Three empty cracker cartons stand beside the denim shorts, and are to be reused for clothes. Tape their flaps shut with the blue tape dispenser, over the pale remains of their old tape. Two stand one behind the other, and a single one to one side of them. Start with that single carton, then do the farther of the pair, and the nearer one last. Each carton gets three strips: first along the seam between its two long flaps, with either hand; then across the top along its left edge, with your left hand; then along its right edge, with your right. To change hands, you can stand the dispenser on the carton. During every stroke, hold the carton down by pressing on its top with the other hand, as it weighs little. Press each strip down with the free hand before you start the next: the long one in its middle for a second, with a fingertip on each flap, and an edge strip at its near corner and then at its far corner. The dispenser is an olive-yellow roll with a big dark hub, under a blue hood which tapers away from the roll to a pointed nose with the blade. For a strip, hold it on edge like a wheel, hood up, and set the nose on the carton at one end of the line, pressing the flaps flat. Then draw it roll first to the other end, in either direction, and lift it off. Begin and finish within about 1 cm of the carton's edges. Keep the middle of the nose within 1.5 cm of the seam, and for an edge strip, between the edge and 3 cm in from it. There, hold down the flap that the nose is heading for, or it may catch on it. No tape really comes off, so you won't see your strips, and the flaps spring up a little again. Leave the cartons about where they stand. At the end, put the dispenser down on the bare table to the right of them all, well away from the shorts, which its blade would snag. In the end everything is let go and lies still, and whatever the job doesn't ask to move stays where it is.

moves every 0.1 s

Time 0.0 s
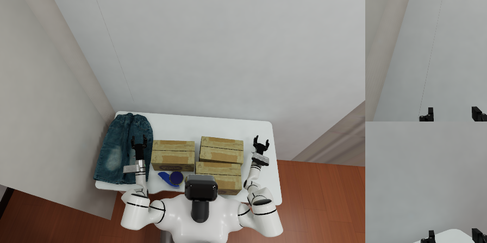C560 R622817403536508593592515463062e584767300 L427790394490471595598478504062e439766294

R496499500496498499500 L501500495496501499500
R492498500493497498500 L502500490493503497500
R492497495488496498500 L496502477487504495500
R489498494484494496500 L496503472483505494500
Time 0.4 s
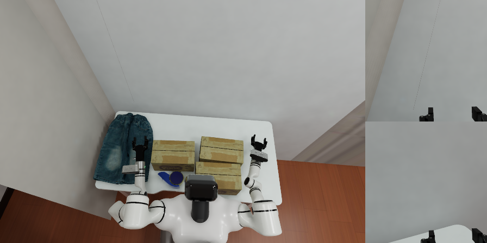C560 R618816405532516593594507466062e588769287 L430789392493480598597474501062e428764280

R485493494484491496500 L497502469481505493500
R484494492484491497500 L497503470481505493500
R481489492485489497500 L499502472481506492500
R475487492485488497500 L499501473482506493500
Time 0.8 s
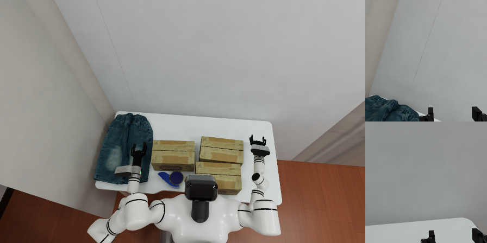C560 R611811403519537591598495482062e578772278 L430789380502509600593463501062e413749258

R481481489486487493500 L500499474482506493500
R491476486487486490500 L501499475482506492500
R494474482489486491500 L502498477482505492500
R494472481490486490500 L502499479481505492500
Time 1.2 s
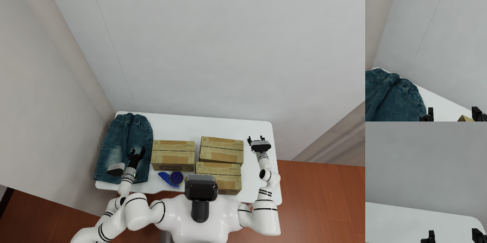C560 R605801397506552585598483503062e585770276 L430787371512533594589454505062e406733251

R494474478492485489500e549485491 L504498479481504490500e469444510
R494475477494484489500e552480489 L505497480481503489500
R497482474494484488500 L498492486481502492500
R495485475495483488500 L500490487482502493500
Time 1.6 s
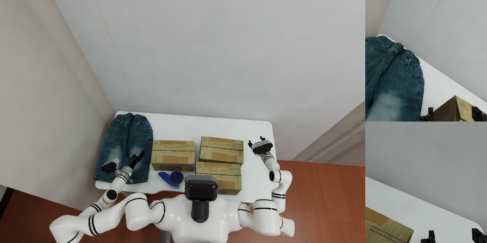C560 R601792388495559580591470527062e602764272 L432786364521554582581443516062e395709259

R490490475496482490500 L502491487482502494500
R489493476497483491500 L502492488481502494500
R486497477497482492500 L503492489481501495500
R484499479498482492500 L502492489481500496500
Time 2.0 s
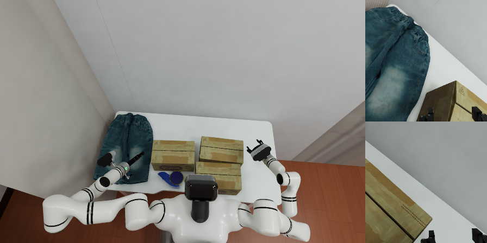C560 R595789380483564575577461551062e612756268 L434783359528571564575442532062e395686272

R483500482498482493500 L504492490481499496500
R480499483498481494500 L503492491482498497500
R479497485498481495500 L506491493482498499500
R477495487498481496500 L509490495483498500500
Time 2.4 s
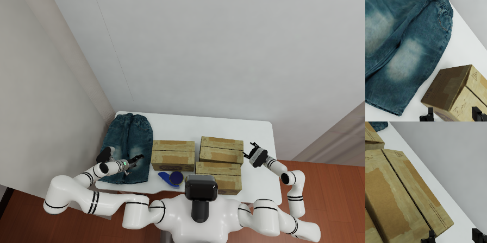C560 R586788373468568567557457570062e619749268 L435783352528586542568451555062e401672283

R476493490498481497500 L515487501485500501500
R475491491498481497500e517480519 L517491500485500502500
R479490493499484498500e514482518 L523498495484498504500
R484490495500486499500 L527503492484497505500
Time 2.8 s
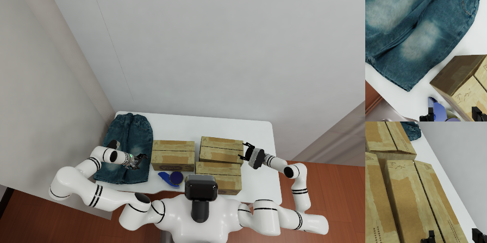C560 R577785370455570556536457583062e624743273 L441782348523595521563469571062e403671293

R492495498499493500500 L533507494487499507500
R497498500 L535511493488498508500
L538513494491499508500
L535513495494499508500
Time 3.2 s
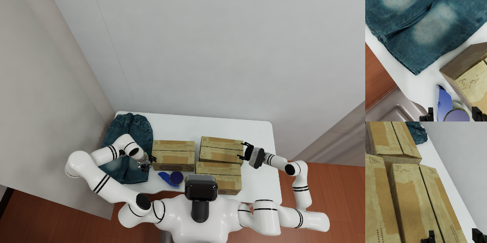C560 R575784370453570554533458584062e625742275 L452786345510599507559489580062e407678311

L525509497497502505500
L521507498498502504500
L517508498498499505500
L519508498499500504500
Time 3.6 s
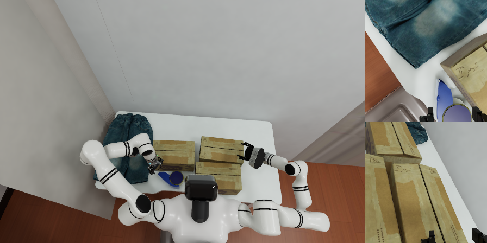C560 R575784370453570553533458584062e625742275 L459789344504600504559495581062e413682322

L515506498499500503500
L510504499
L508503500499500502500
L506504499499499503500
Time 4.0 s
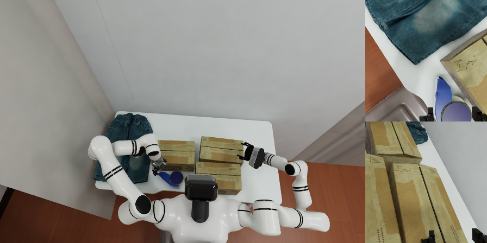C560 R575784370453570553533458584062e625742275 L464791343500600502557498582062e419684328

L508504499
L507503499500500502500
L507503500500500502500e508510510
L507503500499500502500e507510509
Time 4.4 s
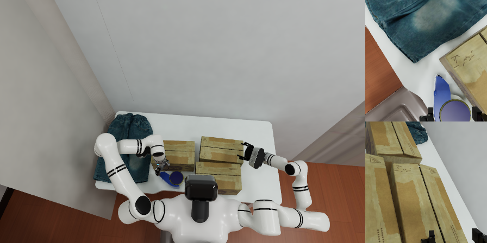C560 R575784370453570553533458584062e625742275 L467792343497600502557500582062e422686331

L503503498
L501501498
L500500500
hold
L500507500
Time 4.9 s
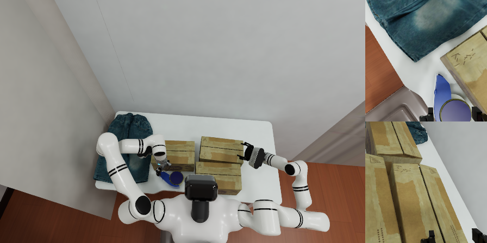C560 R575784370453570553533458584062e625742275 L467793343496600502557501582062e423688332

L500513501
L501522498
L501528494501500499500
L501530490
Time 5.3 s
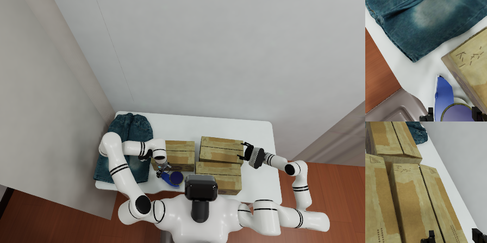C560 R575784370453570553533458584062e625742275 L467800343496600503556500583062e424692334

L502528490e496531503
L502518494e495527501
L500517495
L499517500
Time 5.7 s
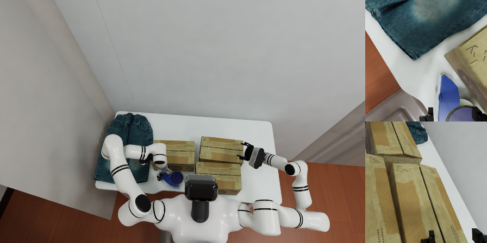C560 R575784370453570553533458584062e625742275 L467810341497600503557500582062e423702335

L501516500
L501513500
L501509500e496517497
L500507500e495517496
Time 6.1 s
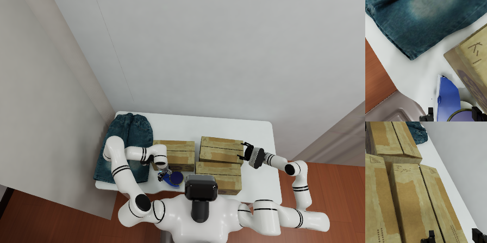C560 R575784370453570553533458584062e625742275 L468814341497600503557499582062e423707335

L499509498
L500509500
L500508501
L500508500
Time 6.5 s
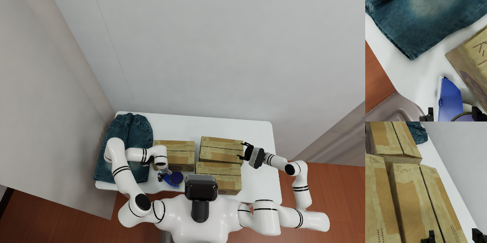C560 R575784370453570553533458584062e625742275 L467817341497600503557500582062e422711335

L500505499e496510497
L501502499e496508497
L499501499
hold
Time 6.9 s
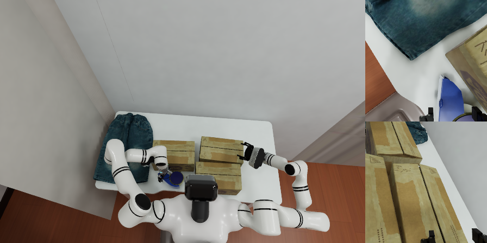C560 R575784370453570553533458584062e625742275 L467818341497600502557500582062e422713334

hold
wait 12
L500508500
L500515499
L501524500498500500500
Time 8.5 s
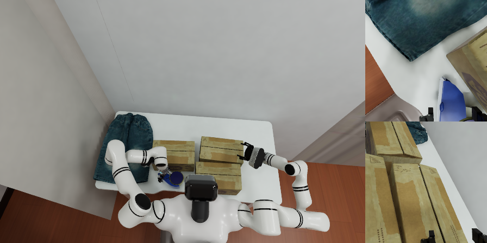C560 R575784370453570553533458584062e625742275 L467822342496600502557500582062e422716334

L501529503497499500500
L502530502
L502528498e502528493
L502520497e500524492
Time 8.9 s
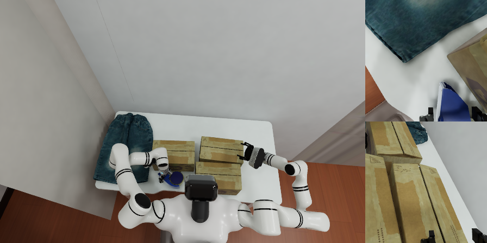C560 R575784370453570553533458584062e625742275 L467833343496600501556502583062e424724333

L501514495
L501506498499500500460
L502502499500501499460
L501501499500501499460
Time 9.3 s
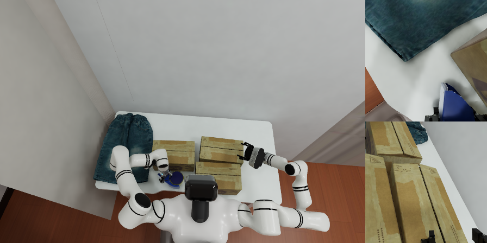C560 R575784370453570553533458584062e625742275 L467835342497600500556502583046e424727332

L501501500500500500460
L500500500500500500460
L500500500500500500460
R495500498502497497500 L500493500
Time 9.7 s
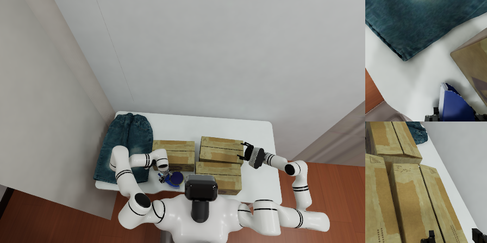C560 R575784369453571553532457585062e625742275 L467835342497600500556502583045e424726332

R490501495503495494500 L500486500
R483501489505492490500 L502477495500499498490
R480501486507490487500 L502471489499498496490
R483502480510488490500 L501469484498498494490e477484488
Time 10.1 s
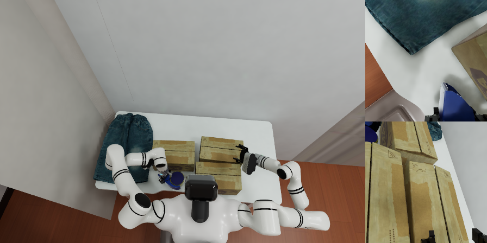C560 R568784365457573554514447583062e625742273 L468825339502600498555501583045e419721331

R489503476512488493500 L500469483498497493490e475483484
R496506470512490498500 L500469485496497493490
R499505467513490501500 L502466492495498493490
R501504466513492504500 L504465503494498494490
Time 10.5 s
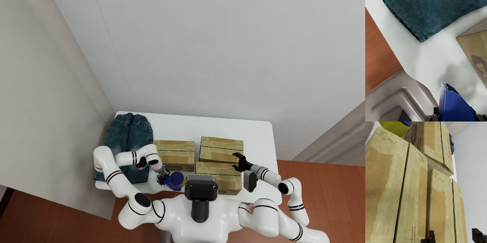C560 R564786353450563559495430571062e619744255 L469812334512599492553501585045e412713327

R500503466513493506500 L505465508493498495490
R497500467511492507500 L507466515493498496490
R493497469510491506500e476498469 L509467515492499497490
R486491474508489505500 L513468516492499497490
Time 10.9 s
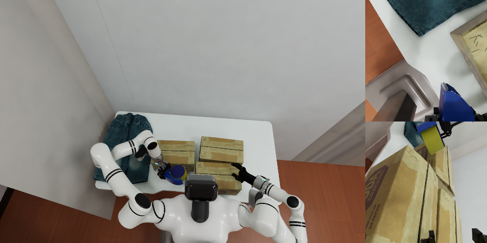C560 R561785340437550559489418556062e609743240 L472799339517597481552508585045e414707329

R481488478505487504500 L516469515491499497490
R477482487502484502500 L521471512490499497490
R476479494500483501500 L525472510490499497490
R476476501499482501500 L530474505491500497490
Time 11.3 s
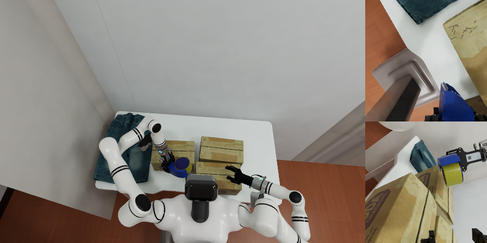C560 R553779335425546547482417552062e613743244 L478789343520593470550517585045e422705334

R476476505498482501500 L532476501491499497490
R477475510498482502500 L535478497491499496490
R479476511497484502500 L533481496492499495490
R487484509498490501500 L522488496495500497490
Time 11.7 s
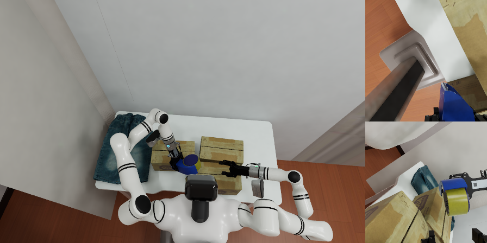C560 R543769339414545525472418551062e625741267 L491780343526587459549525584045e433705340

R489487507499491502500 L518491497496500497490
R489489507498491503500 L519490498496499497490
R489487509498492503500 L519490498496500497490
R491489507499493502500 L516492497497500497490
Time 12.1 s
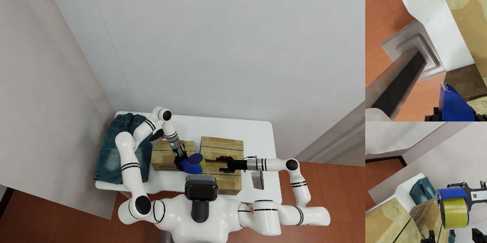C560 R539765341411542514469419550062e626740280 L497777342529584455548528583045e438706341

R494493504499495501500 L511495498498500498490
R495495504499496501500 L509496499498500498490
R495496504499497501500 L509496499
R495495504499497502500 L510496498498500498490
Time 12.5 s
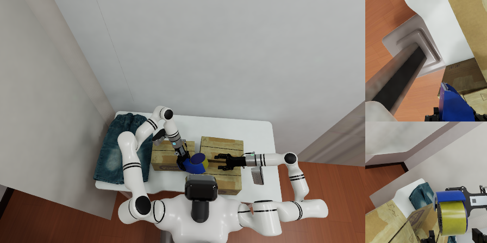C560 R538763343409541509468419549062e625740287 L500776342531583453549529583045e440706342

R495495504499497502500 L510495498
R495495504499497502500 L509496498498500498490
R495495504500497502500 L509496498
R497497502 L505498499
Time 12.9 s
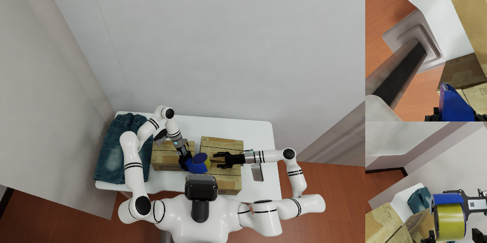C560 R536761345408540505468419549062e625740291 L503775342532581452548530582045e442707342

R498499501 L503498499
L502498499
L502498499
L502498499
L502498499
hold
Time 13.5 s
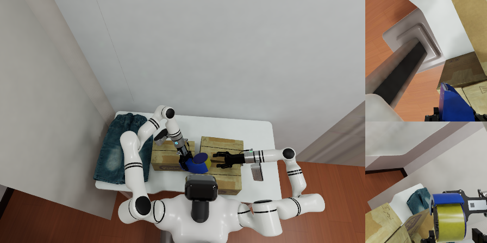C560 R536761345408539505468419549062e624740292 L504774342533581451549530582045e442706343

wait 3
R493501500499499499500
R486501500499499498500
R479504500500499498500
R478506500
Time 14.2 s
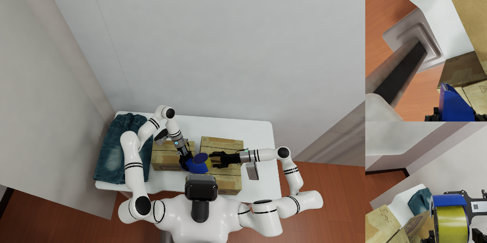C560 R530763345409541503466420550062e623740294 L504774342533581451549530582045e442706343

R480506500500499499500
R488503500
R491503500
R491504500
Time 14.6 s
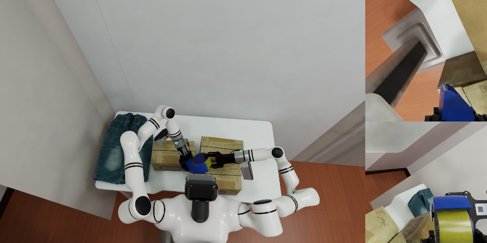C560 R525765345409542503465421549062e621742297 L504774342533581451549530582045e442706343

R490504500
R491503500
R492502499
R493502499
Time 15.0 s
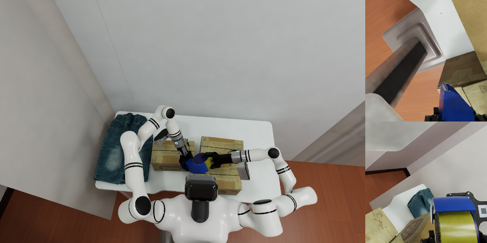C560 R522766345409542503465420549062e620743298 L504774342533581451549530582045e442706343

R493503500
R494502500
R496501500500500500460
R499500500500500500460
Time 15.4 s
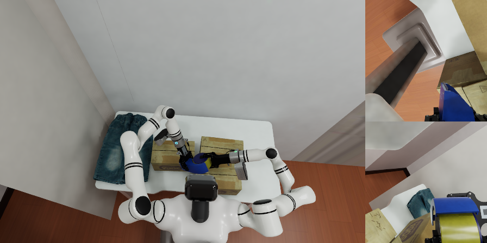C560 R520767345409542503465420549049e619744298 L504774342533581451549530582045e442706343

R500500500500500500460
R500499500500500500460
R500499500500500500460
R500499500500500500460
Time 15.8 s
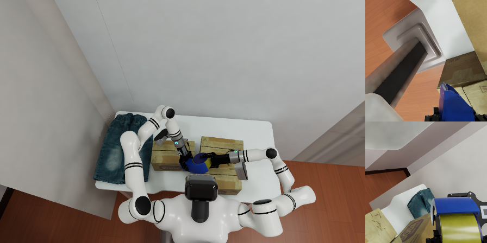C560 R520767345409542503465421549048e619744298 L504774342533581451549530582045e442706343

hold
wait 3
L500501500500500500518
L500501500500500500518
L500501500500500500516
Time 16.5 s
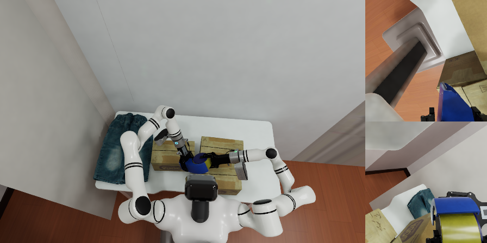C560 R520767345409542502464421549048e619744298 L504774342533581451549530582060e442706343

hold
hold
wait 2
L496491505
L492482511
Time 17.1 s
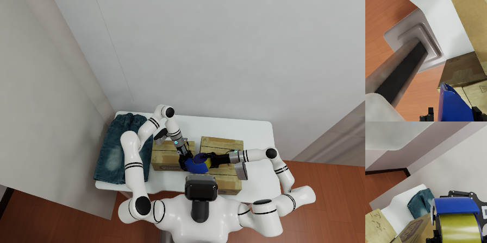C560 R520767345409542502465421549048e619744298 L503772343533581451549530582062e443705343

L490473516
L488470517
L493478512
L493493507504501500460
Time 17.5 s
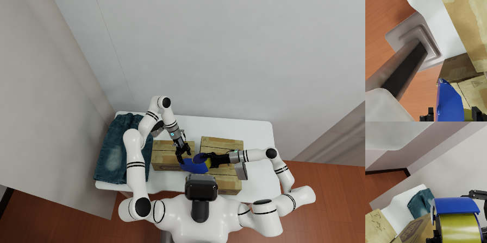C560 R520767345409542502465421549048e619744298 L499764348533581452550529582056e446700343

L489503504507503501460
L480509506512505502460
L476512507516507502470
L475515509518507502482
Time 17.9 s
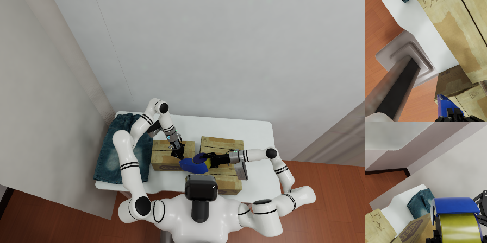C560 R520767345409542502465421549048e619744298 L494767349528588461556518581005e438699341

L477517510518507503500
L480519510518507503500
L483521510517508504500
L484523510517508505500
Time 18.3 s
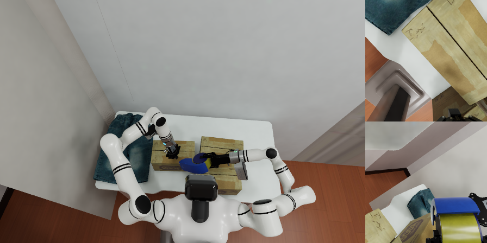C560 R520767345409542502465421549048e619744298 L486776354520597485566498575000e426697336

L486523509517508505500e484495490
L486522509517509505500e486495490
L486521510517509505500
L486521509516509506500
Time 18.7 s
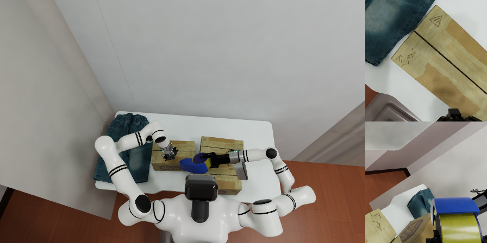C560 R520767345409542502465421549048e619744299 L480785357513599506576486564000e421696333

L485521507515509507500
R495498504496502498490 L486519507516509507500
R490495507493503497490 L486519506516509508500
R482491512491504495490 L488521505515510508500
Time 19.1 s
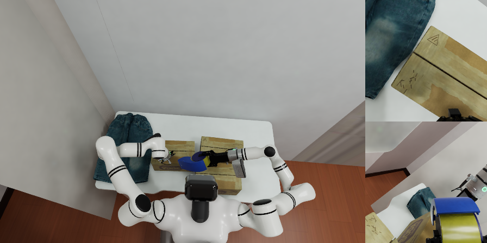C560 R517765348410545503465426558048e619741303 L474794360504596528585482550000e420699333

R478489517488505494490 L490522505514510509500
R477487522489506494490 L494523502510508507500
R478488523490506494490 L500523500507506504500
R478490523491506495490 L502514499503502501500
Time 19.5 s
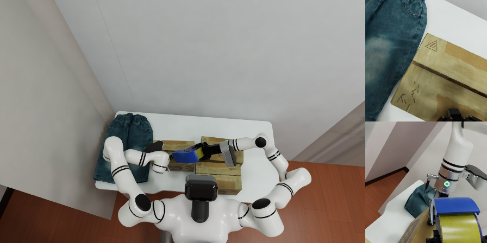C560 R509761357414551503467441573048e615734315 L471801362500591540590483540000e422707335

R477492524491507495490 L502506498
R500500500500500500490 L500500500
R500500500500500500490 L500500500
R501505503495503498490 L499502501
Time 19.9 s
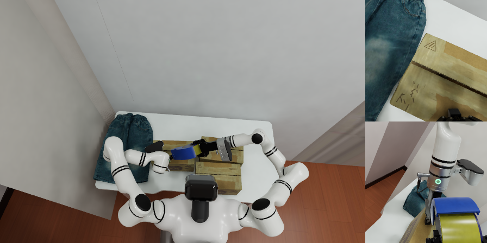C560 R507760360415553503469446578048e612731320 L472801362500591541590483539000e422707335

R496498506
hold
hold
hold
R496500504498502499490 L499501500
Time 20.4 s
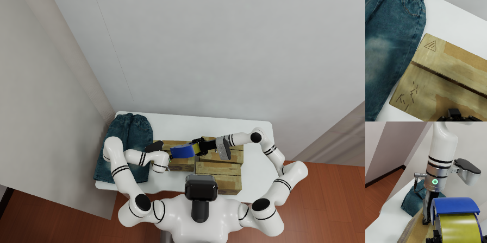C560 R506760361416554503469447579048e611730322 L472801362500591540590482539000e422707335

R492497510496504499490
R483495517494506497490
R477495520492508496490 L499502499
R471498517493508493490 L499502499
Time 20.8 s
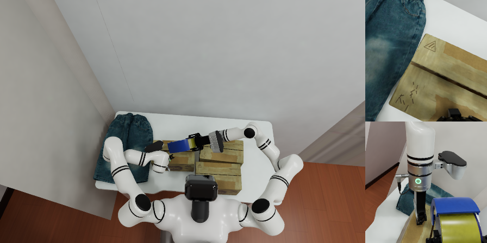C560 R500759368419559506476458588048e605725328 L472801362500591541590482539000e422707335

R470504513493507491490 L499503498501500501500
R469509508494506491490 L499503498
R468511505493506492490 L499504497
R468514502492505493490 L499504497
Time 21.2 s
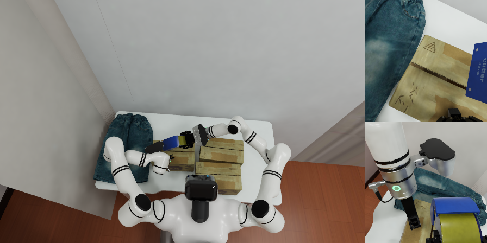C560 R489764372428569507482472594048e592718336 L472801363500591542590482539000e423708335

R468514501490505495490 L499504497
R469515500488506496490 L499505497
R470514500489507497490 L499505497
R479509498493504498490 L499505497
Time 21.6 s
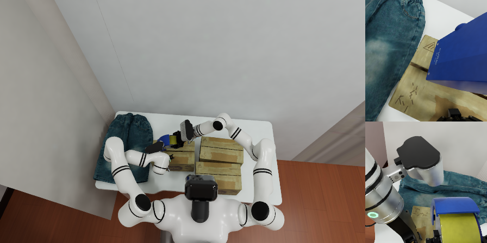C560 R478770374432573503491487599048e578717340 L472801363500591543591482538000e423708335

R483506498495503498490 L499506496
R484506499495504498490 L499506496
R483506498495504498490 L499506496
R486505499496503498490 L499506496
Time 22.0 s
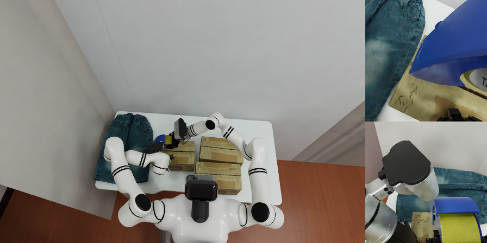C560 R472772374434575502497495600048e570716340 L472801363500590543591482538000e423708335

R491503499497502499490 L499506496
R493504497498502499490 L499506496
R494505498498502498490 L499507496
R494505498499502498490 L499507496
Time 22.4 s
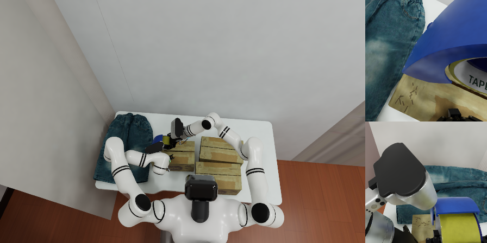C560 R470774374435576501500498600048e566715340 L472801363500590543591482538000e423708335

R494505498498502498490 L499507496
R494506498499502498490 L499507496
R495504498 L499507496
R497501498 L499507496
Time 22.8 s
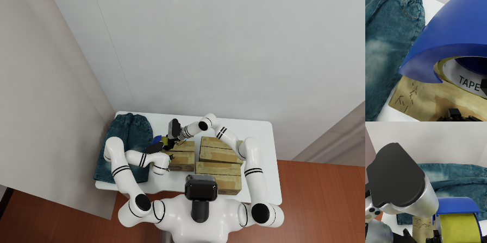C560 R468775374437578502503500600048e564715340 L472801363500590543591482538000e423708335

L499507496
L499507496
L499507496
L499507496
L499507496
L499507496
L499507496
L499507496
L499507496
L499507496
L499507496
L499507496
R501506500 L499506496
R501512500499500499490 L499505496
R502514499 L499505496
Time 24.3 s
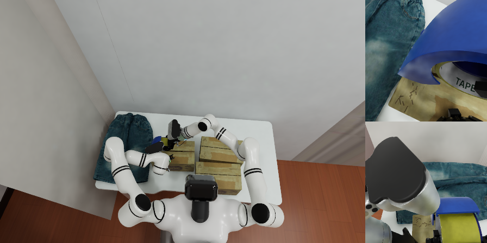C560 R468778373437578502502500600048e563716340 L472801363500590543591482538000e423708335

R501512499 L499505496
R503509500 L499505496
R506508500 L499505496
R505505501 L499505496
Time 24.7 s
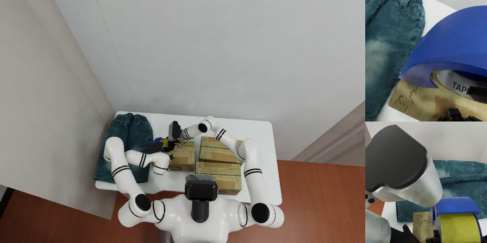C560 R468780373437578501502500600048e564718340 L472801363500590543591482538000e423708335

R504504501 L499505496
R508503501 L499505496
R512503501 L499505496
R520503501 L499505496
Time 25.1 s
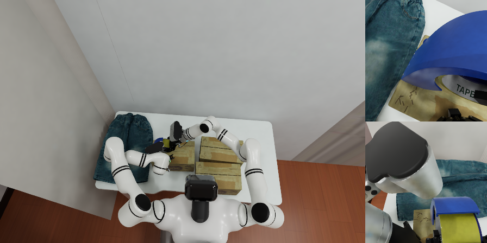C560 R471781373437578501502500600048e567719340 L472801363500590543591482538000e423708335

R525503502 L499505496
R530502503 L499505496
R532502503 L499505496
R532502503500501498490 L499505496
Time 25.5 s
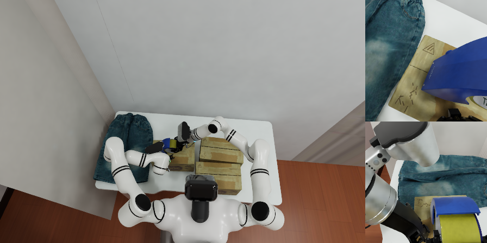C560 R481781372437578501502500600048e576720339 L472801363500590543591482538000e423708335

R531502503 L499505496
R531501503 L499505496
R532501503 L499505496
R532501502500501499490 L499505496
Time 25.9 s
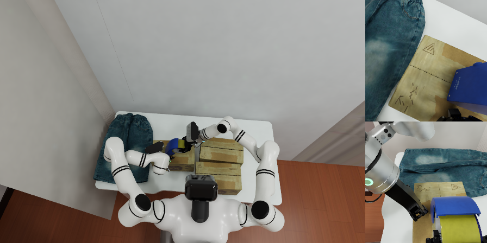C560 R491781372438579501502500600048e584720338 L472801363500590543591482538000e423708335

R531501502 L499505496
R531500502500500499490 L499505496
R531500502 L499505496
R530500502499501499490 L499505496
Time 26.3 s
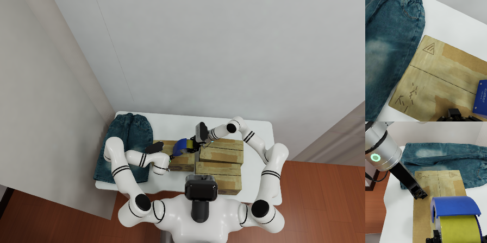C560 R504781372440580501502500600048e594720335 L472801363500590543591482538000e423708335

R530500502 L499505496
R530500501 L499505496
R530500501500500499490 L499505496
R530500501 L499505496
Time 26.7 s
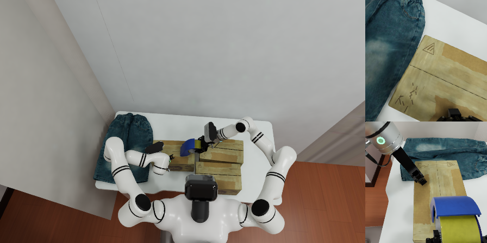C560 R515781372440580501501500600048e601720332 L472801363500590543591482538000e423708335

R530500501 L499505496
R530500501500501499490 L499505496
R530500501 L499505496
R530500501 L499505496
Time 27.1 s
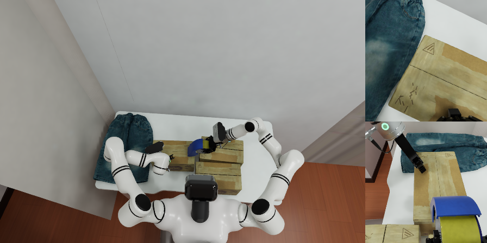C560 R524781372441581501501500600048e606719329 L472801363500590543591482538000e423708335

R529500501499501499490 L499505496
R519500501 L499505496
R514500501 L499505496
R513500500 L499505496
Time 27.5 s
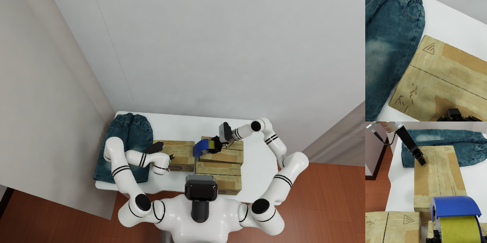C560 R533782371442581501502501600048e610719326 L472801363500590543591482538000e423708335

R510494501 L499505496
R505489501 L499505495
R501490501 L499505496
R506488501 L499497496
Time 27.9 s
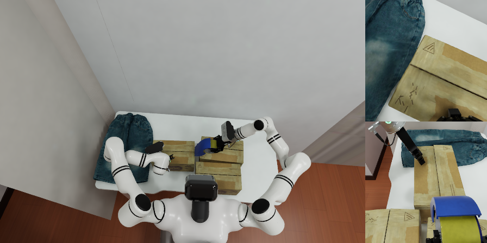C560 R535779371442581501502501600048e611717326 L472801362500590543590482539000e423708335

R512484501 L499489495
R509488502 L500490497
R504496501 L501494502
hold
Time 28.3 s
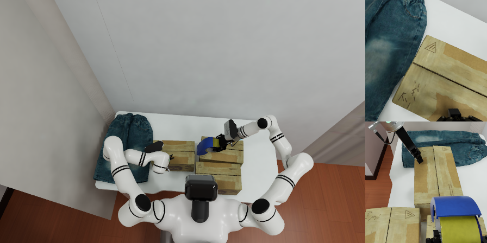C560 R538776372442581501502501600048e612716325 L471799361499591541590483539000e423706335

hold
hold
hold
hold
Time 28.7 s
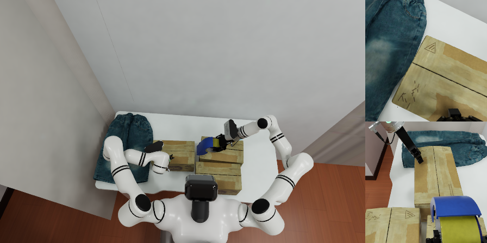C560 R538775372442581501502501600048e612715325 L471799361499591541590483539000e423705335

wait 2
R499497500500501500490 L500496501498497500532
R498494500500503500490 L501492503496494499532
R493494500500505502490 L503490509494490499525
R489495500500506502490 L506490513492487499506
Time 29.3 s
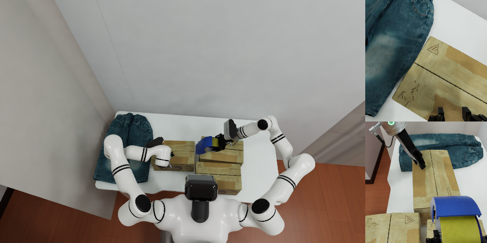C560 R536773371441580503507501600048e613715324 L472796363496594535585485550032e425703336

R488498499500507502490 L509492516492486499500
R487499499501506502490 L510495516492486499500
R488502498500506502490 L510499515492486500500
R487503498500507503490 L511502515492486500500
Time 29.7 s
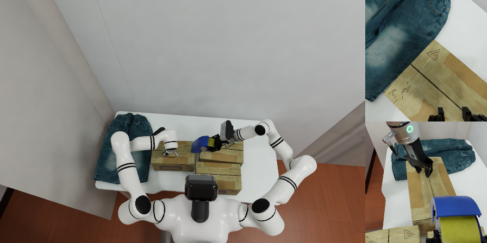C560 R530772371438578509517501599048e615716322 L475794370490597523573491568032e433701340

R493503499500504502490 L509503508495492500500
R494503499500503501490 L507507505496493500500
R492503499500504501490 L504510505495491501500
R491503498500503502490 L504511505495491501500
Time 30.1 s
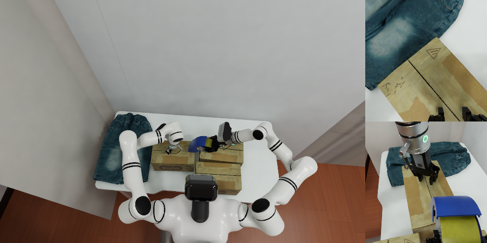C560 R527773371437577513522502598048e616717321 L477796373488598516564496576032e439703342

R496503499 L504507501497496501500
R497503499499502500490 L502506499498499501500
R497502499 L501507499499499500500
R496501500500501501490 L500509499
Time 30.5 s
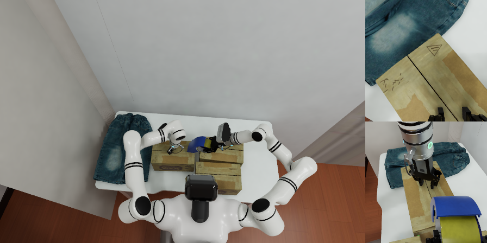C560 R526774370437577514524503597048e616718321 L478798374486598512561499579032e443705343

R496501500 L500510500499498500500
R497502499500502501490 L499509500
R498502500 L500507499
R499502500 L500505499
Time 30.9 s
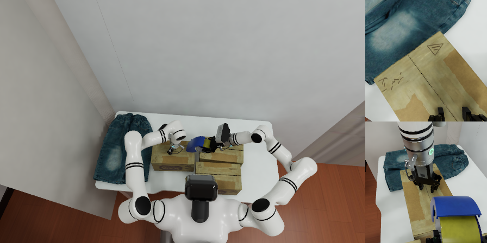C560 R524774370436575515526503597048e616718321 L478800374486598512560499580032e443707343

L500504499
L500504499
L500504499
L500504499
L500504499
L500504499
L500504499
L500504499
L500504499
L500504499
L500504499
L500504499
L500504499
L500504499
L500504499
L500504499
L500504499
L500504499
L500498499
L500492499
L499480501500499501500
L498471504501499502500
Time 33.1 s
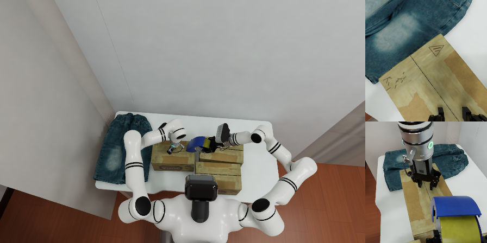C560 R524774370436576515526503597048e616719321 L478795374485598511559500581032e444704343

R494500498501502501490 L497468508502499502530
R487500497502504503490 L496469509502498502530
R477501494504505506490 L496469511502498502520
R471503493504508507490 L496470511
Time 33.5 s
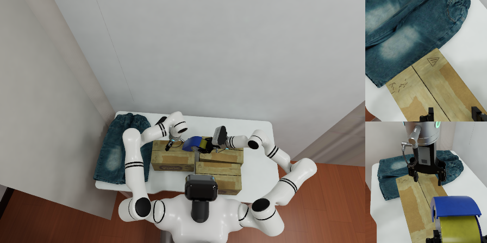C560 R519774370434572521532501595048e616720320 L477785377482598513557500582061e445698343

R468506491505508508490 L496470512502499501500
R468507492506507509490 L495470512502498502500
R470511492505506509490 L496475511
R472514492505506509490 L497480509502499501500
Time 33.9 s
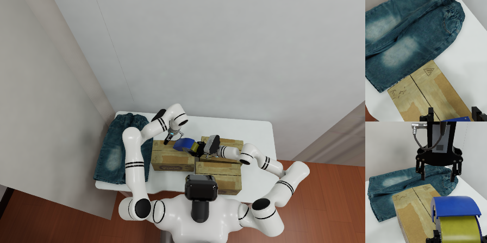C560 R506778368430561536545499590048e614732317 L475772382480597515556499583062e447692342

R482510494503504506490 L498489504
R488512495502503506490 L500496502
R492515498502504506490
R493518496501504506490
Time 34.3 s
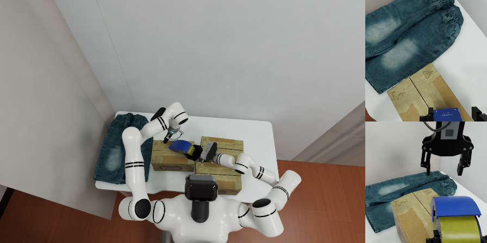C560 R501784367427554542549499587048e611745311 L475770382480597516556498583062e447691342

R494511498501504505490
R497509499500502503490
R499508499e500504494
R501508500500501501490
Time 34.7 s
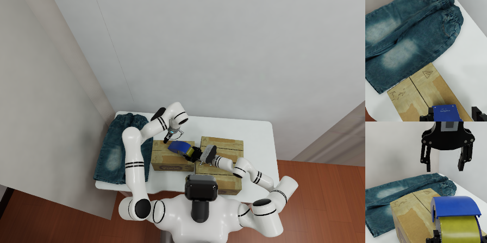C560 R500787367426551544551500586048e609751306 L475771382480597516556498583062e447691342

R500508500
R500508499
R500507499
R500506500501500501490
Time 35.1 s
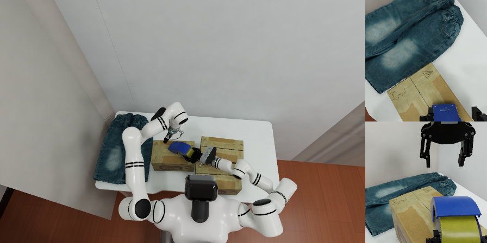C560 R500790366426550545552500586048e609752304 L475771382480597516556498583062e447691342

R501504500
hold
R501501500500500499515
R501500500500500499515
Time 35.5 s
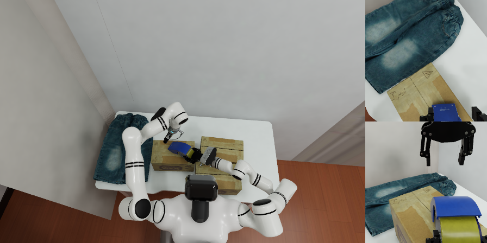C560 R500791366426550545552500586053e609753303 L475771382480597516556498583062e447691342

R501500500500500500513
hold
hold
R501502500
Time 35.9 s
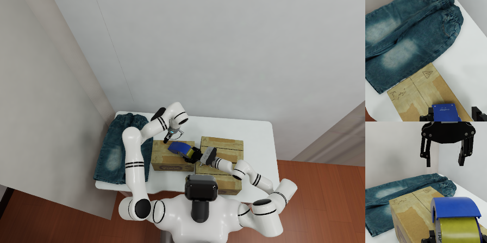C560 R500791366426550545552500586060e609752303 L475771382480597516556498583062e447691342

hold
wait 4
R505497497 L505500497
R510493494 L509500494
R517488490 L517500489500500501500
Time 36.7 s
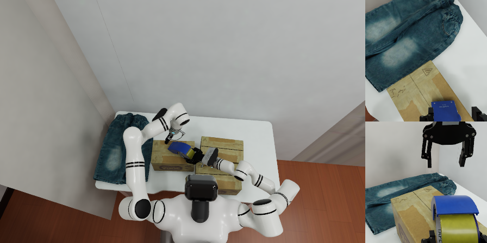C560 R502789364425550544551500586060e611751302 L477771381480597516555498583062e449690342

R523485489 L522500486500499502500
R526482494497504498500 L526500484500500502500
R525479500495508496500 L526500484500500502500
R521480504492508498460 L525501484501500502500
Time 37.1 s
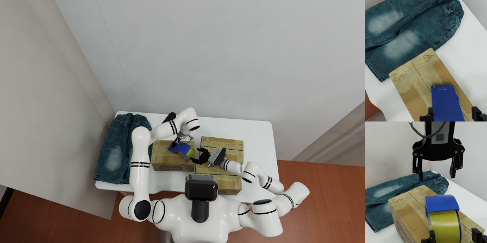C560 R512782362430554546558505582055e618745299 L487771375477596516554498584062e458690342

R519482508488508500460 L525501484501500502500
R512493505489502506460 L524502484500500503500
R504503498492496512469 L525503485
R505515490494496515481 L525504484500500502500
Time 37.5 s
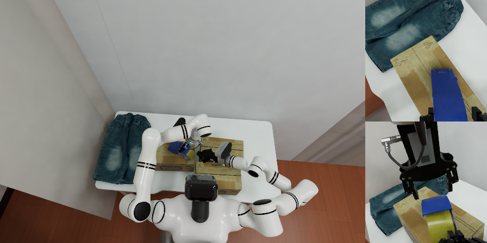C560 R514780361423551539555521581002e622739299 L496771369474595517553499585062e467691341

R504515485498497515495 L523504485
R503510490497500510500 L515503490500500502500
R501507490497501506500 L511504492
R498506487500499504500 L511505492
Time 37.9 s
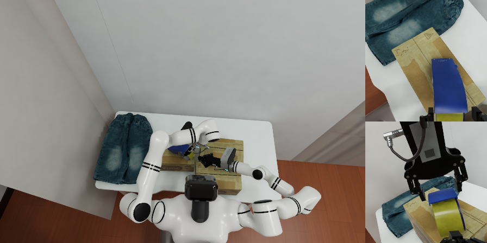C560 R515785356417542536549526583000e624740291 L502773365472595517553500585062e474691339

R499507485500499503500 L511505493501500501500
R499505489500500503500 L509504494
R499503492 L506503496
R499502494500499500500 L503503498
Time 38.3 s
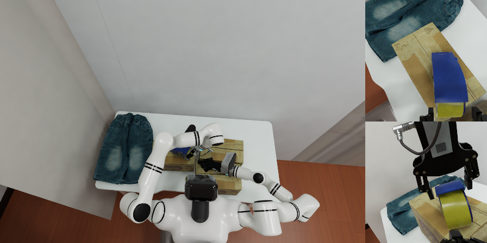C560 R515787352415540535548528583000e623744285 L505774363472594518553500585062e478692338

R499502494500498498500 L502505499
R499502493500498497500 L502506499500499501500
R499502494500498497500 L502506498
R499502494501498497500 L502505498
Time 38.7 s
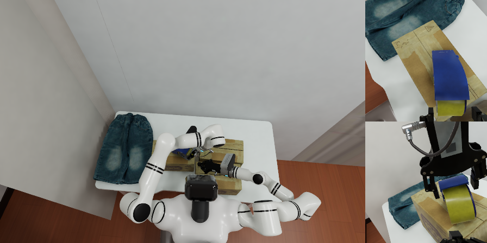C560 R515788349416544533547527584000e624742287 L506777362471594518552500585062e479694338

R499501495 L501504499
R499499498
hold
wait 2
L498506501
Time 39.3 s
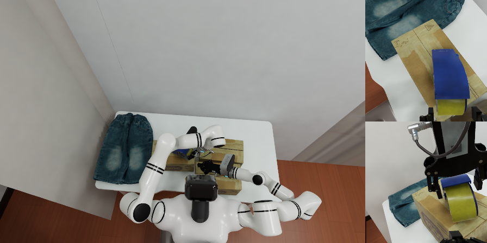C560 R515789349417544533547525585000e624741287 L506777362471594518552500585062e480694338

L496511502
L493519503500500501500
L491525504
L492526503
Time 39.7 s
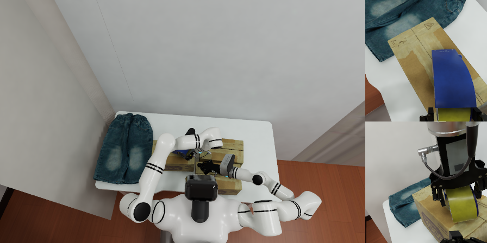C560 R514788349416544533547525585000e624741287 L504785364470593519552500585062e478698339

L493523502
L496516501
L497510501
L499504500499500500460
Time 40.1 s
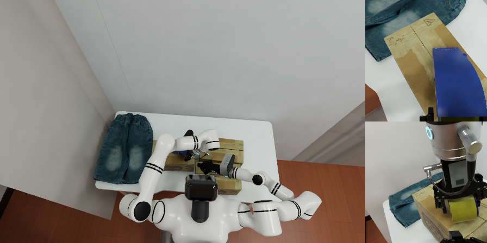C560 R514788349416544533547525585000e624741287 L502791365470594518552500585062e477702340

L499501500499500500460
L500500500500500500460
L500500499500500500460
L500500499500500500460
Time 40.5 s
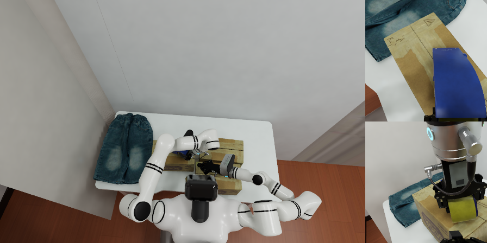C560 R514788349416544533547525585000e624741288 L502791365470594518552500585048e477702340

L500500499500500500460
R496501502499500498500 L500494500
R491501503499500495500 L499487500499501500490
R484499507501499491500 L491479501495508499490
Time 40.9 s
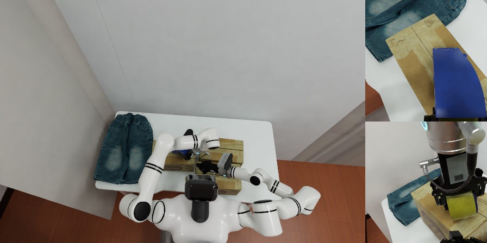C560 R512790349419549532549527583000e623740293 L502788364471594517555503583048e475700340

R479499509502498489500 L483475502492513498490
R475499509502498489500 L473477504492513497490
R473499507500498489500 L470481504492513497490
R473499507499498489500 L467484504492513497490
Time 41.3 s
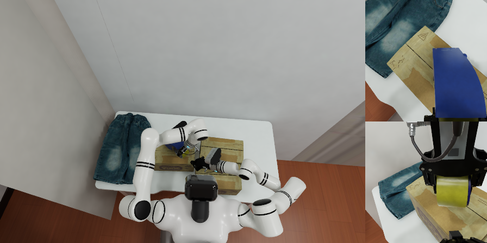C560 R504791353428562530552520583000e613746306 L492780365477597510572510568048e462695342

R473498508499498489500 L468485503493514496490
R474500508499499489500 L467487503493514496490
R473500508500499490500 L466488503493513496490
R473501507499498490500 L466490503493513496490
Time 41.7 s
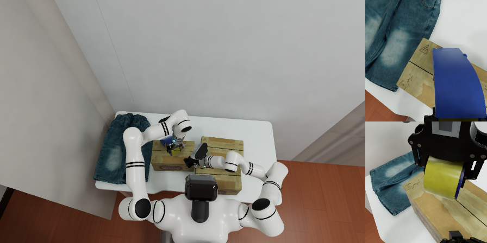C560 R495792357439574528555514582000e597744322 L480775366484599504586513549048e446693342

R474501507499498489500 L466490502493514495490
R474502507498499489500 L465491502494514495490
R474503506498499489500 L464492502494513495490
R475505505498499489500 L465494502494513495490
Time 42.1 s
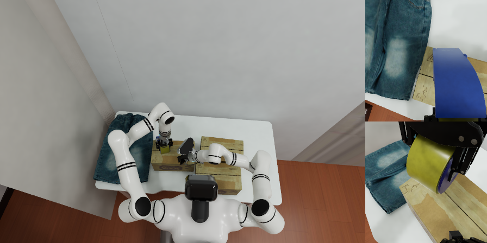C560 R487794361451584525557508582000e580737333 L467772367491600497596510526048e434692339

R477505504498498490500 L468495502495512495490
R484503501499498494500 L479497501497507497490
R488505500499499495500 L483499500497505497490
R492509501498500494500 L484500500497507496490
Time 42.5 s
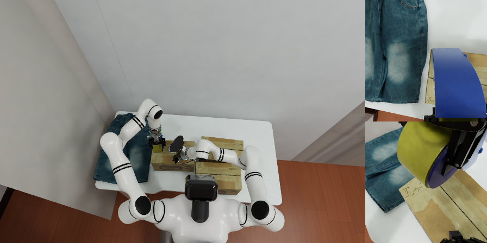C560 R482796362459588523556505583000e568733336 L460771368495600493599506513048e428693336

R492508500498500495500 L482500501498506497490
R493506499499499496500 L486500501498505498490
R494504499499499497500 L491500500499503499490
R496505499e494492502 L493501500499503499490
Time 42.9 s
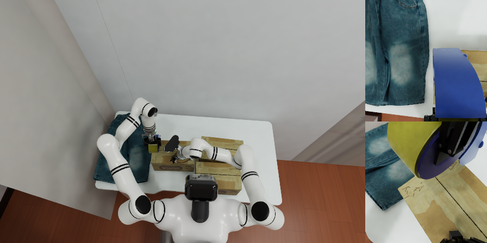C560 R479799362464591521556503583000e561730336 L454772368497599490600503504048e425693335

R498506499e498494502 L494503500499504498490
R501506501 L494504501499503498490
R501507501 L494505501499503498490
R501508500 L495504501499503498490
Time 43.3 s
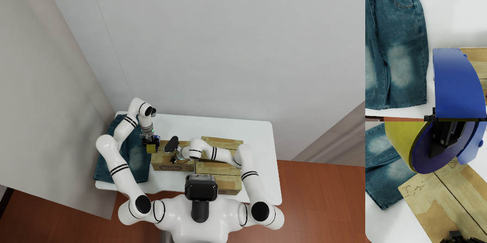C560 R479801363464591521556503583000e561729336 L451773368499599488600501499048e423694334

R500505500 L498502500
R500503500e498497501
R501502499
R502502499
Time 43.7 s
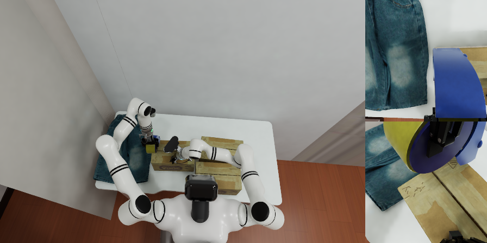C560 R478802363464591521556503583000e561729337 L451774368500599488600500498048e423695334

R502502499
R502503499
R502502499
R502502499
R502502499
R502502499
R502502499
R502502499
R502502499
R502503499 L500508501
R502504499 L500515502
R502504499 L499516501
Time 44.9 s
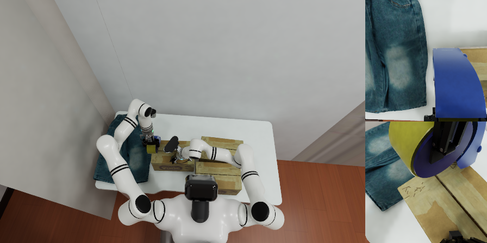C560 R478802363464591521556503583000e561729337 L452777369500599488600500498048e423697335

R502504499 L499512500
R502504499 L499509498
R502504499e498494502 L499508495
R502504499e498494502 L498505496
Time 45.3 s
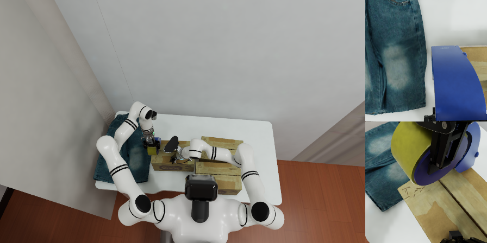C560 R478802363464591521556503583000e561728337 L452780367500599488600499498048e422698334

R502504499 L497502499
R503504499 L497501496
R503504498 L497501491499500501490
R503504498 L497500483
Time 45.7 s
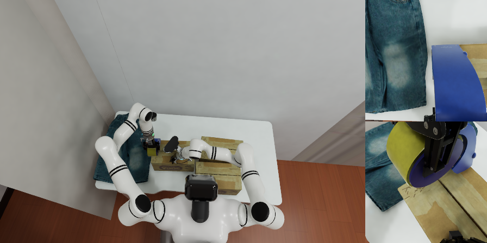C560 R478802363464591521556503583000e561727337 L452781366500599488600500497048e421698334

R503504499 L498500477
R503504499 L498500474498500500490
R503504498 L497500473
R503504498 L498500472
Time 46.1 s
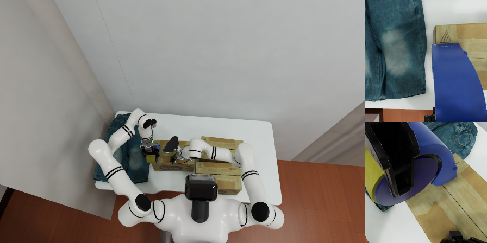C560 R478802363464591521556503583000e562727337 L452781354500599485600500497048e415697329

R503504499e498495501 L497500472499500500490
R503504499e498494501 L497500473
R503504499 L498500473499499501490
R503504498 L498500472498499501490
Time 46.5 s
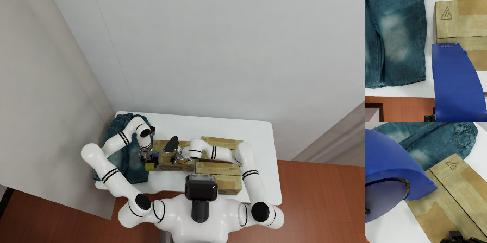C560 R478802363463591521556503583000e562726338 L451781344499599484600500497048e411695325

R503504498 L498500472
R503504499 L498500473
R503504498 L498500474499500500490
R503504498 L498500484
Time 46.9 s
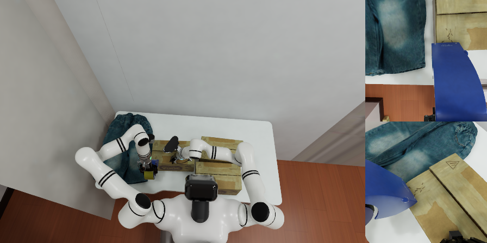C560 R478802363463591521556503583000e562726338 L451781333499598482600500497048e407693320

R503504498 L499500489
R503504498 L499500489
R503504498 L499494492
R503504498e497495501 L499490497
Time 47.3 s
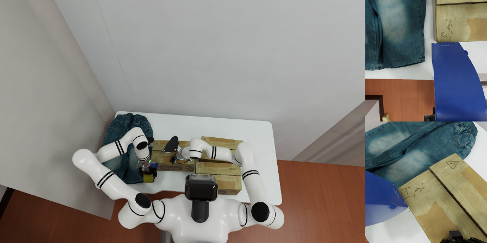C560 R478802363463591521556503583000e562726338 L451780329499598482600500497048e406692318

R503504498e497495501 L499491500
R503496499 L499489495
R503488499 L499486490
R501489500 L498490493
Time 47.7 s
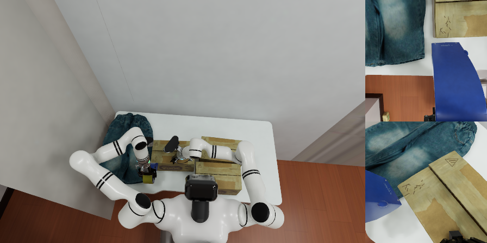C560 R480801362465592520556503583000e562723338 L451775326499598482600500497048e406689316

R497492501 L498497499
R499498500
R498498500
R498498500
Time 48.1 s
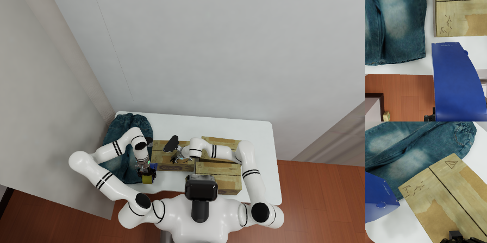C560 R479799362465591521556503583000e562722338 L450774326499598482600500497048e405688316

R498498500
R498498500
hold
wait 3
R497495500 L498496501499498500490
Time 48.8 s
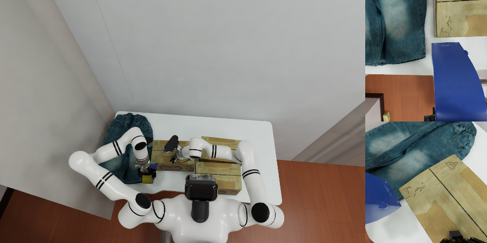C560 R479799362464591521556503583000e561722338 L450774326499598482600500498048e405688316

R493490499502500501500 L496493502498496500490
R484487499503500503500 L490496505497493500490
R476487498504500503500 L485500508497491500490
R470490496504500504500 L481504508496490501490
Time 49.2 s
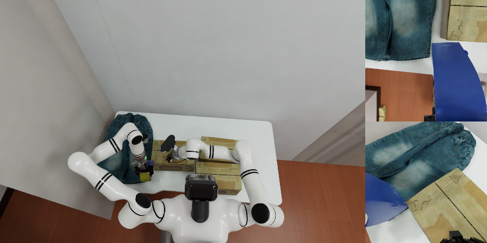C560 R471794362461589525557502582000e557720338 L446773329501598478600501508048e405688315

R468493494504499504500 L482505509496490501490
R468497495503499504500 L484507509495490500490
R468499495503500504500 L484508508495490500490
R469503494503500504500 L484509507496490501490
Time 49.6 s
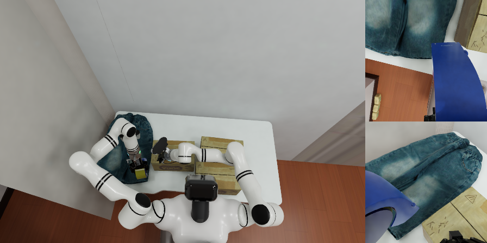C560 R459792362456585529557501582000e549721336 L439776334503596473597503522048e404691315

R469506494504499504500 L485510507496491501490
R475515495503499504500e482502491 L485510507495491501490
R481522495503499503500e486503492 L485510507495491501490
R490519498 L488508506496492501490
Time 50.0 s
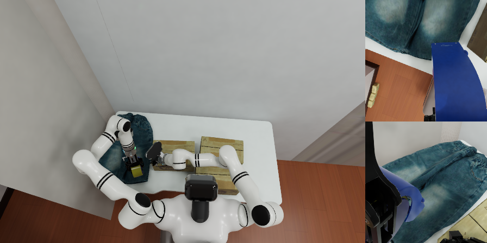C560 R449797360451581533557501582000e543722333 L433779337505595468593506535048e405694317

R497516498 L491507505497494501490
R501511499 L496504503
R502508500
R501506500e497492500
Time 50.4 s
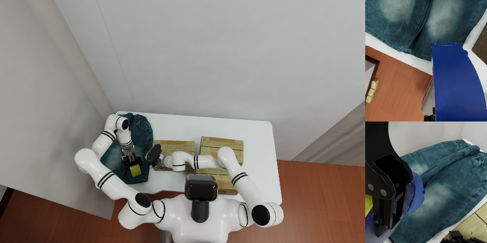C560 R449801360451581533556501583000e542724332 L431781339506594467592508539048e405696319

R502506501e496490501
R502503501
R502503501
R503503501
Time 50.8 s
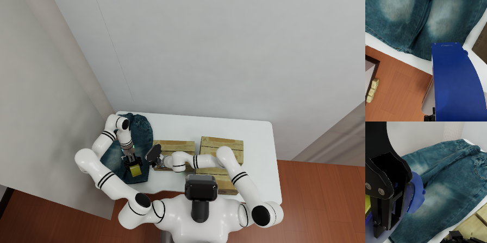C560 R448801360451581533556501583000e542721332 L431781338506594467592508538048e405696319

R503503501
R503497501
R503490501
R500481509501500502500
R497475517502500505500
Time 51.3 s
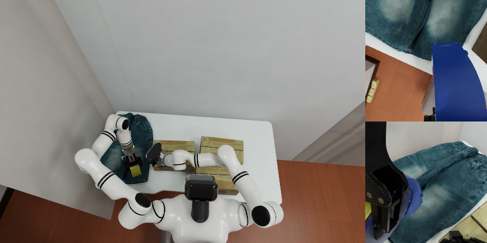C560 R449797362450580533556500583000e543719333 L431781338506594467592508538048e405696319

R499480527502500505500
R499486531501500505500e509492506
R500492534501501505500e507496504
R500494535502500505500
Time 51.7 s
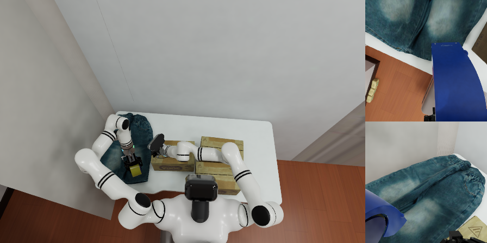C560 R449792374445576535555501584000e547718335 L431781338506594467592508538048e405696319

R500500533501501505500
R500503531500501505500
R499503517500500503500
R499507513500501503500
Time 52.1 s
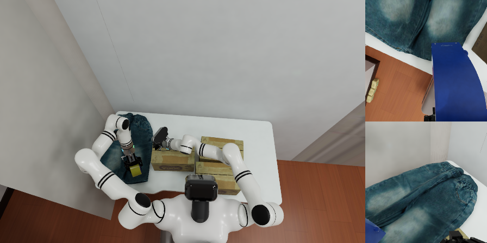C560 R450793384442572536555502583000e548721335 L431781338506594467592508538048e405696319

R497509513500500503500
R499511513500501503500
R499508508499501503500
R499508503
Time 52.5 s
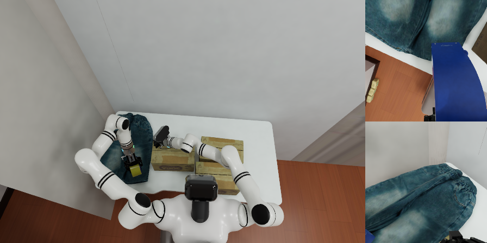C560 R450797389440571537555503583000e546725334 L431781338506594467592508538048e405696319

R499507502
R498508500
R499507500500500501500
R499507500e499500499
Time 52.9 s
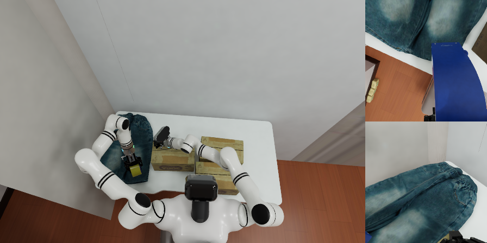C560 R450800389439570537555504583000e546727333 L431781338506594467592508538048e405696319

R499507501e498500499
R499504501
R499503498
R500503497
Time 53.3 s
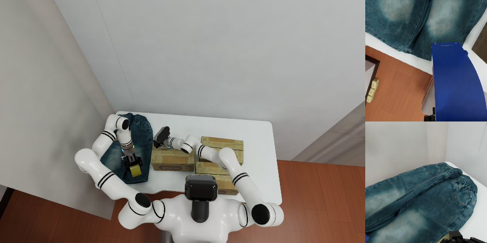C560 R449801390439570537555504583000e545727332 L431781338506594467592508538048e405696319

R501503498
R501503498
R501503498
R501503498
R501503498
R501502498
R501502498
R501503498
R501503498
R501502498
R501502498
R501497498 L506499503502499501490
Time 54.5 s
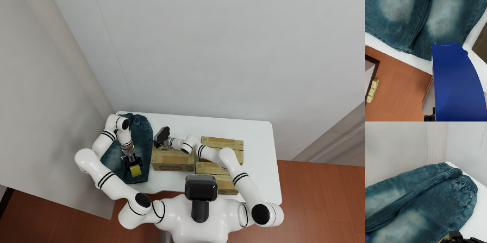C560 R449801390439569537555504583000e545727332 L431781338506594467592508538048e405696319

R501492499 L512498506503498502490
R506484501499500501500 L520497512506497504490
R509476505498501502500 L526496515508496505490
R517477510497501501540 L529495517509496505490
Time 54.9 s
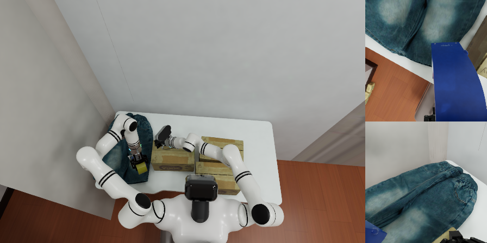C560 R452796388439571534555507583003e550723335 L440780342502597475588510546048e408694321

R520479510496501501540 L528494518509496505490
R523483509496502501540 L528495518509496506490
R524484509496502501534 L529496517510496506490
R524485509496502501521 L530497517510497505490
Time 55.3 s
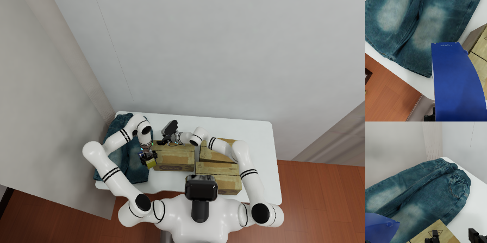C560 R462791389439574530556513582055e558720338 L452778349496599488583510554048e414692327

R524486510496502502510 L530498517509497504490
R525487509496501502500 L530500517508497504490
R526488509496502501500 L531502516508497504490
R525489509496502501500 L531504515508497503490
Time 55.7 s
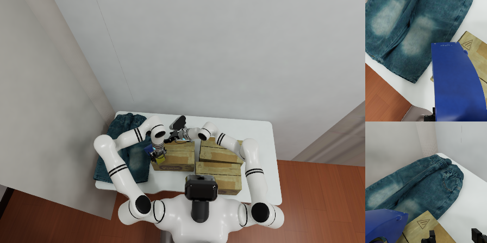C560 R472788391439575525557519580060e567719340 L463778355491600499579508561048e424691334

R524489509496501501500 L531506514508498503490
R525490509496502501500 L530508514508497503490
R525490509496502501500 L530509514508497503490
R515492507 L520506509505499502490
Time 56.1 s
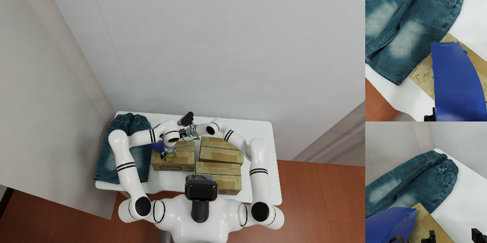C560 R480786391439576521557523579060e573718340 L473781360487599508575505566048e434692339

R513493507498502501500 L515509506504500501490
R513493505 L511512507505497502490
R514493508499502501500 L513513506505498502490
R510494506 L511509504504499501490
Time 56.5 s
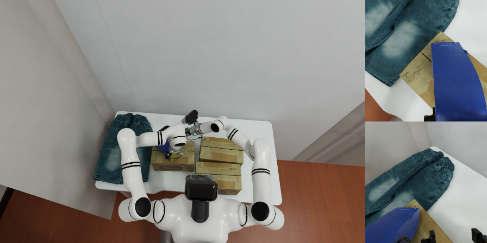C560 R486785392439577520558526577060e577717340 L479785362484598515573502568048e441695341

R507494506499501501500 L505508502
R505494505 L501509502
R504495505 L500509501
R503495504500501501500 L500508500
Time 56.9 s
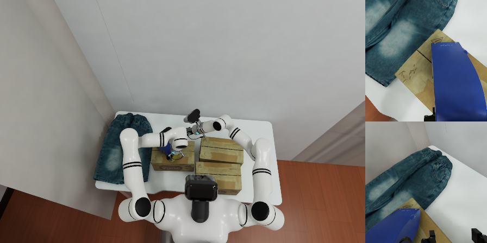C560 R489785393439577518558528577060e578717340 L480788362484597516573501568048e442697342

R503495504 L500508500501499500490
R503494505 L499509501
R503495505 L500507500
R501495504 L500504500
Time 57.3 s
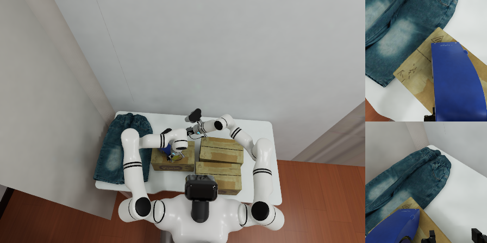C560 R490784393439577518558528576060e579717340 L480791362484597516573501569048e443698342

R499495503
R499495504 L499501500500499500515
R499496504 L499501500500499500515
R499496504 L499501500500500500514
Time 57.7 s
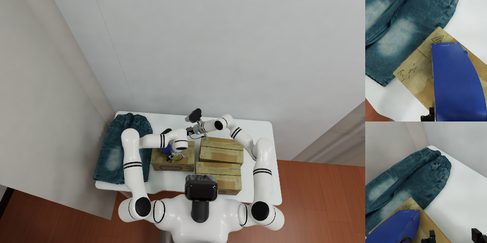C560 R490784393439577518558528576060e579717340 L480791362484597516572501569060e443698342

R499497503
R500498502
hold
hold
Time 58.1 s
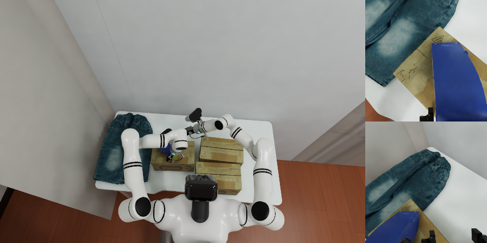C560 R490783394439577519558528576060e579717340 L480791362484597516573501569062e443698342

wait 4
L501493500
L503486498
L505475497
L506468495
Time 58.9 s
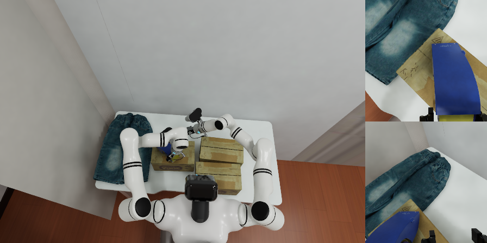C560 R490783394439577519558528576060e579717340 L481785361484597516573501569062e442695341

R499498493500501499500 L506468492501503498500
R498497486500501497500 L505471488500506495500
R501493477502501495500 L489479486500507493460
R503487473504502494500 L475485486500506492460
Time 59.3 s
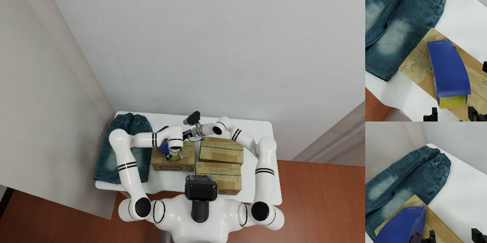C560 R489781387443579521562526574060e582712339 L481774356494598517579495561041e434688337

R506480473505501493500 L464491489500504493460
R509477476504502493500 L463493492500503494470
R506481474504502493500 L462501493499503494482
R502487471505502493500 L464507494499503494500
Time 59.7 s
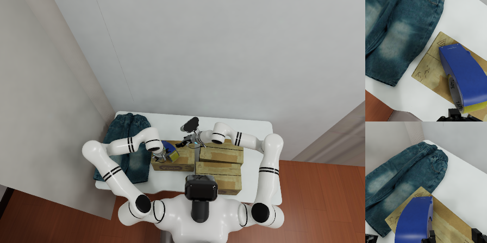C560 R491775377450583526567518572060e584701339 L469772353503599517583488554000e416687326

R494494469505501493500 L467517495498503495500
R490499471505501494500 L473522496498503495500
R492502480503500496500 L484517497499501496500
R494504483503499496500 L486513497500501497500
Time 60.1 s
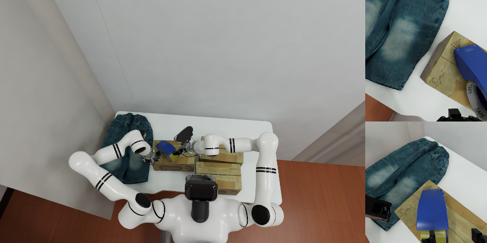C560 R488773366456584531569510571060e577693339 L459779352511598514585484550000e404690315

R496506484502502495500 L488512497500504496500
R493505481502500496500 L486513496499502496500
R494504486502500497500 L490510497499501497500
R498504491 L494506497
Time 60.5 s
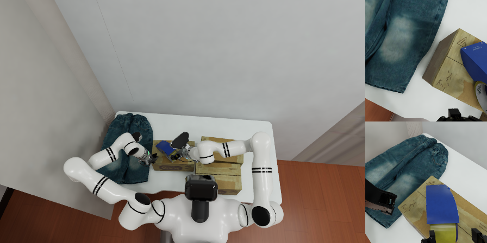C560 R485775360461586534572505570060e569691338 L454784351516598513587480545000e400691308

R498505494501500498500 L495503498500500498500
R499507496501501497500 L494502498501501497500
R498508496 L492502497500501498500
R498507497 L492502497500501498500
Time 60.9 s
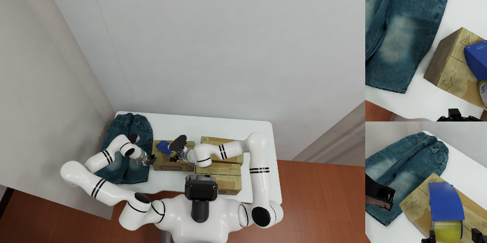C560 R484777358463586535572502569060e566691338 L452785350519597513587477543000e398691305

R498507498501501498500 L493501499500501498500
R498506498 L493502498
R499503498 L497501499
R501502500
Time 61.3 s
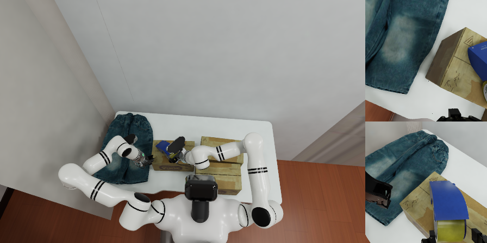C560 R484778358465586536572501569060e563692338 L450786349520597513587476542000e397691302

R502501501
R502501501
R501502500
R501501500
hold
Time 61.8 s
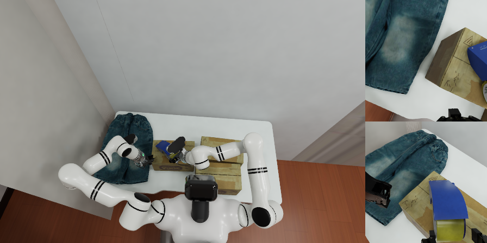C560 R484778358465586536572501569060e563692338 L450786349521597513587476542000e397691302

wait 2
R499506502
R497511504
R494519506
R491523507
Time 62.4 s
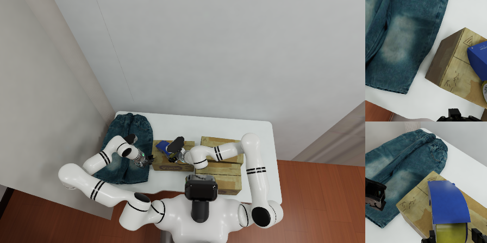C560 R483782360465586537573500569060e562695339 L450786349521597513587476542000e397691302

R491524506
R490521505
R493515503
R496510501
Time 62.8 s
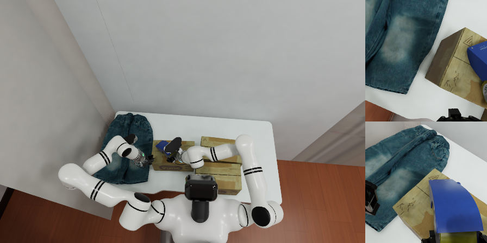C560 R480790363465586536573500569060e558700339 L450786349521597513587476542000e397691302

R498505501500500500460
R499502500500500500460
R500501500500500500460
R500501500500500500460
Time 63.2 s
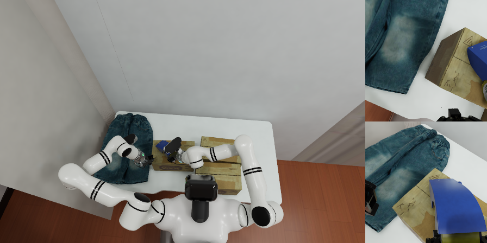C560 R479791363465586537573500569048e558701339 L450786349521597513587476542000e397691302

R500500500500500500460
R500500500500500500460
R500494500499500500490
R500488500498501500490
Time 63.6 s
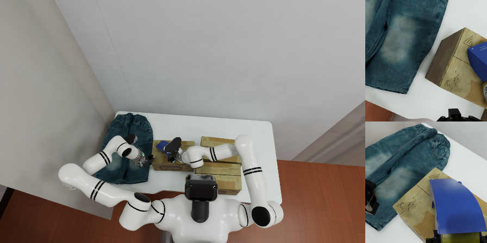C560 R480790363466587535573501569048e558700339 L450786349521597513587476542000e397691302

R504480501494507499490
R507475503491513499490
R512475505490515498490 L506501504501503500500
R515477506490515497490 L512502507502506501500
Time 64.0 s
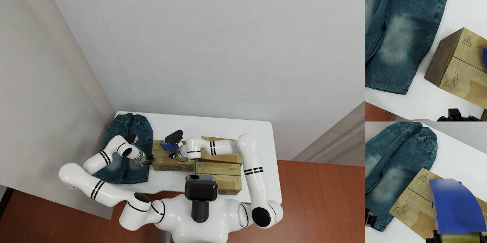C560 R484782363474592529584507554048e558695338 L451786350521597513588476540000e398692304

R517479506490515497490 L522504512503511502500
R517481506490515497490 L529505515503514504500
R520483505490516496490 L534505517504515504500
R520484505491516496490 L535506518504516504500
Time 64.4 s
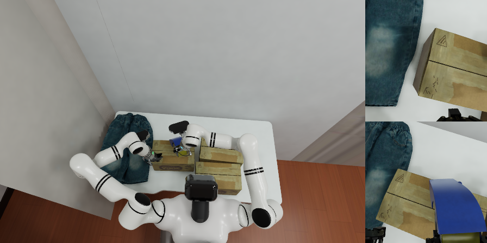C560 R491776365483596521593508536048e557692337 L460788355518597514594479526000e402697314

R520486505492515496490 L534508517503515504500
R519488505493514496490 L532508515503514503500
R512492503495509498490 L522505509502510502500
R509496502496507498490 L516507507502508502500
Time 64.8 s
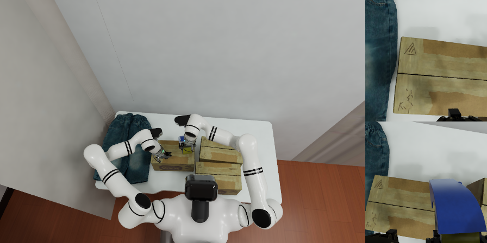C560 R500772367492599513599506515048e555691336 L472791360516598515598483507000e411702326

R510498502496508497490 L514509508502508503500
R510499502497508497490 L515508507501508502500
R508499501497506498490 L513506506501506501500
R505499501498504499490 L508505504501504501500
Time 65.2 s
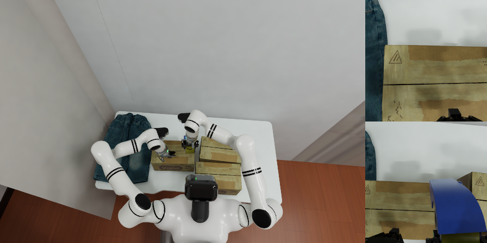C560 R504772367497600509600503505048e554691336 L476794362515598515599485499000e415704330

R503501501499503499490 L506506502501504501500
R502503500498503499490 L505506502501504501500
R502504500498503498490 L504507502500504501500
R502504500499503498490 L504507502501503501500
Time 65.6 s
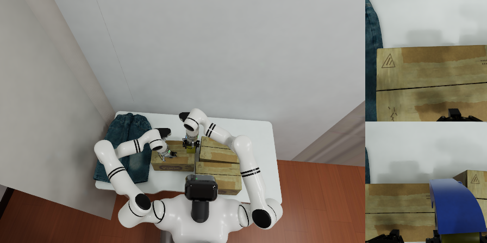C560 R505773368499600506600501500048e552692336 L478796363514598516599486494000e417706331

R501504499499503499490 L504507502501503501500
R502503500499503499490 L504505501500503501500
L503502501
hold
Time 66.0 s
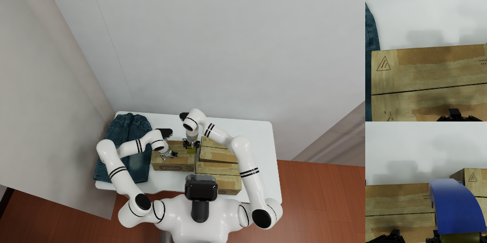C560 R506775368501600505600499497048e550693335 L479798364514598516599487491000e419707332

hold
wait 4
R499501500 L499506500
R498502500 L499512500
R498506500500499501490 L500512499
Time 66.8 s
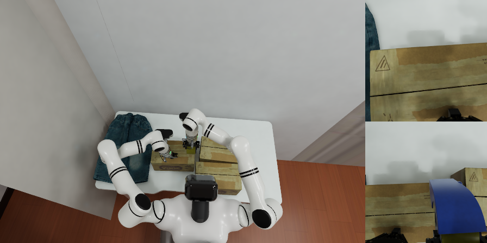C560 R505775368500600505600500497048e550693335 L479801364513598516599488491000e419708333

R498511500 L501508499
R501512500 L501506500
R501512500 L500506500
R501510498 L500505499
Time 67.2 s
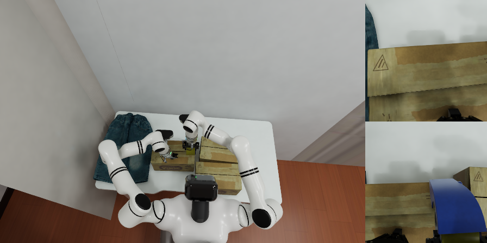C560 R505778368500600505600501498048e551695336 L479802364514598516599488491000e419710333

R501508495 L500505499
R501504497 L500505499
R502502499 L500505499
R502501496 L500504499
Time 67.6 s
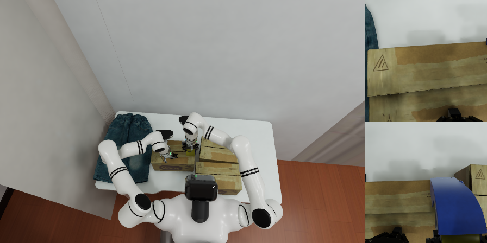C560 R505780366500600506600501498048e552695336 L479802364514598516599488491000e419710333

R502501491499500500490 L500504499
R501501484498500500490 L500505499
R501500479497500500490 L500505499
R500499474497500500490 L500505499
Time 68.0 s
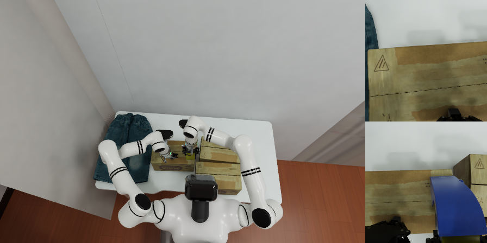C560 R505780360500600503600500498048e554694337 L479802364514598516599488491000e419710333

R501499473497500500490 L500504499
R500499473 L500504499
R500499473497500501490 L500505499
R500499473497500501490 L500505499
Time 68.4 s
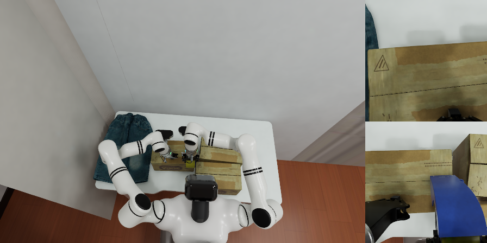C560 R505780349500600500600500497048e556693337 L479802364514598516599488491000e419710333

R500499474497500500490 L500504499
R500499473 L500504499
R500498472498499500490 L500505499
R500498472497499501490 L500505499
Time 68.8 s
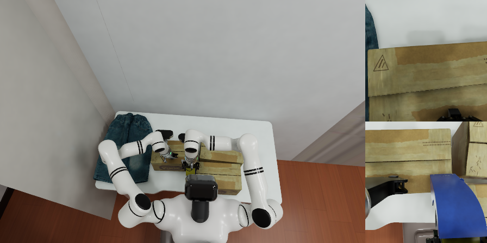C560 R505780338500600496600500498048e557691337 L479802364514598516599488491000e419710333

R499498474 L500504499
R499499484 L500504499
R499499489499499500490 L500505499
R499499490 L500505499
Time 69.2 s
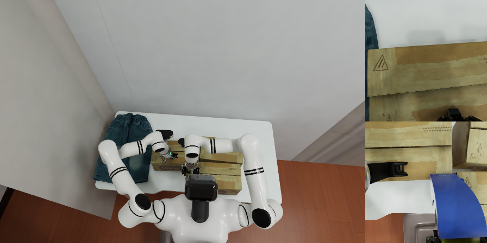C560 R505780332500600495600500498048e557691337 L479802364514598516599488491000e419710333

R499493491 L500504499
R499489496 L500504499
R499490500 L500505499
R500489495 L500496499
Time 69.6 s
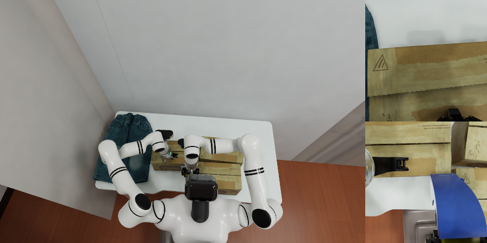C560 R504777330500600494600500498048e557689336 L479802364514598516599488491000e419710333

R500485488 L500488499
R500490491 L500490500
R499496498e500502501 L500495502
hold
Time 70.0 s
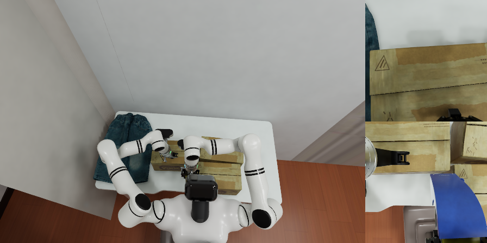C560 R504773327500600495600500498048e557687335 L479799363514598515599487491000e419708333

hold
hold
hold
hold
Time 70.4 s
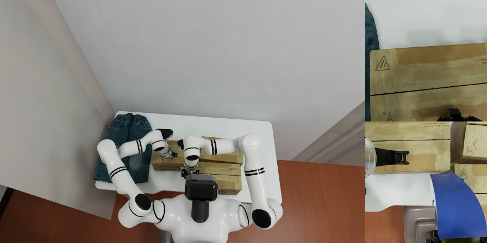C560 R504773327500600494600500498048e557687335 L479799363514598515599488491000e419708333

hold
hold
R504495501499498501490
R507490503500495502490
R517485506501492503490
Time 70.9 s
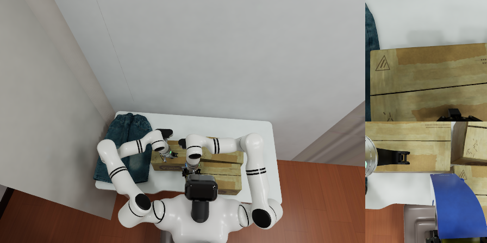C560 R506770327498600494600503504048e561687336 L479799363514598515599488491000e419708332

R524483508501489504490
R529484511501489504490
R530485512502490504490
R531486512502490503490 L503495499
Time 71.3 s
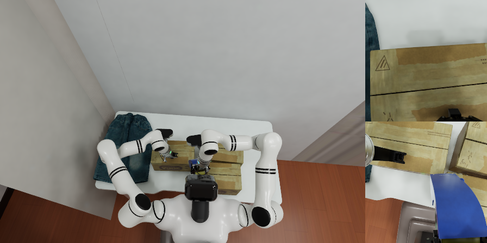C560 R517764330493600495597508521048e575685336 L479799363514598515599488491000e419707333

R531487512502490503490 L506490499
R531488511502490504490 L517488499501500501500
R531488511502490504490 L525488498
R532489511502490504490 L533490496
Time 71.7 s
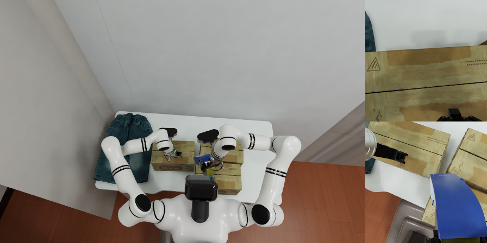C560 R528759334488599497592512538048e590685333 L486794363512598516599489492000e425705336

R532489511502490503490 L532493495
R532490511502490503490 L533497495
R531490510503490504490 L533499495501501501500
R528492508502492503490 L533503496
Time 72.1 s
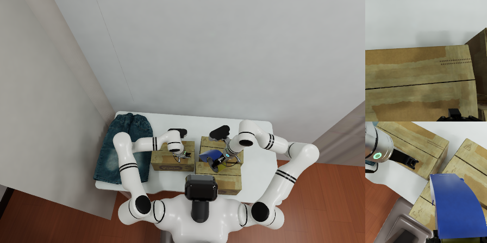C560 R540755338483599499584515553048e603686327 L498793361512598517599489492000e436706341

R524494507502494502490 L533506496
R512497504 L526515496
R505500501 L521521496
L511520496
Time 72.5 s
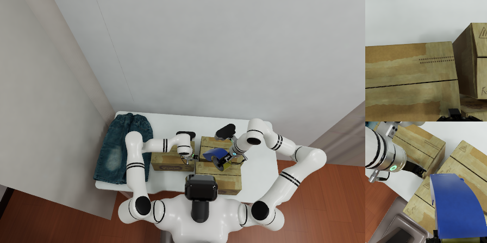C560 R545754339482598499581515556048e608687324 L507798360512598518599490491000e445709343

L506515497
L501511499
L500507499
L500505499
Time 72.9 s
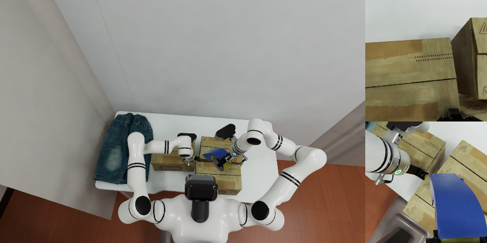C560 R545754339482598499581515556048e608687324 L508802360512598518599490491000e446711343

L500505499
L500504499
L500504499
L499504499
L499504499
L499497499
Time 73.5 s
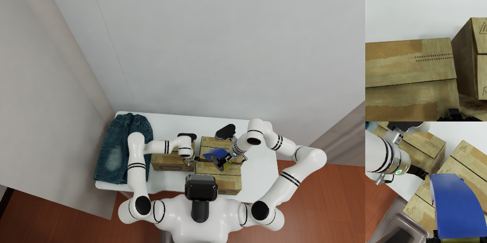C560 R545754339482598499581515556048e608687324 L508802360512598518599490491000e446711343

L499491499
L500483508
L500478517
L499482527
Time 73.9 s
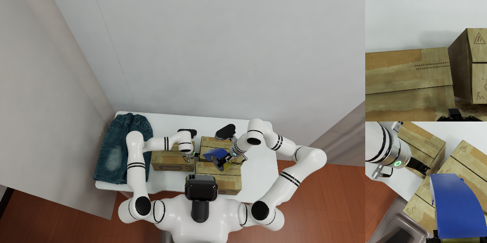C560 R545754339482598499581515556048e608687324 L508796362512598517599489490000e446708343

L499488530
L499494531
L500498531
L501503530
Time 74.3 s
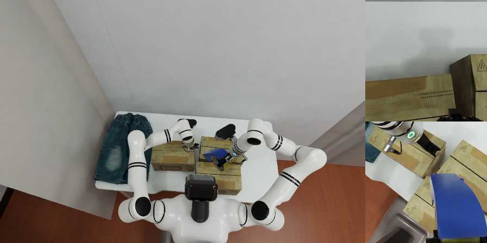C560 R545754339482598499581515556048e608687324 L508793375512598518599490490000e448706344

L502505529499500499500
L502505516
L502508512
L503511512
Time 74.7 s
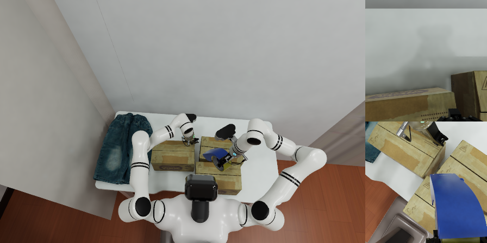C560 R545754339482598499581515556048e608687324 L508795385512598517599489490000e453709344

L502511513
L502509508
L501509503
L501510500
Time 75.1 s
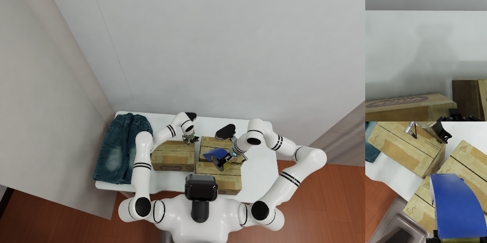C560 R545754339482598499581515556048e608687324 L509798388513598517599489490000e456711344

L500510500
L499510500
L500510500
L499510500
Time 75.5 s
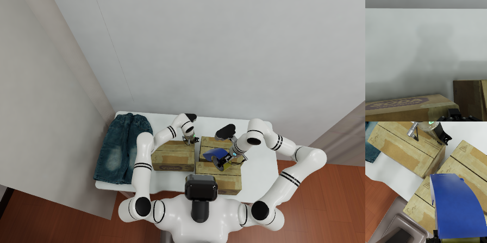C560 R545754339482598499581515556048e608687324 L509801389513598517599489490000e456712344

L499507500
L499505500
L499504499
L499504498
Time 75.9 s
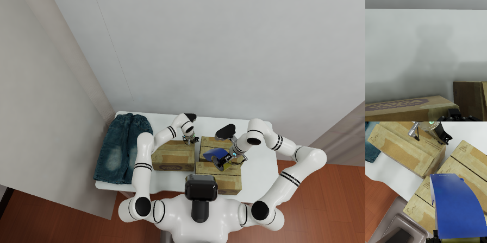C560 R545754339482598499581515556048e608687324 L509802389513598517599488490000e456713343

L499504497
L499504497
L499504498
L499504498
L499504498
L499504497
L499504497
L499504498
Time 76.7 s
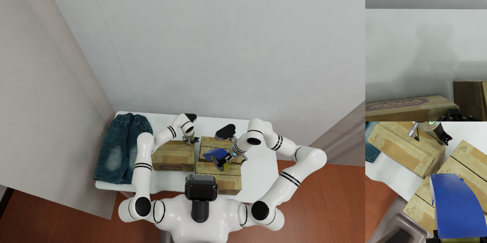C560 R545754339482598499581515556048e608687324 L509802389513598517599489490000e456713343

L499504498
L499504498
L499504498
L499504498
R499501506500497499490 L499504498
R498503513501493498490 L499504498
R496507522502489497490 L499504498
R495509527502485496490 L499504498
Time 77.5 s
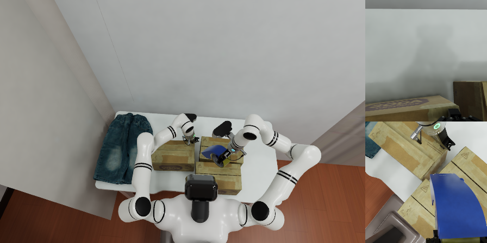C560 R544755344484599499575512564048e605688327 L509802389513598517599489490000e456713343

R496511529502484495490 L499504498
R498512529502484495490 L499504498
R501513528501484494490 L499504498
R503514527501484494490 L499504497
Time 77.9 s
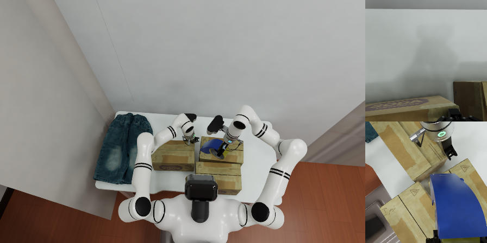C560 R545760358493600499556505583048e595692333 L509802389513598517599489490000e456713344

R505515525500484494490 L498498498
R506515525500485493490 L498492498500501500500
R504515525500484494490 L499485493505507498500
R500515525500483494490 L502482486509512497500
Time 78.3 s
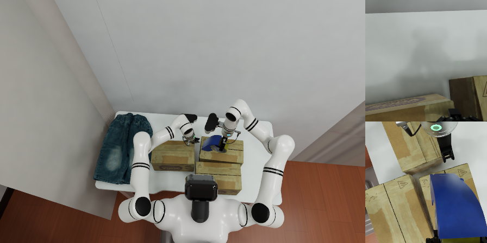C560 R548766369501600499534501594048e587695337 L510798386516597520598487483000e451711343

R495516525500484495490 L499487479509510496500
R489517524500485496490 L500490475508507494500
R488516517499488498490 L503495472508507494500
R488515511499490498490 L505499472509507494500
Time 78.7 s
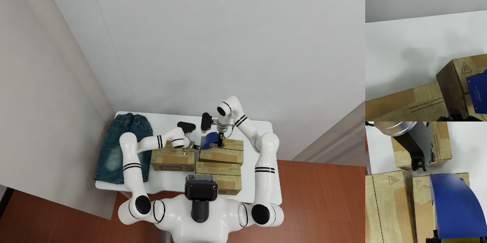C560 R545771377505600499516500599048e576697339 L511794377525593528594483471000e439709342

R493509505500495499490 L510505473509507495500
R497503501 L514509475509507497500
L523509481510509499500
L528508486510509500500
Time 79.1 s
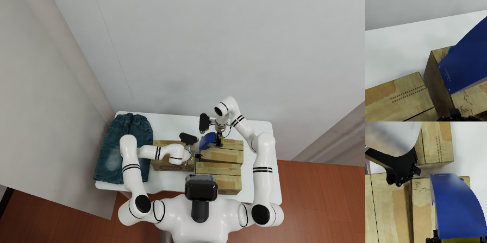C560 R543774378506600499511500599048e573698340 L516796368533587537590483460000e437714341

L521505492506506500500
L519502495504506501500
L517500500505506501500
L518499499505506501500
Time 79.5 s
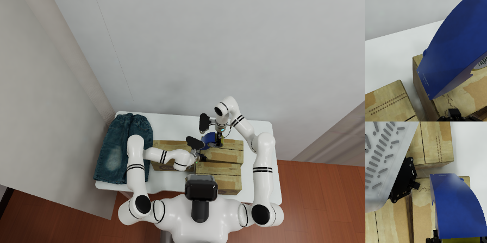C560 R543774378506600499511500599048e573698340 L525797366536583542586488450000e444717342

L514499499504505501500
L510500500502504501500
L508501501502503501500
L507500502502503500500
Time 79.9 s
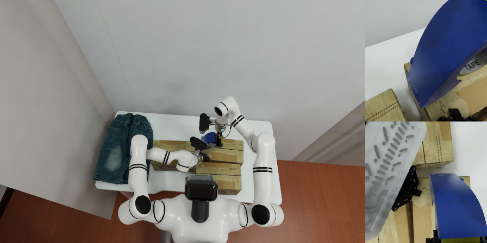C560 R543774378506600499511500599048e573698340 L528797366537582543583491445000e447717342

L508500501502503500500
L507500503503503501500
L508501502503503501500
L506501501
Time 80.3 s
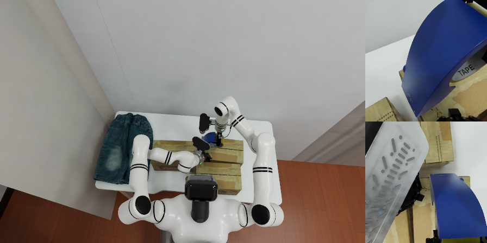C560 R543774378506600499511500599048e573698340 L531797368538581545581494442000e449717343

L503501499
hold
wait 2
R501502500 L501506499
R501504500500499499490 L501512498499501500500
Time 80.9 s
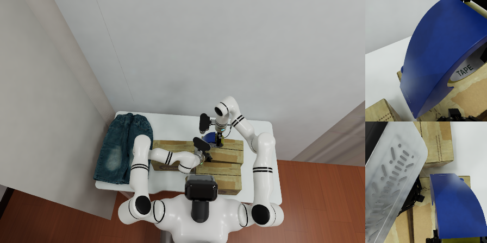C560 R544774378506600499512500599048e573698340 L532797368538581545581494442000e450718343

R500509500 L500512498
R499513500 L500508499
R499514499 L500506500
R500512499 L500506500
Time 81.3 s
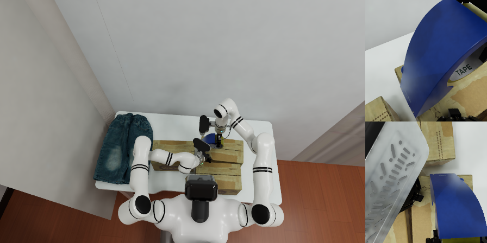C560 R544778378507600499511500599048e574701340 L532801367539581544581494441000e450720342

R502509499 L499505499
R504508499 L498504498
R503505500 L498504498
R501503500 L498504498
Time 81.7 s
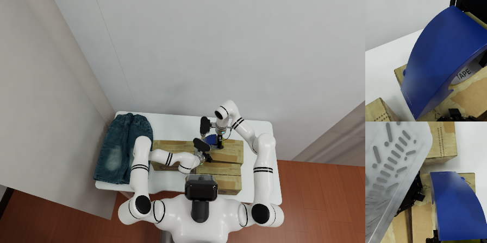C560 R545780378507600499511500599048e576702340 L532801368539581545580494441000e450720342

R504501500 L498504498
R508501500 L498504498
R517501499500500499490 L498504498
R522501498 L498504498
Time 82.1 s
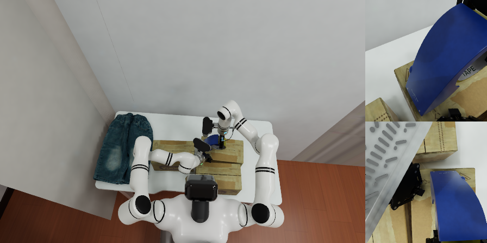C560 R549781378508600499510500599048e579702340 L532801368539581545580494441000e450720342

R527500498 L498504498
R529500497500501499490 L498504498
R529500497 L498504498
R528500497 L498504498
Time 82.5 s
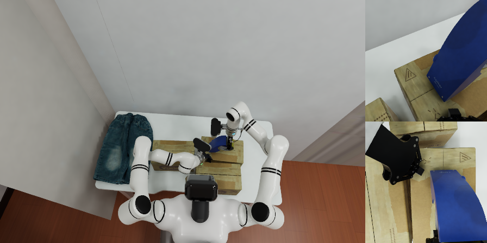C560 R560781376509600499511500599048e589702338 L532801368539581545580494441000e450720342

R528500498500500499490 L498504498
R527500498 L498504498
R527500498 L498504498
R528500498 L498504498
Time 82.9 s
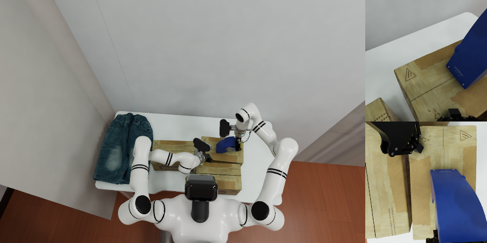C560 R572781375510599499511500599048e597701335 L532801368539581545580494441000e450720342

R527499498500500500490 L498504498
R527499498 L498504498
R527499498500500499490 L498504498
R527500498 L498504498
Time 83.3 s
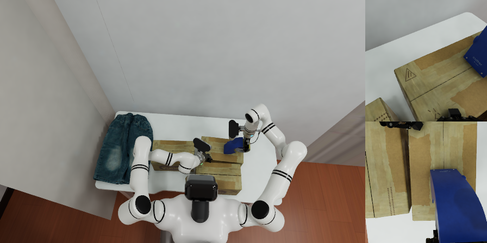C560 R583781374511599499511500599048e603701331 L532801368539581545580494441000e450720342

R527500498 L498504498
R528500498 L498504498
R527499498 L498504498
R526499498500500499490 L498504498
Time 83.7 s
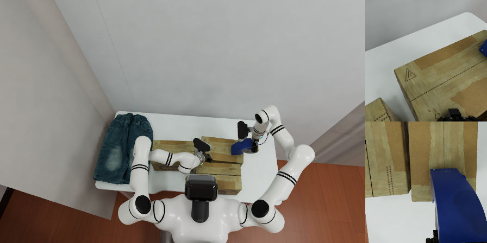C560 R594781372512599499511500599048e609700327 L532801368539581545580494441000e450720342

R527500498 L498504498
R528500498 L498504498
R529500498 L498504498
R526500499 L498504498
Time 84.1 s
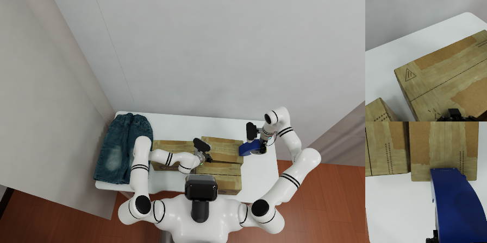C560 R605781371513599498510500599048e613700323 L532801368539581545580494441000e450720342

R515500499 L498504498
R510499499500501499490 L498504498
R509499500 L498504498
R508494500 L498504498
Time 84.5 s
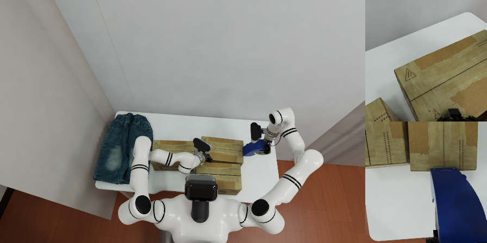C560 R610780371514599498511500599048e615699322 L532801368539581545580494441000e450720342

R504490500 L498504498
R500490501 L498504498
R503488502 L498496498
R509485501 L498488498
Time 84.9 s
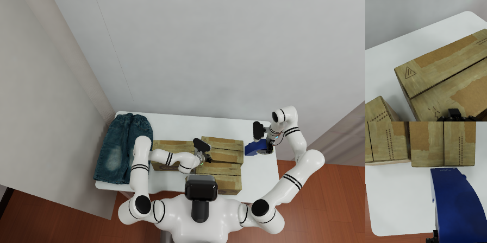C560 R612776370514599498511501599048e615697321 L532800367539581544581493441000e450720342

R507489501 L499489500
R501495501 L499495502
R497499501 L498500500
R497499501
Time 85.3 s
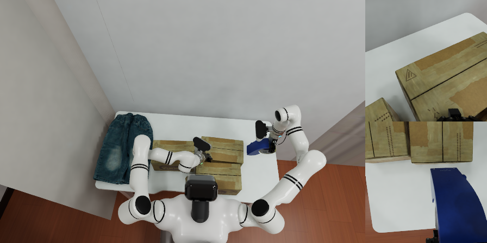C560 R614775370514599498512501599048e615696321 L532798367539581544581493441000e450718343

R498499502
R498499502
R498499501
hold
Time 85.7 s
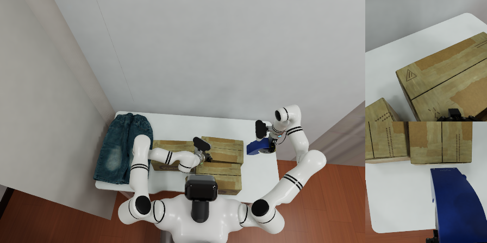C560 R613774370514599498512500599048e615696321 L532798367539581544581493441000e450718343

hold
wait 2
R499497500501503500490 L503495501500503501532
R499494500502506501490 L506490503500505502532
R495491500502510501490 L516485509500509502525
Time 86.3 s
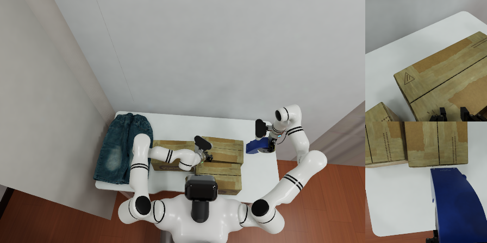C560 R612773370513599499518499598048e615695320 L533796368539582541577495436029e451715343

R492489499503514500490 L522485513499512503506
R488490500503514500490 L527487516499512503500
R488491500503513501490 L529491516500511502500
R487493500503514501490 L531496513499512502500
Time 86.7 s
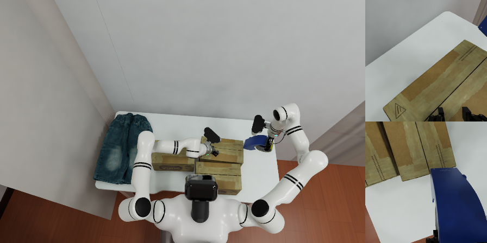C560 R608769370512599500539495592048e615693320 L543792374541585534564499423032e457709344

R487493499503513501490 L530500511499512502500
R491496500502507500490 L520500506499507500500
R493497500502507500490 L516506502499506500500
R493497499502509500490 L515509504499507501500
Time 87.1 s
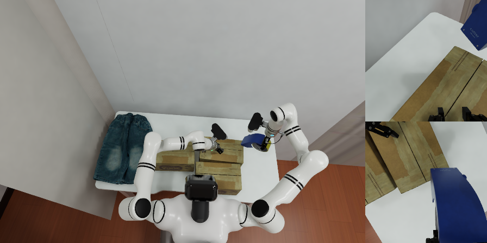C560 R604768370512599502551492585048e615692320 L550794377543586528554500416032e463709343

R493497500502507501490 L515509504499506501500
R494498500501505501490 L512507501499505500500
R496498500501504500490 L508507499499503500500
R497499500501503500490 L505507499
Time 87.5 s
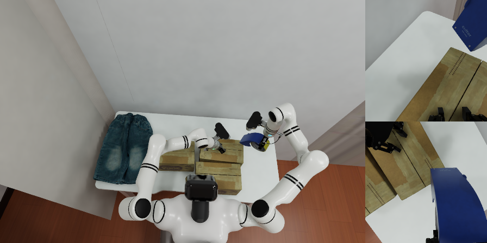C560 R601767370511599503558491581048e614692320 L553797378544586525549500413032e467712342

R497499500501503500490 L503508499500501500500
R498499500 L502508499500502500500
R497499500500502500490 L501508499
R497499501501503500490 L502508499499501500500
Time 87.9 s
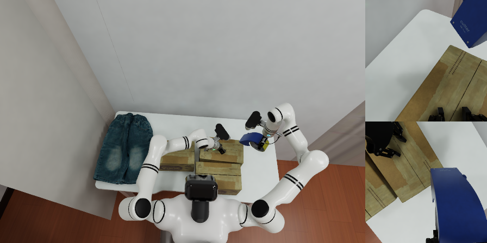C560 R600767370511599503561491579048e614691320 L554799379544586524548501412032e468714342

L502506499
L501503498
L500503497
L500503497
L500503497
L500503497
L500503497
L500503497
L500503497
L500503497
L500503497
L500503497
L500503497
L500503497
L500503497
L500503497
L500503497
L500503497
L500503497
L500503497
R493501499501504500490 L499498497
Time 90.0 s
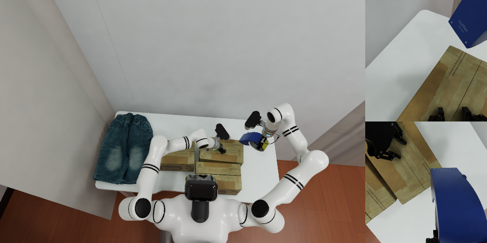C560 R599767370512599504563490577048e614691320 L554800379544586524547500412032e468714342

R486502499501508500490 L499492497
R474502499503512501490 L493486496499499499500
R465503498504516501490 L489480497500498496500
R461504498505517501490 L481483497500497496531
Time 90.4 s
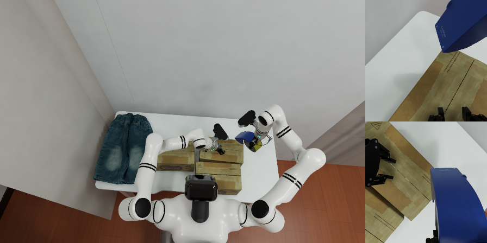C560 R589768370512599506579487560048e611691323 L551795376546586523548497413037e463712343

R462505498505517500490 L477487498500497497531
R462504498504516500490 L475490497500497497520
R462504498504516501490 L475492496500497496500
R461505498505516501490 L474494496500497496500
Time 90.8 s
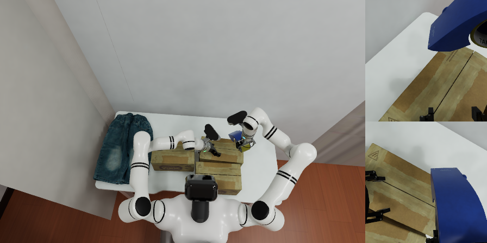C560 R575770369513599509592485535048e605692328 L542792373549584523551494414062e450710343

R462506498505516501490 L474494495500497496500
R461506498505516502490 L474495495500497496500
R461506498505516502490 L473496495499497497500
R462506497505516502490 L473497495499497497500
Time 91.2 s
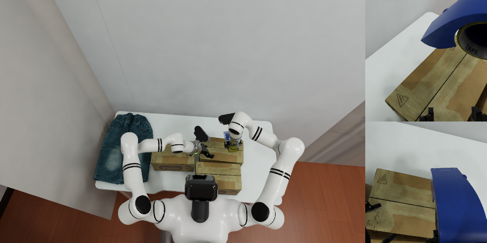C560 R560772369514598512599486507048e595693333 L532791370552582524554490416062e437709341

R462507497505516502490 L474496495499497496500
R462508497505516501490 L475497495500497496500
R461508498505516502490 L474497495500497496500
R461509497505516502490 L474497494499497496500
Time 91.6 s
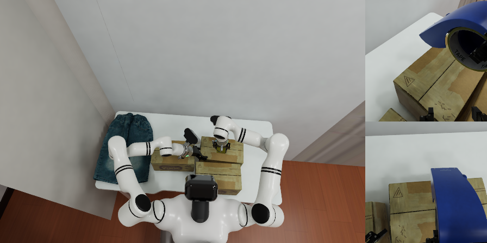C560 R546776368515598516597489479048e583694338 L522790366556579524556486418062e425709336

R463510497505517502490 L474497495499496497500
R463513497505516503490 L474498494499497497500
R465513497505515503490 L475498494499497496500
R478509497502509501490 L483499497499497498500
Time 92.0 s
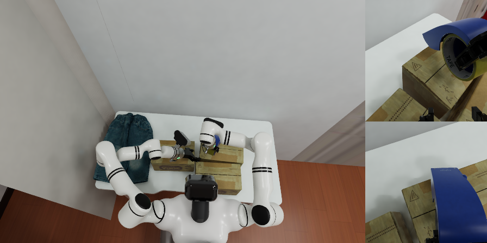C560 R533780368515597519590495456048e571697340 L512790364558577525558481421062e415708330

R483510498502507501490 L486500497500498498500
R485513499503510502490 L487498496
R483513498503509502490 L485499498500498498500
R488509499502506501490 L489499499
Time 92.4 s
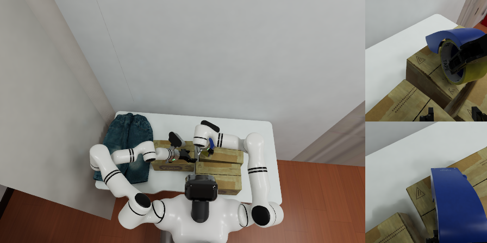C560 R527785368515597521583499445048e565699340 L507790362560576525559480422062e410708326

R493509499501503500490 L492499499
R498510500 L494499499500499499500
R499509500501501500490 L496499499
R500508500 L496499499
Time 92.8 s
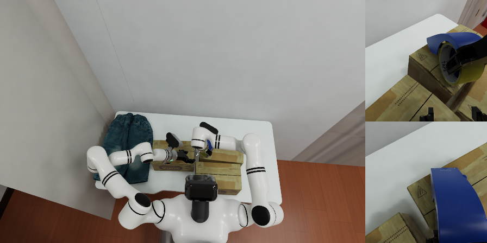C560 R526788368516596522582500442048e563701340 L505790361560576526559479422062e408707323

R499508499500501500490 L496499500500500499500
R499508499 L496499500
R499508500500502500490 L495499501
R500506500 L498499501
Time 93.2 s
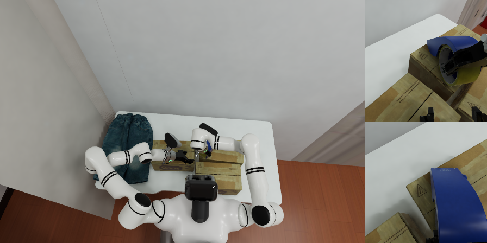C560 R526791368516596521580500441048e563703340 L504790361561575525559478423062e407706322

R500503499 L499499501
hold
R501501500500500500514
R501501499500500500514
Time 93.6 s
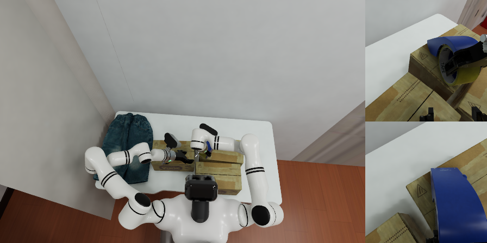C560 R526791368516596521580500440053e563703340 L503790361561575525559478423062e407706322

R500501499500500500513
hold
hold
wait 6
R499493499
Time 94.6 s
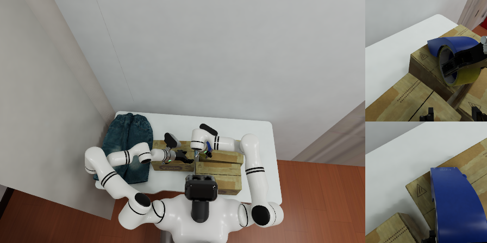C560 R526791367516596521580500440060e563703340 L503789361561575525559478423062e407706322

R498486497
R496475495
R495468493
R496467489502498502500
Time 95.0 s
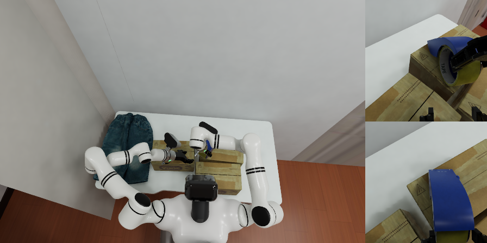C560 R524783365516596521580500440060e562698339 L503789361561575525559478423062e407706322

R498469485503497504500
R511477484504497506460
R523484484504497508460
R533492490502499505460
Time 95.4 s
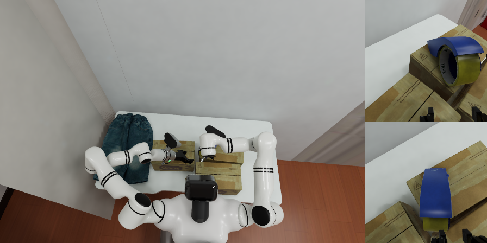C560 R527774358507596527583509445030e572692338 L503789361561575525559478423062e407706322

R537496497500502503469
R536502502498503501481
R536507504497504500495
R533513505497504499500
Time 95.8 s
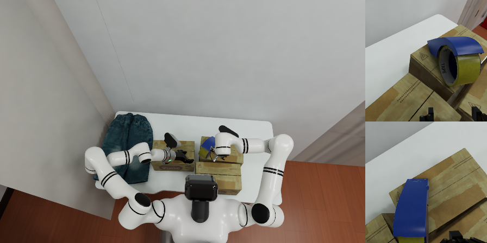C560 R542775358507597525581509442000e588693336 L503789361561575525559478423062e407706322

R532518506497503499500
R528524506497502499500 L504496499500498502500
R526527506497501499500 L508491499500496504500
R522529505 L517484498501496507500
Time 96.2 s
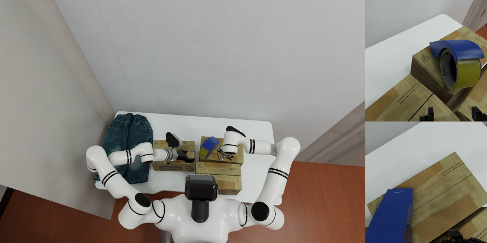C560 R553784360508597521580506441000e597698334 L505787361556578528565480427062e410705325

R521529506498501501500 L520482497501494509500
R518525504499500503500 L525480497502495510500
R515518504500501503500 L523482498502495509500
R510511501 L518487498502498505500
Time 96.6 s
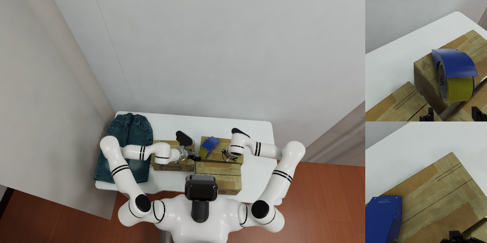C560 R559793362506598521580508441000e604703331 L513780361544583535574489433062e424702336

R504504500 L515492498501499505500
L513495499500496505500
L516493500501497504500
L513495499501498504500
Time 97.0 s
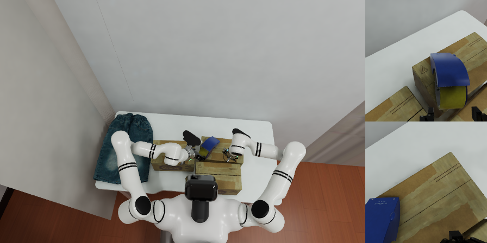C560 R560793362506598521580508440000e604703331 L517777361537585538577495437062e435699340

L509497499501498503500
L507501500
L506504502500498502500
L505505503500497503500
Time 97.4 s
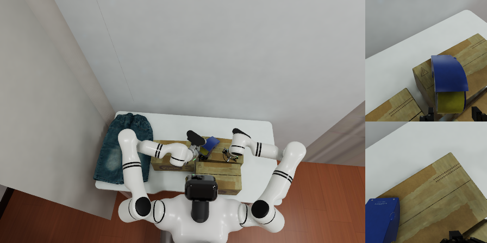C560 R560793362506598521580508440000e605703331 L520777362533586539579498439062e442699342

L507504501501498503500
L505504500
L503502500
hold
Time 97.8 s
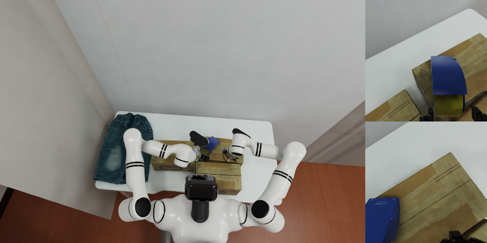C560 R560793362506598521580508440000e605703331 L522778362531586541580500440062e446699343

hold
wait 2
L502506502
L503511505500501501500
L506519508
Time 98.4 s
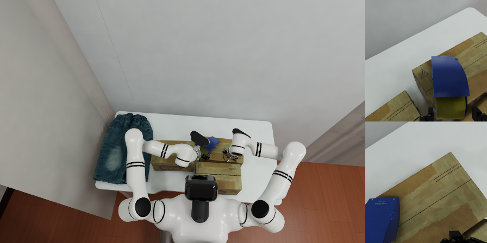C560 R560793362506598521580508440000e605703331 L522781364530586541580501440062e447701343

L508524510
L509524508
L508521507
L506515505
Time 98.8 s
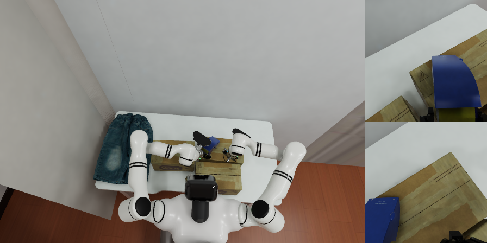C560 R560793362506598521580508440000e605703331 L525790368530586541580501440062e450706344

L503510503
L502504501499500500460
L500502500499500500460
L501500499500500500460
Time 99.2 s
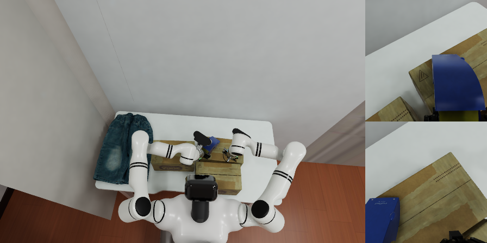C560 R560793362506598521580508440000e605703331 L526791369530587540580501440048e450708344

L501500499500500500460
L501500499500500500460
L500500499500500500460
R499500502 L500494499499499500490
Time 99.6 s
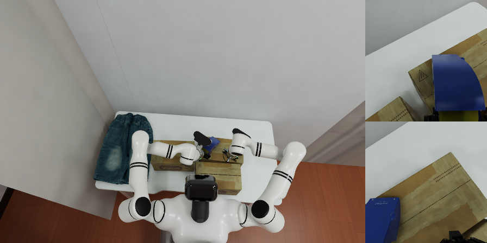C560 R560793362506598521580508440000e604703331 L526791368529587540580500440048e451707344

R497500503500499501500 L500487500498498500490
R494501506 L500481503494493501490
R492502507500499501500 L498479505489487502490
R491502507 L499478506488485503490
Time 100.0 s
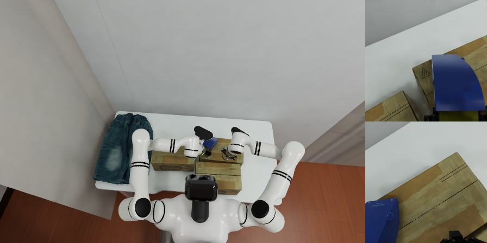C560 R558794364504598521581509442000e604704331 L525785369523592533587496451048e454702344

R491503507500499501500 L498479506488485504490
R492504507500498501500 L499480506488485504490
R493505506 L499482505489486504490
R496504504 L500489503493492503490
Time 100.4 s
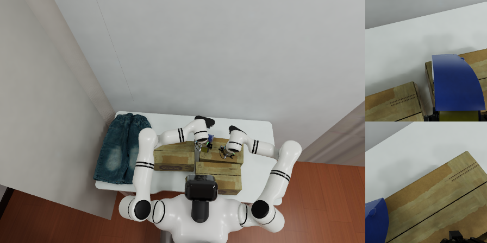C560 R555795367502598521581510443000e602705332 L524777372512597522595495469048e463697343

R497504502500499501500 L501492503495493503490
R498505502 L499493505495492503490
R499505502 L500492505495493502490
R499505502 L500494503495494502490
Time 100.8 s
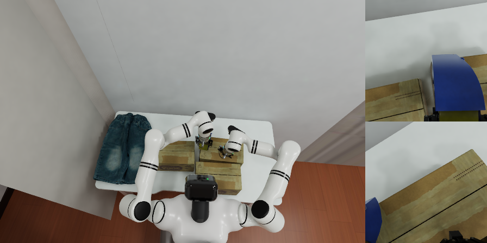C560 R554796367501598521582511444000e601706333 L524774374506599516598497480048e470695341

R499504501 L501496502497496502490
R500504501500499500500 L501501501497496502490
R500505501 L501505501496495502490
R501505501 L500507501496494503490
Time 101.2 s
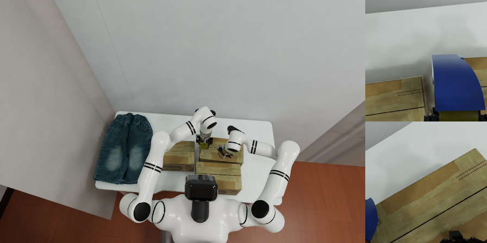C560 R553798368500598521582512445000e601707333 L524775375502599511599499487048e476696340

R501504500 L501505499498496502490
R501502500 L501502498
hold
hold
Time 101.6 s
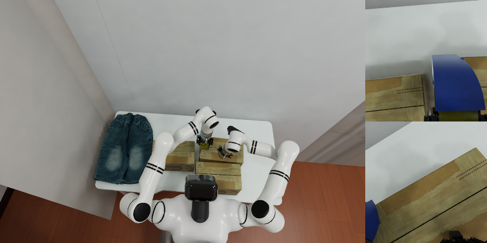C560 R553798368500598521582511444000e601708333 L524776375501599510599500489048e479696339

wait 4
R501506500 L499501500
R501512500 L499502500
R500512499 L500506501
R499508499 L500510501
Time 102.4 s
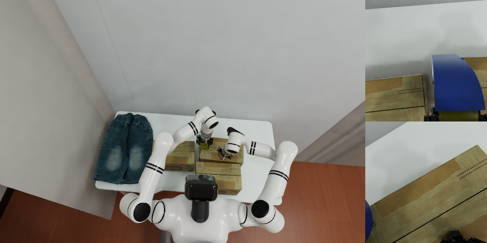C560 R554802368501598521582511445000e601709333 L524777375501599510599500489048e479697339

R499506499 L500513499
R500506499 L500512499
R500505499 L500510497
R500505499 L500508495
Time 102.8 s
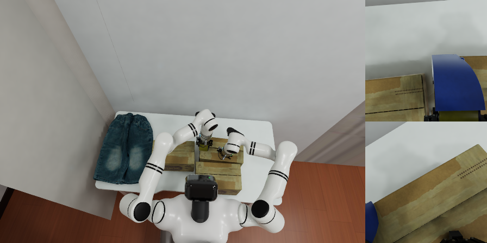C560 R553802368501598521582511444000e601710333 L524781374501599510599500489048e478699339

R500505499 L500505496
R500505499 L500503498
R500505499 L500502495
R500505499 L499501490
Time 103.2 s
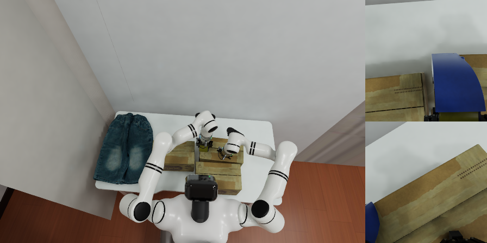C560 R553802368501598521582511444000e601710333 L524782373501599511599500489048e476699340

R500505499 L498501482498501500490
R500505499 L497500478
R500505499 L497500475497501500490
R500505499 L498499474497501500490
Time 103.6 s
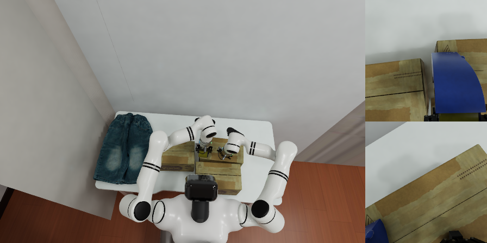C560 R553802368501598521582511444000e601710333 L523782365501600508599500488048e473699341

R500505499 L498499473497500500490
R500505499 L498499472497500500490
R500505499 L497499473497500500490
R500505499 L497499472
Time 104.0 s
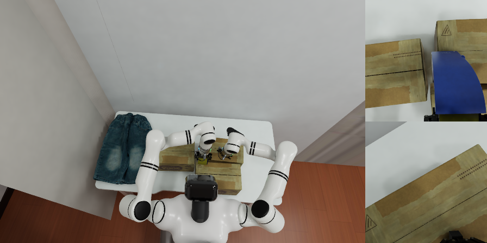C560 R553802368501598521582511444000e601710333 L521781353500600505599500489048e469698342

R500505499 L498499472497501500490
R500505499 L498499473497501500490
R500505499 L498499473497500500490
R500505499 L498499473
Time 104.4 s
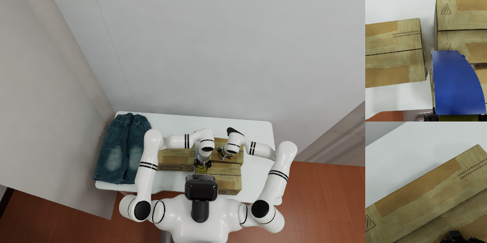C560 R553802368501598521582511444000e601710333 L520781342500600501599500489048e468697342

R500505499 L499499484
R500505499 L499500489498501500490
R500505499 L500500489
R500505499 L500494491
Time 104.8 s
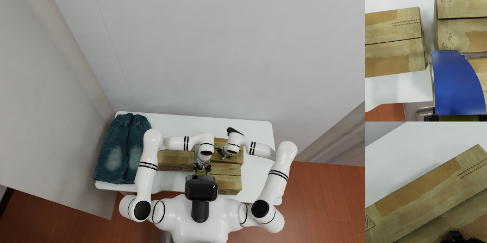C560 R553802368501598521582511444000e601710333 L520781337500600499599500489048e467697342

R500505499 L500489496
R500505499 L500490499
R500497499 L500489494
R500489499 L500485488
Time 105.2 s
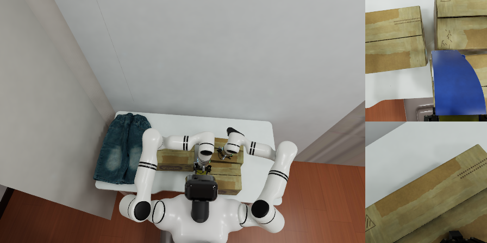C560 R554802368501598521582511444000e601710333 L519776335500600499599500489048e467695342

R500490499 L500490492
R499494501 L500496498
hold
hold
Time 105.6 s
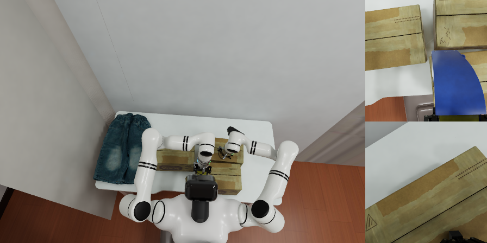C560 R554800368501598521582511444000e601708333 L519775334500600499599500488048e467693341

hold
hold
hold
hold
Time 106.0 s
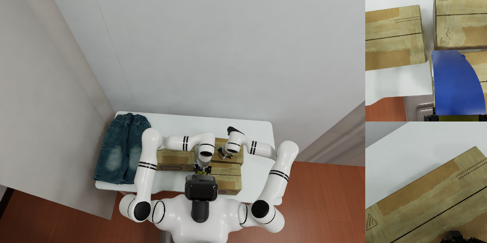C560 R553800368501598521582511444000e601708333 L519775334500600499599500488048e467693341

hold
R496495500 L498496500500499499490
R493490500 L497492500501498499490
R483487501500500501500 L489491502501497499490
R475487500 L483491503501496499490
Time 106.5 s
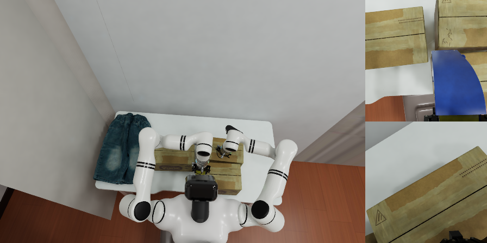C560 R551797368501598521582511444000e599706334 L518772334501600500600499490048e465692341

R468490499 L478492505501495498490
R467493499 L478494505502496498490
R467497498 L478496505502495498490
R467499498 L479496504501495498490
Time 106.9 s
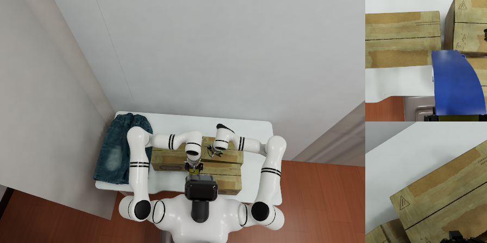C560 R537793368500598521582512444000e587706338 L508769336504600503600496497048e453690342

R467503497500499501500 L477497504501495498490
R468506498 L477498504501495498490
R474515498 L477499505501496498490
R479522498 L478499505501495497490
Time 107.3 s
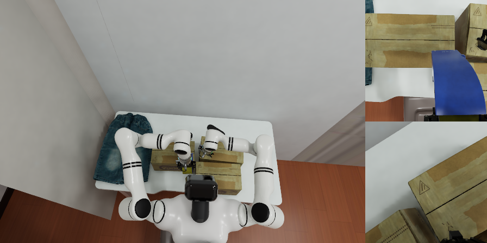C560 R526797368499598521582513445000e577708340 L500768338507600504600493502048e443689340

R490521498 L481499504501496498490
R496516499 L484500503500496499490
R501511500 L492500501
R501508499 L497501500
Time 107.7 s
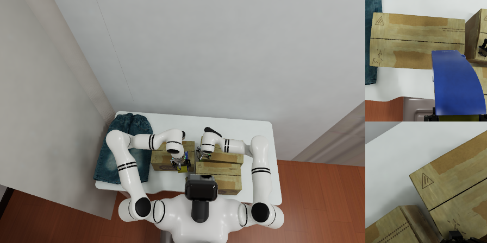C560 R524802368499598521583513445000e575711340 L495768339508600505599492507048e436689339

R501505500
R501505500
R502505499
R502504499
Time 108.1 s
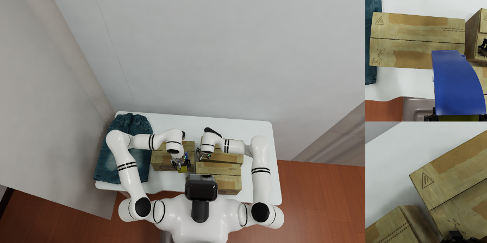C560 R523802368499598521583513445000e575712340 L495768339508600505599492507048e436689339

R502504499
R502504499
R502498500
R502491500
R502483508
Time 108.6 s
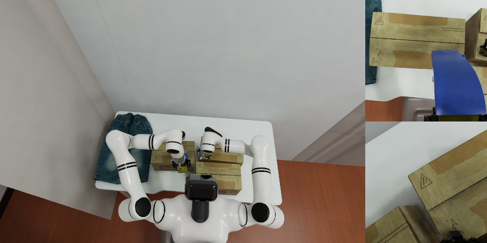C560 R524800368499598520583512445000e575710340 L495768339508600505599492507048e436689339

R501477518500500501500
R503482527
R503488531
R503494532
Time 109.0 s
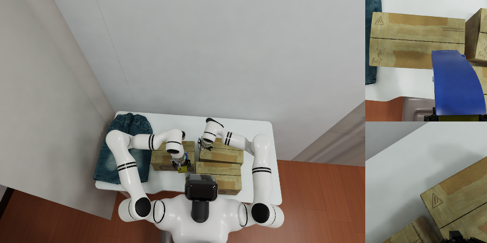C560 R525794379499598521583513445000e574707341 L495768339508600505599492507048e436689339

R501498531
R501503531500501501500
R500505529
R500505517
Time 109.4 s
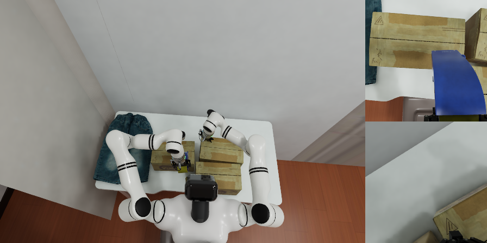C560 R527794390498598521583513445000e570708341 L495768339508600505599492507048e436689339

R499508512
R499511513
R500511513500500501500
R499509508
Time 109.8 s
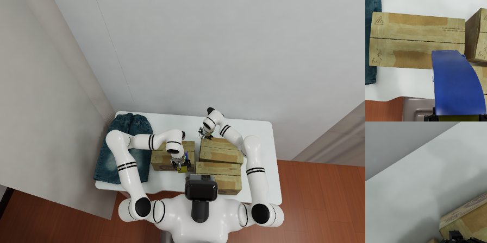C560 R527798396497598521583514445000e566711340 L495768339508600505599492507048e436689339

R500509504
R500510501
R500510500
R502509501
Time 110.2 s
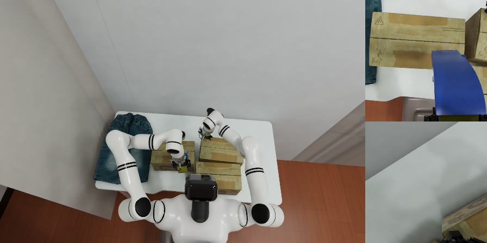C560 R526800397496598521582515445000e565713340 L495768339508600505599492507048e436689339

R502509501
R502510501
R502508500
R502505500
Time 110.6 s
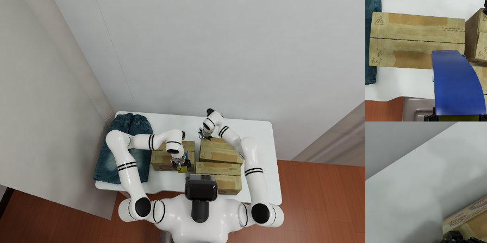C560 R526802397496598521582515445000e564714340 L495768339508600505599492507048e436689339

R502504499
R502504498
R502504498
R502504498
R502504498
R502504498
R502504498
R502504498
R502504498
R502504498
R502504498
R502504498
R502498498 L506500503502502500490
R503492498 L513501507503503499490
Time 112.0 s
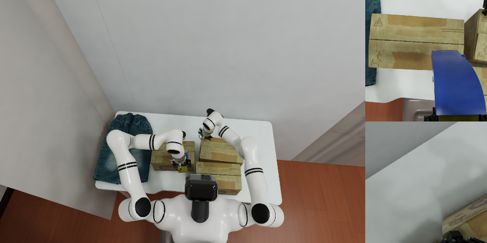C560 R527802397497598521583514445000e566713340 L496768340508599506600492505048e438690339

R508481497500500503500 L524502512504505499490
R511473497501499506500 L530504515505506500490
R521473497501499506540 L535504515506507500490
R525476496501499505540 L534504515507508500490
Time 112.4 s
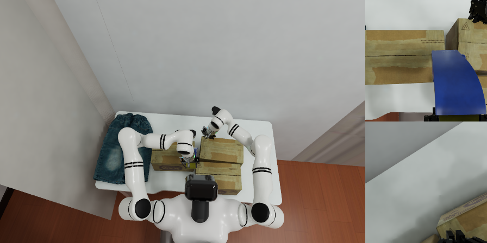C560 R530792394489597521583521448017e578709340 L507770346509599513600491496048e448691341

R526478494501499505540 L534505515507508500490
R526478494501499506534 L534506515506507500490
R527479493500499506521 L534506515506507500490
R528480493501499506511 L533506515506507500490
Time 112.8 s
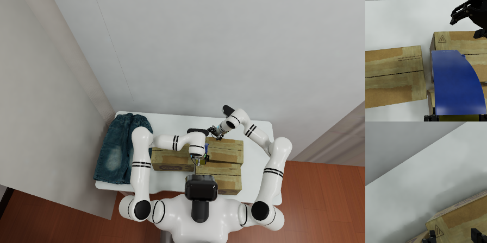C560 R538784391481596522583528451059e592705337 L519772351511597520599492487048e458692342

R528481492501500506500 L533507515506507500490
R528481492501500505500 L533509515506507501490
R528481492501499505500 L533510514506507501490
R528482492501499506500 L533510513506507501490
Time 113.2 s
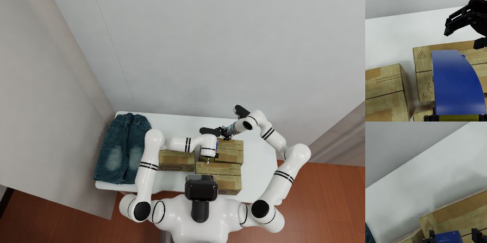C560 R546776387472593523582536455061e606702330 L532776358512595527597494477048e469694341

R529483492501500506500 L531513513506507501490
R528484491501500505500 L530514513506506501490
R519491495 L519509507504504501490
R516493496500500502500 L514511504503504501490
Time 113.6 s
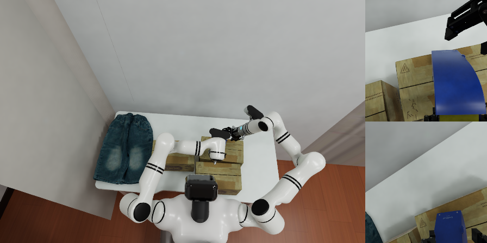C560 R556769384466591524580542457061e616701321 L542780362514593533595497469048e479697339

R514491494500499504500 L512514506504504501490
R517491495500500503500 L513514505504503500490
R513495496 L510509503502502500490
R509496497500501502500 L505509502501501500490
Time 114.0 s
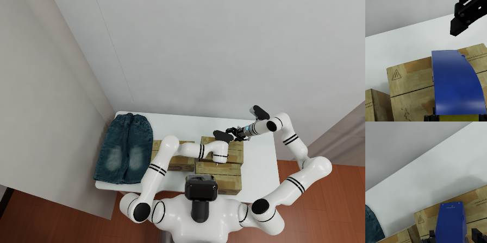C560 R560765382462589524579545459061e620700317 L547786364515592537593499465048e483701337

R507497498 L502509501
R507498498 L501509500501501500490
R505498498500500501500 L501508501
R505498498 L500507500
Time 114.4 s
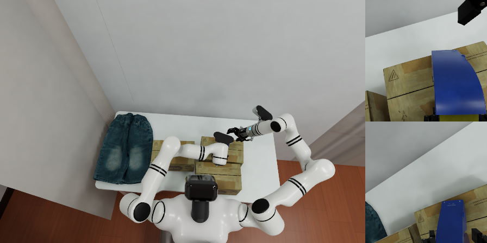C560 R562764381460588525578547459061e621700315 L547789364515592537593500463048e483703337

R505499498500500501500 L500507500
R505498499 L500507501
R504499499 L500505501
R502500500 L500502501
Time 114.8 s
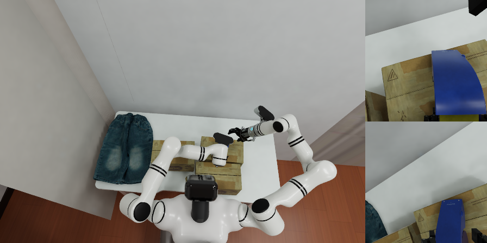C560 R563763380459588525578547459061e622699314 L547791364515591538593500463048e483704337

L500501500500500500515
L500501500500500501515
L500500500500500501514
hold
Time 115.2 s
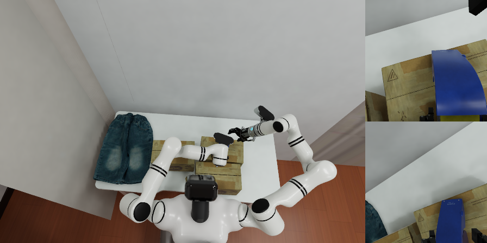C560 R563763380459588525578547459061e622699314 L547791364515592538593500463062e484704337

hold
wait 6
L499495497
L498489495
R496502495501500497500 L497479492
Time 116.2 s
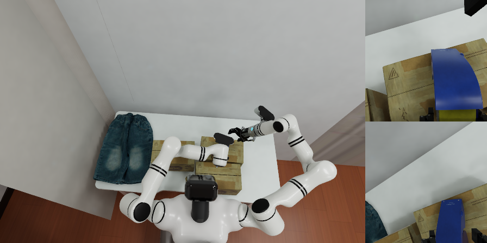C560 R563764380460588525578547459061e622699314 L547789362514592537593501463062e483702337

R493503490501500494500 L496473491
R487504482502498489500 L493472490500502497500
R483505479504498485500 L489474490499504496500
R479505477505496484500 L480490493497506494460
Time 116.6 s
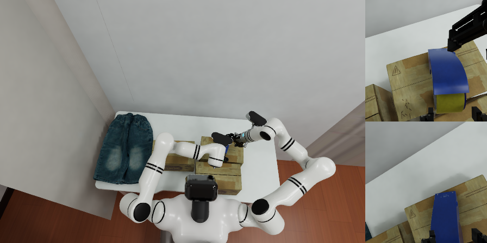C560 R558767373475593527584535458061e618695317 L544779357520592535591496458056e476697339

R479505478505496484500 L474504494497508492460
R479507478504496484500 L470515495496508491460
R479507479503496485500 L474517497497508491470
R485504487502496490500 L482512499498504494482
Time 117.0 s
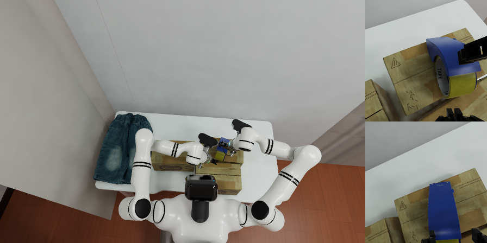C560 R551770365494595529590518460061e607690326 L535784354534590527584484447003e456701344

R487505490502496492500 L485510499498503495500
R491508490502499491500 L488510498498504495500
R489509489502497492500 L485512499498503496500
R490506492501497493500 L489509499499503496500
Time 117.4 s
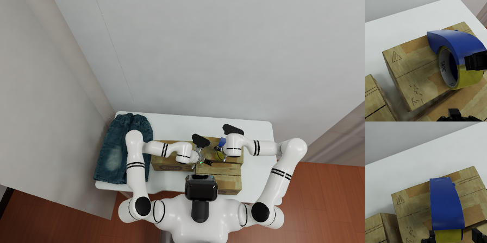C560 R548773361504595531592509462061e597690332 L530787354541588523579478443000e445706343

R494504494500498495500 L492506500499502497500
R495504497501499497500 L494505500
R498506499501499497500 L494505500500501498500
R498507498501499496500 L494506499500502497500
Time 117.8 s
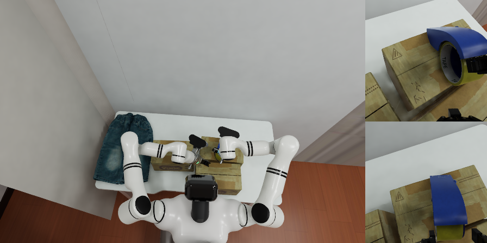C560 R546775360508594532593505462061e591690334 L528789353545587521576475440000e439708342

R499507498501499496500 L493506499499502498500
R498506499500499496500 L493506499499502498500
R499504499500499497500 L495504500
L496502500
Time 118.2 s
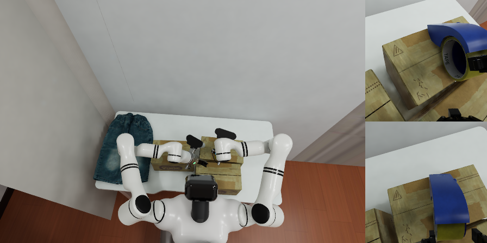C560 R546777360512594532593501463061e587691336 L527791353547586519574473439000e435710341

hold
hold
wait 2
R501505502
R503511503
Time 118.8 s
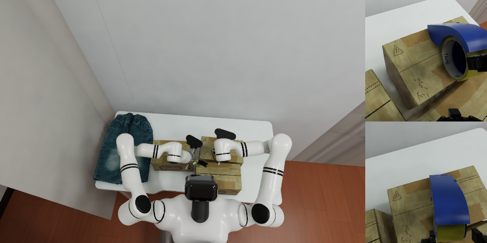C560 R546778360512594533593501464061e587692336 L526791353547586519574473439000e435710340

R503520505
R503526507
R503525507
R502522506
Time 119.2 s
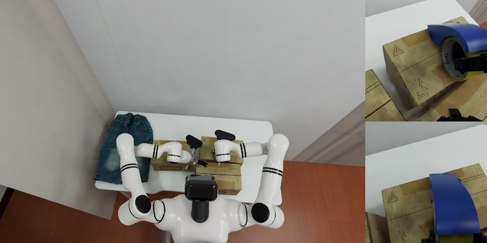C560 R548787363512594533593500464061e588697337 L526791353547586519574473439000e435710340

R501516505
R501511503
R501505501500500500460
R500502500500500499460
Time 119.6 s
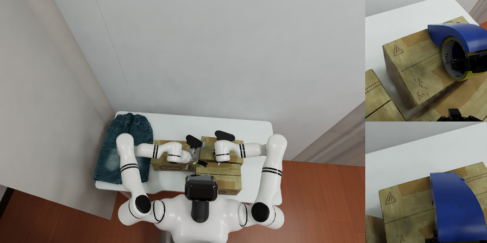C560 R548791364513594533593500464049e588700338 L526791353547586519574473439000e435710340

R500500500500500500460
R500500499500500500460
R500500499500500500460
R500500500500500500460
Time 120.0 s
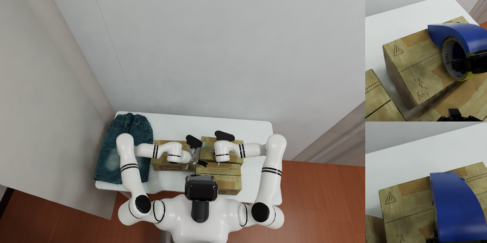C560 R548791364513594533593500464048e588699338 L526791353547586519574473439000e435710341

R500493500 L505500503501502501500
R500486500499499500490 L509500506501504502500
R508477503494497501490 L517499509502507503500
R516471506490496501490 L522498510503509504500
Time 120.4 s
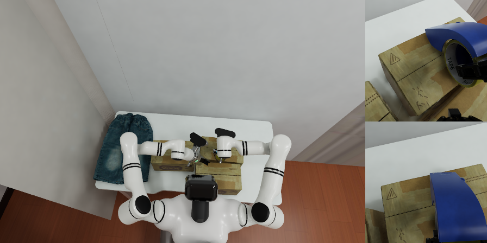C560 R549785364511596527595498469048e591696336 L530791356545587518571477433000e440708342

R526472509490498502490 L526498510503511504500
R529476508490497503490 L525500510503511504500
R533481507489497502490 L524501511503510504500
R533482508489497502490 L524502510503511504500
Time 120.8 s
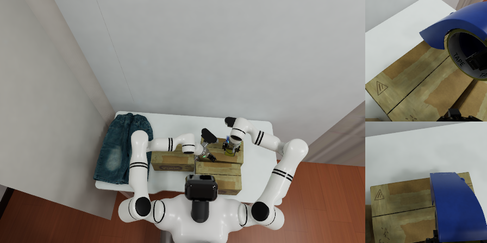C560 R561776366507599512597496477048e601692331 L539791362543589516561485422000e451707344

R532485507489497503490 L525503509502511504500
R530488507490498503490 L524503508502509503500
R520493504494499502490 L516503503501506502500
R515495503495499502490 L513504502501505502500
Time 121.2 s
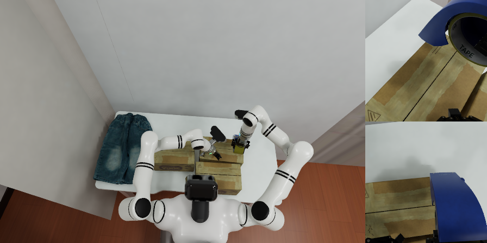C560 R571772368503600500598497483048e604692329 L546793365541590515552490415000e461708344

R516497503495497502490 L512505504501505502500
R517498504495499502490 L512505502501506501500
R512499502495499502490 L509505501500505501500
R508499502497499501490 L507503501500503501500
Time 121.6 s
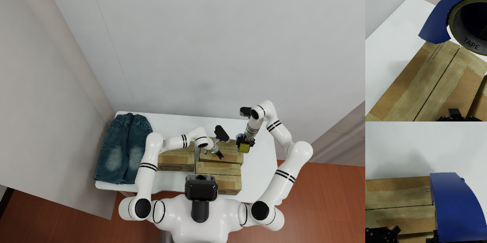C560 R577771369501600494599498486048e604693329 L550794367540591513547492412000e466710343

R506502501498499501490 L506503499500502501500
R505504501498499501490 L505505498500503501500
R505505500497499501490 L504505499500503501500
R505506500497499500490 L504505499500502501500
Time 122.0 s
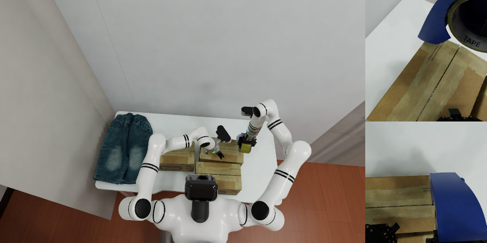C560 R579772369500600491599499488048e603694330 L551796368539591513544493411000e468711342

R505506501497499500490 L504505499500503501500
R504504500 L503504498
L502501498
L502500498
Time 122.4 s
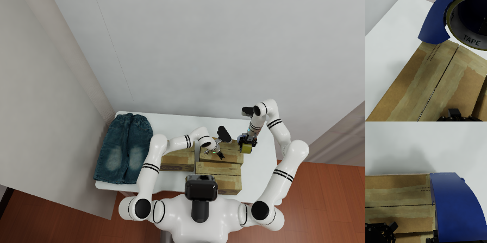C560 R580774369500599488599499489048e602695330 L552798368539591512542494410000e470712342

hold
L501500498
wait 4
R500501501 L501506500
R500503502 L501511499
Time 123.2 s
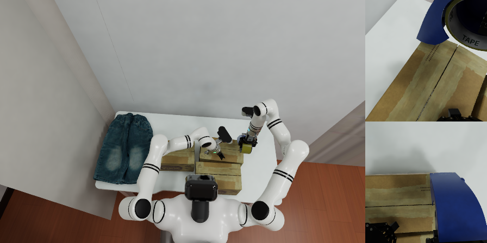C560 R581774369500599488599499489048e603695330 L552798367539591512542494409000e470712342

R499508502500500501490 L500512499
R499512501 L499509500
R500513500 L499506501
R500512500 L499506501
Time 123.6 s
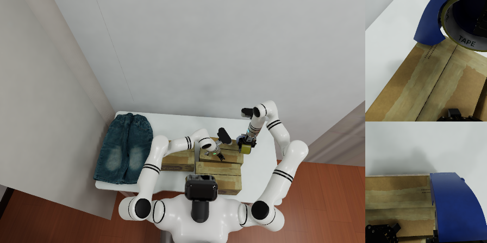C560 R580778370499599488599500489048e603697331 L553801367539591512542494409000e471714341

R500510497 L499505501
R500508495 L498504500
R501504496 L497504500
R501502498 L497504500
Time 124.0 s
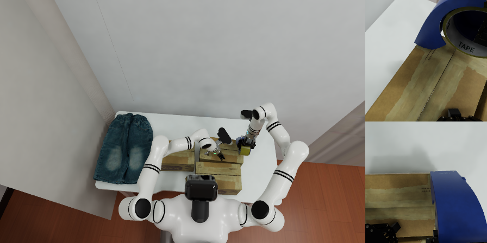C560 R580780369499599488599500489048e604698330 L553801367540591512542494409000e471714341

R500501495 L497504500
R500501491 L497504500
R500501483 L497504500
R499500477499501501490 L497504500
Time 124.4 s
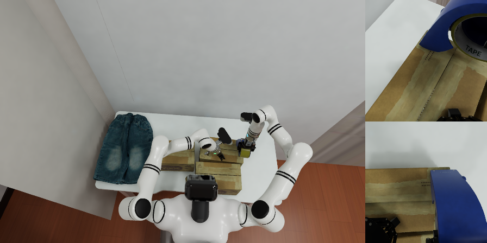C560 R579781364499599488599500489048e607697328 L553801367540591512542494409000e471714341

R499500473 L497504500
R499500473498500500490 L497504500
R499499473 L497504500
R498499473 L497504500
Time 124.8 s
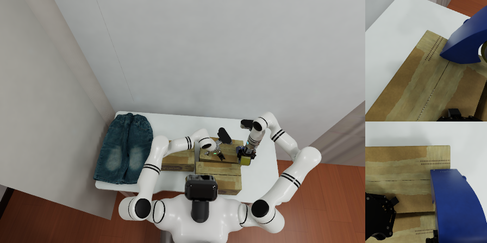C560 R578781354498599486599500489048e612696324 L553801367540591512542494409000e471714341

R499500472499501500490 L497504500
R498500473 L497504500
R498499473498500501490 L497504500
R498499472 L497504500
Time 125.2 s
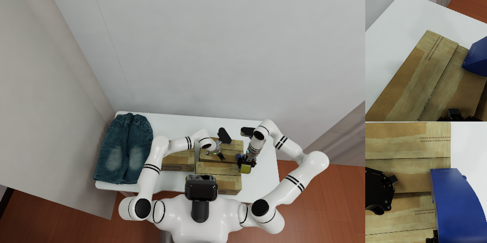C560 R577780341498599484599500489048e617694318 L553801367540591512542494409000e471714341

R499500472 L497504500
R499500473499500500490 L497504500
R499500484 L497504500
R499500489 L497504500
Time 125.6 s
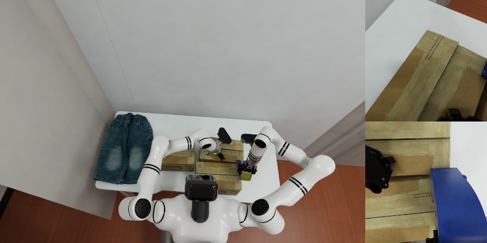C560 R576780334498599483599500489048e619692315 L553801367540591512542494409000e471714341

R499500488 L497504500
R499494491 L497504500
R499489496 L497504500
R499490500 L497504500
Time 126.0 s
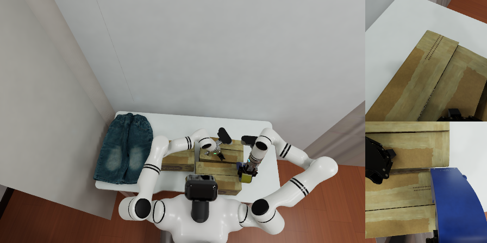C560 R576778330498598483599500489048e620690313 L553801367540591512542494409000e471714341

R499489496 L497496499
R499486490 L497488499
R499490493 L498489501
R500496499 L500495503
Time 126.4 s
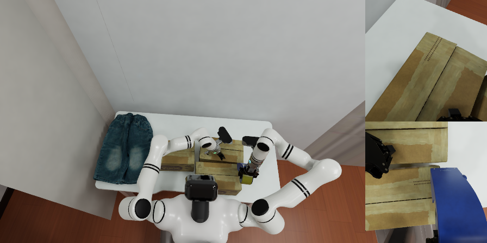C560 R576774327498598483599500489048e620687311 L552798367539591512542494409000e470713342

hold
hold
hold
hold
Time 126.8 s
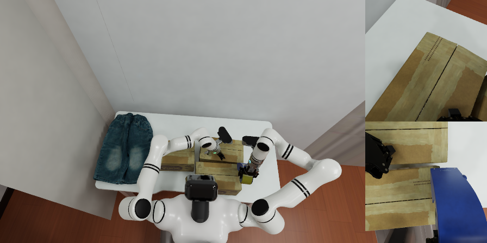C560 R576774327498599483599500489048e620687311 L552798367539591512542494409000e470712342

hold
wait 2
R501497500500501500490 L503495500501500499500
R501494500500503500490 L506489499502500498500
R505492502502505500490 L517486498503500496500
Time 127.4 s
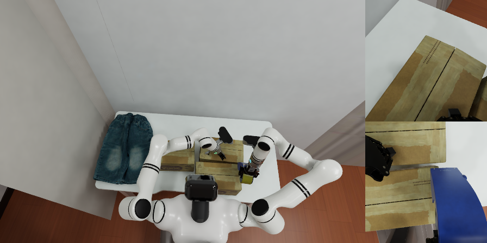C560 R576773328497599484599501486048e621686310 L554796367540590513542494410000e471711342

R509491504503506500490 L525486497503500495500
R513492504503507500490 L531489494503501495500
R513494504502507500490 L531492492503501496500
R514496504502507500490 L532496492503500495500
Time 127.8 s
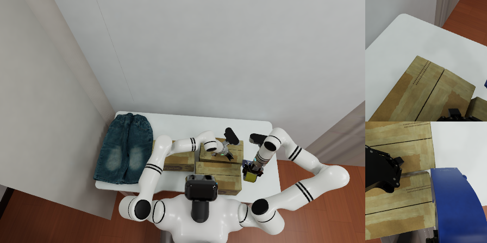C560 R580770329496599488597501477048e623683304 L565792365546587517542495410000e476711340

R514496504502507500490 L533498492503500495500
R515497504503507500490 L532503492503501495500
R514498505503507500490 L532505491503501495500
R515498504502507500490 L525514492502501496500
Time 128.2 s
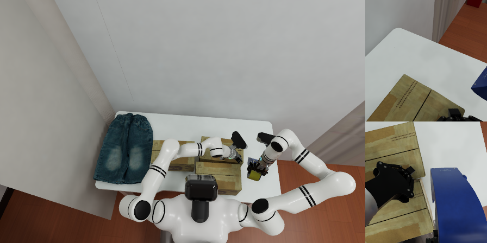C560 R585768331495600492595502469048e624681298 L576792363552583520543495410000e482713338

R515498504502507501490 L520521493502501496500
R513499504502506500490 L510521495
R511500503501505500490 L503516496
R505500502 L500510499
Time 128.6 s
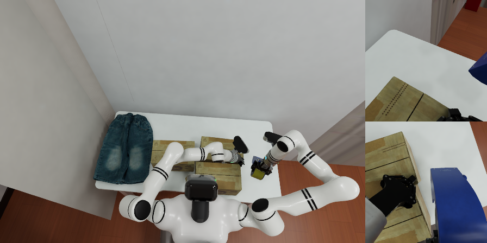C560 R590768332494600495592504461048e625679293 L581800361555581521542495409000e485718335

R502500500 L500507499
L501505499e503497499
L500505500e503496500
L499503499
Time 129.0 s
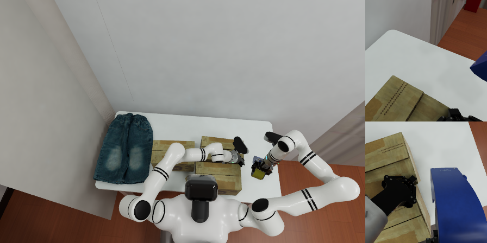C560 R590768332494600495592504461048e625679293 L582801361556580521541495409000e486717335

L497503499
L497503500
L497503499
L497497499
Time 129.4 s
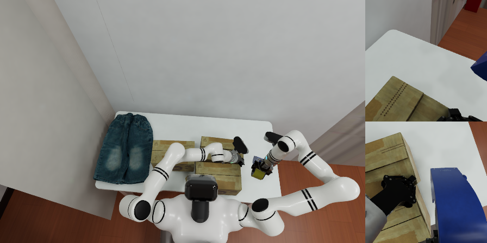C560 R590768332494600495592504461048e625679293 L582801361556580521542495409000e486717335

L498490499500500500500
L500481509504499496500
L502475519507499492500
L501479527508500491500
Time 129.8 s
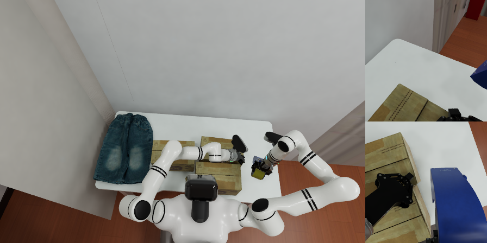C560 R590768332494600495592504461048e625679293 L582794364560575526542497409000e482714337

L500485532508499492500
L499492533507498492500
L501495533507499491500
L500501533507498491500
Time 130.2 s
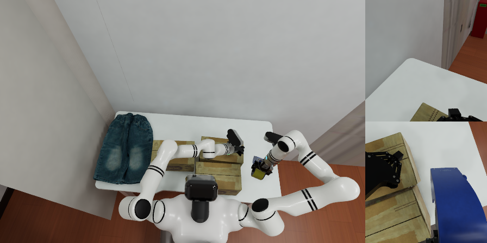C560 R590768332494600495592504461048e625679293 L582791376567566533543501410000e477717339

L500505529507499492500
L500505516504500495500
L500508512503499495500
L502509512504500495500
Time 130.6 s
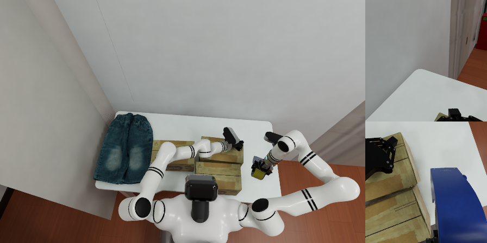C560 R590768332494600495592504461048e625679293 L583793386573556539545505411000e476725337

L500513512503500496500e503516493
L502507508502500496500
L501508503500499497500
L501509500
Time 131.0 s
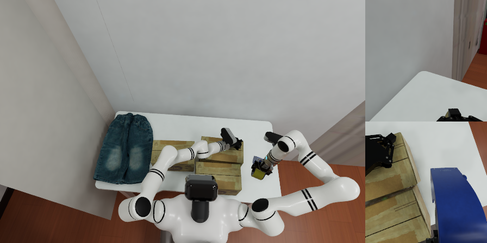C560 R590768332494600495592504461048e625679293 L583797390575552541546505411000e477730335

L501508499501500499500
L502506499
L500509499500500499500
L500507500
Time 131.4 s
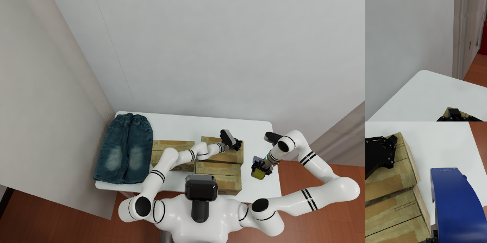C560 R590768332494600495592504461048e625679293 L583800390575551542546505411000e478732334

L501504500500500499500
L501503499
L500503498
L500502498
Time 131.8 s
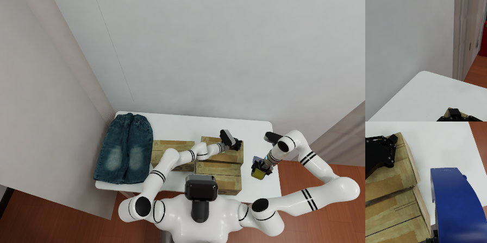C560 R590768332494600495592504461048e625679293 L583800390576550542546505411000e478733333

L500502498
L500502498
L500502498
L500502499
L500502499
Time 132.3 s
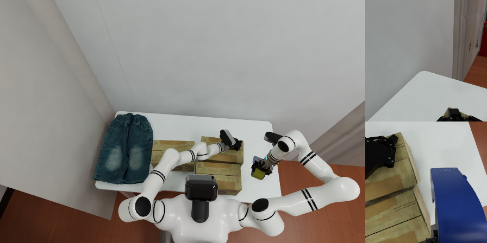C560 R590768332494600495592504461048e625679293 L583800390576550542546505411000e478733333

L500502499
L500502499
L500502499
L500502499
L499502499
L499495499
L498488498
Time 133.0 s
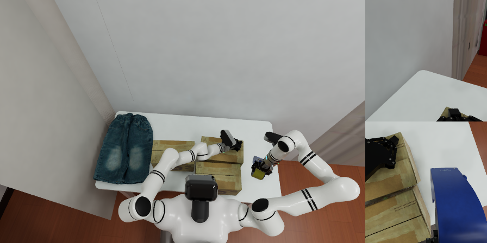C560 R590768332494600495592504461048e625679293 L583799388576551541545505411000e476733334

L488481496
L476478496500500501500
R495501505501502499490 L466484496499499502540e457499509
R490502509501505498490 L464486496499499502540
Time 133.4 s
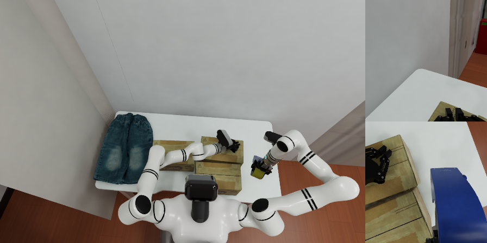C560 R589768334495600495591503458048e624679295 L575793383575553539544504410019e463734336

R481504515501508497490 L464488494500500502540
R475505520502510495490 L464490493499499501533
R470504524503509495490 L463491493499499501520
R470504524503508496490 L464492492499499502510
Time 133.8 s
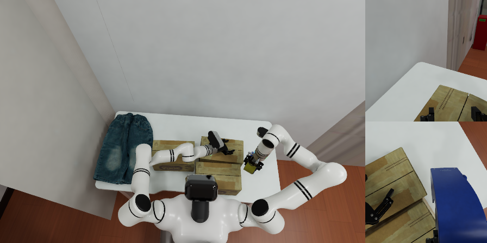C560 R581770342501600498582499443048e619683309 L562790378574556537543503410061e449733337

R471505524503509496490 L464493492499500502500
R471506523503510495490 L465493491
R471507523503509495490 L464493492499499501500
R471507522503509496490 L464494491499499502500
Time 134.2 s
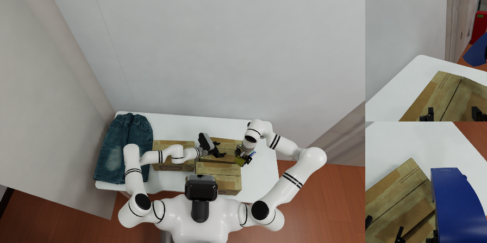C560 R571772352507600502572496430048e609686322 L549788372573558536542502409062e436730336

R472508522503510496490 L464495491499500502500
R472509521503510496490 L465496491499500502500
R472510521504510496490 L465495491499499502500
R473511521504510496490 L465495490499500502500
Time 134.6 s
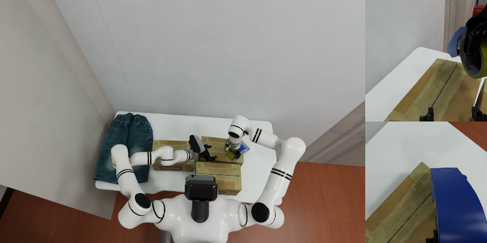C560 R561776361513599505559497419048e595689332 L536787367571562533541501409062e425726333

R474514520504510495490 L469497492
R475515518504510495490 L476496496e480491488
R483510510502505497490 L487497499
R488511508502504498490 L495497502
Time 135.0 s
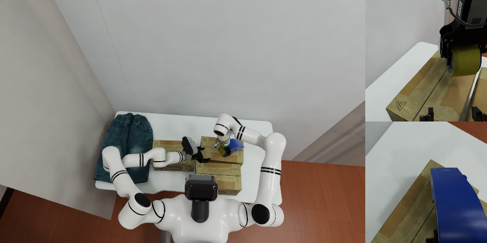C560 R553781367518598508548498412048e583692337 L528787364570563533542501409062e418722329

R491514509503507498490 L499496502
R490515508503506498490 L500496502
R493510505502504498490 L500497504
R497509502 L500497504
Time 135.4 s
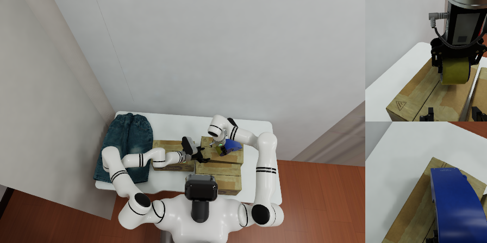C560 R550785370521597509542500409048e577695339 L528787365571563533542501409062e418722329

R499509501 L500497503
R501510501 L500498501
R501509501500502499490
R501508500
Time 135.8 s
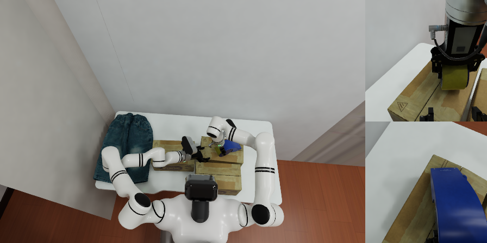C560 R549788370521597509541500409048e576697339 L527786365571562534542502409062e417722329

R501508500
R501508500501501499490
R501505500
R501502500
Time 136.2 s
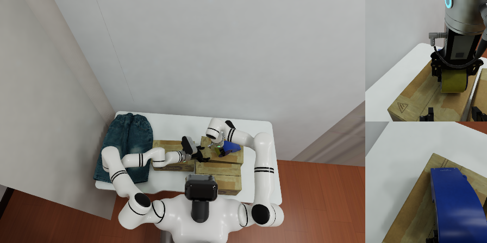C560 R549791371522597510540500408048e576698340 L527786365571562534542502409062e417722329

R501501500500500500515
R501501500500500500515
R501501500500500500513
hold
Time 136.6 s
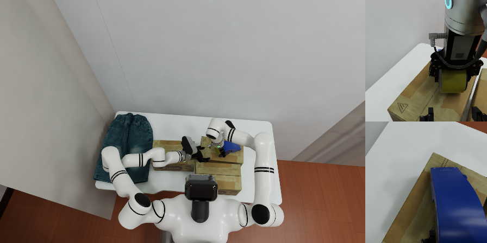C560 R549791370522597510540500408060e576698340 L528786365571562534542502409062e417722329

hold
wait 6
R499493499
R497487499
R493476498
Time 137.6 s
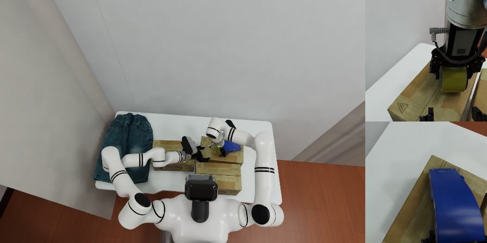C560 R549788370523597510540500408060e576696339 L528786365571562534542502409062e417722329

R491468497
R489466495499497502500
R488467493497494504500
R497477483495492508460
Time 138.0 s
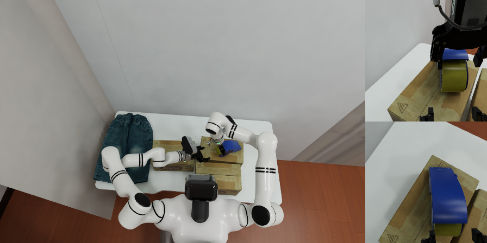C560 R546777368520598508544499410060e575691338 L527786365571562534542502409062e417722329

R506485475494490510460
R518495472494491509460
R521499474494493509470
R525505477494494509481
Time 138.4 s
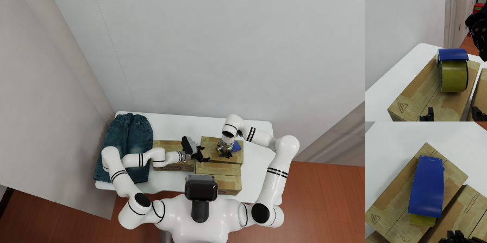C560 R551774356504600501558498419002e594689333 L527786365571562534542502409062e417722329

R527509480494494509495
R529515486494495508500
R528518491494496508500
R526522496494496508500
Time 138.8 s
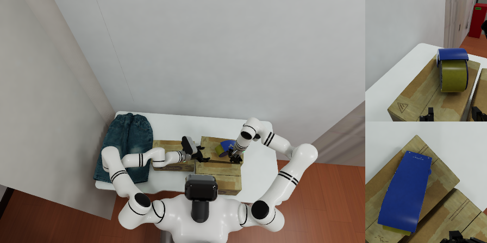C560 R561780350493600493566500425000e609694325 L527786365571562534542502409062e418721329

R525524499494495509500
R524524497494494510500 L505495501497500503500
R524524494494494511500 L509490502496500506500
R519517490495494510500 L517481504495501511500
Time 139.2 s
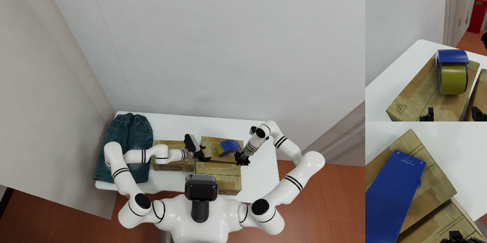C560 R571789349481597484575504434000e618701319 L529784365566568531542500409062e423715334

R514511488496496509500 L520479504494501513500
R506504492498498506500 L518481504498502508500
R503502497 L516488503498502507500
L513494503496501508500
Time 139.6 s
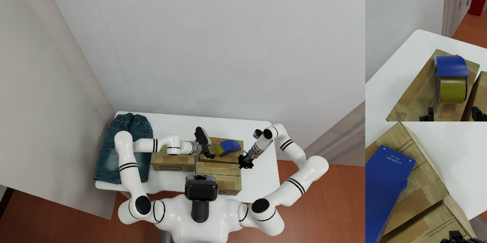C560 R574792346475595481576507435000e621704316 L535779367557578526541501409062e436702341

R498499501 L517491501496501507500
R498499501 L514494500497500506500
L510496499498500504500
L508500499498501503500
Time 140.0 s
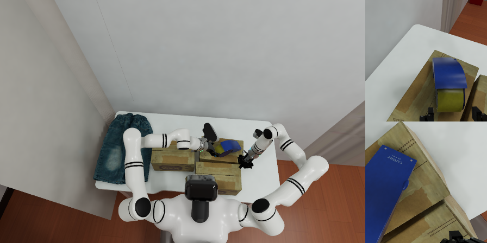C560 R574791346475595481576508435000e621704316 L540776367552582523541501409062e445697342

L507503500498501503500
L507505500498500503500
L507505500498500504500
L507504500498501504500
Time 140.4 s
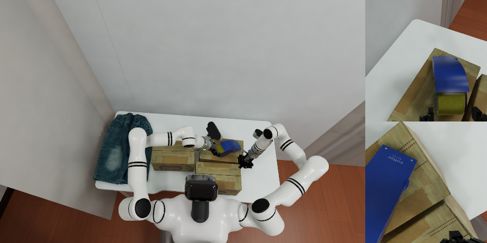C560 R574791346475595482576508435000e621704316 L542778368547586521540501408062e451697343

L506503499498501502500
L504502498
L501501498
hold
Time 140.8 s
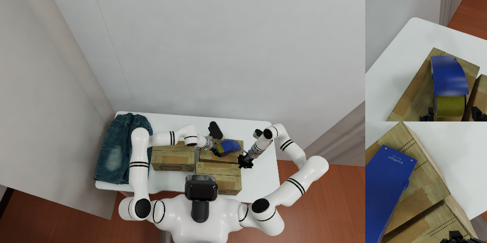C560 R574791346475595482576508435000e621704316 L543778368546586520540500408062e453698343

hold
L504505500500500501500
L507510501501499501500
L511518502
L514523504
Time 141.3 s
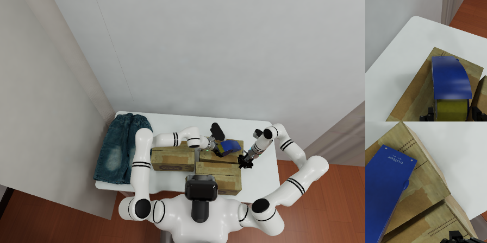C560 R574791346474595482576508435000e621704316 L545782369546586521541501409062e456699344

L513524504
L511522502
L507516502
L505510501
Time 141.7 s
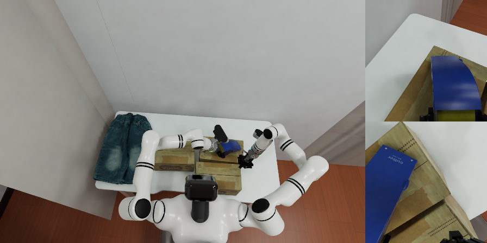C560 R574791346474595482576508435000e621704316 L550790371546586521541501409062e461705344

L502505500500500500460
L500503500500500501460
L500501500500500501460
L500501500500500500460
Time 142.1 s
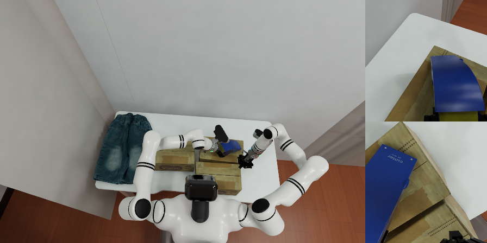C560 R574791346474595482576508435000e621704316 L551791371545587521541501409048e462706343

L499501499500500500460
L499501499500500500460
R495500503502497501500
R489500507504495502500
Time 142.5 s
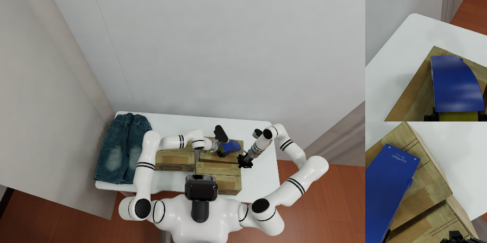C560 R572791347474595483577510437000e620704316 L551791371545586521540501409048e462706344

R483495514505495502500
R480491519505495502500
R480485522503498502500
R482481520500500502500
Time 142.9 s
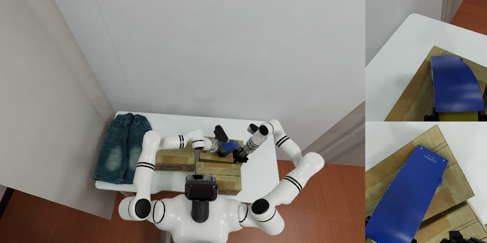C560 R567788353472595486580514441000e618704320 L551791371545586521540501409048e462706344

R484478506496501506500
R486478492494501509500
R495489478493501509500 L499494501
R502498471493499509500 L499488503501499500490
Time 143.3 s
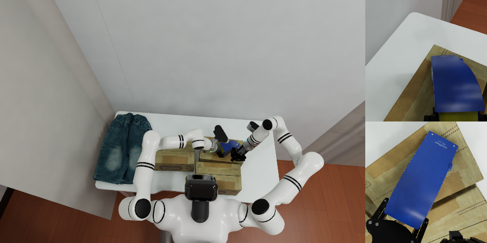C560 R561780350460590480577520440000e617704320 L549790371544587521541501409048e462704343

R507510469493498506500 L498478510508495498490
R508515472494498504500 L499469517515492496490
R508523485495498498500 L494464514516496500490
R508529496495498493500 L490462509514500504490
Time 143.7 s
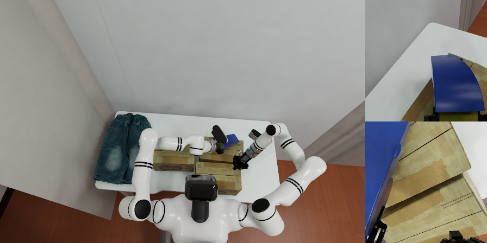C560 R564788342459587472578517440000e619708318 L546781374542582538549515414048e460696343

R504528510497497490500 L486464502509502508490
R501524517498497489500 L485465497505504510490
R499518518499497490500 L486466491501506512490
R499515515499498491500 L485468489499507514490
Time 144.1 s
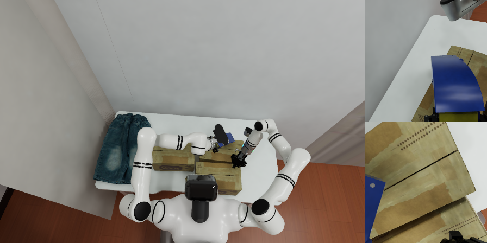C560 R566797348473591468581504442000e611712326 L538770372530587540539527412048e462685340

R499508508500499495500 L488469486497508514490
R498502502 L489471484495508514490
L492473481493509513490
L494476480492510512490
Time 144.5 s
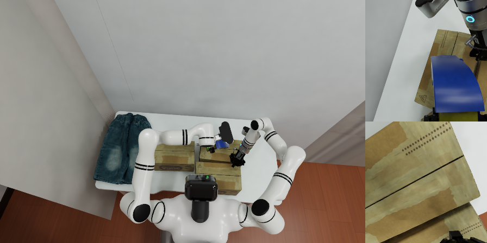C560 R565798349475591468582502443000e608712329 L532760367516594531523527407048e466679337

L499480476490510511490
L502482474489510510490
L509486470488511508490
L513489468487511506490
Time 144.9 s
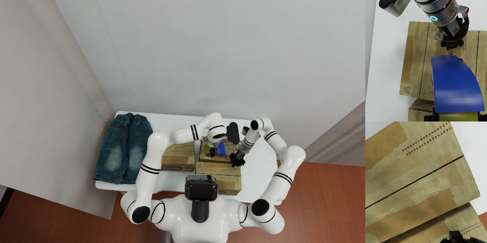C560 R565798349475591468582502443000e607712329 L531753355503599513503513401048e477677333

L520495468487510503490
L524500469489508500490
L528505471491506498490
L529507474492505496490
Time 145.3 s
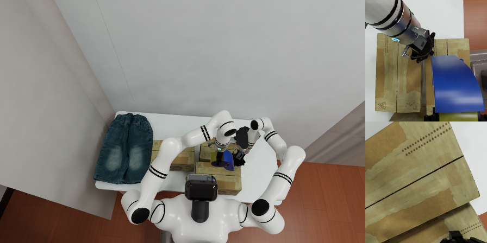C560 R565798349476591468582502443000e607712329 L539754344503600497493498400048e488681329

L530509478493503494490
L531511480494502494490
L532513482496500493490
L532514482497500492490
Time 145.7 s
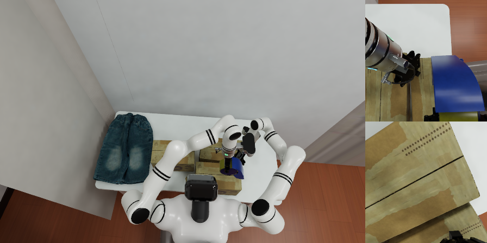C560 R565798349476591468582502443000e607712329 L550758336511599490491491401048e492685328

L531515485497499492490
L531516487498498492490
L531519488499498492490
L529520490500497492490
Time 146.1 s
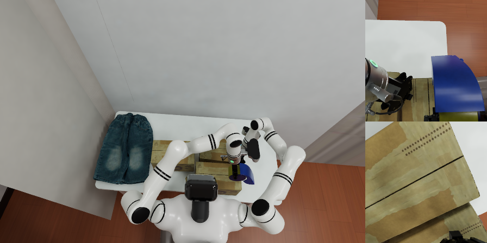C560 R565798349476591468582502443000e607712329 L560765331520597488493489401048e492689329

L514522498503497497490
L499523505505498502490
L490515508505499504490
L488507507504500504490
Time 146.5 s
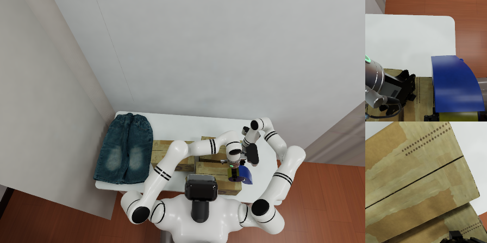C560 R565798349476591468582502443000e607712329 L560774332518598495496495400048e492692330

L488502508503501504490
L491501508502501503490
L496500505502500502490
L497500503
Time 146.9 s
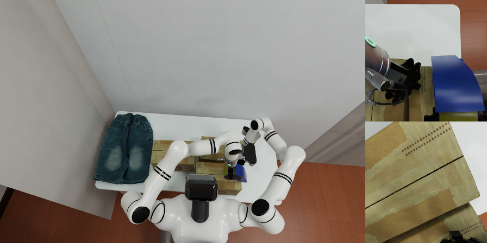C560 R565798349476591468582502443000e607712329 L556775335513599497496498400048e492692330

L497500503501501501490
L497500505501501501490
L497500505501500501490
L497500503501501501490
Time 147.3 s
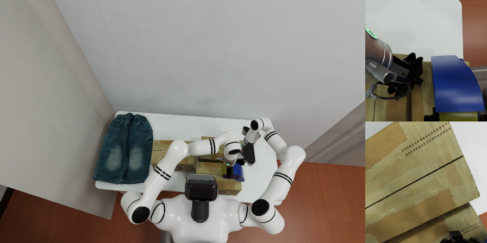C560 R565798349476591468582502443000e607712329 L553776336511599498495499400048e492692330

L498500503501501501490
L501499502
L503499501
L503498500
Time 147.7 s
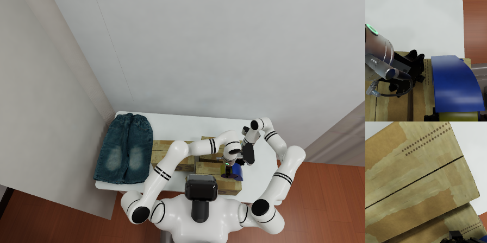C560 R565798349476591468582502443000e607712329 L552776337509600499495499400048e492692330

L503498500
L503498500
L503498501
L502499501
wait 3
R500506500 L500501500
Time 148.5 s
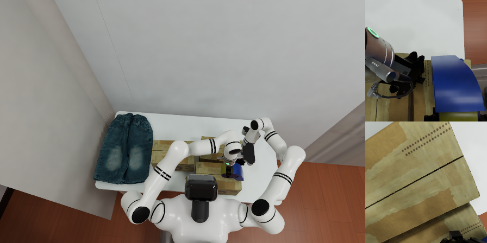C560 R565798349476591468582502443000e607712329 L553776337510599499495500400048e492692330

R500512500 L500502500
R500513499 L499507500
R500509499 L499512501
R500506500 L499514500
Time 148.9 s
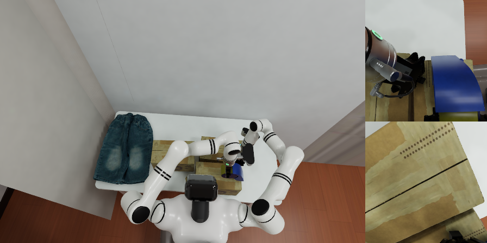C560 R565802349476592468582502443000e607714329 L553778337510599499495500400048e492693331

R500506500 L499513499
R500505500 L497510499
R500504500 L494508499
R500504500 L495505500
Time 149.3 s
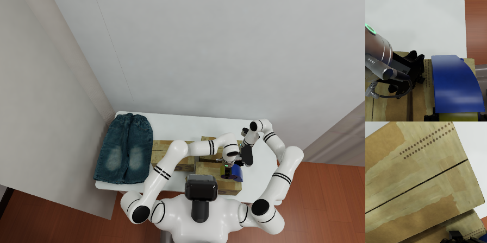C560 R565802349476591468582502443000e607714329 L553781337511599499495500400048e491694331

R500504500 L496503500
R500504500 L493502500500499501490
R500504500 L489502499
R500504500 L482501501500500502490
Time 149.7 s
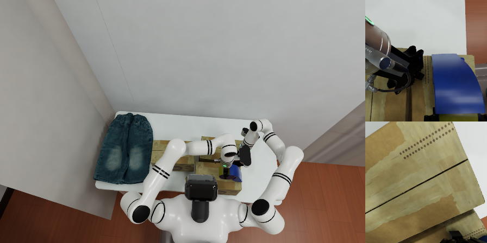C560 R565802349476591468582502443000e607714329 L550782337510599499495500400048e489694333

R500504500 L477501502500500503490
R500504500 L472500502500500503490
R500504500 L470500502500500503490
R500504500 L470500503
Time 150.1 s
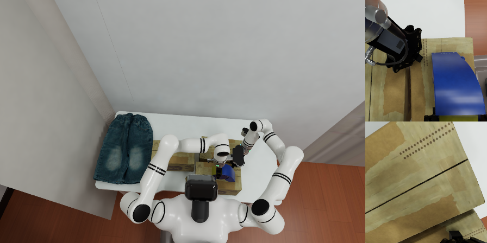C560 R565802349476591468582502443000e607714329 L541782337507600499494500400048e483693336

R500504500 L471500503501499502490
R500504500 L471500502500499503490
R500504500 L471499502
R500504500 L470500502500499503490
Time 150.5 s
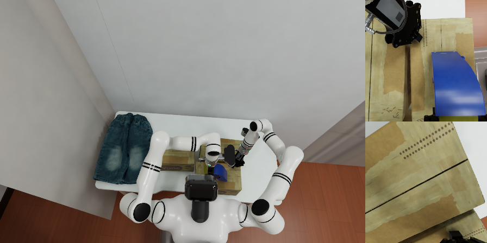C560 R565802349476591468582502443000e607714329 L529781338504600500495500400048e473691339

R500504500 L470500502
R500504500 L470500502500500503490
R500504500 L470500502
R500504500 L470500502500499503490
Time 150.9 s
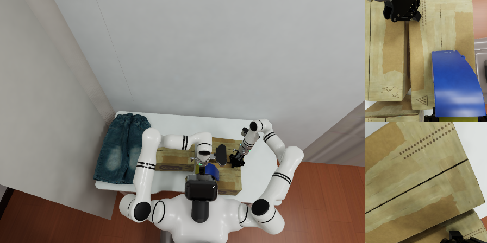C560 R565802349476591468582502443000e607714329 L519781338502600500494500400048e466690341

R500504500 L470500502
R500504500 L470500502500499503490
R500504500 L470500502
R500504500 L470500501500500503490
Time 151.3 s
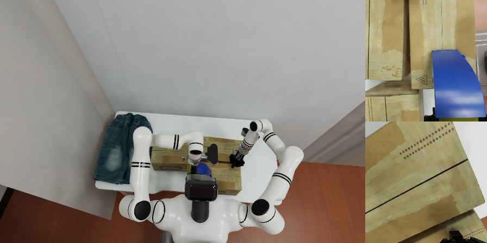C560 R565802349476591468582502443000e607714329 L508781339499600500495500400048e458689341

R500504500 L470500501
R500504500 L470500501500500503490
R500504500 L470500502
R500504500 L470500501500499503490
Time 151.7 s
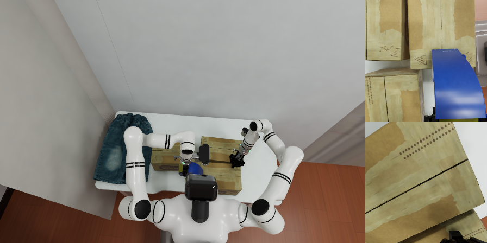C560 R565802349476591468582502443000e607714329 L496781340495600500495500400048e448687341

R500504500 L471500501500499503490e481493494
R500504500 L481500501
R500504500 L487499500
R500504500 L489500499
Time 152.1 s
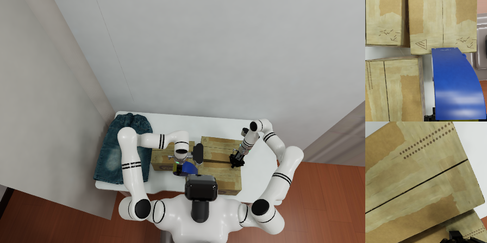C560 R565802349476591468582502443000e607714329 L489781340493600501495500400048e443685339

R500504500 L491495499
R500504500 L496490500
R500504500 L498491500
R500496500 L493489501
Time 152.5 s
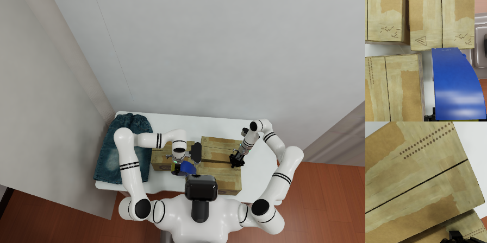C560 R565802349476591468582502443000e607714329 L487777340493600500495500400048e441684338

R500488500 L488486500
R500490500 L490490500
R499495501 L495497500
hold
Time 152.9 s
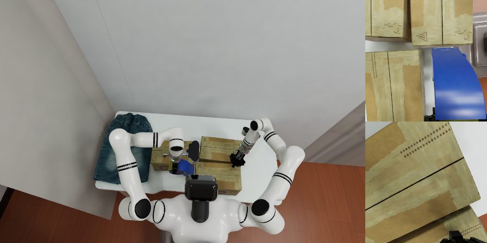C560 R566799349476592468582501443000e607713329 L484774341493600501495500400048e438682337

hold
hold
hold
hold
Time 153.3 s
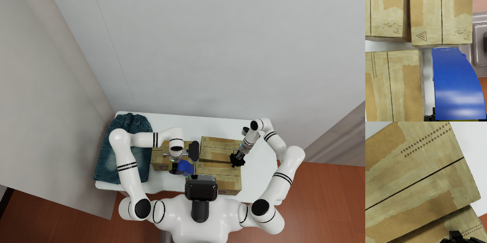C560 R566799349476592468582501443000e607713329 L484774340493600501495500400048e438682337

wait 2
R497495498501502499532 L501498500500503501490
R494490497501504498532 L502495501500506500490
R487488493503507496525 L507493503500511499490
R480487489505510494507 L509493505500513499490
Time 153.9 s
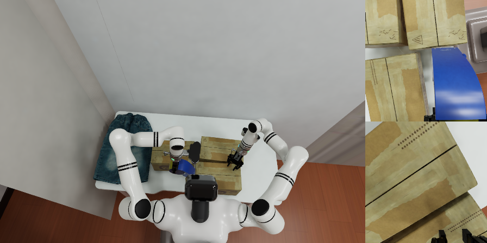C560 R563796347477593470577499437030e609710328 L485773341493600501486500401048e439682337

R476490486506509495500 L512495505500514500490
R476494487506509495500 L513497505500515500490
R475498486506510495500 L515498506500515500490
R476501486505509495500 L514499506501514499490
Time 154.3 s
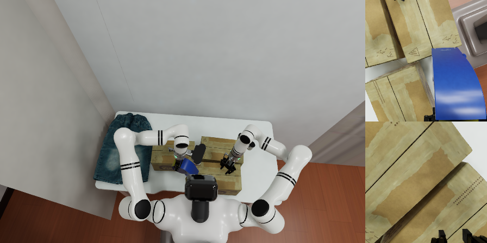C560 R551793341481597482564498423031e609704327 L490771343494600502463500407048e443682338

R486501492503504497500 L509499503501509499490
R488506494503503498500 L507500503500508500490
R489510494504506497500 L508500504500509500490
R487510492503505498500 L509500503500508500490
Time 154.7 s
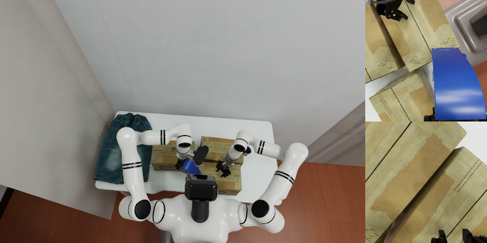C560 R546796338484598488557499418031e606703329 L493771344495600503452500412048e445683339

R491507495502503499500 L506500502501506500490
R495508497 L505500502501504500490
R498509499501501499500 L504500502500504500490
R499509499 L504500502500503500490
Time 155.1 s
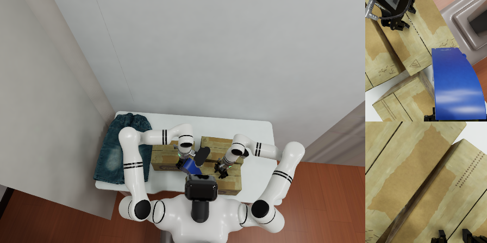C560 R544799337485598490554500416031e605705331 L495771345495600503447500415048e447684339

R500508498 L503500502500503500490
R500508499500501500500 L503500501501503500490
R500509499 L503500501501503500490
R500507499 L503500501
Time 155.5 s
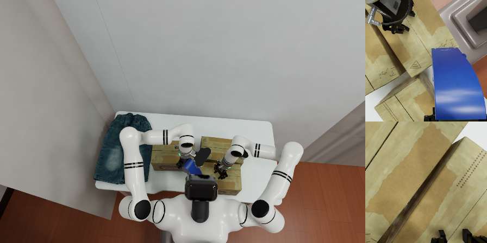C560 R543801337485598490553500416031e604706331 L495771345495600504444500417048e448684340

R500504499 L502500501
R500504499
R500504499
R500504499
R500504499
R500504499
R500504499
R500504499
R500504499
R500504499
R500504499
R500504499
R500504499
R500504499
R500504499
R500504499
R500504499
R500504499
R500504499
R500500499 L504499500500504500490
R500497499 L507498500500508500490
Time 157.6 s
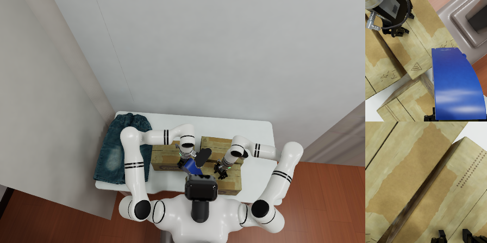C560 R543801337485598490554500416031e604706331 L497771346495600504441500419048e448684340

R500494499501498500469 L512497500501514500490
R500491501501495500469 L515497500501518500490
R501491503501493501480 L517497499501519500490
R501492505501492502500 L517498499501519500490
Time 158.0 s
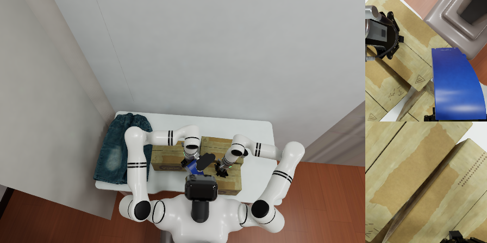C560 R543798337484598490560502420000e605704331 L503770345497600507422502438048e453684340

R502495506501492502500 L517498499501520501490
R502496506501492501500 L517499499501519501490
R502497507501492501500 L517499499502519501490
R501498508502492502500 L517500499502519501490
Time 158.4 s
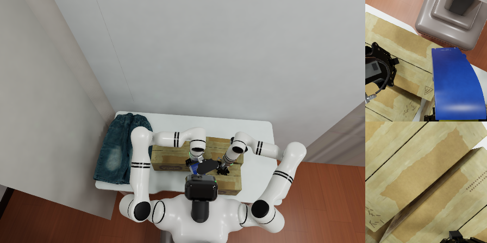C560 R544796339484598490569504428000e605704330 L509769345498600509409502459048e458685340

R502501508502492502500 L517501499502519501490
R502502507501493501500 L516503499501518501490
R501502505500496501500 L511502499501511501490
R500502503500496501500 L508504499501509500490
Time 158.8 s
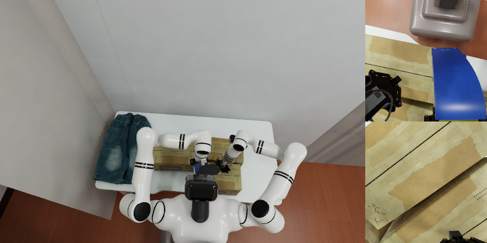C560 R545796342483598490576507435000e606704330 L516770344500599512401502484048e464686340

R500503502500496501500 L507505500501510501490
R500504502501496501500 L506505500500510501490
R500504502501496501500 L506505500501508501490
R500504501500496501500 L504506500501508501490
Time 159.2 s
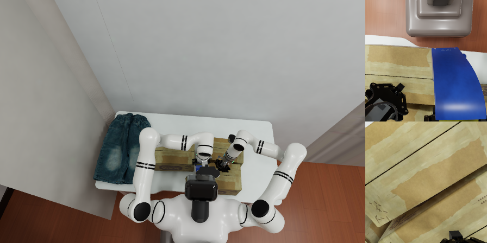C560 R545797343482598490580508440000e606705330 L518772344500599513400501497048e466687340

R500504501500497501500 L502507500501509501490
R500504500500497500500 L500507500501507501490
R500503500 L499505500500504500490
L499502500
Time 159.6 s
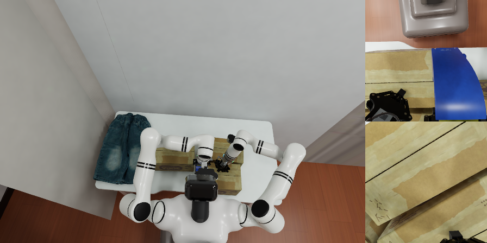C560 R544798343482598489581509443000e606706330 L519774344501599514400500506048e466688340

hold
hold
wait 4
R501506500 L500502500
R501512500 L500503500500499501490
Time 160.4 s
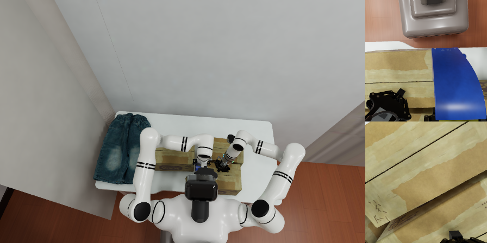C560 R545800343483598489582508443000e606707330 L519774344501599514400500505048e466688340

R501511500 L499509500
R500508499 L499513500
R500506500 L500513499
R500505499 L500511499
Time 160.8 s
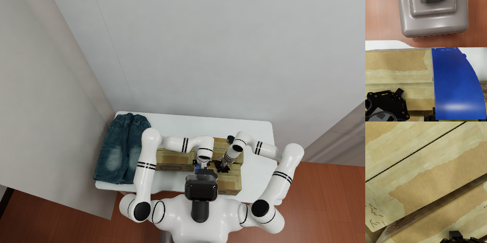C560 R545802343483598489582508443000e606709330 L519778345500599514400500505048e467690341

R500505499 L500509501
R500504499 L500508504
R500504499 L500506502
R500504499 L500503500
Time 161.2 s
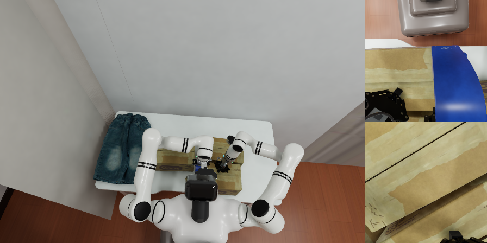C560 R545802343483598489582508443000e606709330 L519780346500599514400500505048e467692341

R500504499 L500502503
R500504499 L500502508
R500504499 L500501516501499500490
R500504499 L500500521502499500490
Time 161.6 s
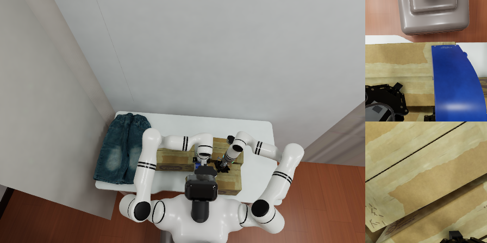C560 R545802343483598489582508443000e606709330 L519780349501599514400500505048e466692341

R500504499 L500500525503500500490
R500504499 L500500526
R500504499 L500500526502499500490
R500504499 L500500526503499500490
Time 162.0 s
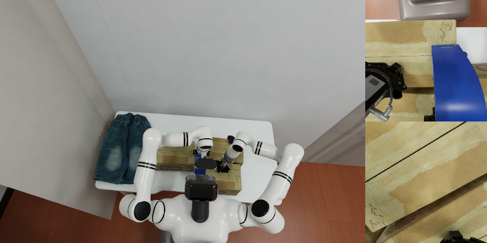C560 R545802343483598489582508443000e606709330 L519780361501598518400500505048e467693342

R500504499 L501501526
R500504499 L501501527502500500490
R500504499 L500500526503499500490
R500504499 L500500526
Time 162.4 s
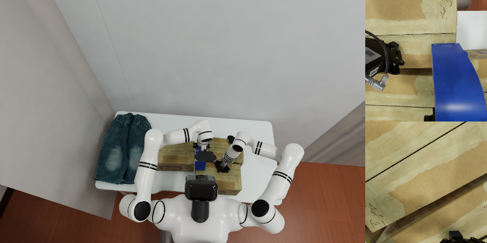C560 R545802343483598489582508443000e606709330 L520780372501598521400500504048e468694341

R500504499 L501500527503500500490
R500504499 L502500526
R500504499 L502500515
R500504499 L501500509501500500490
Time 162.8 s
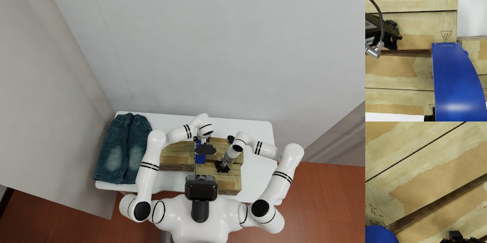C560 R545802343483598489582508443000e606709330 L520779380501597523400500504048e470695341

R500504499 L501500508
R500504499 L501494508
R500504499 L501490503
R500504499 L502491500
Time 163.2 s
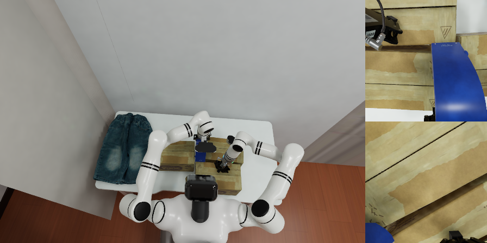C560 R545802343483598489582508443000e606708330 L520777383501597524400500505048e472695341

R500496499 L501489506
R500488499 L501485511
R499489499 L501490508
R499495501 L502497501
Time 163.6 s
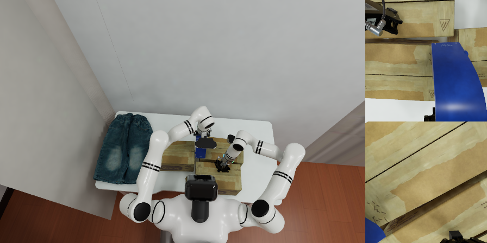C560 R545800343483598489582508443000e606707330 L520773386501597524400500504048e473693340

L501501498
hold
hold
hold
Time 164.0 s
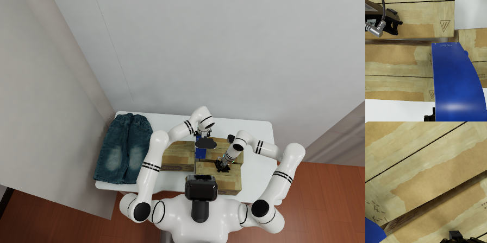C560 R545800343483598489582508443000e606707330 L520773386501597524400500505048e473693340

hold
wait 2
R496495498501498501500 L499496501501500499490
R492489495502495501500 L496492503500499497490
R483487489502490501500 L488491509500498493490
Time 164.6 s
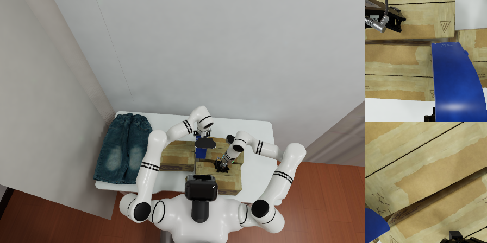C560 R543797341482598490584510447000e605706330 L520772386504597524400503505048e470693340

R475487484503487501500 L481493514500498491490
R470490479503486502500 L476496517499497491490
R469493479503486502500 L476497517499497491490
R469497480503486502500 L477499515499498491490
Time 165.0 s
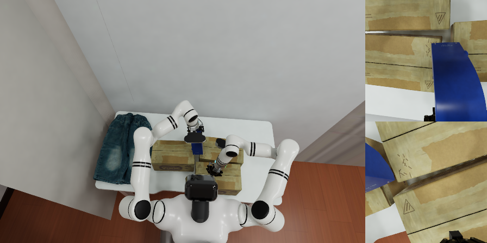C560 R532794334482598490592513463000e598704334 L513770391516596523401516503048e457694343

R468498479503486502500 L477500515499498491490
R469502478502486501500 L477502516499497491490
R469505478502486501500 L477502515498497491490
R473513481503486501500 L476503515498497491490
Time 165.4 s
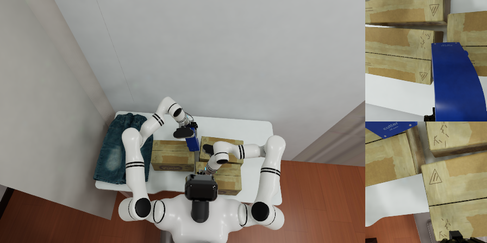C560 R521794327482598490596516479000e588705338 L506770396526594521404526502048e447696343

R477520483503486501500 L477503515499497491490
R488520489501491501500 L480503513499497493490
R495516495500496501500 L483503511499498494490
R500511500 L492501506499499496490
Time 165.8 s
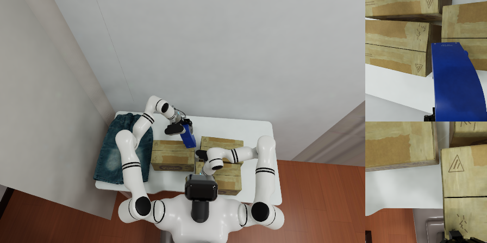C560 R515801323481598490598518492000e581710340 L499771402536591520407537499048e440700342

R500507499 L496501502
R500505500
R500505500
R500504500
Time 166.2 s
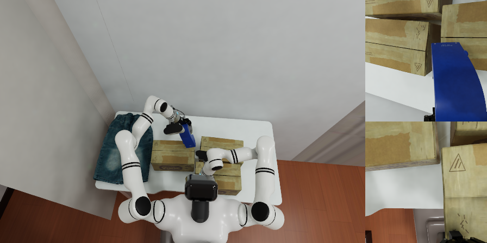C560 R514802323481598490598518492000e581711340 L498772402536591520407537498048e440701342

R501504500
R502504500
R502504500
R502497500
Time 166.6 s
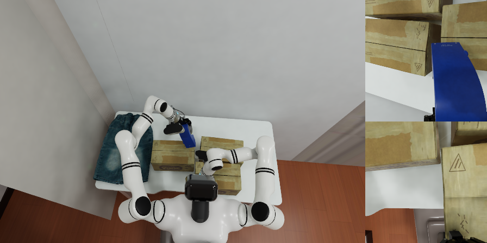C560 R514802323481598490598518492000e581710340 L498772402536591519407537498048e439701342

R502491500500499499500
R501482510503493498500
R501478520505488497500
R501483529506488496500
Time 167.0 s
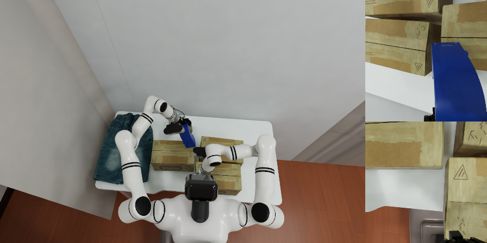C560 R515797326484598491599516501000e579706340 L498772402536591519407537498048e439701342

R502489532505488496500
R501495534504488496500
R501498534504488496500
R501502532504488496500
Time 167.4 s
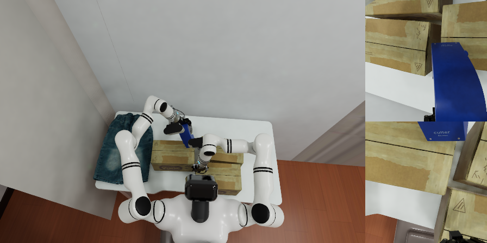C560 R516794342492600496597509523000e575704340 L498772402536591520407537498048e439701342

R502505530504488496500
R501505518502493497500
R501508514502494497500
R501511514502492497500
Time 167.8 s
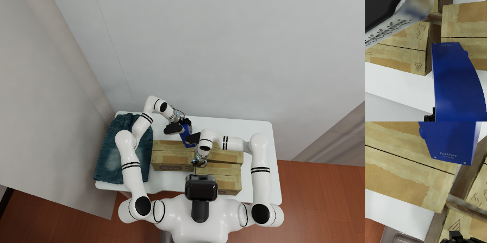C560 R517796350496600498594504535000e572705341 L498772402536591520407537498048e439701342

R501511515502493497500
R500508510501495498500
R500508505501497499500
R500509502501498499500
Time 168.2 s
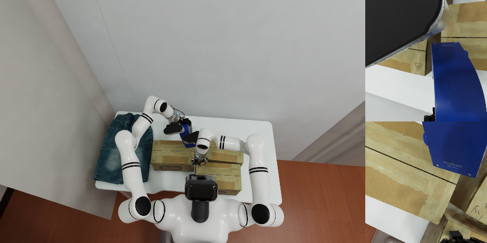C560 R517799353499600500591501540000e569707341 L498772402536591520407537498048e439701342

R501510501
R501509501500498499500
R501509502
R500509502
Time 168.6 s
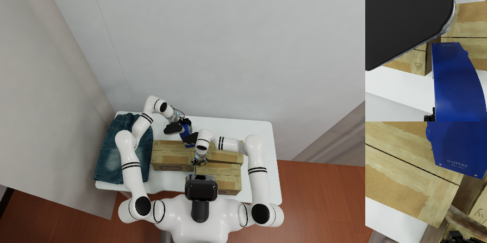C560 R517802354499600500591501542000e568708341 L498772402536591520407537498048e439701342

R501507501500499499500
R501504500
R501504500
R501504500
R501504500
R501504500
R501504500
R501504500
R501504500
R501504500
R501504500
R501504500
R501504500
R501504500
R502497501500498500500
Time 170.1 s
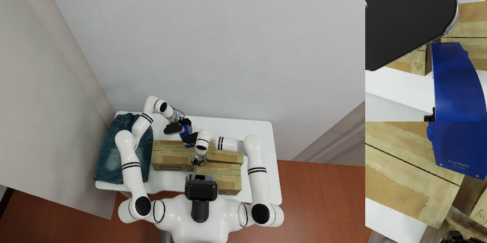C560 R517803354500600500590500543000e569708341 L498772402536591520407537498048e439701342

R502490501500497500500
R510482507501490503500
R517478514501483505500
R527482521501483505540 L503500494498499501490
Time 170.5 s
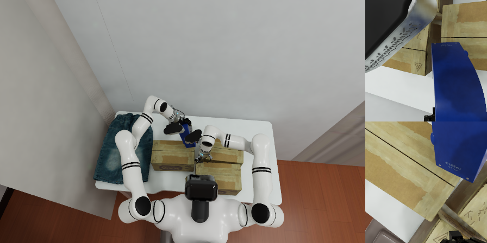C560 R521796357495600500580504559003e576705340 L498772402536591519407537497048e440700342

R529486522502484505540 L507501488496498501490
R530489521502484506540 L514501478494497503490
R530491521502484506534 L519502472493496503490
R531493522502484505521 L522502469492496504490
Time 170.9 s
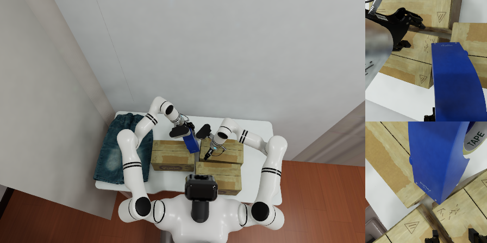C560 R531792363488599501564507577051e589704338 L502772394533593514407535489048e442699342

R530493522502484505511 L519504470492496504490
R531494522503485506500 L521503469492496504490
R531495521503484506500 L520504469492496504490
R532495521503484505500 L521505469492496504490
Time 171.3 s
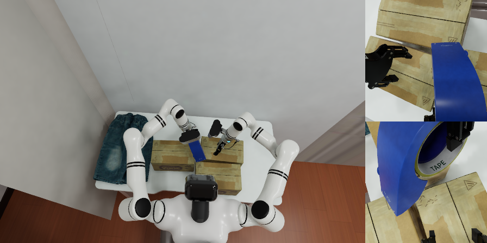C560 R544789373479598501537507593061e599706334 L510774381526596505406526476048e449697343

R530495521504485505500 L520506469492496504490
R530496521504485506500 L521506468492496504490
R531497520504484506500 L520507468492496505490
R526498516503488504500 L520508469493496505490
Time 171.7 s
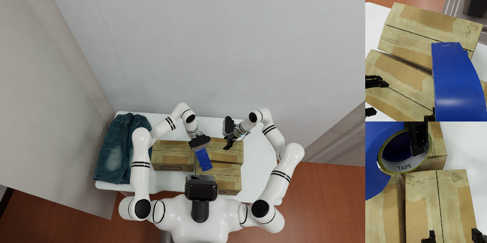C560 R557787381471596501513502599061e603708332 L518776369520598496407517466048e457697343

R520499513503491503500 L520509470493495505490
R508499507502494502500 L519512470492496505490
R502500501 L518513471492496505490
L511509481496498504490
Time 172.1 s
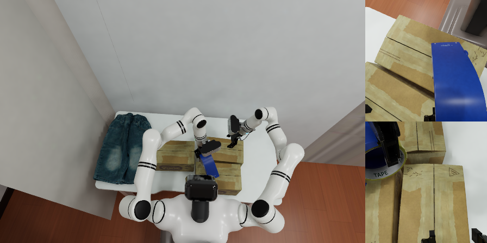C560 R560786383469595502506500600061e603709332 L524780358514598487409508459048e466699342

L508511485497498503490
L506514487496497503490
L507515487496498503490
L506511490497498503490
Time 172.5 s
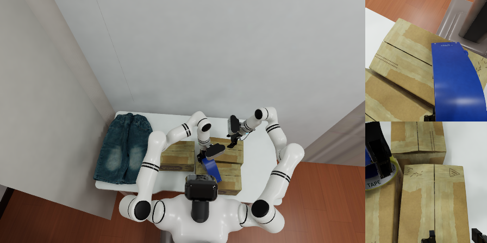C560 R560786383469595502506500600061e603709332 L527785353511598484411503455048e471701342

L503510494498499502490
L501510497
L500509498
L499509499499500501490
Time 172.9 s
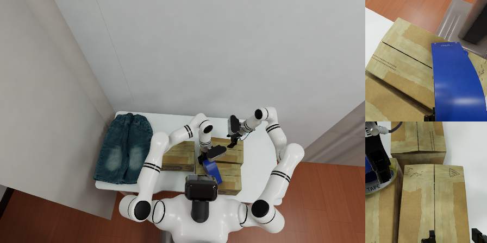C560 R560786383469595502506500600061e603709332 L527788352511598483411501454048e473703341

L499509499
L499509498
L499508499
L499506499
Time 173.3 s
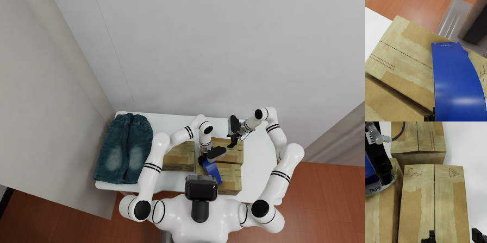C560 R560786383469595502506500600061e603709332 L528790352510598482411501454048e474705341

L499503499
L499502500500499501515
L499502500500499501515
L499502499500500501514
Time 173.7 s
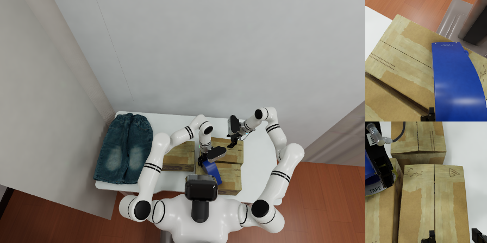C560 R560786383469595502506500600061e603709332 L528791352510598482411500453059e474705341

L499501500
hold
hold
hold
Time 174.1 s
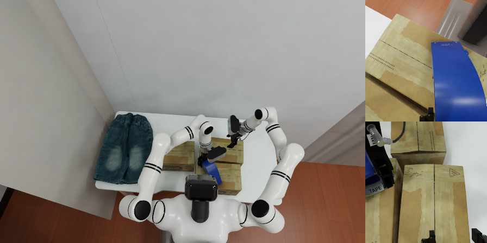C560 R560786383469595502506500600061e603708332 L527791352509598482411500454062e474705341

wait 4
R498499499500497500500 L499493501
R496498497501493499500 L498486502
R491496494503487497500 L498475505
R489494492504482496500 L498468507
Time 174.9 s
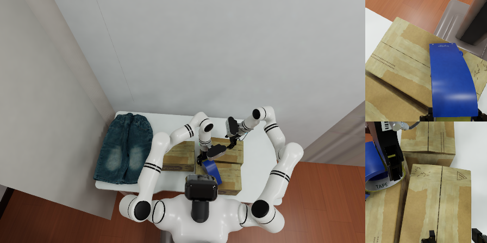C560 R558785381471596500492498600061e602708332 L526785353509598481411499454062e472702341

R489494492504481496500 L493470509501496495500
R489494492504481496500 L487475509502492491500
R488495491504481497500 L476492511503489488460
R488495491503481497500 L471505511504487486460
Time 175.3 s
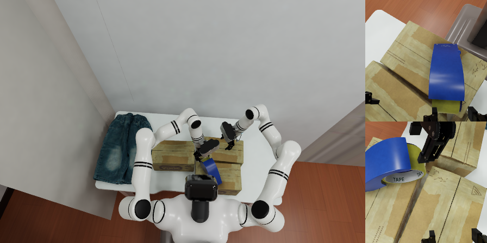C560 R553783378476597498465494594061e599706334 L522778355523596486417512446041e456699343

R489495491503481496500 L467515510503486485460
R488494492503481496500 L469517510502486484470
R489494492503480497500 L469519508501486484482
R489495491502481497500 L470520507500486484500
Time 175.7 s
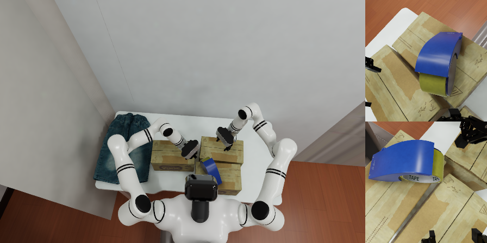C560 R548781374481598495441492580061e595704336 L511785359546588494432531433000e428708337

R489495491502481497500 L474518506499488487500
R488495491502480497500 L478516504499490490500
R488495491502481497500 L489508502499495494500
R488495491501481497500 L495503500499498498500
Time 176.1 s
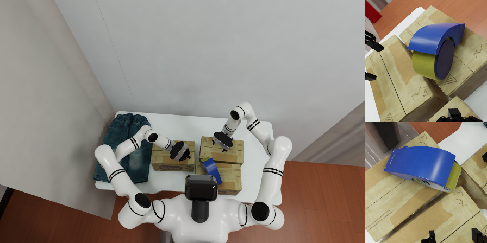C560 R544779371486599493421493561061e590702337 L504790360556583498443537427000e416715329

R489495491501480497500
R488496492501481497500
R488496491501481497500
R488496491500481498500
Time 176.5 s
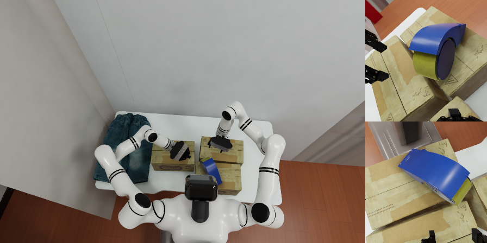C560 R539777367492599491407496536061e583701339 L505790360557582498443538427000e416715329

R489495491500481498500
R489496491500481498500
R488496491500481498500
R488497491499481498500
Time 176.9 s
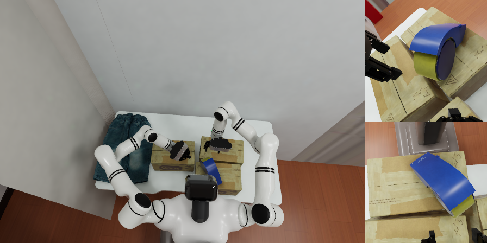C560 R534776363497599489400497509061e576700340 L505789360557582498443538427000e416715329

R488497491499481498500
R488497490499481498500
R488498490499481498500
R489499491499482498500
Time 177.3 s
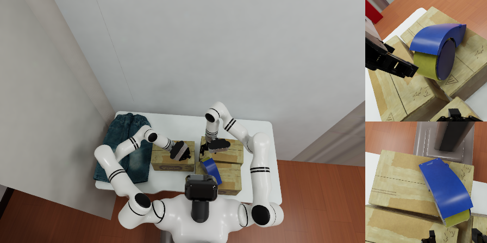C560 R529775359502599486402499481061e569699340 L505789360557582498443538427000e416715329

R493500494499489498500
R495501496499491499500
R496502496499490499500
R496502495499490499500
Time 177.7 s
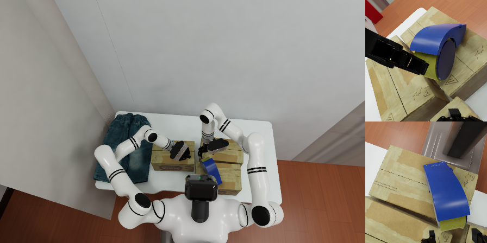C560 R527775357505599485406500467061e564699340 L505789360557582498443538427000e416715329

R496502496499492499500
R497504497499492499500
R498505497499491499500
R499504498499493499500
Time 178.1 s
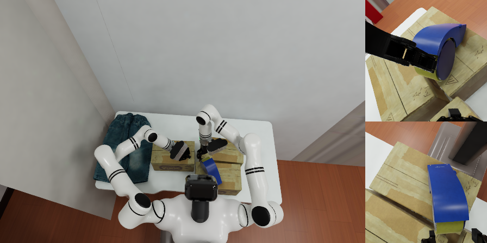C560 R525776356507598484410499456061e561700339 L505789360557582498443538427000e416715329

R500502499500497499500
hold
hold
hold
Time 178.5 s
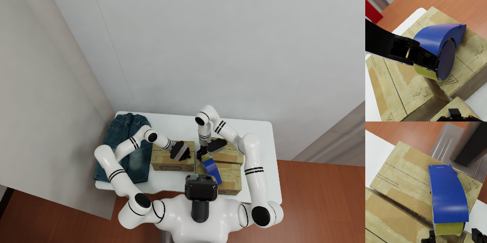C560 R525777355508598484411500454061e560700339 L505789360557582498443538427000e416715329

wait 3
R501506500
R502512499
R503520497
R503526495
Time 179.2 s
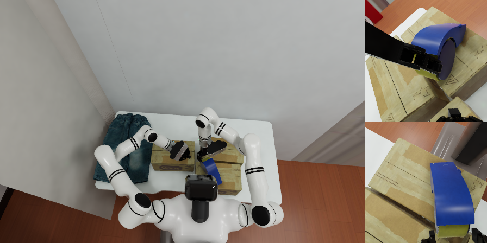C560 R526782355508599485411500454061e562703340 L505789360557582498443538427000e416715329

R503526495
R503524495
R502517496
R501511497
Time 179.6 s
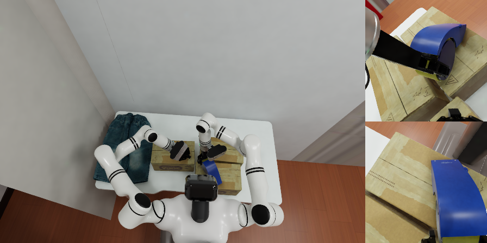C560 R527790354508598485411500454061e564707340 L505789360557582498443538427000e416715329

R500505498499500499460
R500502498499500499460
R500500499500500500460
R501500499500500500460
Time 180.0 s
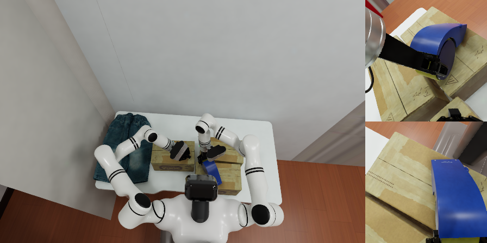C560 R527791354509598484411501454048e563708340 L505789360557582498443538427000e416715329

R501500500500500500460
R500500500500500500460
R501493500 L504501498499499502500
R501486500 L508501496499499503500
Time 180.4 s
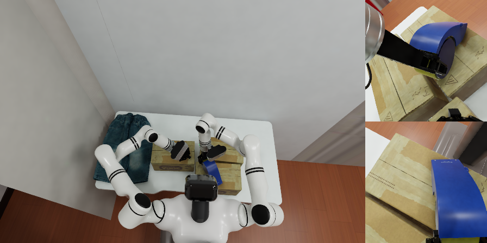C560 R527790354509598484411501454048e565707340 L505790360556583498444536425000e417714330

R509479499504504501490 L516500493500500505500
R517475498507508501490 L520500491499499506500
R527478498507509501490 L524499490500500506500
R530481498507509501490 L523500491500500507500
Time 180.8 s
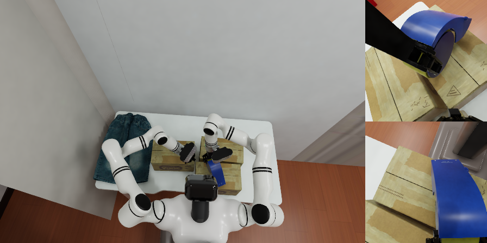C560 R534781352508599491407504464048e576701340 L512790356548588498444529422000e424711335

R532484498507510501490 L524500490500500507500
R532486498508510502490 L524500490500500507500
R533488497508509502490 L523502489500501507500
R534489497507509502490 L523502489499500507500
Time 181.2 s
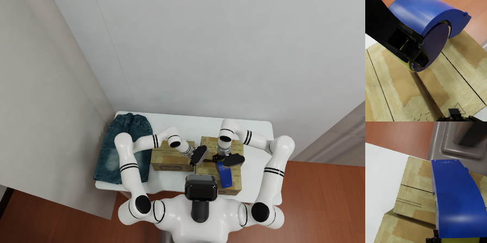C560 R545777350506600500403506475048e590698337 L519791353541591498444524421000e435707341

R534490497507510502490 L522503489499499507500
R534491496507510502490 L522504489500500507500
R535493496507510502490 L522506489500500507500
R533495497507509503490 L521506490499500506500
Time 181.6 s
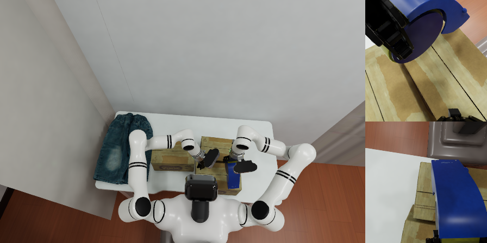C560 R558773348504600509401505489048e606694328 L527792349532595498444517419000e449705344

R523497498504506502490 L514504493500500504500
R519499498503506501490 L510505494500500504500
R516500498504505502490 L508506495500500504500
R518501498504505501490 L509506494500500504500
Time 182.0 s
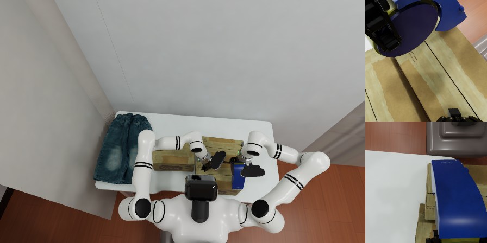C560 R567773347502599515400503498048e615692320 L533794346526597498444513418000e459705344

R515501498503505501490 L507505495500500503500
R510500499502503501490 L505504497
R507502500501502501490 L503505499500500502500
R505504500502502501490 L502505499
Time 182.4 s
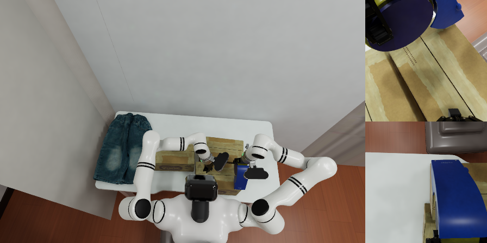C560 R571773346502599517400502502048e619692315 L534796345524597498445512418000e463705343

R505504499502502501490 L502505498500500502500
R506504499502502501490 L502506499500500502500
R506504500502503501490 L502506499500500502500
R504503500 L501504499
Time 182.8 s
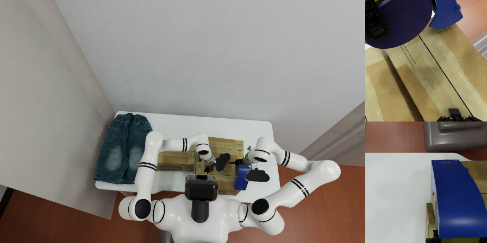C560 R573775345501598519400500505048e621692312 L535798344522598498445511417000e465706343

hold
hold
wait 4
R499501500 L500506500
R499502500 L499512499
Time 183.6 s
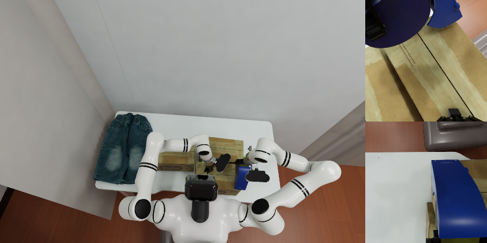C560 R573775346501598520400500506048e622693312 L535800345521598499444511418000e466707343

R499507500 L500511498
R499512499 L500508499
R499513498 L501506500
R499512499 L500505500
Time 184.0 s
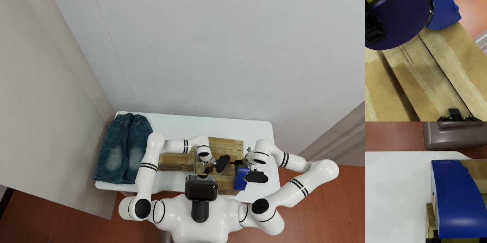C560 R573779346501598521400500506048e622695313 L535802344521598498444510418000e466708343

R500510501 L500505500
R500509503 L500504499
R501506502 L500504499
R501503500 L500504500
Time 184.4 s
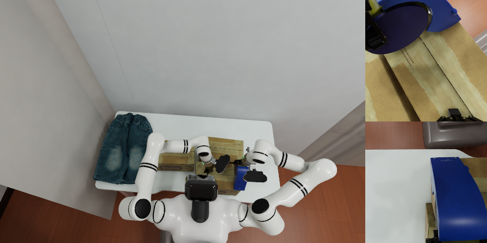C560 R573781347501598521400500506048e622697313 L535802344521598498444510417000e466708343

R501501503 L500504500
R501501507500499500490 L500504499
R501500515502499500490 L500504499
R501499520 L500504500
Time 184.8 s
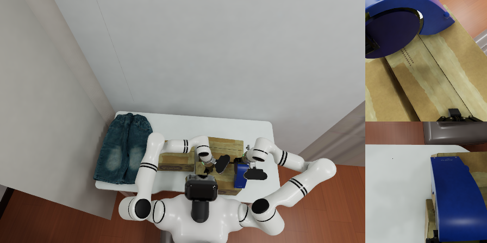C560 R573781351501598522400500505048e621697314 L535802344521598498444510417000e466708343

R501499524503500500490 L500504500
R500499526503500500490 L500504499
R500499526503500500490 L500504499
R499498527504500500490 L500504500
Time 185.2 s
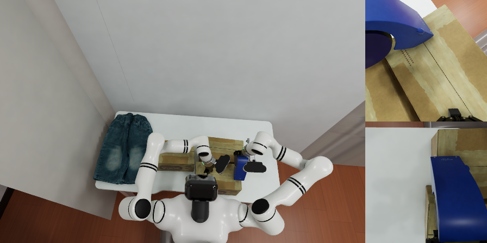C560 R574781362501597526400500505048e620699316 L535802344521598498444510417000e466708343

R499499526503500500490 L500504500
R499499526503500500490 L500504499
R499498526503500500490 L500504499
R499498526503500499490 L500504500
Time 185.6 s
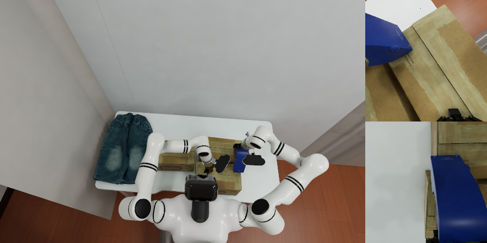C560 R575780371501595530400500505048e618700319 L535802344521598498444510417000e466708343

R499499527503500500490 L500504500
R499499526503499500490 L500504499
R500500515 L500504499
R499500510502500500490 L500504500
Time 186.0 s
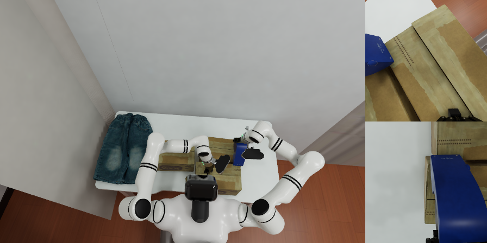C560 R575779381502594534400500505048e616701321 L535802344521598498444510417000e466708343

R499500510 L500504500
R500494508 L500504499
R499490503 L500504499
R499490501 L500504499
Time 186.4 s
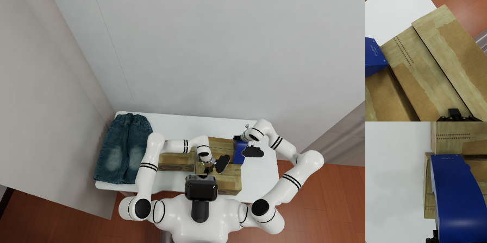C560 R575777383502594535400500505048e615700322 L535802344521598498444510417000e466708343

R500488507 L500496500
R500485512 L500488500
R499489510 L500489500
R498496503 L500495501
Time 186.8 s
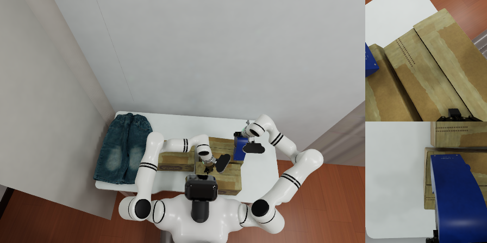C560 R575773386502594535400500505048e613698323 L535799344521598498444511418000e466707343

hold
hold
hold
hold
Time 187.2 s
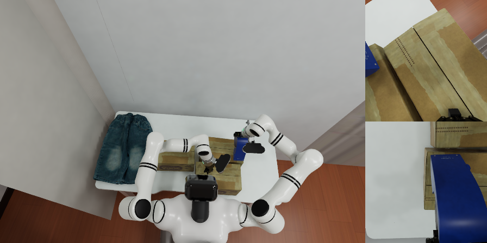C560 R575773386502594535400500505048e613698323 L535799344521598498444511418000e466707343

hold
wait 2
R503497499499500500490 L504496497499498500500
R506493497497500500490 L508491495499496499500
R514492495495501500490 L518488491499494497500
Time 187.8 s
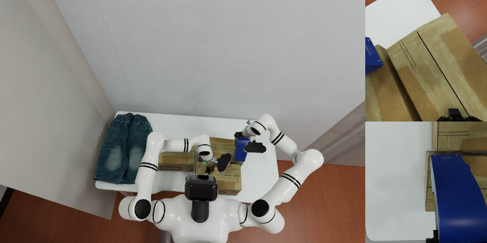C560 R577772384501595531400500504048e613697323 L537797343522598498449510415000e467706343

R519493492494501500490 L525488487498492497500
R523496490494502500490 L529491484497492496500
R523498490493502501490 L530493483497492496500
R524500490493502501490 L529495484498492496500
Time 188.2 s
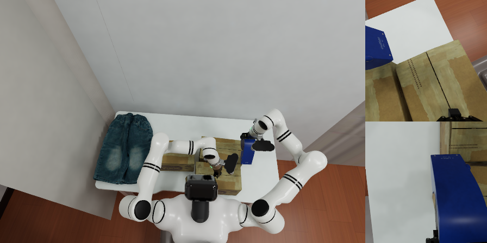C560 R583771381501597524400500505048e615696321 L546794338526596497460508409000e472705342

R523500490493502500490 L530496484498492496500
R524501489493501500490 L530498483497492496500
R523502489493501500490 L530498483497492496500
R524503488493502500490 L530500483497493496500
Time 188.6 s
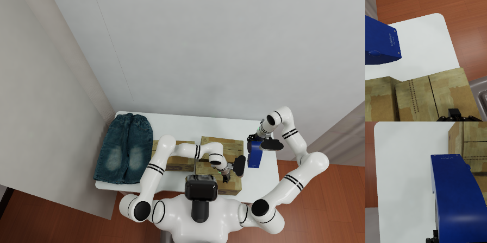C560 R593771376500599513400500505048e616696320 L559793331532595497475505403000e480705339

R523503488493502500490 L530501483497493496500
R524503489493502500490 L529504482497492496500
R524503489493502500490 L529506482497492496500
R523504488492502500490 L525513485497493497500
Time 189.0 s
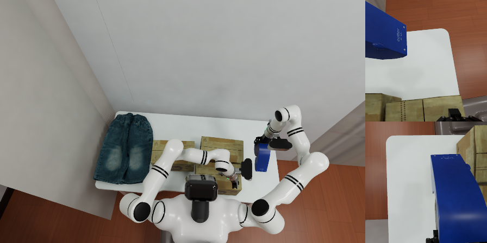C560 R602772371500600503400500506048e616696320 L570794324538592497488502401000e486707336

R522504488492502501490 L520519487497493497500
R517503490494501501490 L511519491498496498500
R514503492495501500490 L504515495
R508502496 L501510500
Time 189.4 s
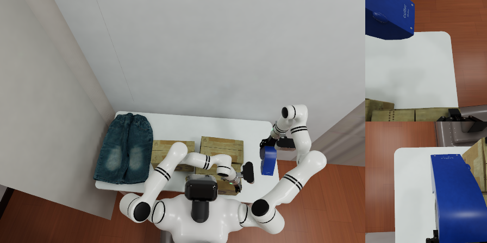C560 R609773367499600495400500507048e615697321 L574801322540592497493499400000e489711334

R503501499 L501507500e504497498
L501505499e504494498
L499504500
L498504500
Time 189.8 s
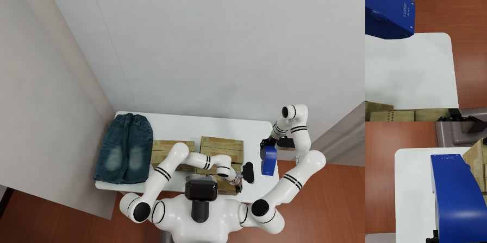C560 R609773367499600495400500508048e615697321 L575801322541591496493499400000e490710333

L497504500
L497504500
L497504499
L497498500
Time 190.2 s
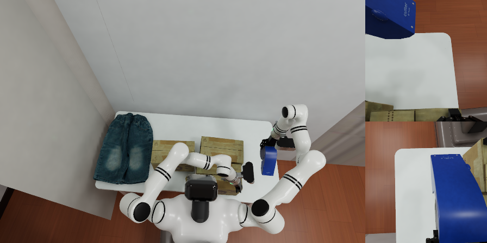C560 R609773367499600495400500508048e615697321 L575801322541591496493499400000e490710333

L497491500
L499482508502501498500
L501476518503500495500
L501480529503499494500
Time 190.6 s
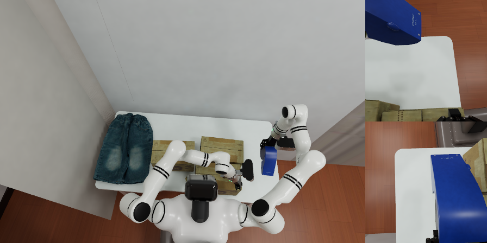C560 R609773367499600495400500508048e615697321 L574795326544590498492502400000e487707335

L501486533503499494500
L501493534503498495500
L501496535503498495500
L501500534503499495500
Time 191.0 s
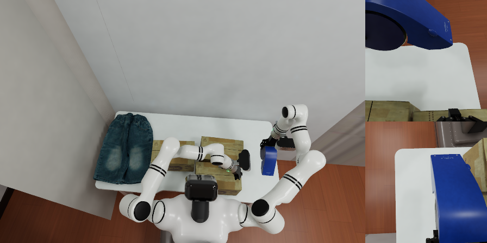C560 R609773367499600494400500508048e615697321 L575792337550587502493506400000e482708338

L500503533502499495500
L500503520501499496500
L501507514501498497500
L501510514501500497500
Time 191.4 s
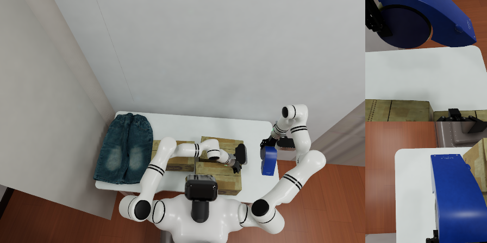C560 R609773367499600494400500508048e615697321 L575794348555583505495509401000e478712339

L500511515501500497500
L500508509
L501508504501500499500
L501509501
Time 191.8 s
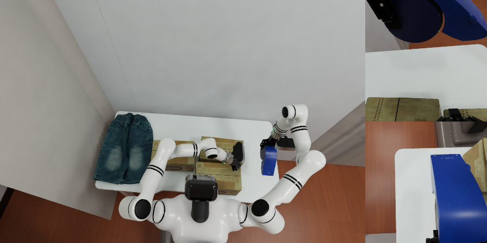C560 R609773367499600494400500508048e615697321 L575797351557582506495510401000e477715339

L501509500
L501508500500500499500
L500508500
L500509500
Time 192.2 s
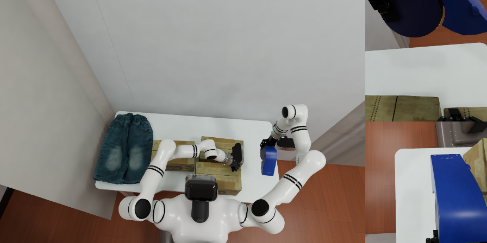C560 R609773367499600494400500508048e615697321 L575800352558582506496510401000e477718339

L501506500
L500504500
L499504499
L498503499
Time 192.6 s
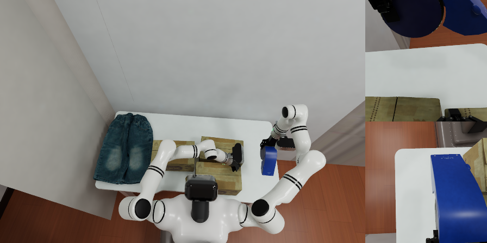C560 R609773367499600494400500508048e615697321 L576801352558581506496511401000e477718339

L498503499e500496501
L498503499
L498503499
L498503499
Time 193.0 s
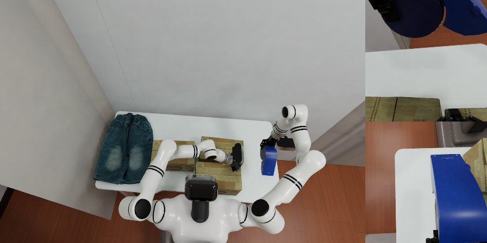C560 R609773367499600494400500508048e615697321 L576801352558581506496510401000e477717339

L498504499
L498504499
L498503499
L498503499
L498503499
L498504499
R500506500 L498500499
R500513500 L498496499
R499525500 L497490499
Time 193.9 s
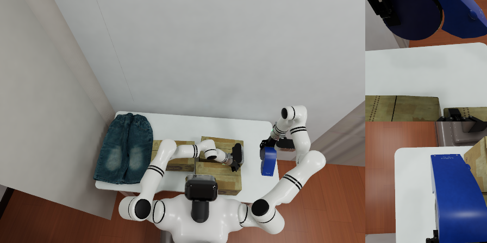C560 R609777367500600495400500508048e615699321 L575800351557582506496510401000e477716339

R499532499 L498484501
R499535498 L497482502501500499540
R499535499 L494483502501500499540
R499535499 L491484502501500500540
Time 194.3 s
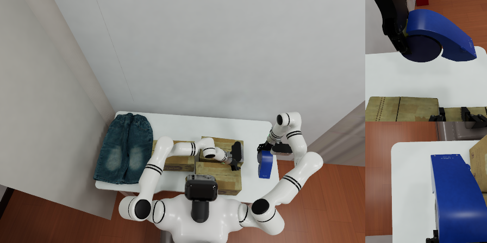C560 R609790367500600495400500508048e617705321 L573794351558581506496510401035e474712341

R499535499 L489485503501500500533
R499535499 L489485503501500500520
R498535499 L488487504500500500510
R498535499 L487488504
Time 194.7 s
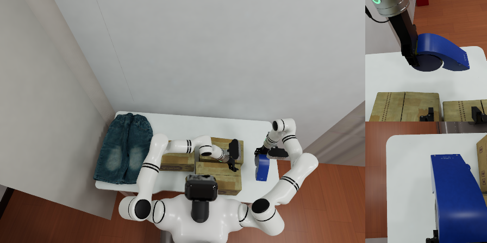C560 R609804367500600495400500508048e616713321 L569789352558581506495510401062e469708342

R499535499 L486489503
R499535499 L485489502
R498534499 L485490502
R497521499 L491493503
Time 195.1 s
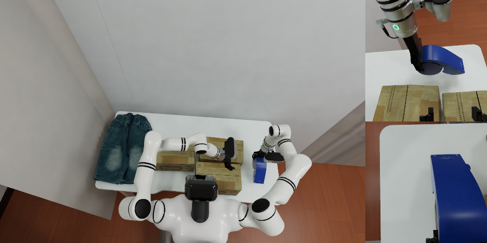C560 R609817367500600494400500508048e614720322 L563785352558581506495510401062e463705343

R498518499 L492495502
R499518501 L492495501
R499520499 L491495502
R498514500 L494496502
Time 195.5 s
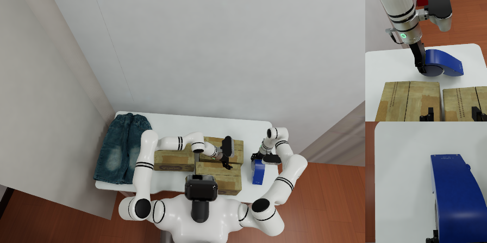C560 R609823367500600494400500508048e612724323 L560783353558581506496510401062e460704344

R499511500 L496497501
R499510501 L497497500
R499509500 L497498500
R498508500 L497498501
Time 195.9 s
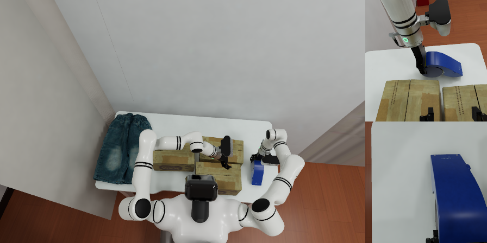C560 R609827367500600494400500508048e611726323 L559782353558581506495510401062e459703344

R499508500 L497498501
R499508500 L498498500
R499507500 L498499500
R499504500
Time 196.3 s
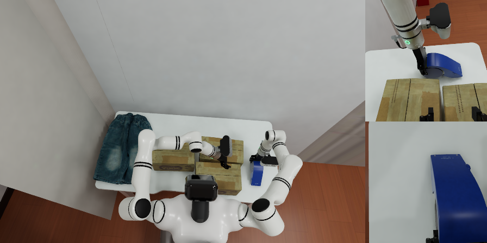C560 R609829367500600494400500508048e610727324 L558782353558581506495510401062e458703344

hold
R500501501500500500515
R500501501500500500515
R499500501501500500513
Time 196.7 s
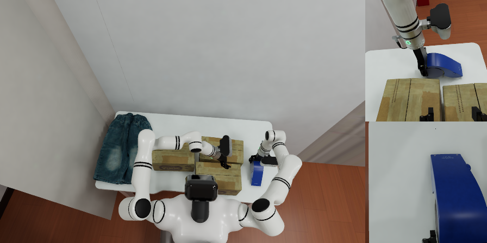C560 R609830367499600494400500508059e609728324 L558782353558581506496510401062e458703344

hold
hold
hold
hold
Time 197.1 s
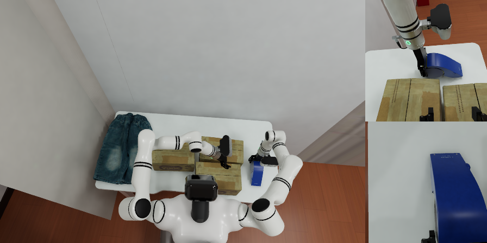C560 R609830367500600495400500508060e610728323 L558782353558581506496510401062e458703344

hold
hold
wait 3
R500493500
R500487500
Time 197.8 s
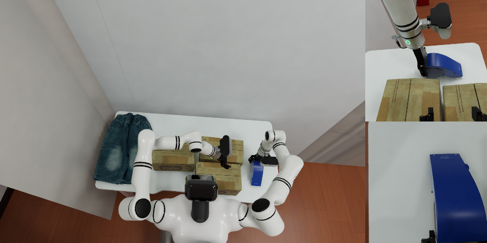C560 R609828367500600495400500508060e611726323 L558782353558581506495510401062e458703344

R500477502
R500471503
R500468509
R500469511
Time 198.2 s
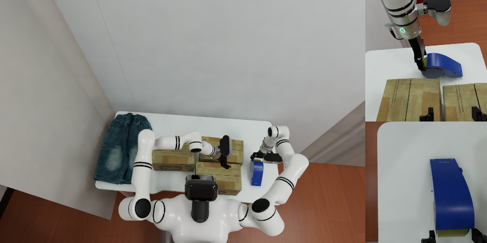C560 R610818368500600494400500508060e613721323 L558782353558581506495510401062e458703344

R498469505
R498469496
R500473496
R502478501
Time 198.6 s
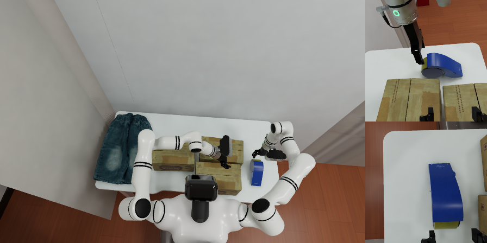C560 R609807367500600495400500508060e616715322 L558782353558581506495510401062e458703344

R500487504
R498494503
R498498501
R498499501
R498499501
R498499501
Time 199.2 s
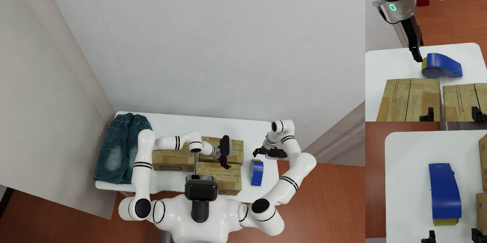C560 R609805368500600495400500508060e616713322 L558782353558581506495510401062e458703344

hold
hold
hold
hold
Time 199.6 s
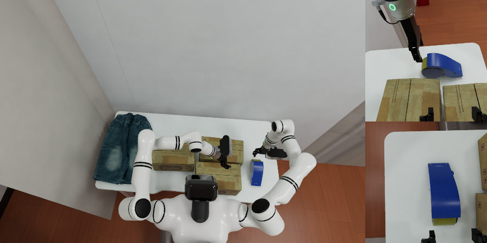C560 R609805368500600495400500508060e616713322 L558782353558581506495510401062e458703344

hold
hold
hold
hold
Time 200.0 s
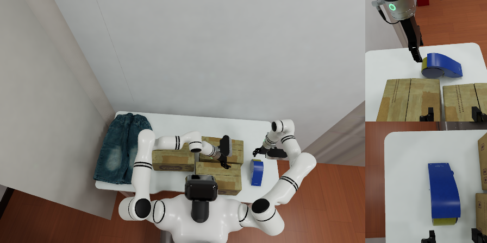C560 R609805368500600495400500508060e616713322 L558782353558581506495510401062e458703344

hold
hold
hold
hold
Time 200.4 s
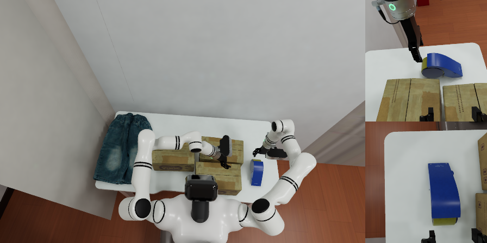C560 R609805368500600495400500508060e616713322 L558782353558581506495510401062e458703344

done
